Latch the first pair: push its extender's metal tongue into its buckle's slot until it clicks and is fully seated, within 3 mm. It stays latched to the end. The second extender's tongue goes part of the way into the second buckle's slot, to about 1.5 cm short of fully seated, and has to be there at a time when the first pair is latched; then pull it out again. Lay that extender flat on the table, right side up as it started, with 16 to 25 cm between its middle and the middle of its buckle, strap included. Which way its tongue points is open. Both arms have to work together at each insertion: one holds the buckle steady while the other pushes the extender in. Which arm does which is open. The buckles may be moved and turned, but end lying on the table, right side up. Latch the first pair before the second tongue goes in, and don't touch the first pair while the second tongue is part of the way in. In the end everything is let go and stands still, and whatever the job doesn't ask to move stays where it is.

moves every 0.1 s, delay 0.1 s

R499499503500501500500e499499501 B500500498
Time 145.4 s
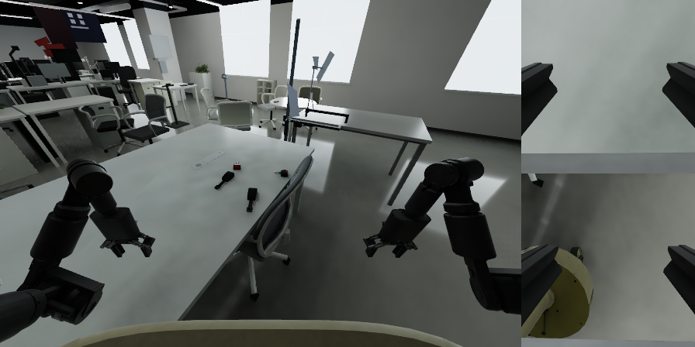C534 R606646337499600502600501499080e631609294 L394646335499600498600501502079e378611294 E500534

R498497510501506501500e498496504
R495492522503512503500e496492508
R492487533504516504500e494487513
R489482541505519505500e492483516
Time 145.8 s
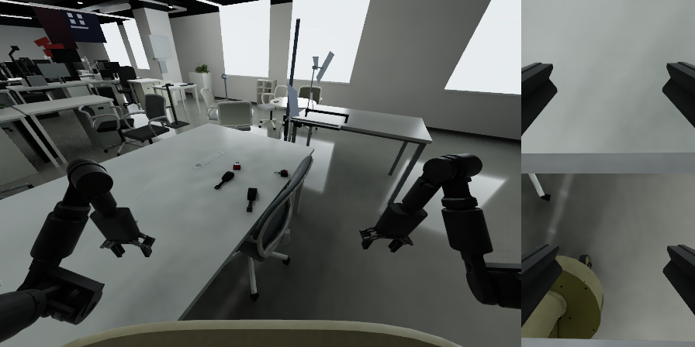C534 R603643344496600506599505488079e630606297 L394646335499600497600501502079e378611294 E500534

R487477548506523507500e490479519
R486473552506526508500e489475520
R486469555506527508500e488471520
R486465556506527509500e487468520
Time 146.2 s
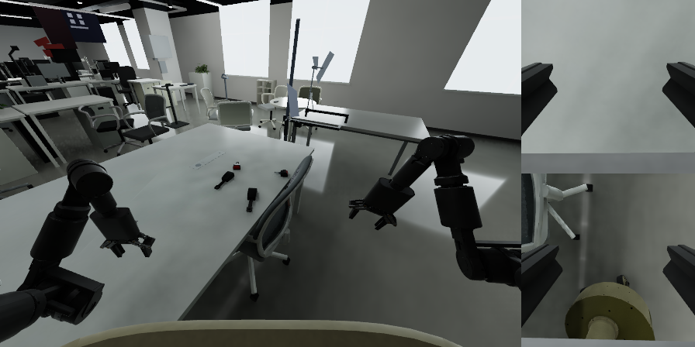C534 R596631366489598518587518454079e625596305 L394646335499600498600501502079e378611294 E500534

R487462554506527510500e487466519
R488460552506528510500e486465517
R489460549505527510500e486464515
R490461545504525510500e487464512
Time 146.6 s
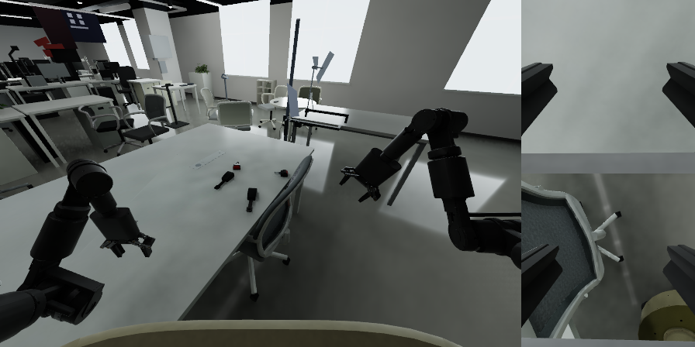C534 R589614389484593533557536426079e619582313 L394646335499600498600501502079e378611294 E500534

R492463539504523510500e488466509
R494465533505520508500e490470506
R496470527503518507500e491473504
R498476521502515506500e492477503
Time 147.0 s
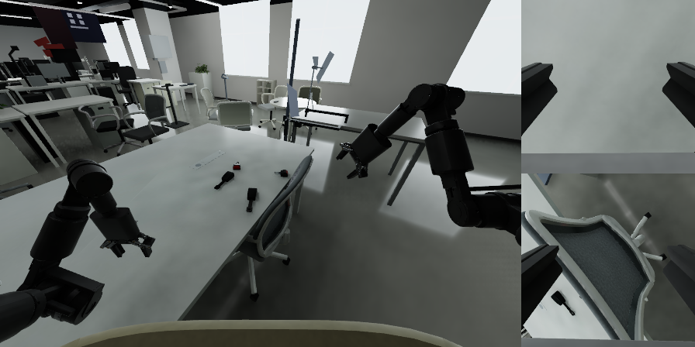C534 R585597405484588544524547415079e614567317 L394646335499600498600501502079e378611294 E500534

R500483514502510504500e495485501
R501492507501506502500e498493500
R502500502e500498500
R503503500
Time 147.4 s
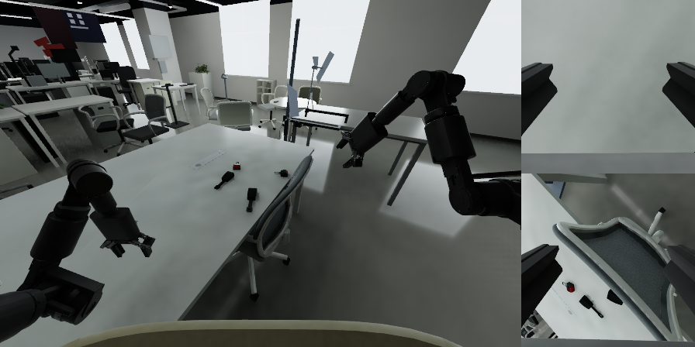C534 R584589411485586549510551414079e611561317 L394646335499600498600501502079e378611294 E500534

R503504500
R503504500
R503504499
R503504499
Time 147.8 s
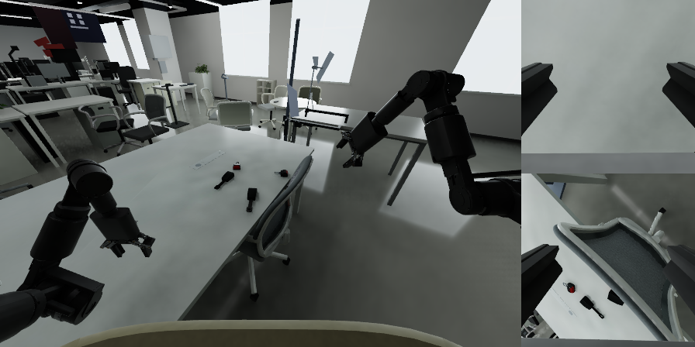C534 R584589411485586549510550414079e611560317 L394646335499600498600501502079e378611294 E500534

R502503500
R501502500
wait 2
B504503498
B508506496
B512509494
B515511493
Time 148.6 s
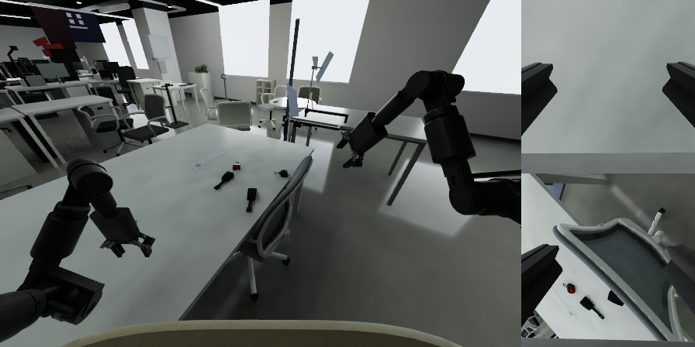C534 R584590411485586549509550414079e611560318 L394646335499600498600501502079e378611295 E500534

B515511492
B516512492
B515512492
B515512491
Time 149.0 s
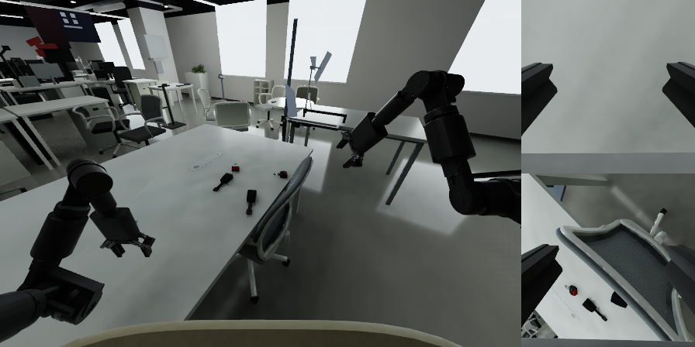C534 R582589411486586549509550414079e609560318 L392645337499600498600501501079e375610297 E500534

B516512491
B516512492
B516512492
B515512491
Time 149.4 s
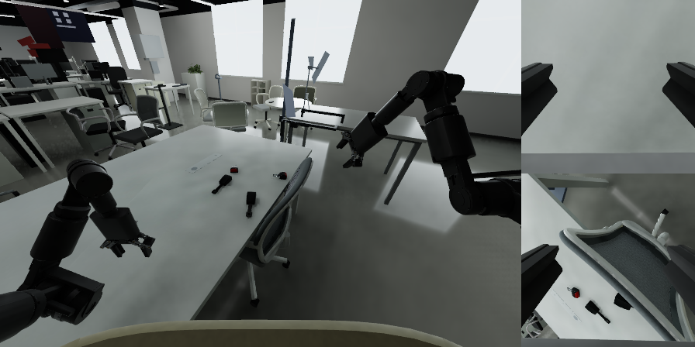C534 R585592407486586549508550414079e611563313 L394648334499600498600501501079e377613294 E500534

B515512492
B515511492
B515511491
B516511491
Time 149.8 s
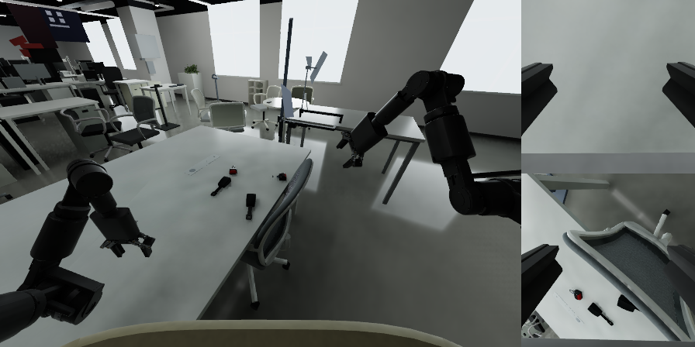C534 R585588414485586549509550414079e612559320 L395644338499600498600501502079e379609298 E500534

B516512491
B516512491
B515512492
B515512492
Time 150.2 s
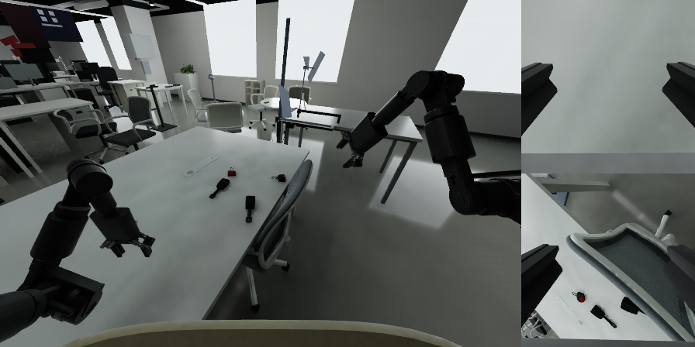C533 R584589413485586549509550414079e612559320 L395645338499600498600501502079e379610297 E500534

B515512492
B515512492
B515512491
B515512491
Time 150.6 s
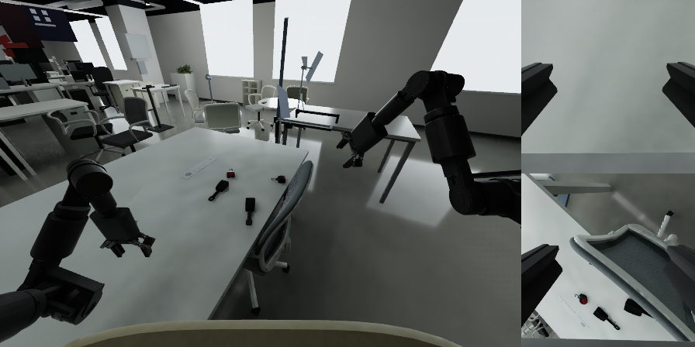C534 R587593411485586549509550414079e613564317 L397649336499600498600501502079e380614296 E500534

B515512492
B516512492
B516512492
B516512492
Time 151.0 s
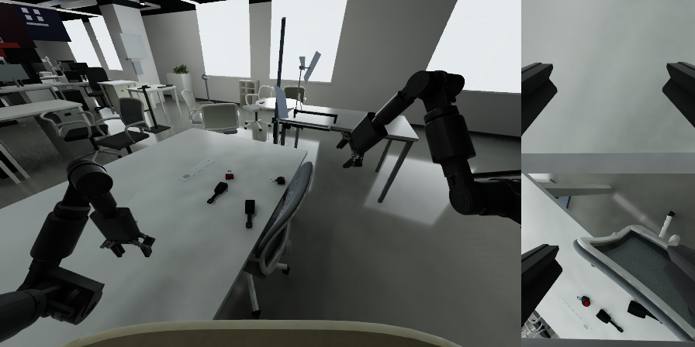C534 R583590411486586549508550414079e609561316 L392646338499600498600501500079e375611298 E500534

B515512491
B515512491
B515512491
B515512491
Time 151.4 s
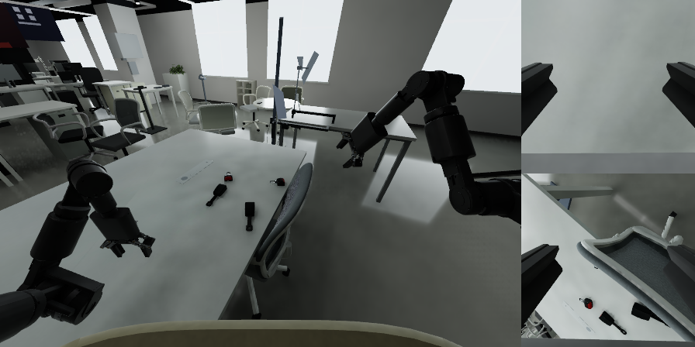C534 R585589407485586549509550414079e612560314 L395645332499600498600501502079e378610292 E500534

B516512492
B515512492
B515512492
B515512492
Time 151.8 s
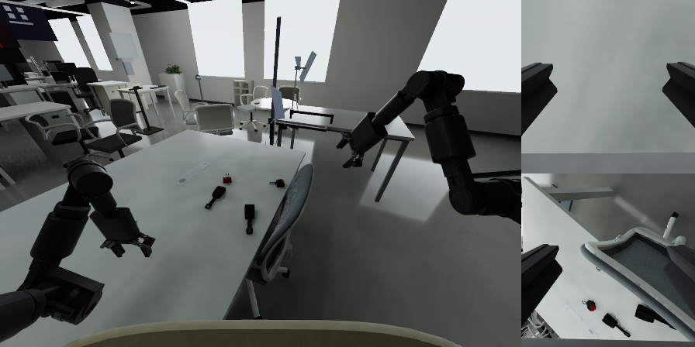C534 R584589410486586549508550414079e610560316 L393645337499600498600501501079e377611297 E500534

B515511491
B516511491
B516511491
B516512491
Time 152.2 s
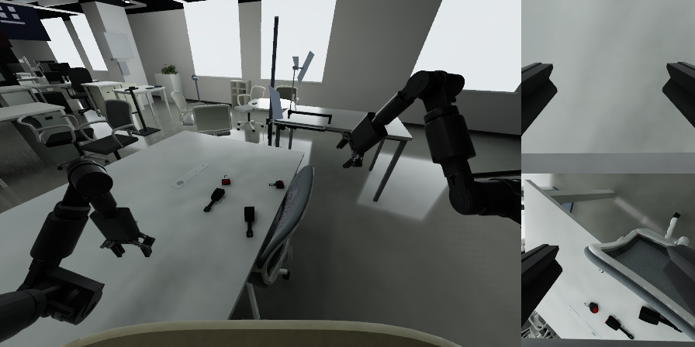C534 R582591413485586549510550414079e610562320 L393647337499600498600501502079e377612296 E500534

B515512492
B515512492
B515512492
B515512492
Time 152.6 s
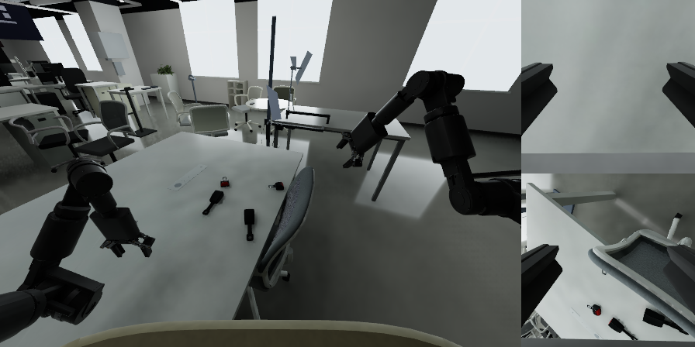C534 R584589413486586549509550414079e610560319 L394645338499600498600501501079e377610298 E500534

B515512491
B515512492
B515512491
B511509493
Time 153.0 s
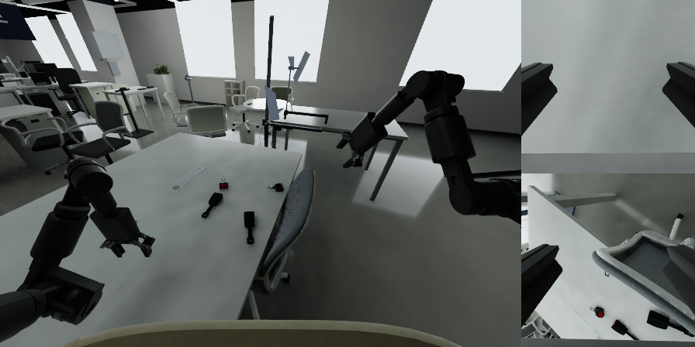C534 R583590413486586549509550414079e610561319 L393646339499600498600501501079e376612298 E500534

B507506496
B504504498
hold
hold
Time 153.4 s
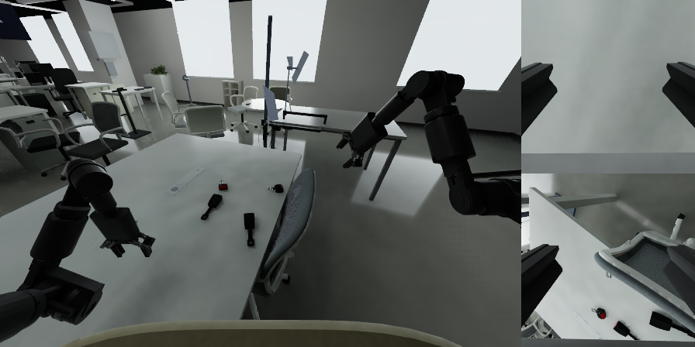C533 R583585414485586549509550414079e610556320 L393641338499600498600501502079e377606298 E500534

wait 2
L505501504e502500501
L517504514502498499500e508499504
L534508526504496498500e515499507
L550511537506495497500e521497511
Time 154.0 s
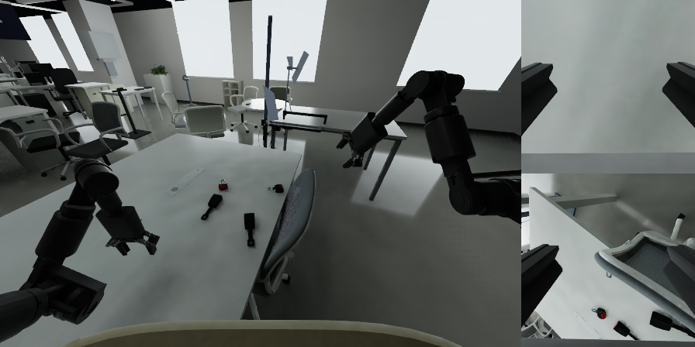C533 R583585414485586549509550414079e610556320 L398642342499600499600501504079e379606299 E500534

L563512545508494496500e527496513
L573512550510494496500e532494514
L581510552513495497500e536491514
L585507550514496497500e538489513
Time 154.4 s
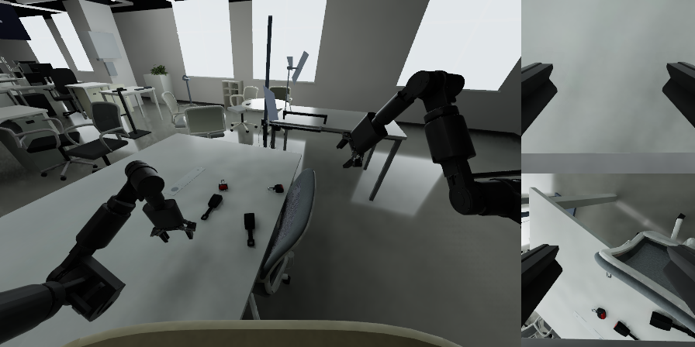C533 R583585414485586549509550414079e610556320 L426648362504599513599494514079e391603305 E500534

L587501548515497496500e539487512
L586496543516498495500e539487510
L581492538516500495500e536487507
L574489530515502495500e532487505
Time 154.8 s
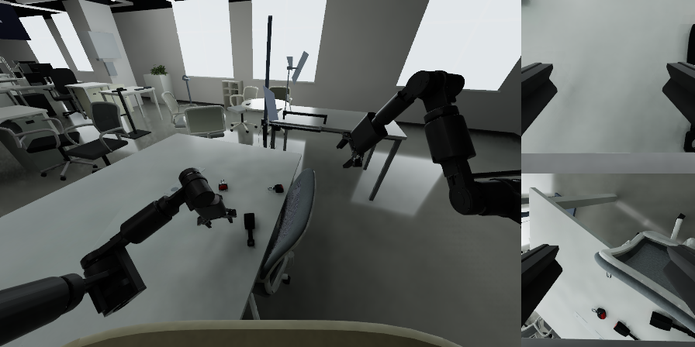C533 R583585414485586549509550414079e610556320 L462648382508593536597485517079e407598310 E500534

L562487522513502496500e525488503
L546489515510502497500e519491502
L527493508506502498500e511495501
L511497503e504498500
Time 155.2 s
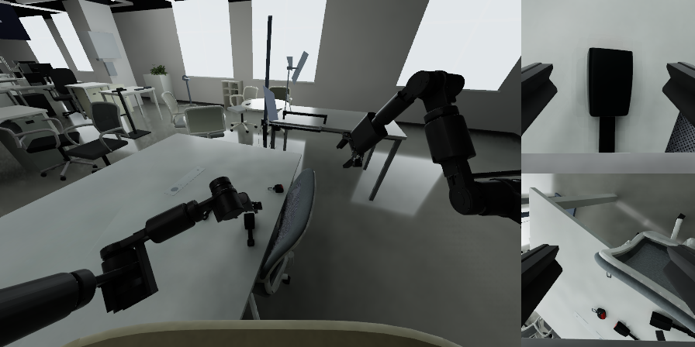C533 R583585414485586549509550414079e610556320 L486643391515585551597477511079e418593311 E500534

L502500501
hold
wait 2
L501505501
L502511503
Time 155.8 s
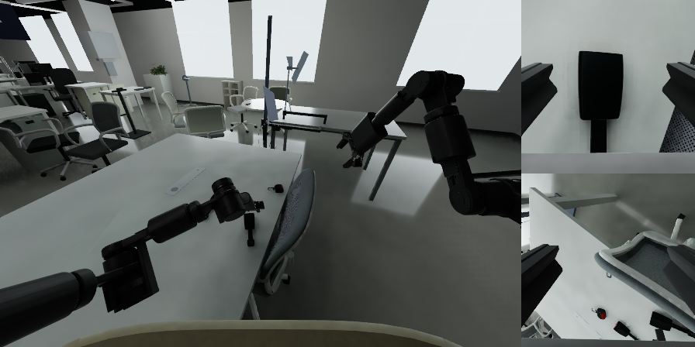C533 R583585414485586549509550414079e610556320 L487643392515584552597477510079e419593311 E500534

L502511503
L501512501
L500513500
L500514500e503511493
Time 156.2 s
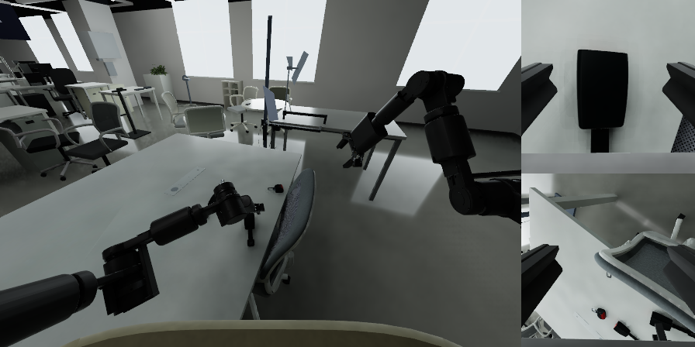C533 R583585414485586549509550414079e610556320 L488648393515584552597477510079e419594310 E500534

L500514500e504512492
L501514499
L500513500
L500507500500500499460
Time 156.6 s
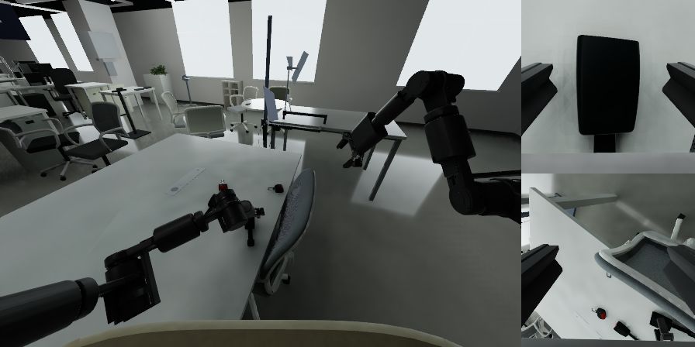C533 R583585414485586549509550414079e610556320 L488654393514584552597477510079e420598308 E500534

L500501500500500499460
L501500500500500500460
L500501500500500500460
L500500499500500500460
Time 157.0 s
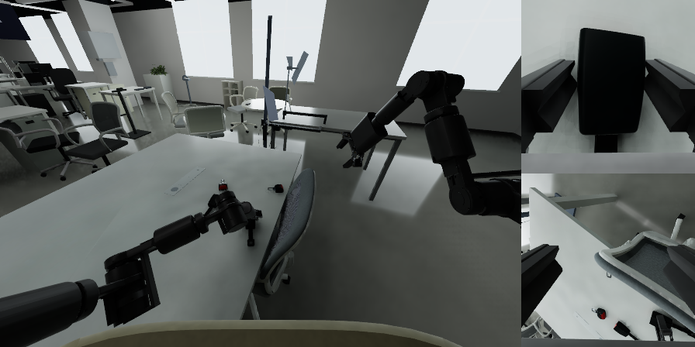C533 R583585414485586549509550414079e610556320 L488655393515584552597476510053e420599308 E500534

L500500500500500500460
L500495500
L500488500
L500486500
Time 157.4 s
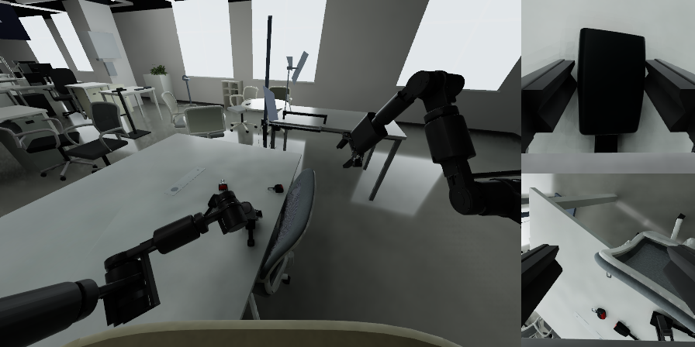C533 R583585414485586549509550414079e610556320 L488654392515584552597476510053e420598308 E500534

L500486500
L500491500
L500491500
L500487500
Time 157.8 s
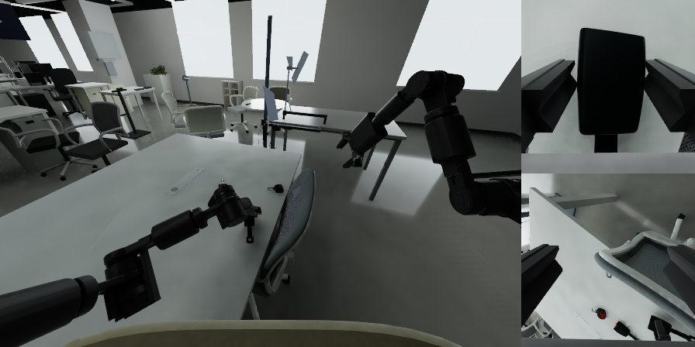C533 R583585414485586549509550414079e610556320 L487650393515584552597477511053e420596309 E500534

L500486500
L500486500
L500491500
L501497500
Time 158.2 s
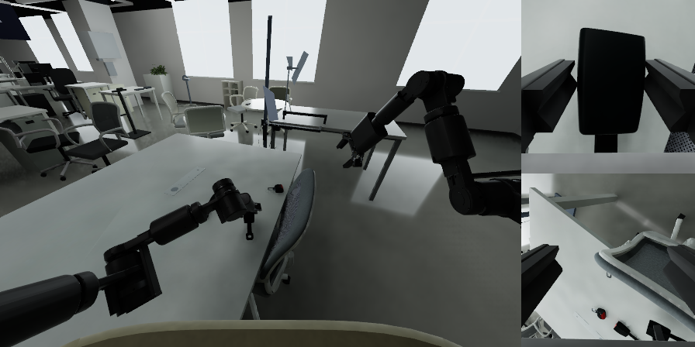C533 R583585414485586549509550414079e610556320 L487644393515584552597477511053e420594310 E500534

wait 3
B505498505
B509496510
B514494514
B516492516
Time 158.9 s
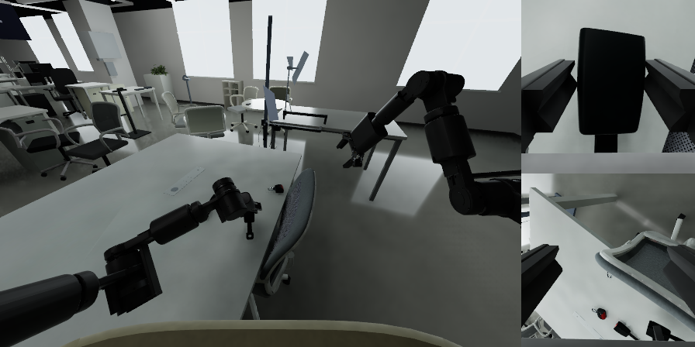C533 R583585414485586549509550414079e610556321 L487644393514584552597477511053e420594310 E500534

B517491518
B517491518
B517491518
B517491518
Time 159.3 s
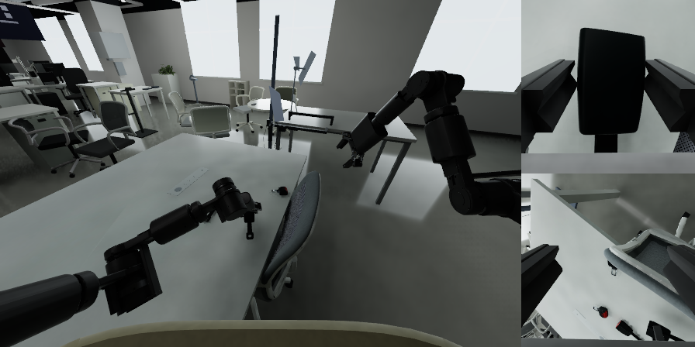C534 R585587412486586549509550414079e611558318 L489646391515584551597477510053e421596309 E500534

B517491519
B517491519
B517491519
B517491519
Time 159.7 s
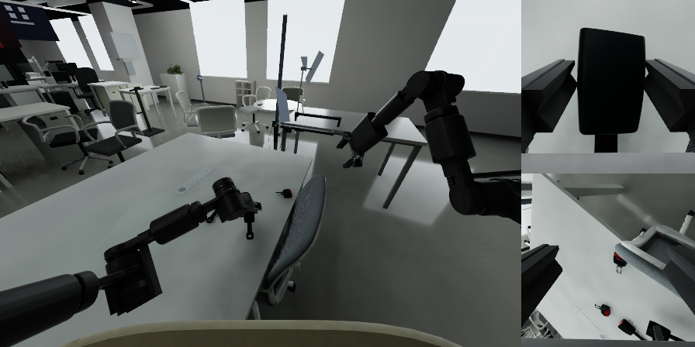C535 R583592410485586549509550414079e610563317 L488651389515584552597477511053e420601307 E500534

B517491518
B517491518
B517490518
B517490518
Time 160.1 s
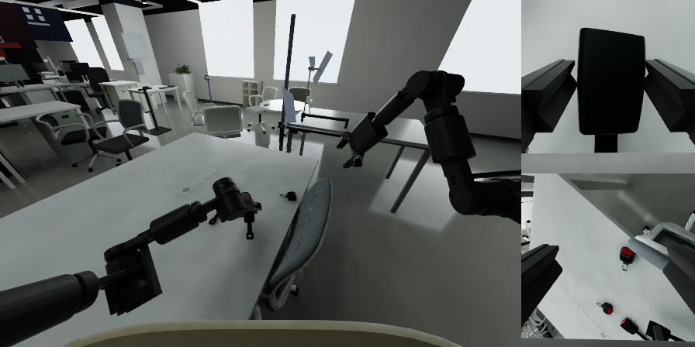C533 R582589412485586549510550414079e610560319 L487648391514584552597477511053e420598308 E500534

B517490519
B517491519
B516491519
B516491519
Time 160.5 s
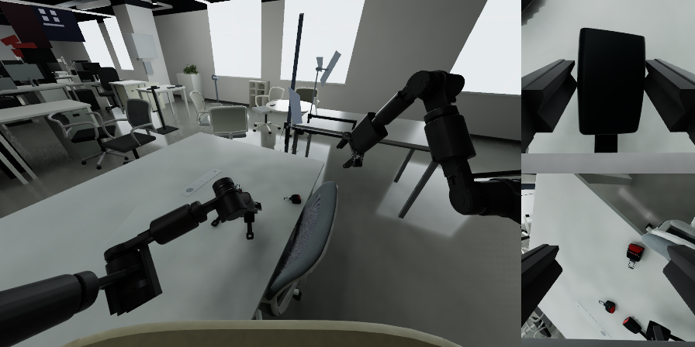C534 R578590410486586549508550414079e604561316 L482649390515584551597477510053e414599309 E500534

B516491518
B517491518
B517491518
B517490519
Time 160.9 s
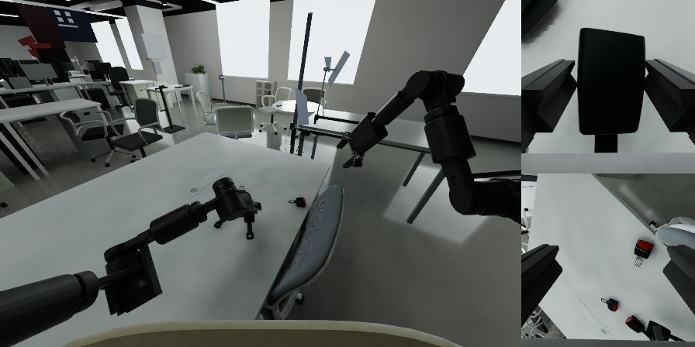C535 R581592410485586549509550414079e608563317 L485651389515584552597477511053e418601307 E500534

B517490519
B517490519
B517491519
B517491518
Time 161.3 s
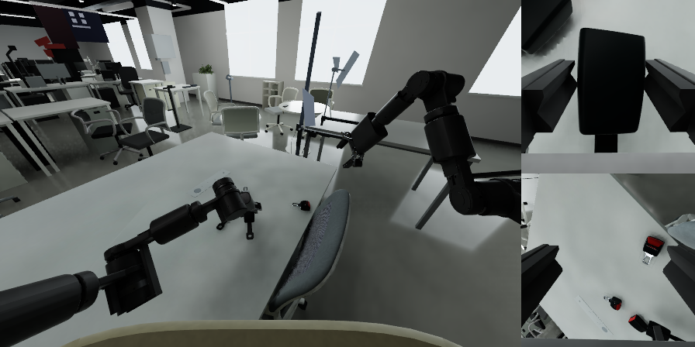C534 R583589414485586549510550414079e610560320 L487648392514584552597477511053e420598309 E500534

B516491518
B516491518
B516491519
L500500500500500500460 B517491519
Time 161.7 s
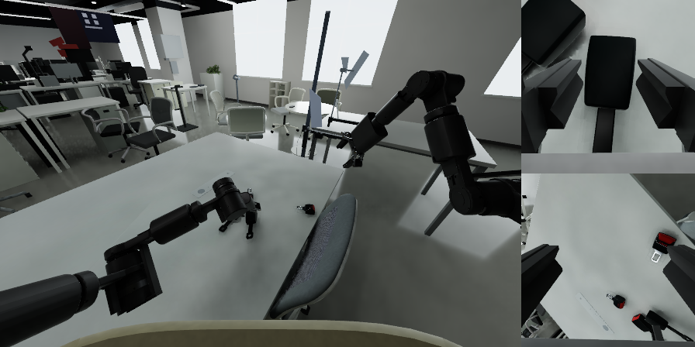C534 R585588412486586549509550414079e612559318 L490647391515584552597477510034e422597309 E500534

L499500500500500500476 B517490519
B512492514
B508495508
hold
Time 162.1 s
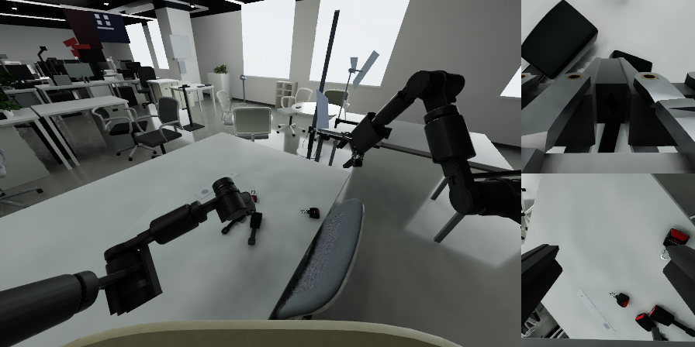C534 R584589411485586549509550414079e611559317 L489647390515584552597476510000e421598308 E500534

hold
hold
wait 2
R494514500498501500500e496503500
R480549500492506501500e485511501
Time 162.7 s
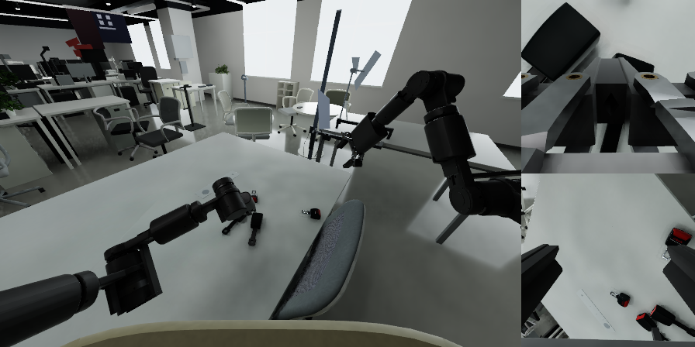C534 R584589411486586549509550414079e610560317 L489647390515584552597476510000e421598308 E500534

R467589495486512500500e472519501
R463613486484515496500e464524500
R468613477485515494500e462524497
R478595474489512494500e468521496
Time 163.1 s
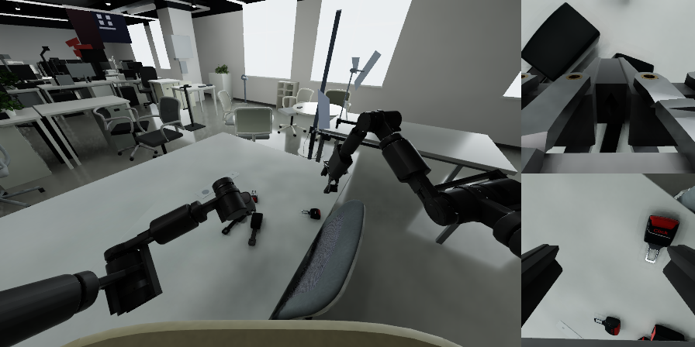C534 R571628408496594533491532406079e600567317 L489647390515584552597476510000e421598308 E500534

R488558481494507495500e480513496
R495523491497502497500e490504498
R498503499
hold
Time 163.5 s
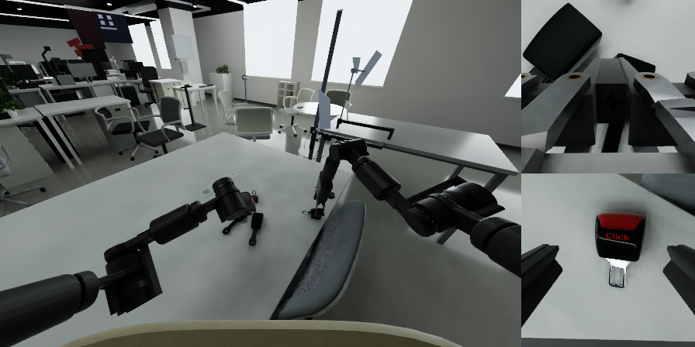C534 R567650400504597523483524404079e592573316 L489647390515584552597476510000e421598308 E500534

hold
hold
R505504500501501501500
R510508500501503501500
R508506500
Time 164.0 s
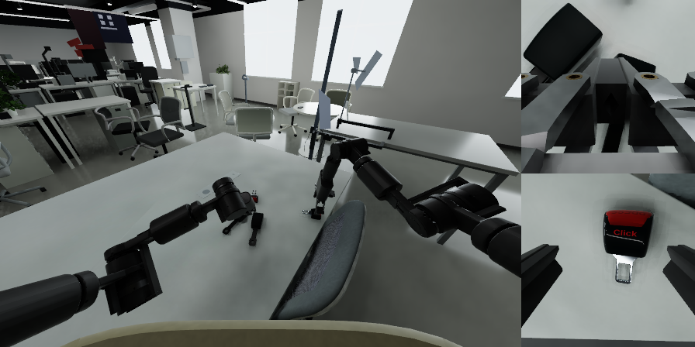C534 R568649402503597525483526405079e593574316 L489647390515584552597476510000e421598308 E500534

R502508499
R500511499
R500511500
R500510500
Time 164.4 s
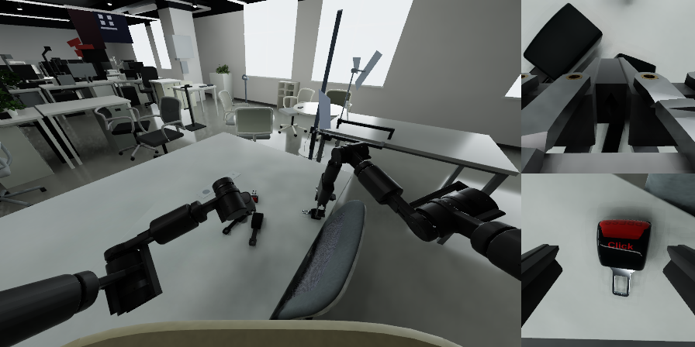C534 R569653401504597525481525405079e594576315 L489647390515584552597476510000e421598308 E500534

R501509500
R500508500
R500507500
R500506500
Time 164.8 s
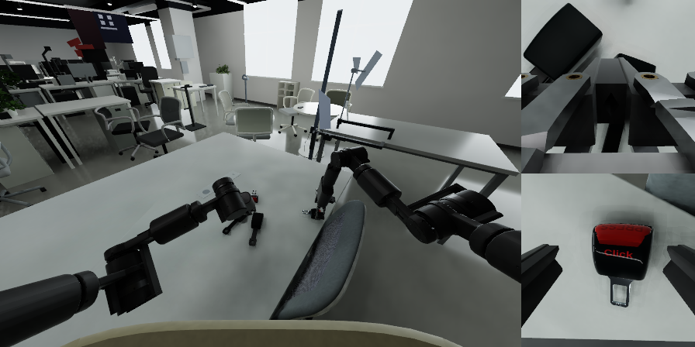C534 R569657401504597525481525405079e594578315 L489647390515584552597476510000e421598308 E500534

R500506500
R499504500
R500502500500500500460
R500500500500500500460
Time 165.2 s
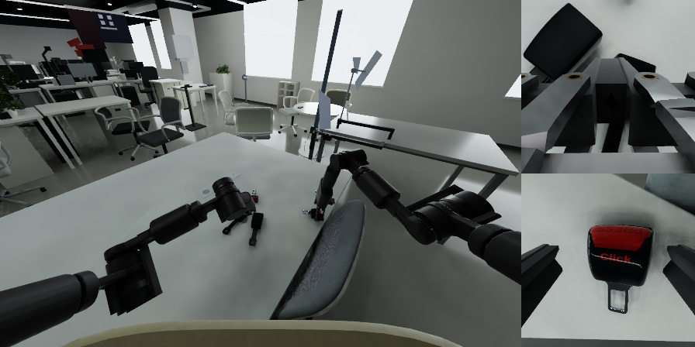C534 R569659401504597525481525405075e593578315 L489647390515584552597476510000e421598308 E500534

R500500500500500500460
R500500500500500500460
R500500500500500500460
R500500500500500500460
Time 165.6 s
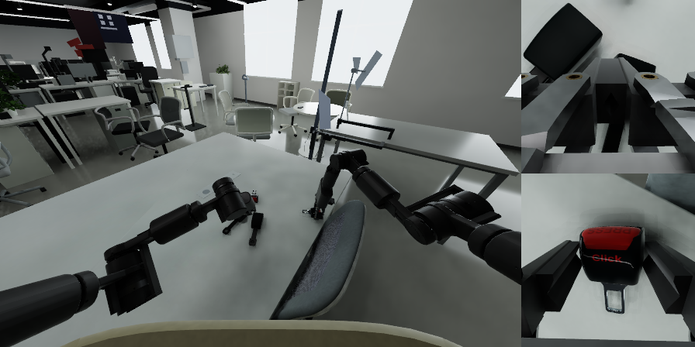C534 R569659402504597525481525405052e593578315 L489647390515584552597476510000e421598308 E500534

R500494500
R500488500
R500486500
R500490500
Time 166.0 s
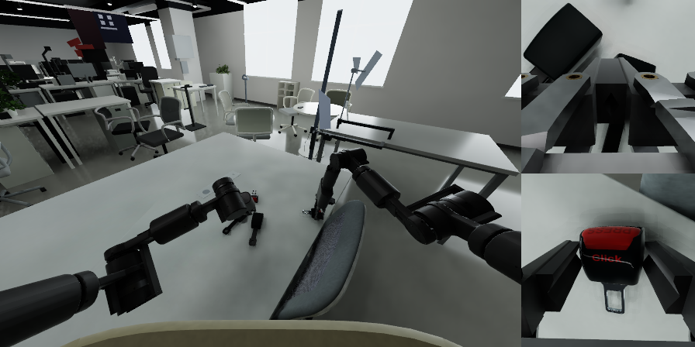C534 R569657400504597524481524405052e593578315 L489647390515584552597476510000e421598308 E500534

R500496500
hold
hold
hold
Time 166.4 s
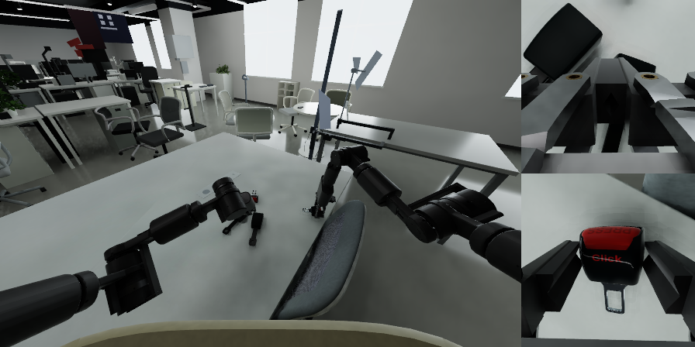C534 R569655401504597524481525405052e594577315 L489647390515584552597476510000e421598308 E500534

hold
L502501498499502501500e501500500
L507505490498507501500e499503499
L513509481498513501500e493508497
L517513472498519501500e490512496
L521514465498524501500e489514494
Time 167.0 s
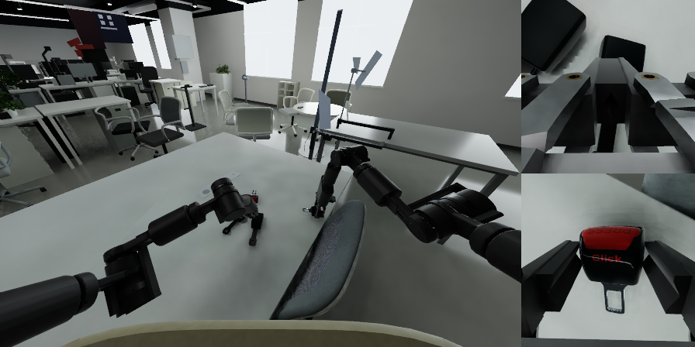C534 R569655401504597524481525405052e594577315 L493649385522585547597478496000e420600307 E500534

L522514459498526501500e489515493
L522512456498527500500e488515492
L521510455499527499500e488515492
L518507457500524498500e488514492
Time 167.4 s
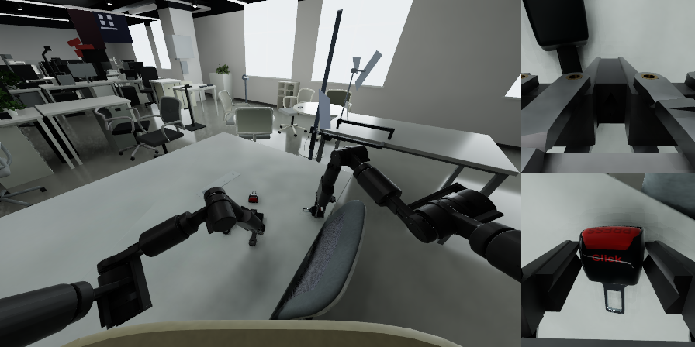C534 R569655401504597524481525405052e594577315 L503654367537587533588478457000e415606304 E500534

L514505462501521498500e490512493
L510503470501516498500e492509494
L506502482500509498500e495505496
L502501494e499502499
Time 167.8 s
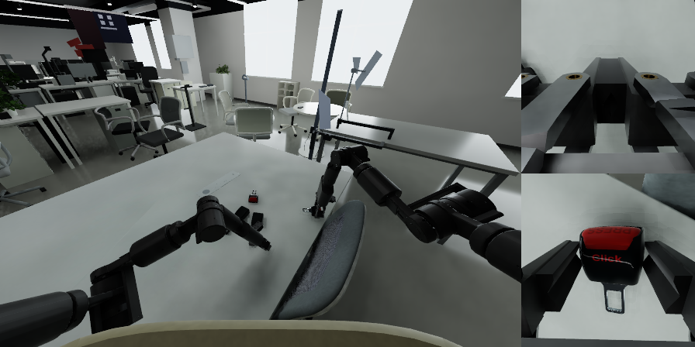C534 R569655401504597524481525405052e594577315 L509656352548585522572477434000e411610302 E500534

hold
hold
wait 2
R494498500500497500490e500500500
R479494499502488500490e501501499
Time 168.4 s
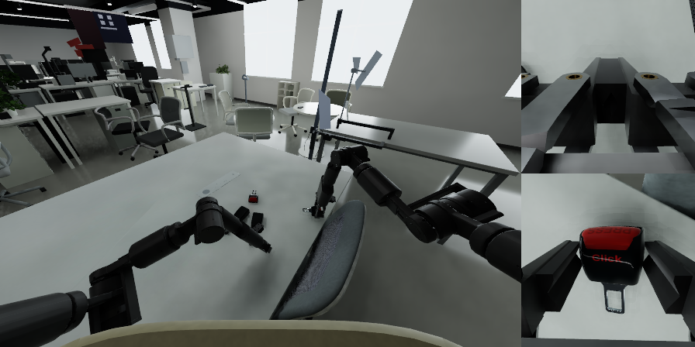C534 R569655401504597524482525405052e594577315 L509656351549585521570476433000e411611301 E500534

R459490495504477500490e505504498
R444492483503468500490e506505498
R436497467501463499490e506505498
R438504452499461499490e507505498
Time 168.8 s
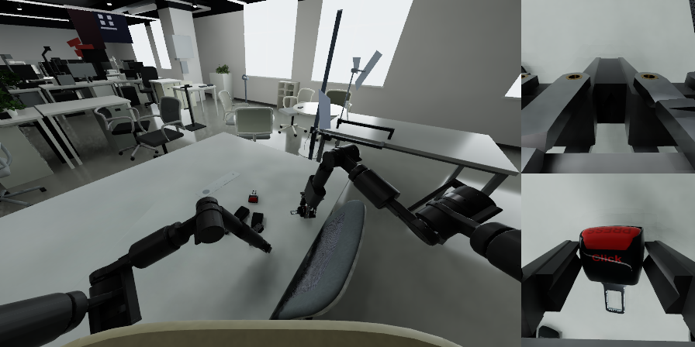C534 R549652395494596528519529406052e596579315 L509656351549585521570476433000e411611301 E500534

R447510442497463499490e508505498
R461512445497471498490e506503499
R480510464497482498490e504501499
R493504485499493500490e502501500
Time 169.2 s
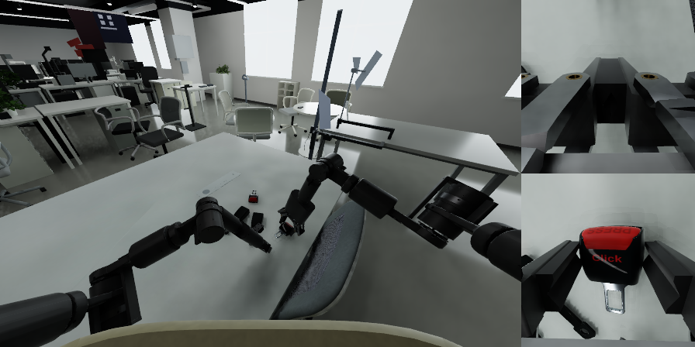C534 R529655373484597519562525426052e598580314 L509656351549585521570476433000e411611301 E500534

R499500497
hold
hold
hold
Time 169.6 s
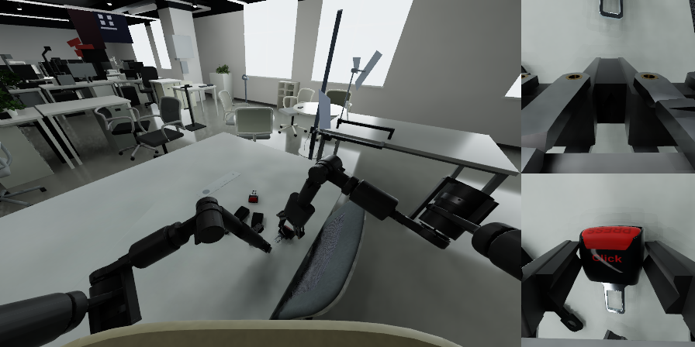C534 R528656371483597518565525428052e599580314 L509656351549585521570476433000e411610301 E500534

L499495504501498500540
L498491507501496500540
L498490509501496500540
L498490509502496500540e507501498
L498489509502496499538e508502497
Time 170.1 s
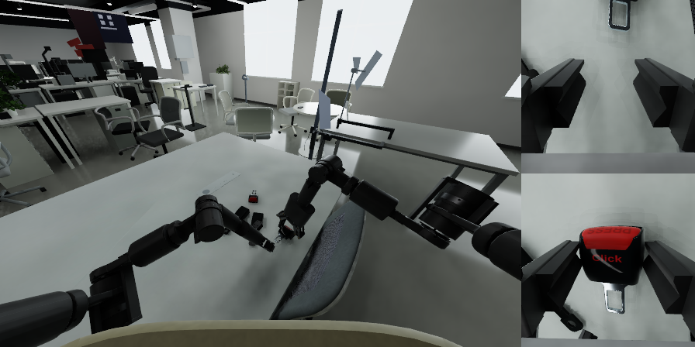C534 R528656371483597518565525428052e599580314 L508653354547585525573478436045e411610302 E500534

L499493506501497499527
L498496507501496500512
L497497511501494500500
L497497513502494499500
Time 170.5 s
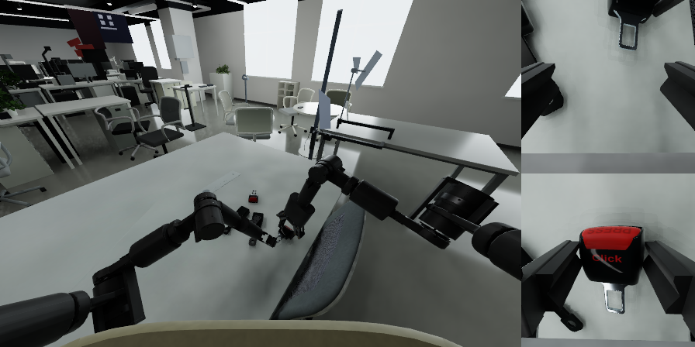C534 R528656371483597518565525428052e599580314 L507650358546584529577478440077e413610301 E500534

L497496513502494499500
L498498508501497500500
L498498508501497499500
L496496511501494499500
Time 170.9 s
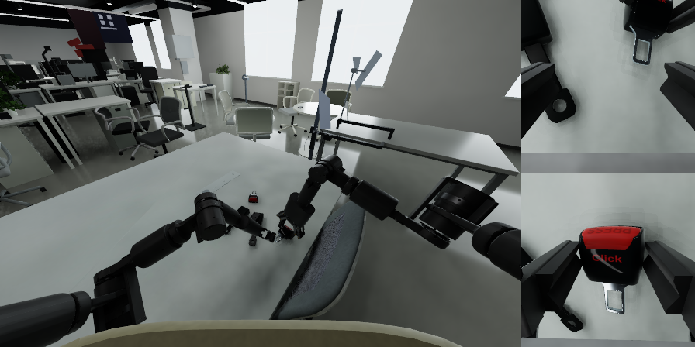C534 R528656371483597518565525428052e599580314 L506649362545583534581479445077e414611301 E500534

L496496513502494499500
L497496513502494499500
L498498508501496500500
L498500508501497500500
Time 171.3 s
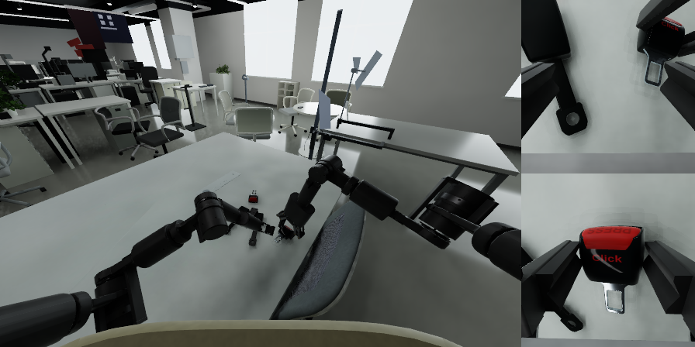C534 R528656371483597518565525428052e599580314 L505647367543581540585479452077e414611301 E500534

L496500512502494499500
L496500513502493499500
L496501513502494499500
L497501513502494499500
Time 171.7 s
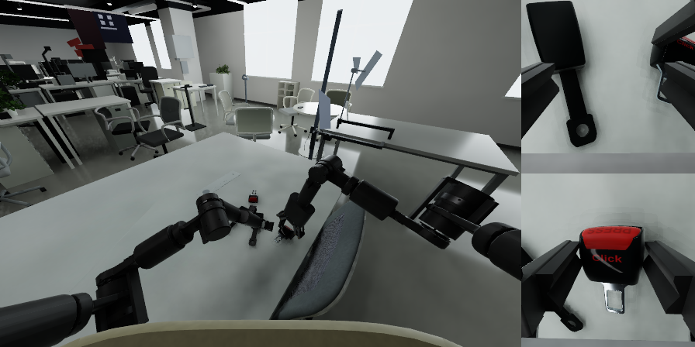C534 R528656371483597518565525428052e599580314 L503647372540580546589479459077e415611300 E500534

L497501511501495499500
L497500511502495499500
L496501513502494499500
L496501513502494500500
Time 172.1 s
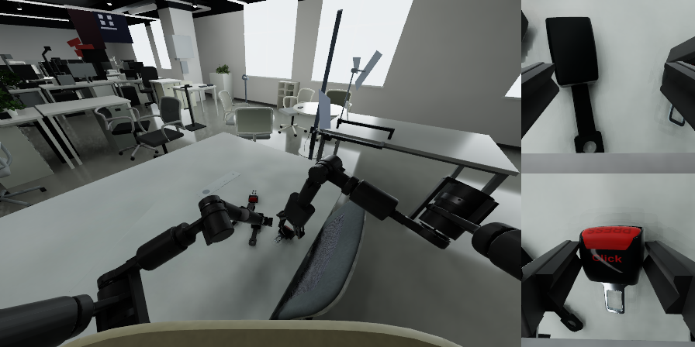C534 R528656371483597518565525428052e599580314 L501647378537578551592479466077e416612299 E500534

L497500511502494500500
L497500510501495499500
L497500510501496499500
L499500508501497499500
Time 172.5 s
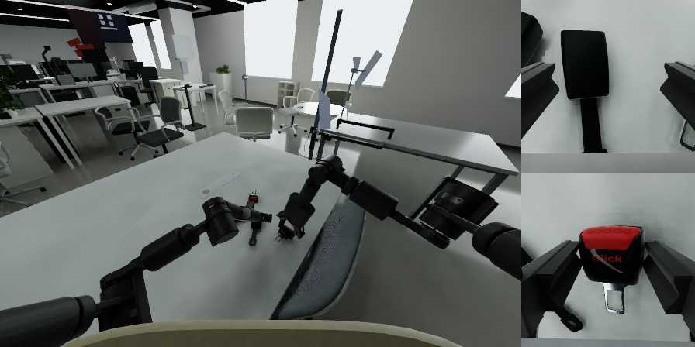C534 R528656371483597518565525428052e599580314 L500648382533576556594479473077e418612299 E500534

L499501507501497500500
L498501507501496500500
L498500506501497499500
L498500505501498499500e498498503
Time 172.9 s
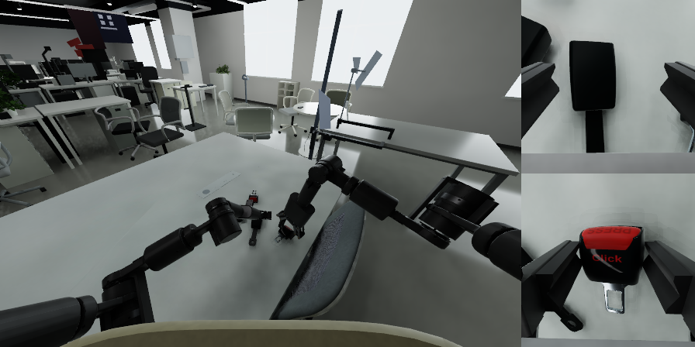C534 R528656371483597518565525428052e599580314 L499648386531575558595478477077e419612299 E500534

L498500505501497500500
L498500505
L499500505501498500500
L499500504
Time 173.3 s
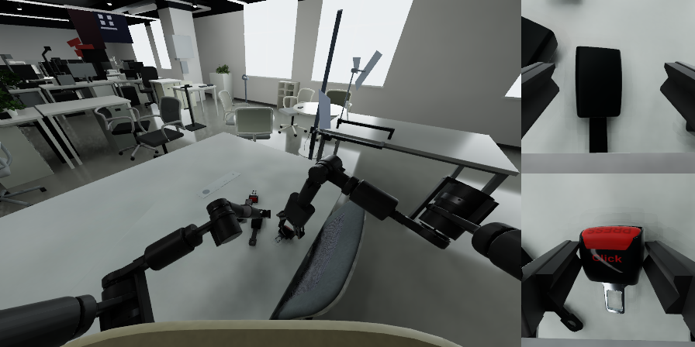C534 R528656371483597518565525428052e599580314 L498648388529574560596478481077e419611299 E500534

L499500503500498499500
L499500503
L500500503
L500500503501499500500
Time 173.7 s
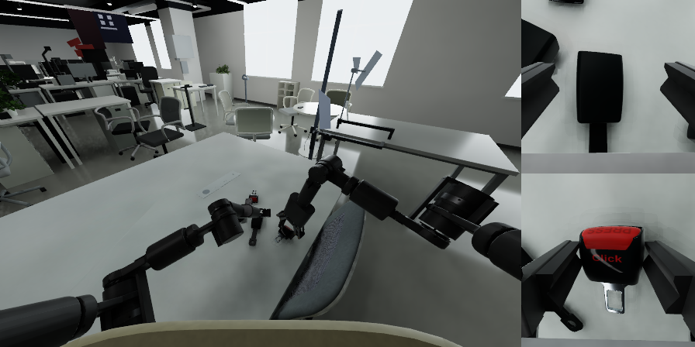C534 R528656371483597518565525428052e599580314 L498648389528574561596478483077e420611299 E500534

L499500503
L499500502500498500500
L500500502
L500500502
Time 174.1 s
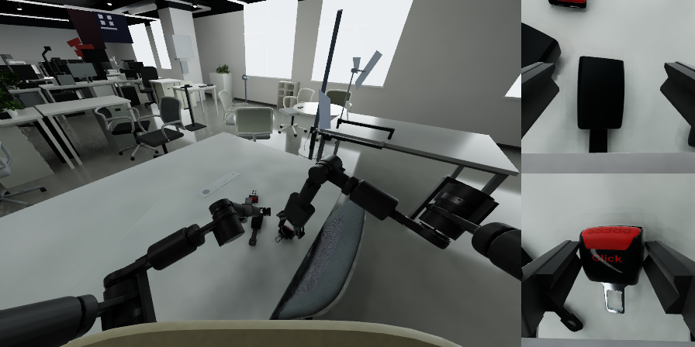C534 R528656371483597518565525428052e599580314 L498648390527573562596477484077e420611299 E500534

L499500502501499500500
L499500503
L499501502500499500500
L499500502
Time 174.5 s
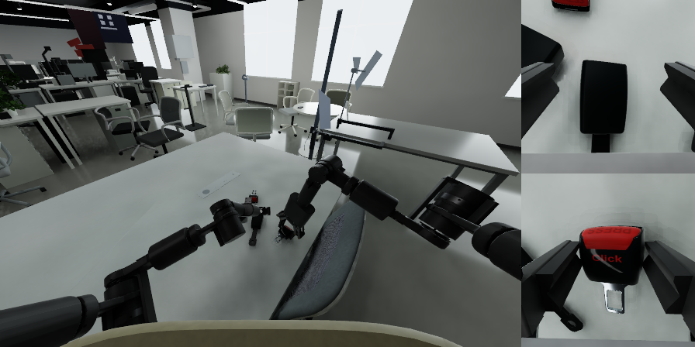C534 R528656371483597518565525428052e599580314 L497648391526573563596478486077e421611299 E500534

L500500502500499500500
L500500502
hold
hold
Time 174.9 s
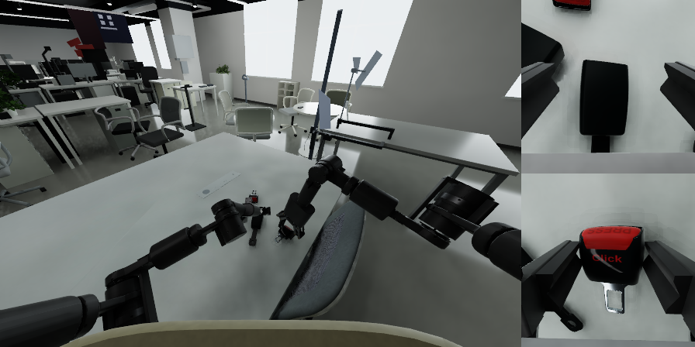C534 R528656371483597518565525428052e599580314 L497649392525573563597478486077e421611299 E500534

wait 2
L502504500500500499494
L505507499500502498494
L503510500500502499495
L501513500
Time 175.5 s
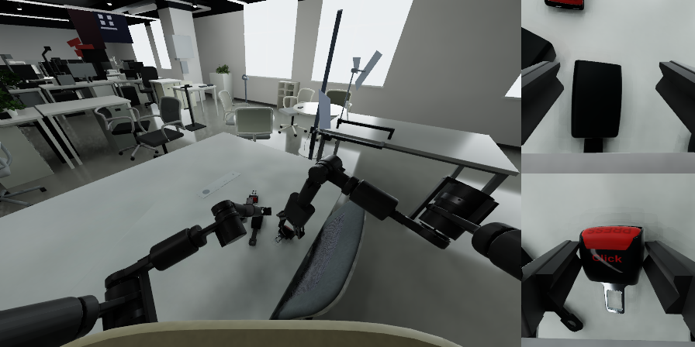C534 R528656371483597518565525428052e599580314 L499650392528572563596476485070e421611299 E500534

L500514500
L500514500
L500514500
L499514500
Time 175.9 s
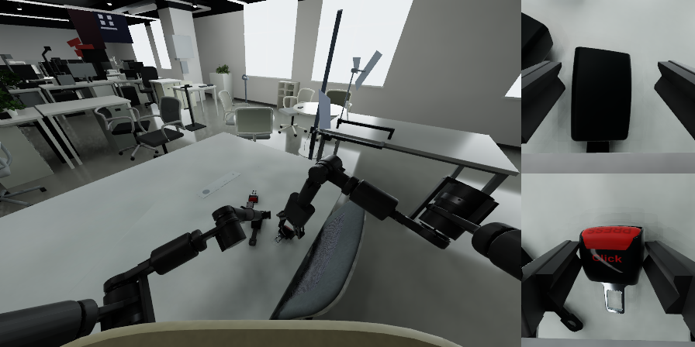C534 R528656371483597518565525428052e599580314 L499655392528572563596476485070e421613297 E500534

L499508500
L500502500500499500460
L501500500500499500460
L500500500500500500460
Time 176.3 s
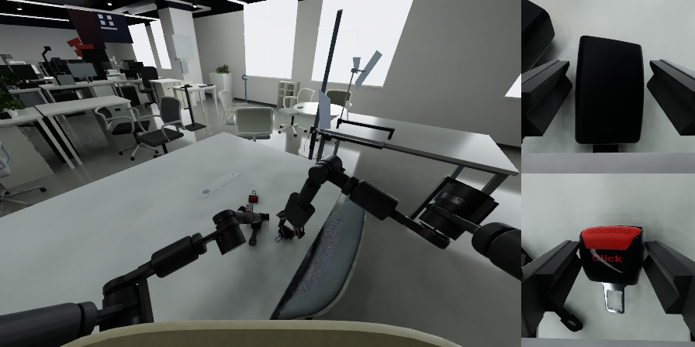C534 R528656371483597518565525428052e599580314 L498658392527572564596476486057e420614296 E500534

L500500500500500500460
L500500500500500500460
L500501499500500500460
L500494500
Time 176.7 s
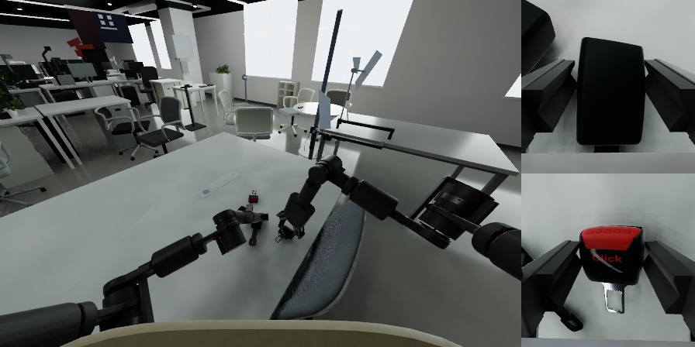C534 R528656371483597518565525428052e599580314 L498658393527572564596476486053e420614296 E500534

L500488500
L500487500
L500486500
L500491500
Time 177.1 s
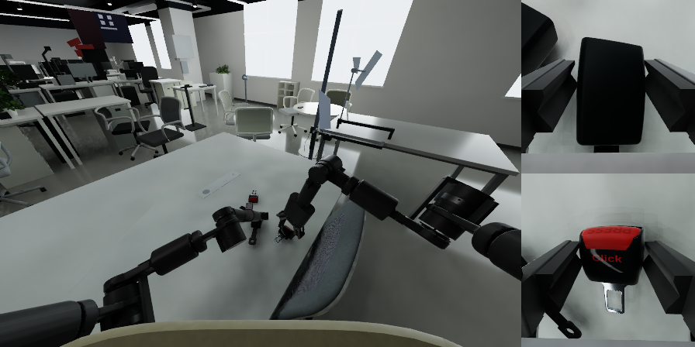C534 R528656371483597518565525428052e599580314 L498655392527573563596477486053e421613297 E500534

L500490500
L500487500
L500486501
L500486501
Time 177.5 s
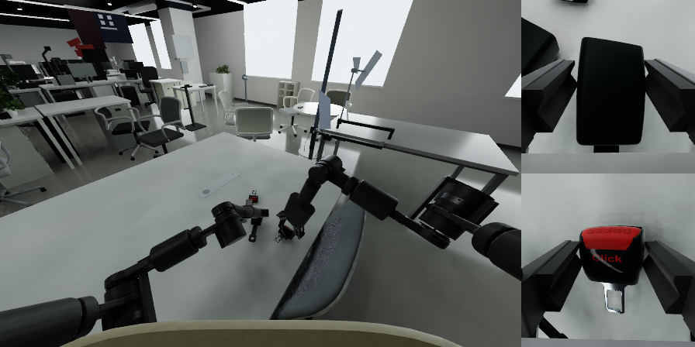C534 R528656371483597518565525428052e599580314 L498650391527573563596477486053e421611299 E500534

L501490500
L500496500
Le495498503
Le496498503
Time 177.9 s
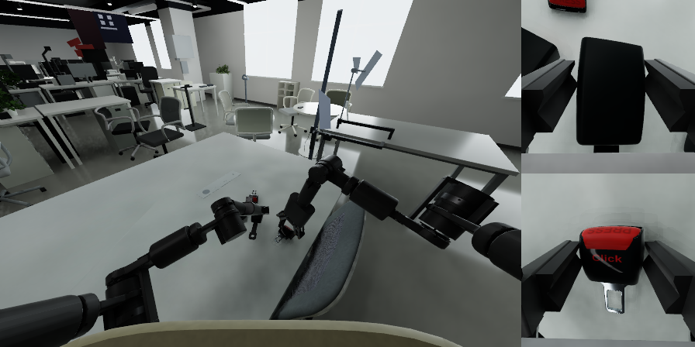C534 R528656371483597518565525428052e599580314 L499647392527573563596476486053e421610300 E500534

hold
hold
hold
hold
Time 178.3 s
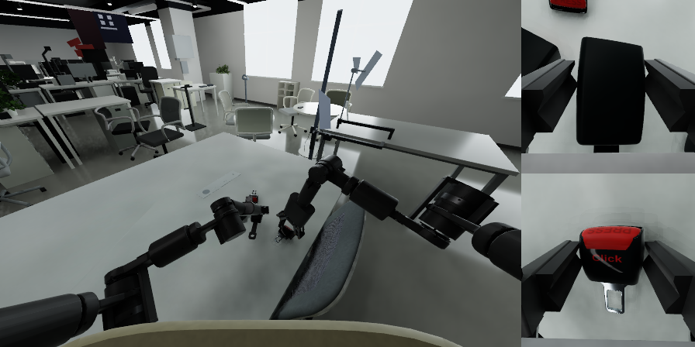C534 R528656371483597518565525428052e599580314 L498647392527573563596476486053e420610300 E500534

L502501496500503500490e497502499
L507504483499509500490e492506497
L512506467498515501490e487511494
L515507454497521501490e483513492
L516506444498525501490e479515490
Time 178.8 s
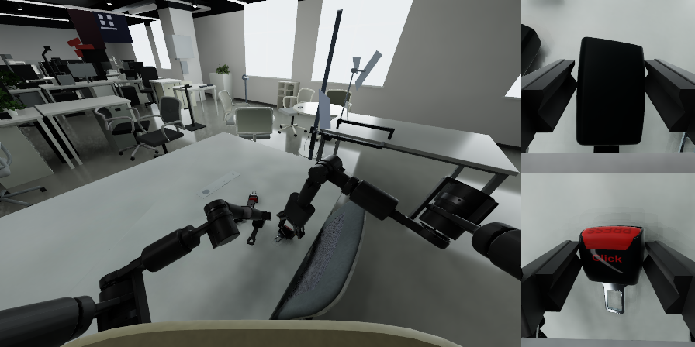C534 R528656371483597518565525428052e599580314 L503648382537574556592477469053e416613298 E500534

L514504440499525500490e478515489
L512500442499524499490e481513489
L508499451500519499490e484510491
L504500469500511499490e490506495
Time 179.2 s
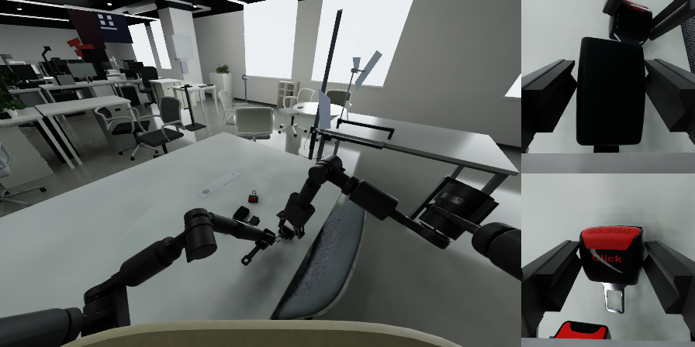C534 R528656371483597518565525428052e599580314 L509648357555574538575476438053e409618294 E500534

L501501488500505500490e497502498
L500501498
hold
hold
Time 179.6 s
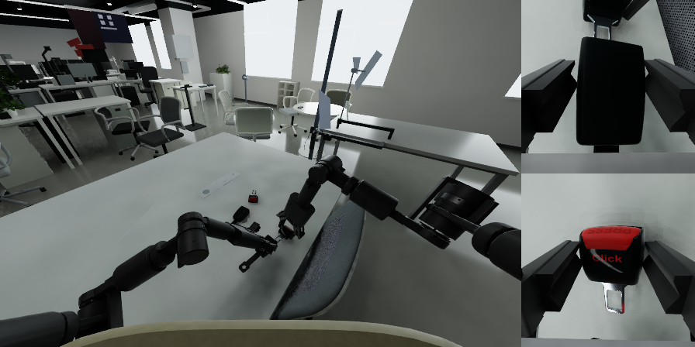C534 R528656371483597518565525428052e599580314 L510648352558574534570477432053e406620293 E500534

hold
R499502499 L500504500
R498504498 L500508500
R498504498 L500510500
R498503498 L500510500e508510488
R498502498 L500508500e510510488
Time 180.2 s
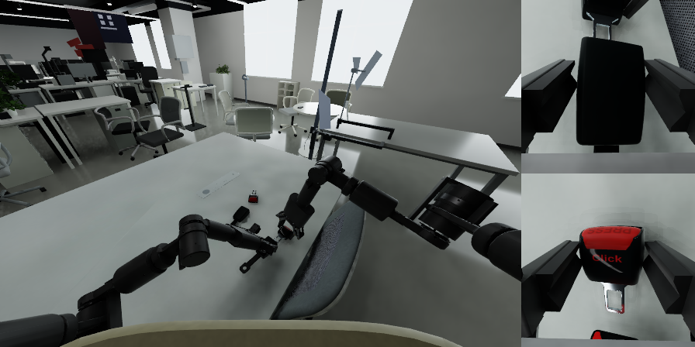C534 R528656371483597519564525428052e599581314 L510651352558574534570477432053e406621291 E500534

R498502498 L500508499
R499502498 L500506499
R499502499 L500506499
R498502499 L500506500
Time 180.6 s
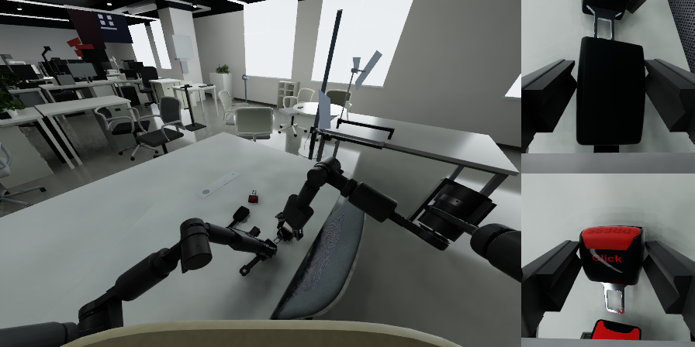C534 R527657370483597519565525428052e599581314 L510654351558574534570476432053e408624288 E500534

R499502499 L500505500e505504494
R499502499 L500504500e506505493
L500504500
R499501499 L500504500
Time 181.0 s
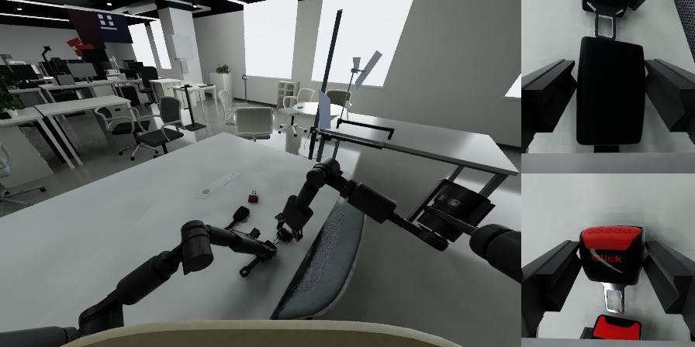C534 R527658370483597519565525428052e598582314 L510656351558574534570477432053e409625286 E500534

L500503500
R499501499 L500503500
L500502500
R500501500 L500502500
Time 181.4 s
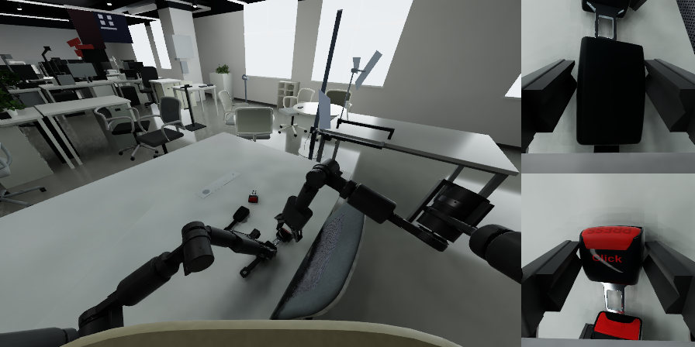C534 R526658369483597519564525428052e598582314 L510657352558574534570476432053e409626286 E500534

R500501500 L500503500
R500501499 L500503500
R499502499 L500503500
L500503500
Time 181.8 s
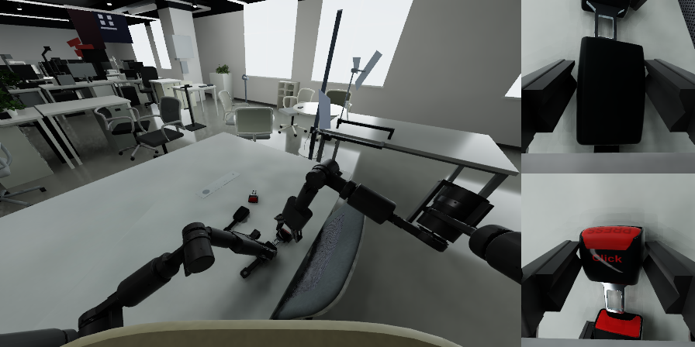C534 R526658369483597519565525428052e598582313 L510658352558574534569476432053e409626285 E500534

R500501499 L499502500
R499501499 L500502500e504503496
L500503500e504503495
L500502499
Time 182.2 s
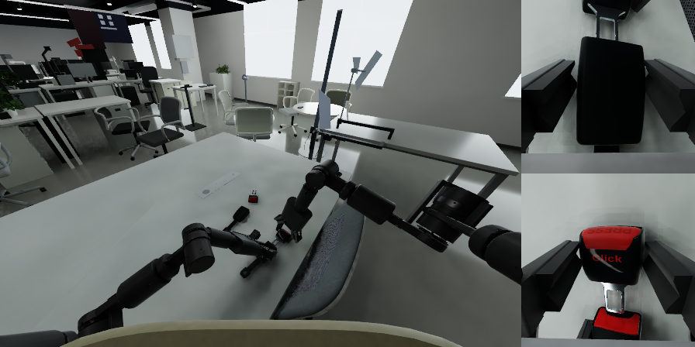C534 R526659369483597519565525428052e598582313 L510658352559573534569477432053e409627284 E500534

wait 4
R500501499
R500501498
R500500497500501500490
R500500497
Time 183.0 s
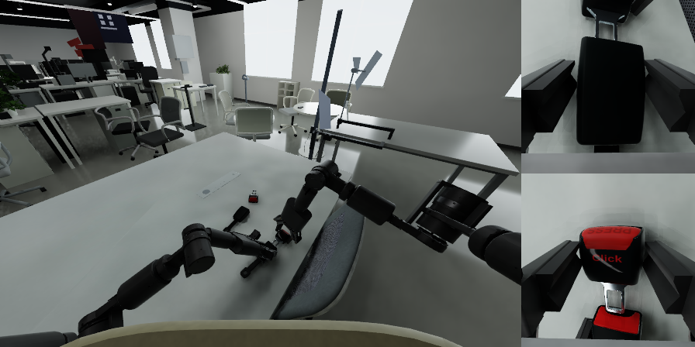C534 R525659368483597519564526428052e598583313 L510658352559573535569477432053e410627284 E500534

R500501498500501499490
R500501498
R500500497
R500500497500501500490
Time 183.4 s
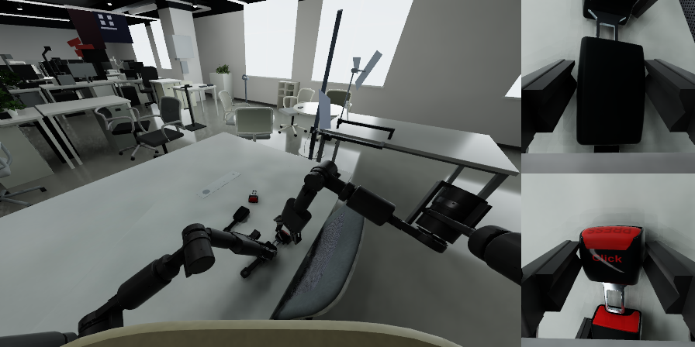C534 R525659367484597519563525427052e598583313 L510658352559573535569477432053e410627284 E500534

hold
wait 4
R499500499
R498500498
R498500498
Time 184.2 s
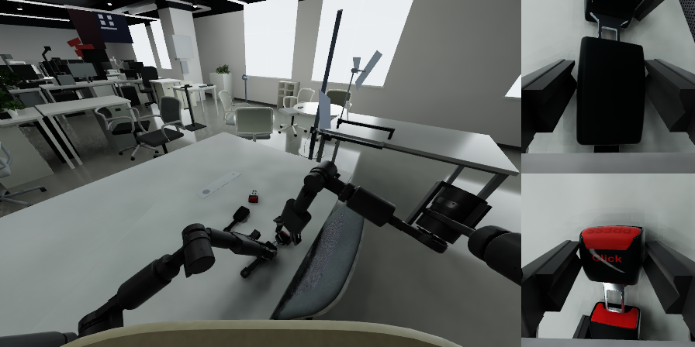C534 R525659367484597519563525426052e598583313 L510658352559573535569477432053e410627284 E500534

R498500498
R499500498
R498500498
R498500498
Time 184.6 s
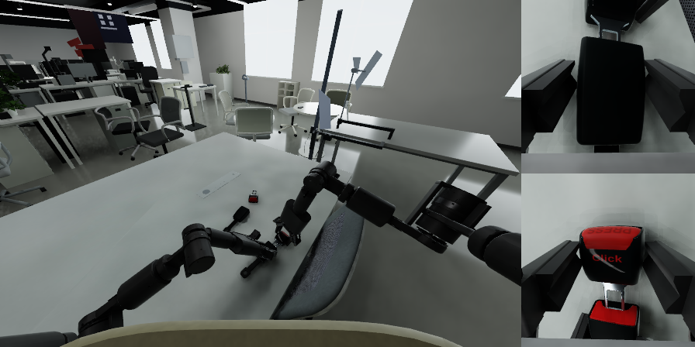C534 R525659366484597519563525426052e598583313 L510658352559573535569477432053e410627284 E500534

R498500498
R499500498
hold
hold
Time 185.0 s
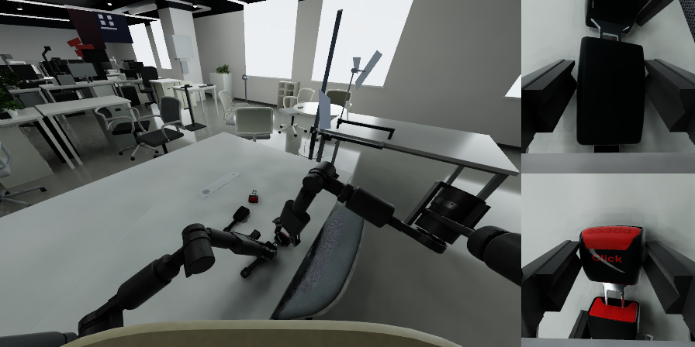C534 R524659365484597519563525426052e598583313 L510658352559573535569477432053e410627284 E500534

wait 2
R497500498
R496501496
R496501496
R496500496
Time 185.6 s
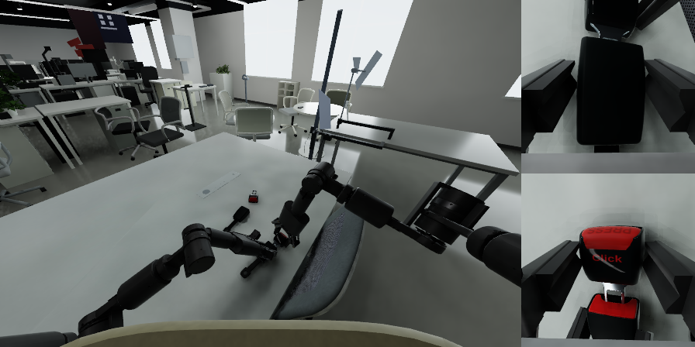C534 R523659364484597519563525426052e597583313 L510658352559573535569477432053e410627284 E500534

R497500496
R497500497
R498500498
R498500498
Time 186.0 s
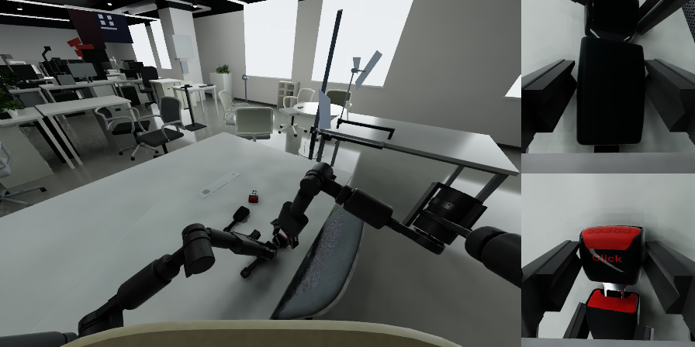C534 R522659363484597520563525426052e597584313 L510658352559573535569477432053e410627284 E500534

R497500497
R498501497
R498500498
R497500498
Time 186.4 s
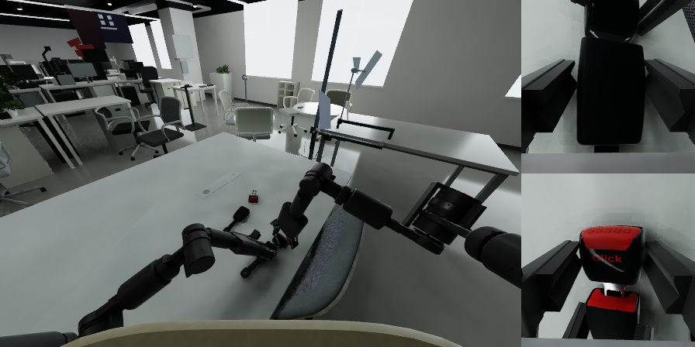C534 R522659363485597520563525426052e596584313 L510658352559573535569477432053e410627284 E500534

R497500497
R497500497
R497500497
R498501497
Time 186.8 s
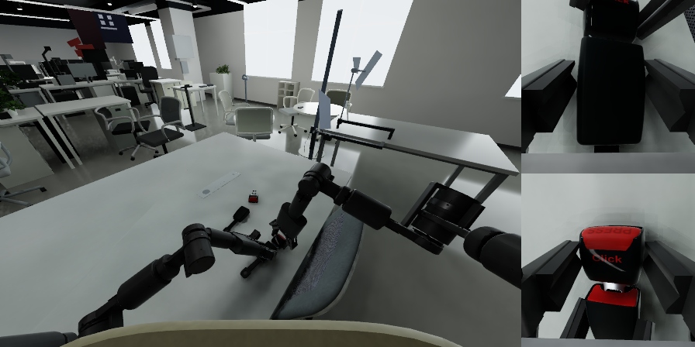C534 R521659362484597520563525426052e596584313 L510658352559573535569477432053e410627284 E500534

R498501498
R498500498
R498500497
R498500497
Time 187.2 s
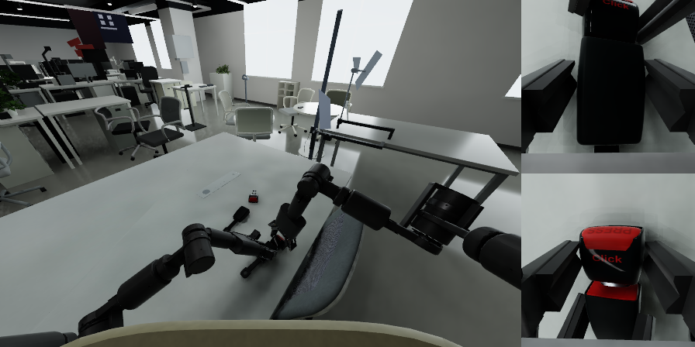C534 R520659361484597520563525426052e595584313 L510658352559573535569477432053e410627284 E500534

R499500498
hold
hold
hold
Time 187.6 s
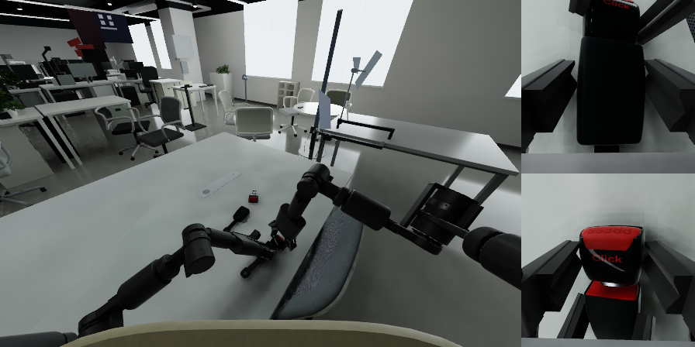C534 R520659361485597520562525426052e595584313 L510658352559573535569477432053e410627284 E500534

hold
R499501499499500501527 L500500500500500500526
R499501499499500500527 L500500500500500500526
R499500499500500500525 L500500500500500500524
R500499501501499500510 L500500500500500500509
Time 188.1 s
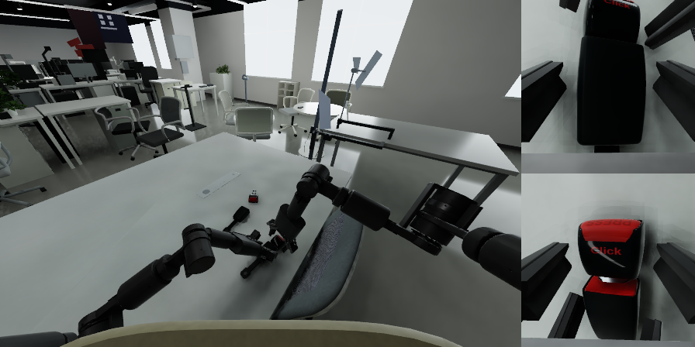C534 R519659360484597519562525426072e595584313 L510659352559573534569477432072e410627284 E500534

hold
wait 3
R500495500 L500494500
R500489500 L500488500
R500487500 L500486501
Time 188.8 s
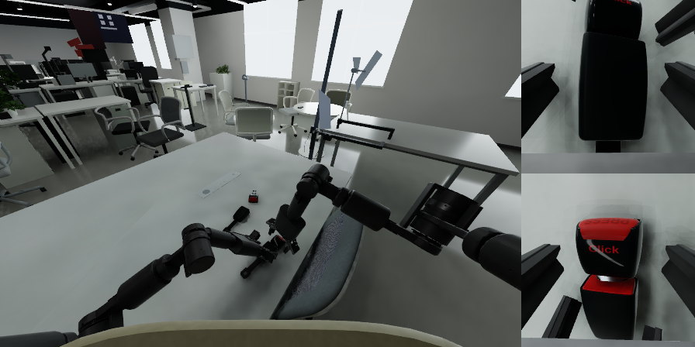C534 R519658359484597519563525426078e595584313 L509658352558574534570477432077e410627284 E500534

R500486500 L500486500
R500491500 L500491500
R500491501 L500491500
R500488500 L500488500
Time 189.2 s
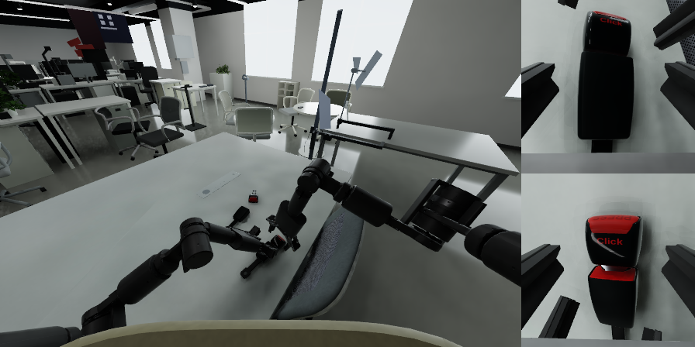C534 R519654359484597519563524427078e595581314 L510653352558574534569477432077e411625286 E500534

R500487500 L500486500
R500487501 L500486500
R500491501 L500491500
R500497500 L500497500
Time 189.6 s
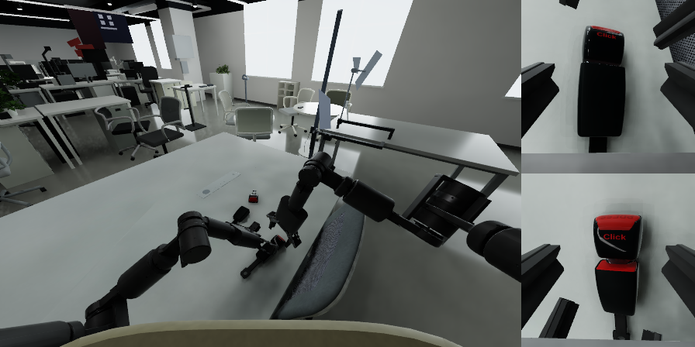C534 R519649359484597519563525427078e595579314 L510647352558574534569477432077e412623288 E500534

Le497497504
Le497498503
hold
hold
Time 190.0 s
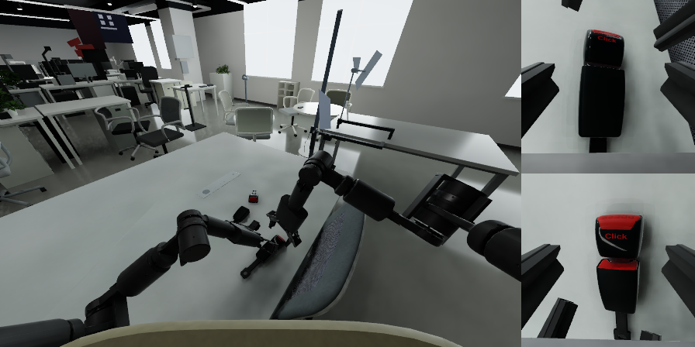C534 R519648359484597519563525427078e595579314 L510647352558574534570476432077e411622290 E500534

hold
L499501505500499501500e500497503
L495506516501499504500e501492509
L490510531501498507500e501486516
L483513544501497509500e502479522
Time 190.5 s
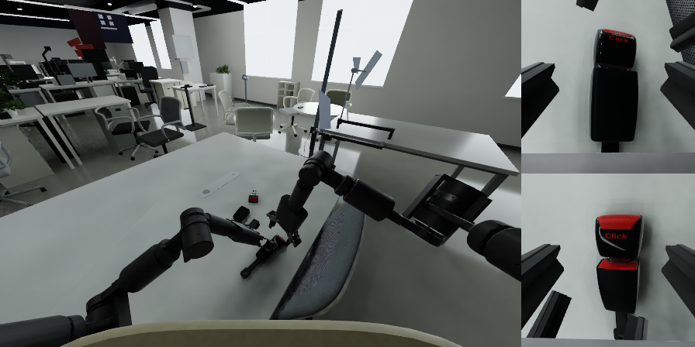C534 R519648359484597519563525427078e595579314 L508649357554576535572480433077e412620292 E500534

L476512552501496510500e501474524
L470510557500494510500e501470526
L465505559500494510500e502466526
L463500555500494509500e502466524
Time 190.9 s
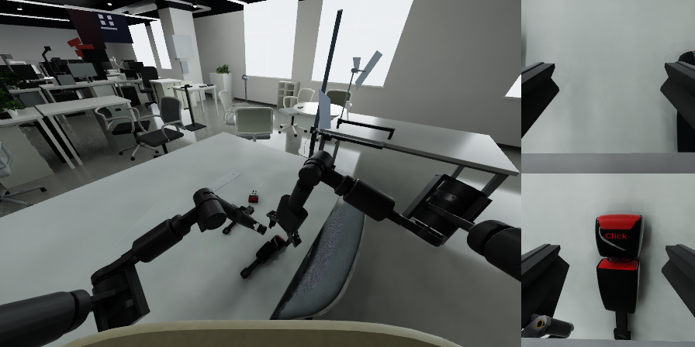C534 R519648359484597519563525427078e595579314 L496654379540583539578492438077e413609302 E500534

L463497549500493507500e501467520
L467495540500494506500e501471516
L474495528499496504500e502477511
L485495517500497502500e501486507
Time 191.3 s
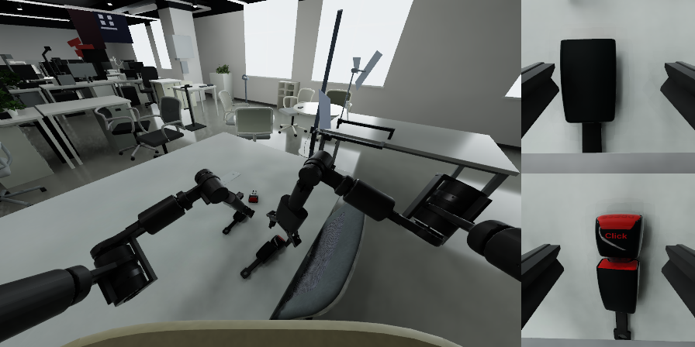C534 R519648359484597519563525427078e595579314 L481653398527587541583500445077e413596310 E500534

L495497506e500495503
hold
hold
hold
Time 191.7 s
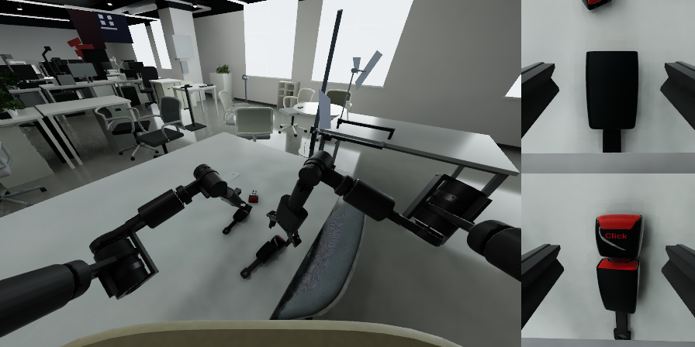C534 R519648359484597519563525427078e595579314 L479652401526587542584501447077e414593311 E500534

hold
L500505500
L500510500
L500511499
L500510499
L500509499e494497503
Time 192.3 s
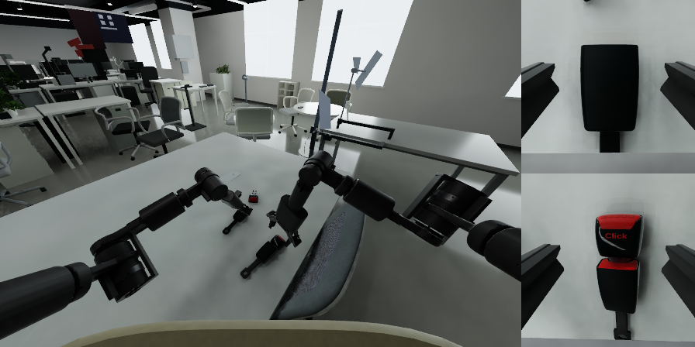C534 R519648359484597519563525427078e595579314 L480655401526587542584500446077e413595311 E500534

L500508499e493495503
L499508499
L500506500
L500506499
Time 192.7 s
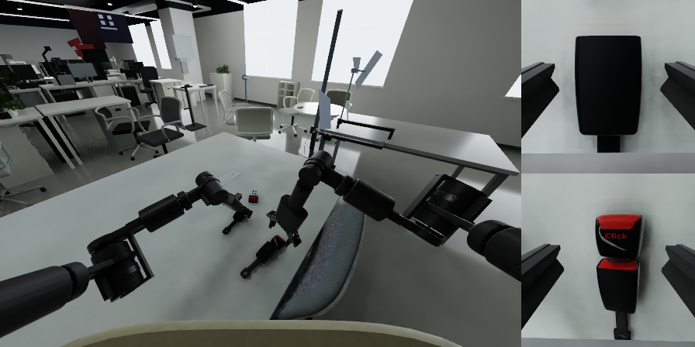C534 R519648359484597519563525427078e595579314 L480659401526587542584500446077e412594311 E500534

L500504499
L500502500500500500460
L500501500500500500460
L500500500500500500460
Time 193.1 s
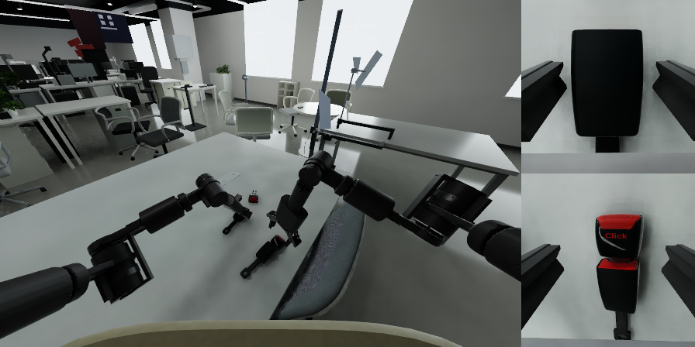C534 R519648359484597519563525427078e595579314 L480660400526587542584500446059e412595311 E500534

L500500500500500500460
L500500500500500500460
L500500500500500500460
L500495500
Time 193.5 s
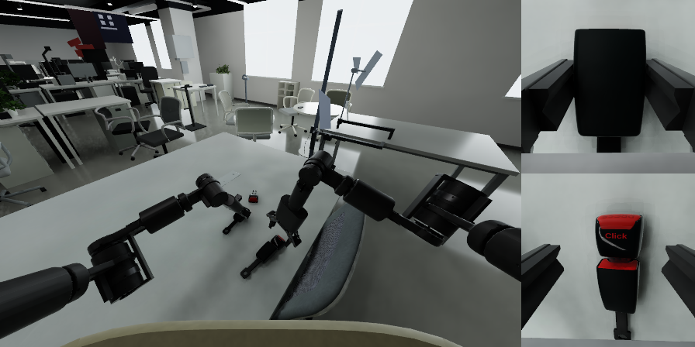C534 R519648359484597519563525427078e595579314 L480660400526587542584500446050e412595311 E500534

L500488500
L500486500
L500490500
L500496500
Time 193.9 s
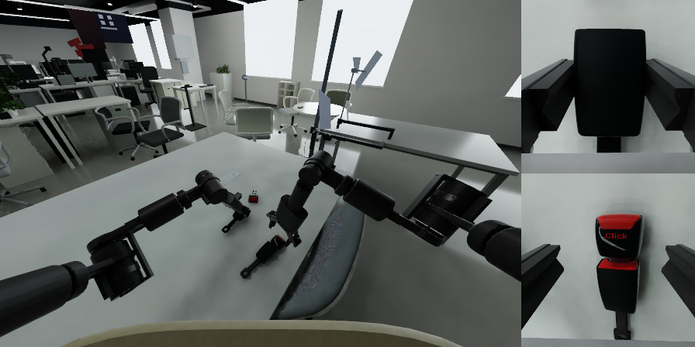C534 R519648359484597519563525427078e595579314 L480657400526587542584501446050e412594311 E500534

Le499495502
Le499496502
hold
hold
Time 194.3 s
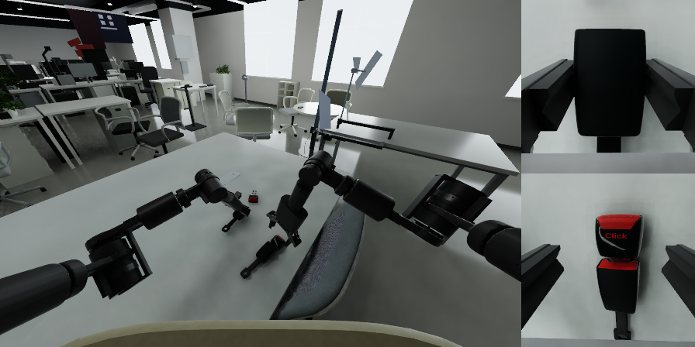C534 R519648359484597519563525427078e595579314 L480656400526587542585500447050e411593312 E500534

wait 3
B500499506
B500499512
B499500517
B499500519
B498501521
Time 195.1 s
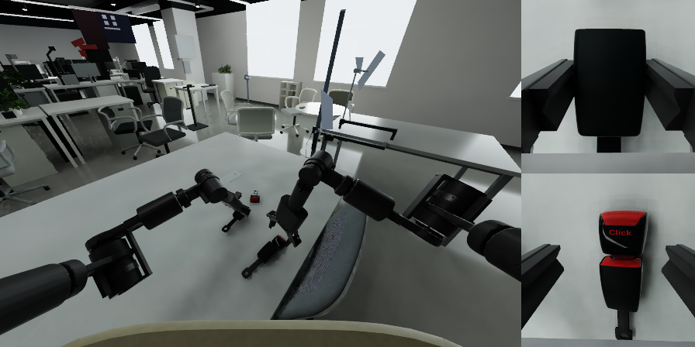C534 R518648359484597519564525427078e595579315 L479656400526587542585500447050e410593311 E500534

B498501521
B498501521
B498502521
B497502521
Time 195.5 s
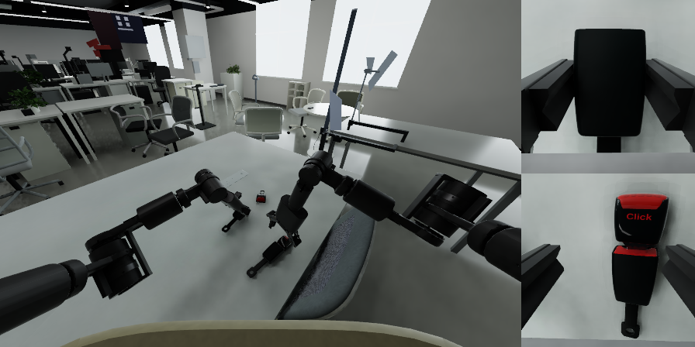C534 R518648359484597519564525427078e595579315 L479656400526587542585500447050e410593311 E500534

B497502521
B497502521
B497503522
B498503522
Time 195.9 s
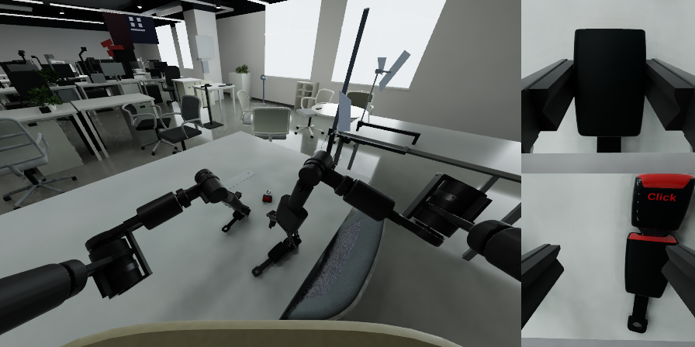C534 R518649361484597519564525427078e594580317 L478657402526587542585500447050e410594313 E500534

B498503521
B498503521
B497502521
B497502521
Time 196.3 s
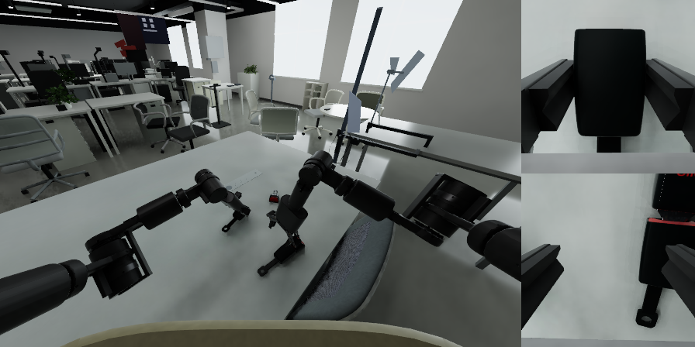C534 R517649361484597519564525427078e593580317 L477657402526587542585500447050e409594313 E500534

B497502522
B497503522
B498503522
B498503521
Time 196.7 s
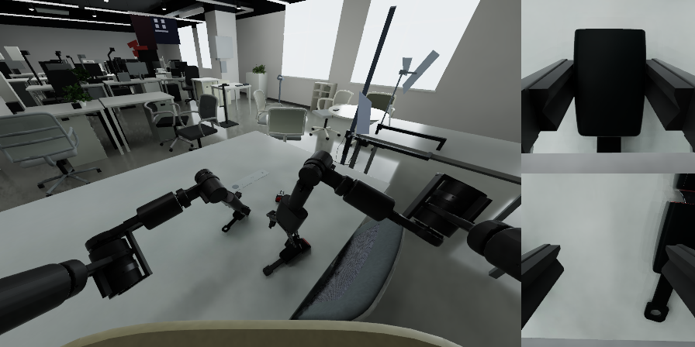C534 R517651357484597518565525428078e594582313 L477659397525587542585500448050e410596307 E500534

B498503521
B498503521
B497502521
B497502521
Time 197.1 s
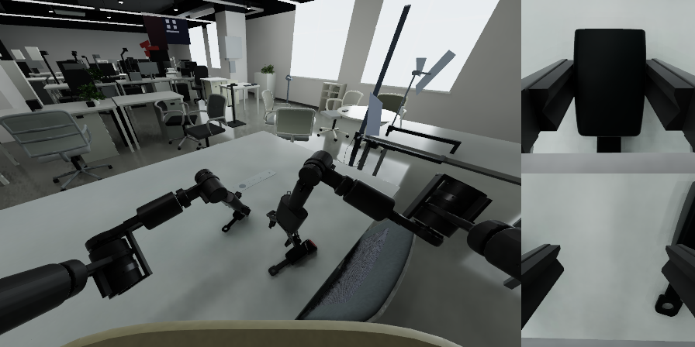C534 R517651357484597518565525428078e594582313 L477659397525587542585500448050e410596307 E500534

B497502521
B498503522
B498503522
B498503522
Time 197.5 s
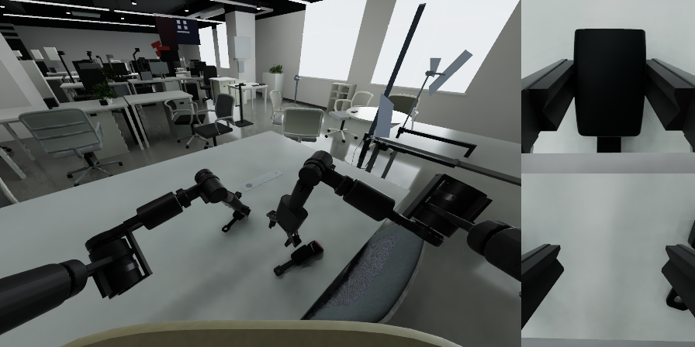C534 R518649361484597519564525427078e595580317 L478657401526587542585500448050e411594312 E500534

B498503522
B498503521
B497502521
B497502521
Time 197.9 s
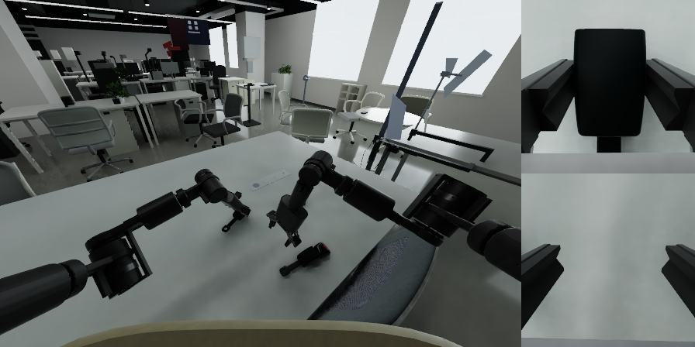C534 R516650360484597519564525427078e592581315 L477658400526587542585500447050e408595312 E500534

B497502521
B498503521
B498503521
B498503522
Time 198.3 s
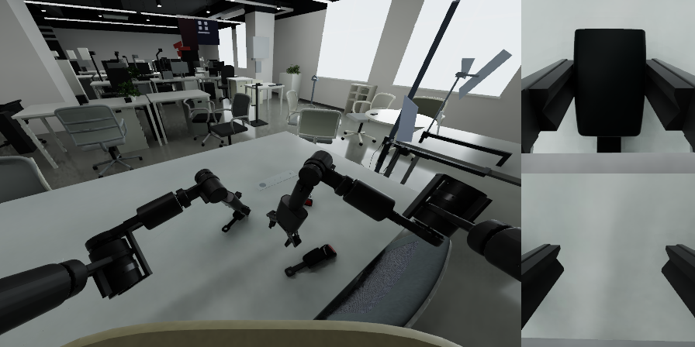C534 R516650360484597519564525427078e592581315 L477658400526587542585500447050e408595312 E500534

B498503522
B498502522
B498502521
B498503521
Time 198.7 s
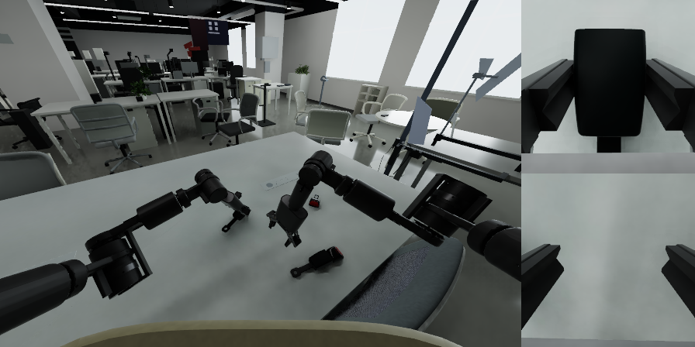C534 R516648360484597519564525427078e592578315 L476656400526587542585500447050e408593312 E500534

B498503521
B497503521
B497503522
B498503522
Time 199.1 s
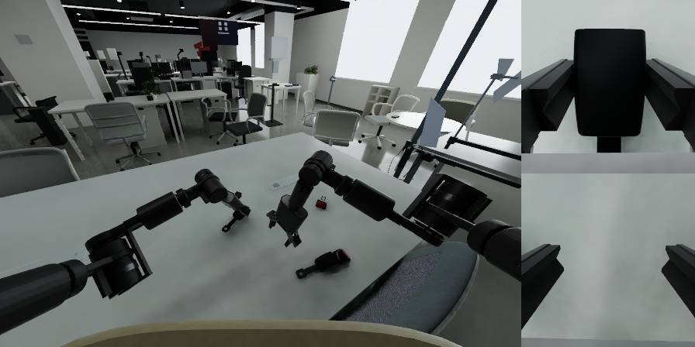C534 R516648360484597519564525427078e592578315 L476656400526587542585500447050e408593312 E500534

B498503521
B498502521
B498502521
B498502516
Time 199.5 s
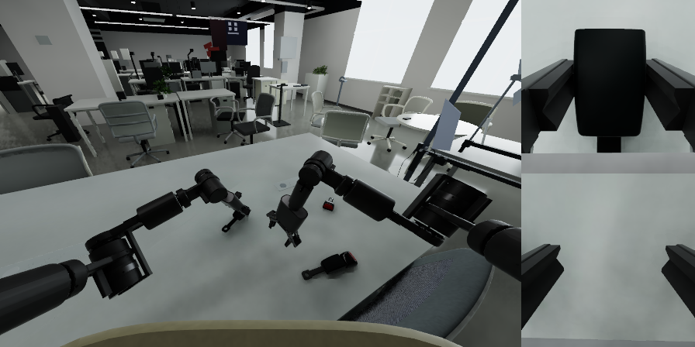C534 R515649356484597519563525426078e591579310 L476657397527587541584500446050e407593309 E500534

B499502510
B499502506
hold
hold
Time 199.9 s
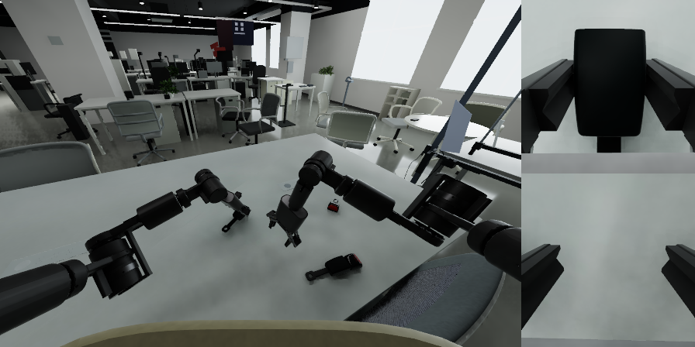C534 R516649356484597519562525426078e591579309 L477657397527587541584500445050e407593310 E500534

hold
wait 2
R503500505e501500500
R513502519503499498500e503500500
R526504537507498495500e507500500
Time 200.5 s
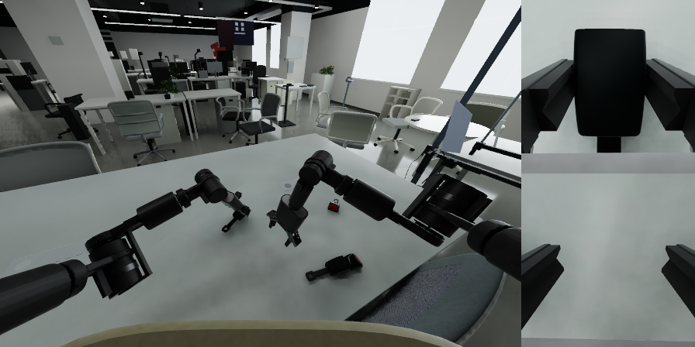C534 R521651362484597519564525427078e596582315 L480659401526587542584500446050e411596313 E500534

R540505551510496493500e510501500
R554506559511495490500e514502500
R567506563511495487500e514501500
R577505561510494484500e515500499
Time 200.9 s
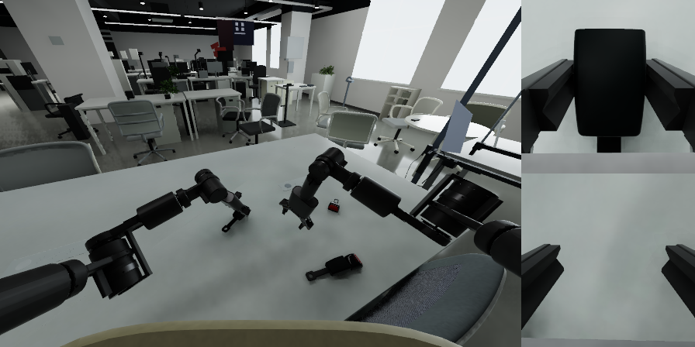C534 R540653386495594533572527436078e600582315 L480659401526587542584500446050e411596313 E500534

R583503555509494483500e515500499
R585502546507495482500e515501499
R580501537504495482500e512500499
R569500527502495484500e510500499
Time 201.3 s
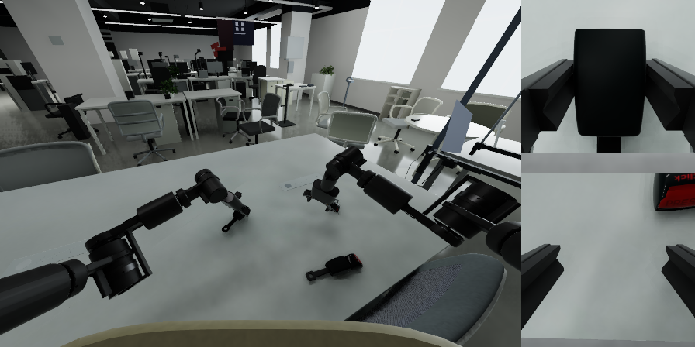C534 R575654408515588545584513447078e607582315 L480659401526587542584500446050e411596313 E500534

R553499518501496488500e509500499
R532499509501498493500e506500499
R512499503e503501500
R503500501
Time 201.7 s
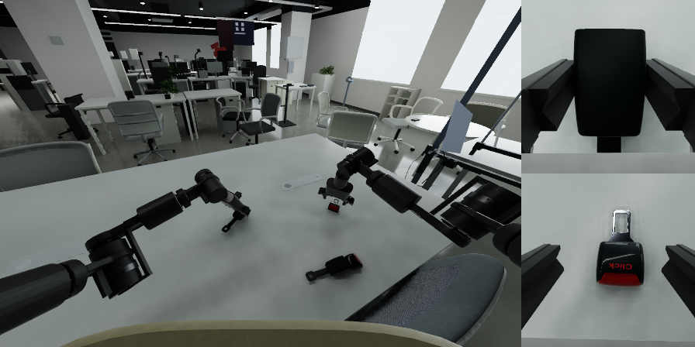C534 R594653415526584548587501451078e610582315 L480659401526587542584500446050e411596313 E500534

hold
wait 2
R502504498500502499500
R505508495499504499500
R503505496
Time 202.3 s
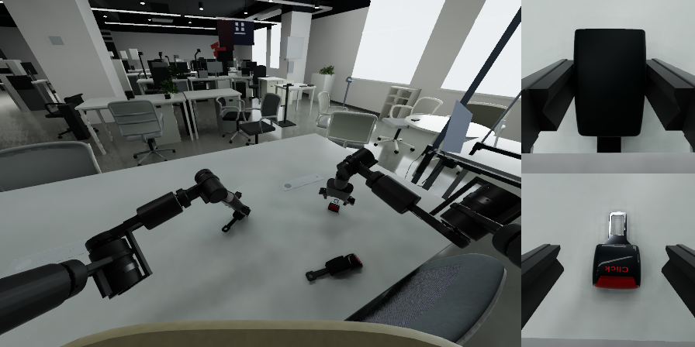C534 R595654415528584548586500449078e610582315 L480659401526587542584500446050e411596313 E500534

R500506499
R500509500
R500510500
R500509500
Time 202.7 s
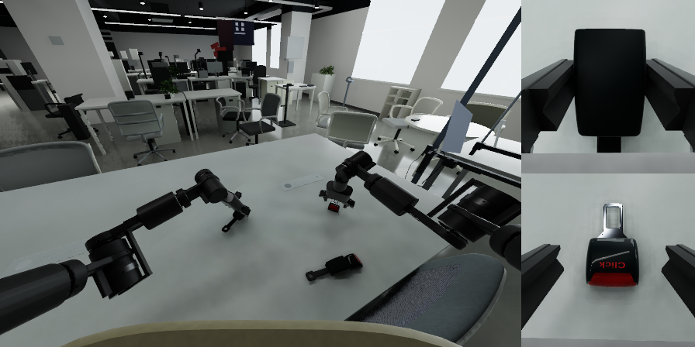C534 R596657414528584546585500448078e609583315 L480659401526587542584500446050e411596313 E500534

R500508500
R500507500
R500507500
R500506500
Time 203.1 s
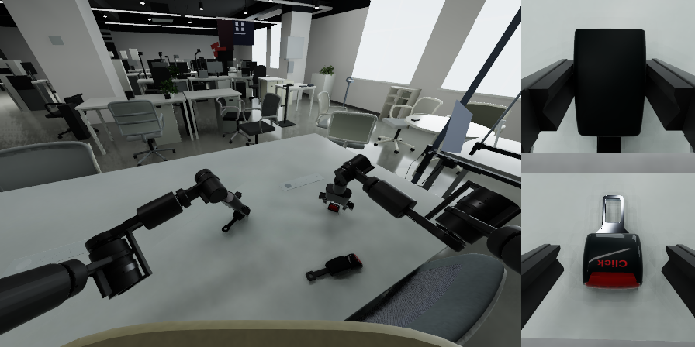C534 R596661414528584546585500448078e608585314 L480659401526587542584500446050e411596313 E500534

R499503499
R499501500500500500460
R500500500501500500460
R500500500500500500460
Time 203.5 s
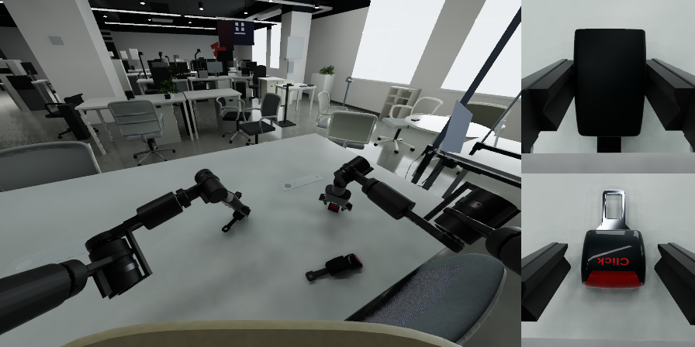C534 R595662414528584547585500448060e608585314 L480659401526587542584500446050e411596313 E500534

R500500500500500500460
R499500500500500501460
R501501499500500500460
R500494500
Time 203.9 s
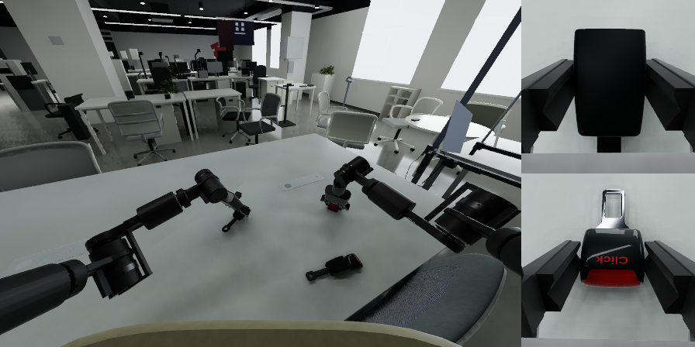C534 R595662414528584547586500448052e608585314 L480659401526587542584500446050e411596313 E500534

R500489500
R500486500
R500489500
R500496501
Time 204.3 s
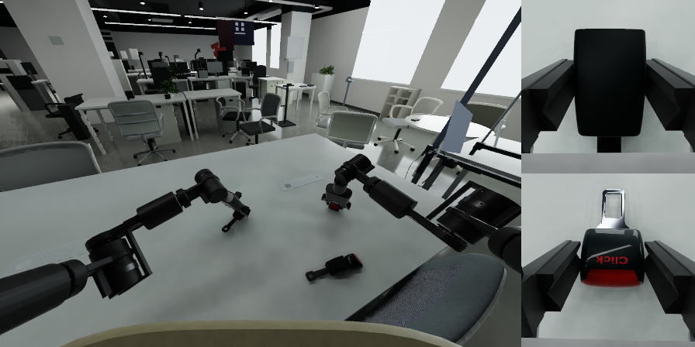C534 R596659413529584546585500448052e609585314 L480659401526587542584500446050e411596313 E500534

hold
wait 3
L501500497499502500490e499499500
L504501488499508501490e493502500
L508502474500516501490e485507498
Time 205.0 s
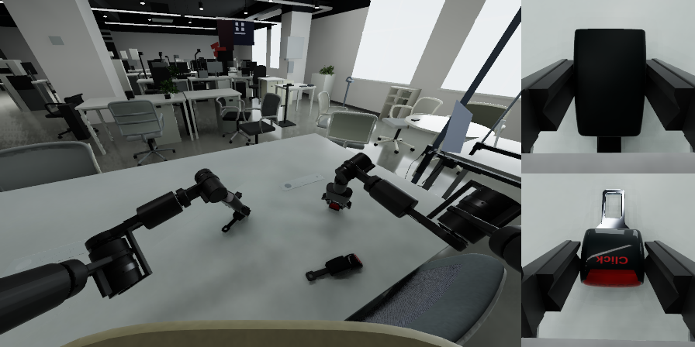C534 R596659413529584546585500448052e609584314 L481659400527587540583500444050e410596313 E500534

L509503459499522501490e477511496
L510505445499527502490e474512494
L508506432499532502490e470513493
L506505420499536501490e467512491
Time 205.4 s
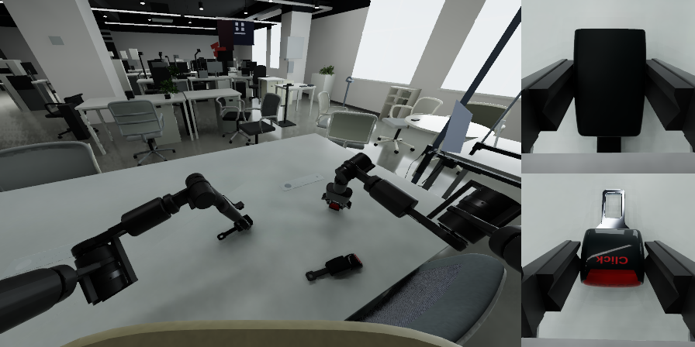C534 R596659413529584546585500448052e609584314 L485659380538588528556502417050e401600311 E500534

L500506413498537501490e467511490
L497504410498536500490e470510489
L492503413498533499490e471508489
L488501423499529499490e475506490
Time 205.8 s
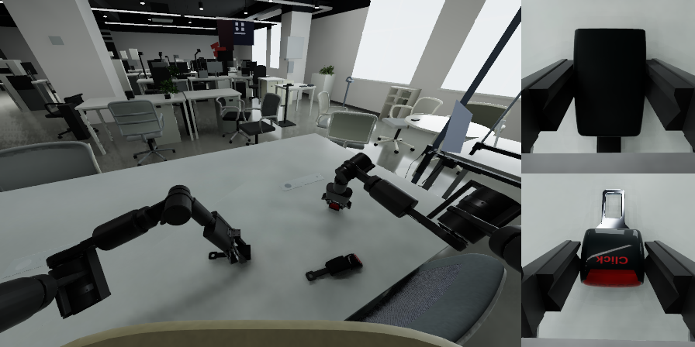C534 R596659413529584546585500448052e609584314 L486660343547588502503501400050e388604307 E500534

L488500441499522499490e481505492
L493500465499512499490e490503495
L497500487499504499490e496501498
L499500498
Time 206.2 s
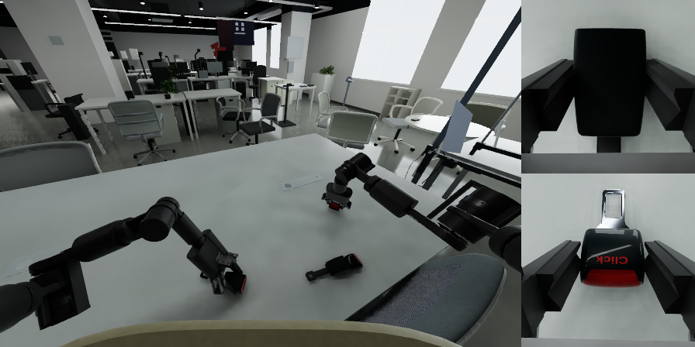C534 R596659413529584546585500448052e609584314 L482661321547588488475500403050e381606304 E500534

hold
hold
hold
R494497502501498500490e501499500
R477489508503491500490e502497500
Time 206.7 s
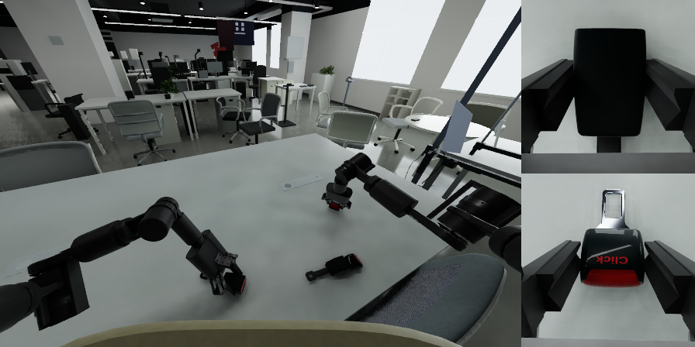C534 R595658414528584547586500448052e609584314 L482661321547587487475499403050e381606304 E500534

R455480512505481500490e504495501
R432473510507473499490e505492501
R412471500508466498490e505490501
R400475481508460497490e507488501
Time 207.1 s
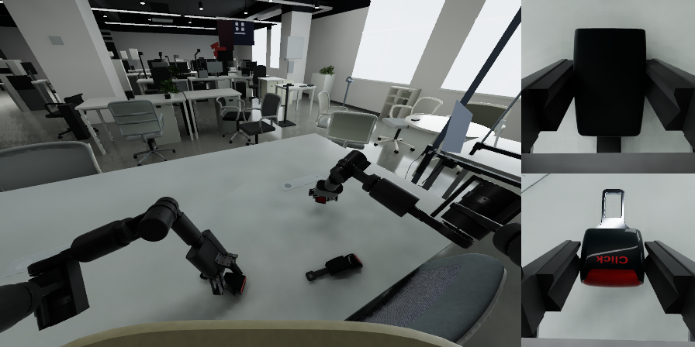C534 R572649417512579560598502479052e611581315 L482661321547587487475499403050e381606304 E500534

R392483457506457497490e509487501
R394494431504455495490e507486501
R405506407501454495490e508485501
R423517387498455495490e510484500
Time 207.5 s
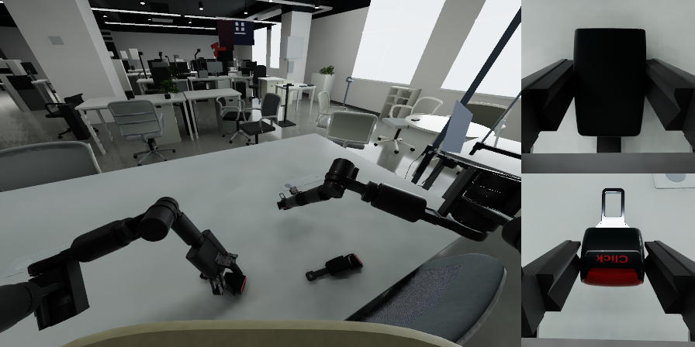C534 R526644394473574561589495545052e615576315 L482661321547587487475499403050e381606304 E500534

R447525376496458495490e510484500
R468527374494463495490e509485500
R488526383493469495490e507487500
R501520400492474496490e507489499
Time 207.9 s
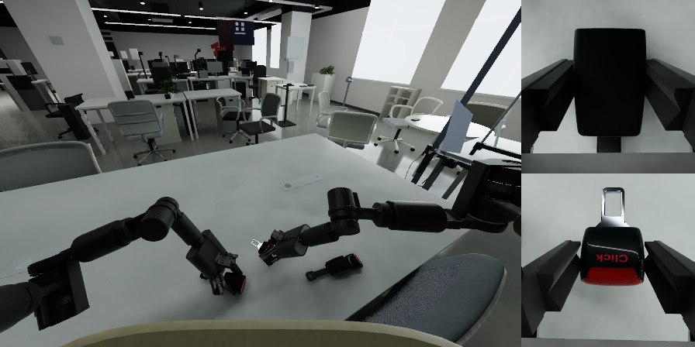C534 R506654341450580532547494588052e618569315 L482661321547587487475499403050e381606304 E500534

R507514425493482497490e506491499
R507508456496491499490e503495500
R503503484499497500490e502498500
R501501498
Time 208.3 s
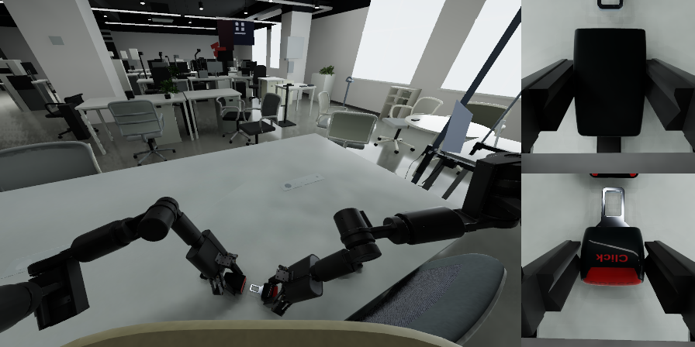C534 R508659313447584513525500597052e620566315 L482661321547587487475499403050e381606304 E500534

hold
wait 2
R498502500 L500502500
R497503501 L500504500
R497503501 L500504500e510516492
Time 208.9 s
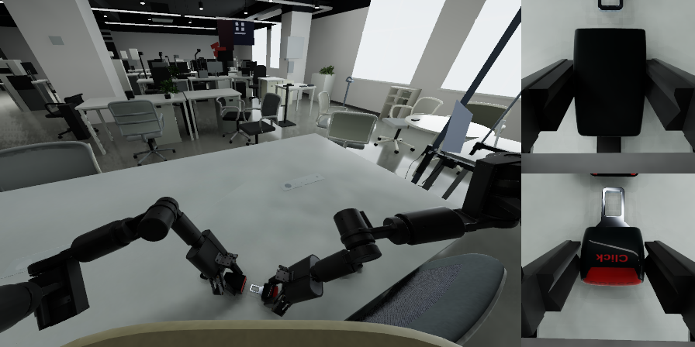C534 R508659314447584514525500597052e620566315 L482661321547587487474500403050e381607304 E500534

R497503501 L500503500e513520490
R497502501 L500504499
R497502501 L500503499
R497502500 L500502500
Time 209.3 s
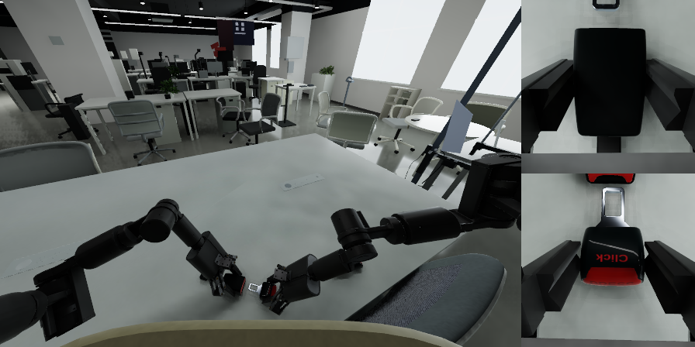C534 R507660315447584514525500597052e619567315 L481663321547588487475499403050e384612301 E500534

R498502500e496496501 L500502500e510512493
R498502501e496495501 L500502500e511514492
R498502500 L500503499
R498501500 L500503499
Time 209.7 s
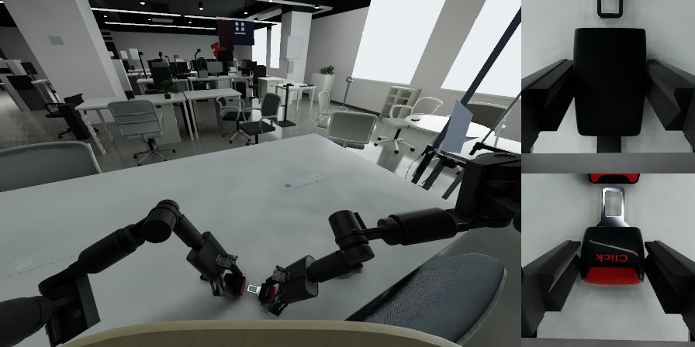C534 R506661315447584514525500597052e617566316 L482663321547587487475499403050e386615299 E500534

R499501500 L500502500
R498502501 L500502500
R498502501 L500502500e507508495
R498501500 L499502500e508509494
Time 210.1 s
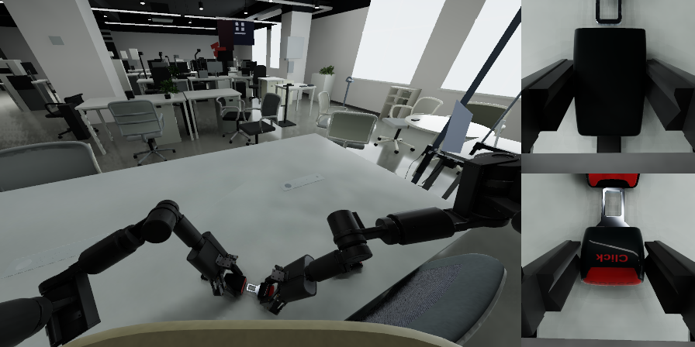C534 R505662315447584514525500597052e617567316 L482663322547587488475500403050e386616299 E500534

R498501500 L500502500
R499502500 L500502500
R499502500 L500502500
L500502500
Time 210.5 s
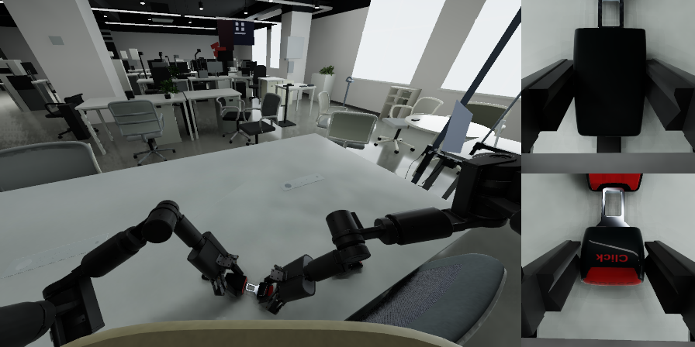C534 R504662316447584514525500597052e616567316 L483663322548587488475500403050e388618297 E500534

hold
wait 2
R499500501
R498500502
R498500502
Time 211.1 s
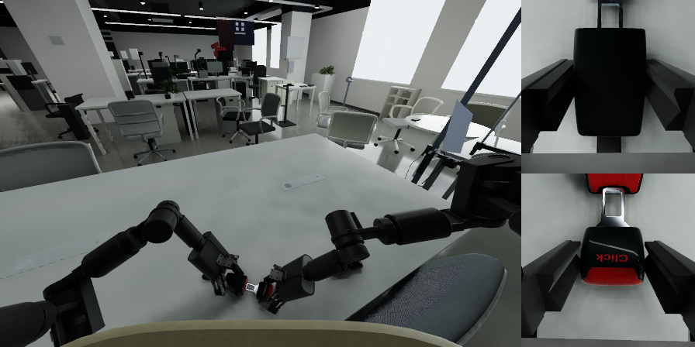C534 R504662316447584514525500597052e616567316 L483663322548587488475500403050e388618297 E500534

R498500501
R498500500
R498500501
R498500501
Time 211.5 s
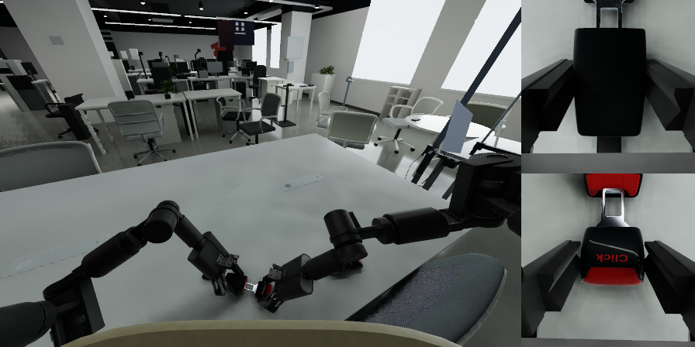C534 R503662317447584514525499597052e615567316 L483663322548587488475500403050e388618297 E500534

R498500501
R497500501
R497500501
R498500500
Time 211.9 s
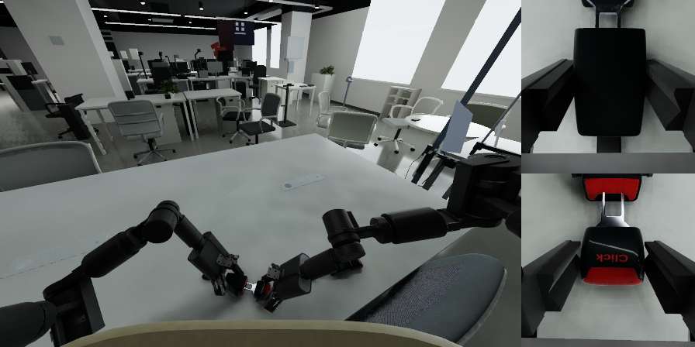C534 R502662317447584514525500597052e614567316 L483663322548587488475500403050e388618297 E500534

R498500500
R497500501
R498500501
hold
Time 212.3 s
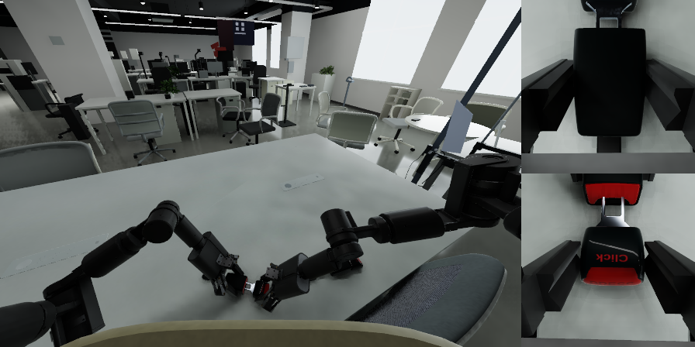C534 R501662317447584514525500597052e613567316 L483663322548587488475500403050e388618297 E500534

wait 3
R499500500
R498501500
R497500501
R497500501
R498500500
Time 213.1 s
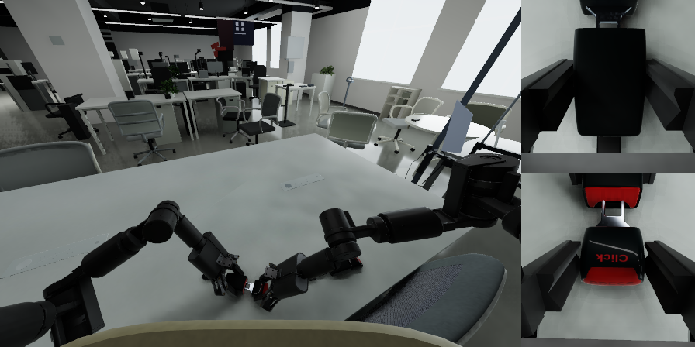C534 R500662317447584514525500597052e612568317 L483663322548587488475500403050e388618297 E500534

R498500500
R497500500
R497500500
hold
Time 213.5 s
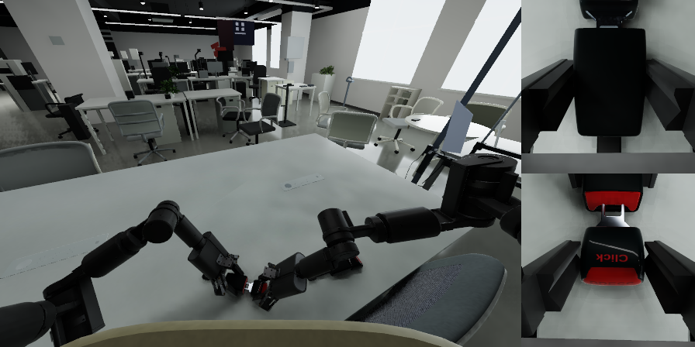C534 R499662318447584514525499597052e612568317 L483663322548587488475500403050e388618297 E500534

hold
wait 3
R505500499
R510500498
R511500498
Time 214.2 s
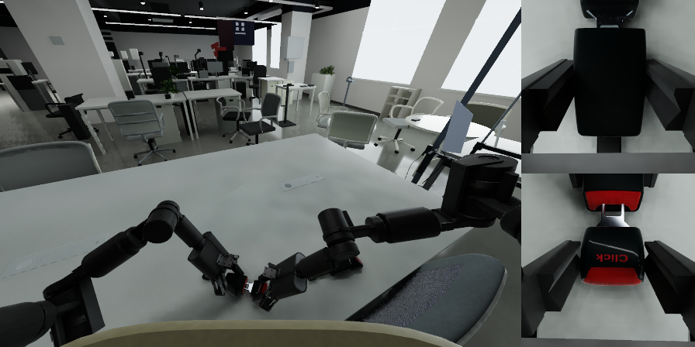C534 R500662317447584514525500597052e612568317 L483663322548587488475500403050e388618297 E500534

R511500498
R512500497
R514500497 Le505504497
R514500498 Le506505497
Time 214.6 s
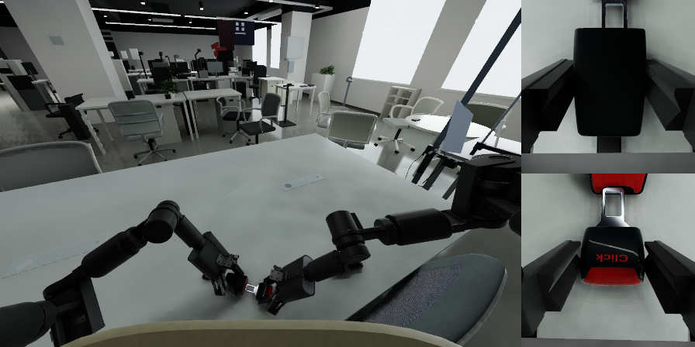C534 R505662315447584513525500597052e617567316 L483663322548587488475500403050e389618297 E500534

R513501498
R513501497
R513500497
R514500497
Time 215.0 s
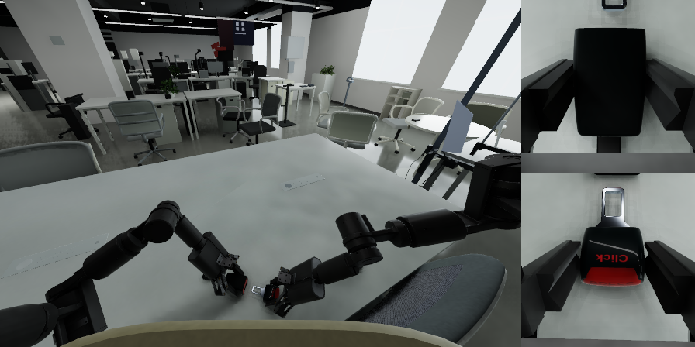C534 R510662314446583513525500597052e622566314 L483663322548587488475500403050e390619296 E500534

R513500497e510490497
R514500497e509490497
R514500497
R514501497
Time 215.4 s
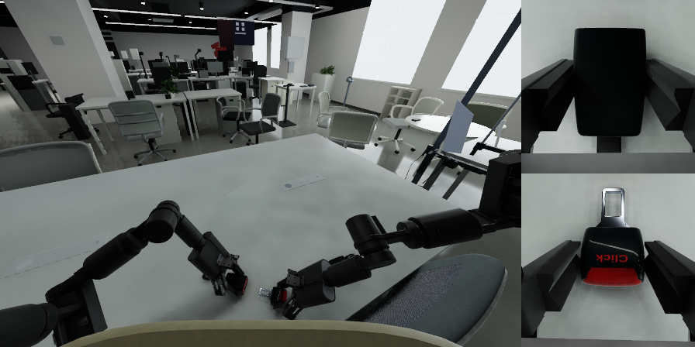C534 R516662312447584513525500597052e627563313 L483663322549587488475501403050e390619296 E500534

R513500498
R507500499500500500527 L499501500500500501529
R502500500500500500527 L499501500500500501529
R501500500500500500525 L499501499500500500526e503504497
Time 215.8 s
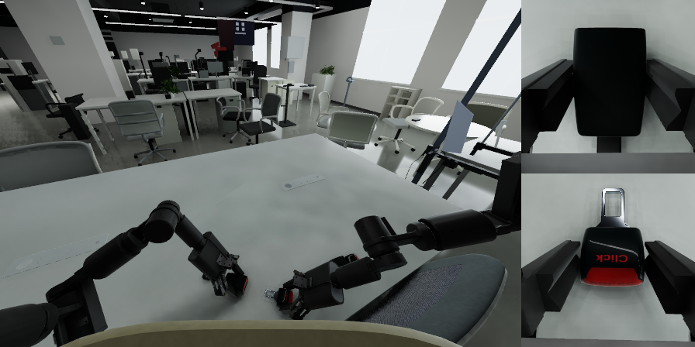C534 R520662311447584513525500597060e631563312 L483664322548587488475500403059e390619296 E500534

R500500500500500500510 L499500500500500500510e503504497
R500501500
hold
hold
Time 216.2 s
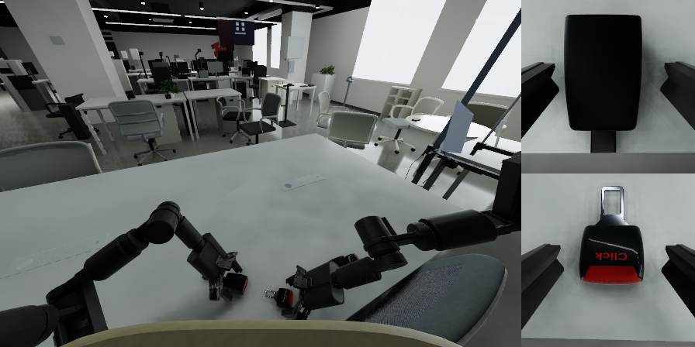C534 R520662311447584514525500597077e631562311 L482665321547588487475500403077e390620296 E500534

hold
R500494500 L500494500
R500488500 L500489500
R500486501e498482500 L500487500
R500486501e497480500 L500486500
R500487501 L500486500
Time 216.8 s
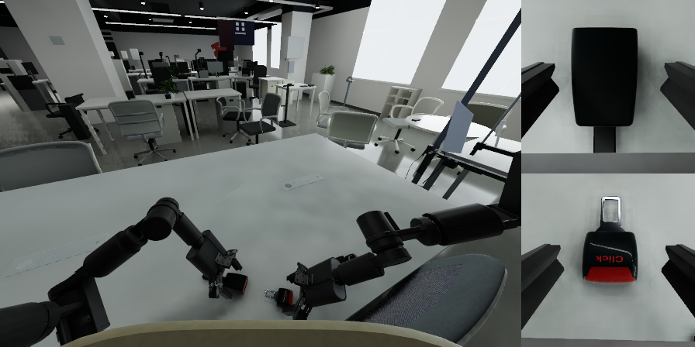C534 R521658312447584514525500597077e631558311 L482660321547588487475500403077e391618297 E500534

R500487500 L500487500
R500486500 L500487500
R500486501 L500486500
R500486501 L500486500
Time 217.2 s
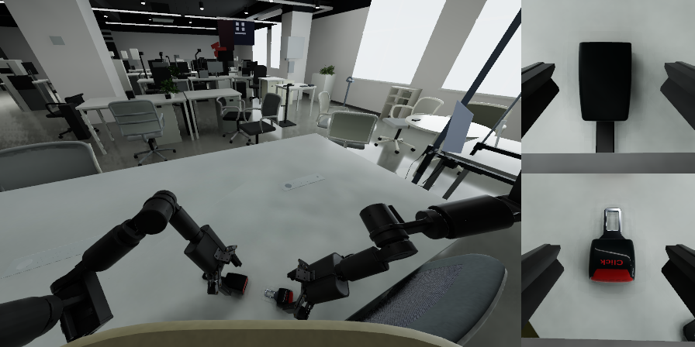C534 R521652311447584513525500597077e631552311 L482655321547588487475500403077e392616300 E500534

R500486501e498482498 L500487500
R500493500e497486499 L500493500
hold
hold
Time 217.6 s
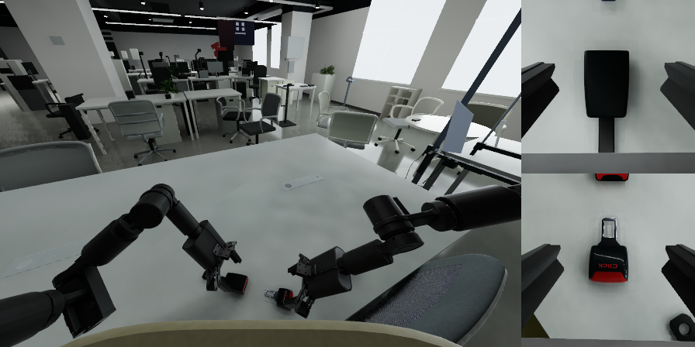C534 R521647312447584514525500597077e631546310 L482650322547588488475500403077e392614302 E500534

hold
hold
hold
hold
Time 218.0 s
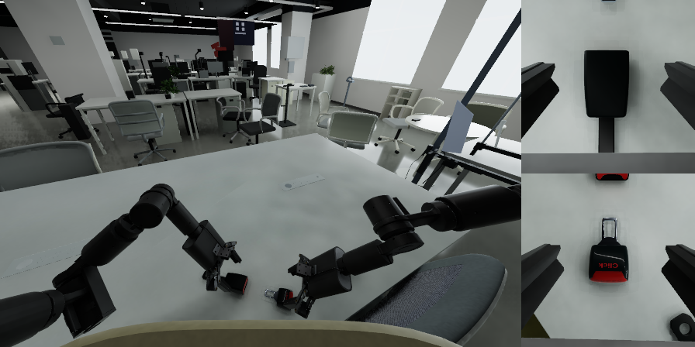C534 R521647312447584514525500597077e631546310 L482650322547588488475500403077e392614302 E500534

hold
hold
hold
hold
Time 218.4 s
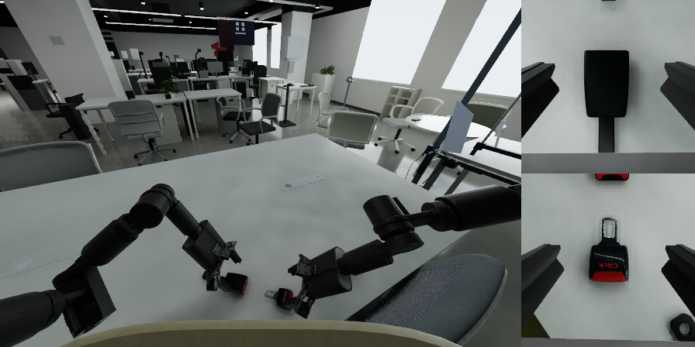C534 R521647312447584514525500597077e631546310 L482650322547588488475500403077e392614302 E500534

hold
hold
hold
hold
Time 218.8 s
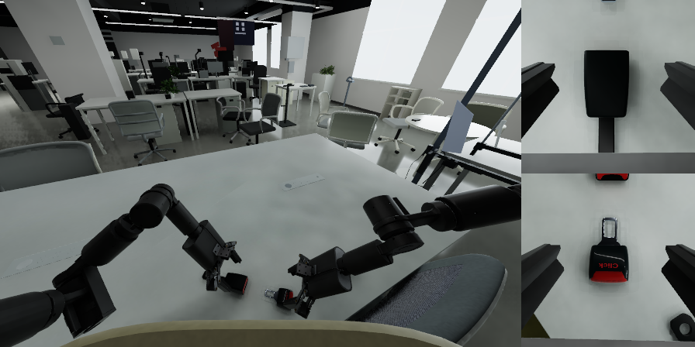C534 R521647312447584514525500597077e631546310 L482650322547588488475500403077e392614302 E500534

done
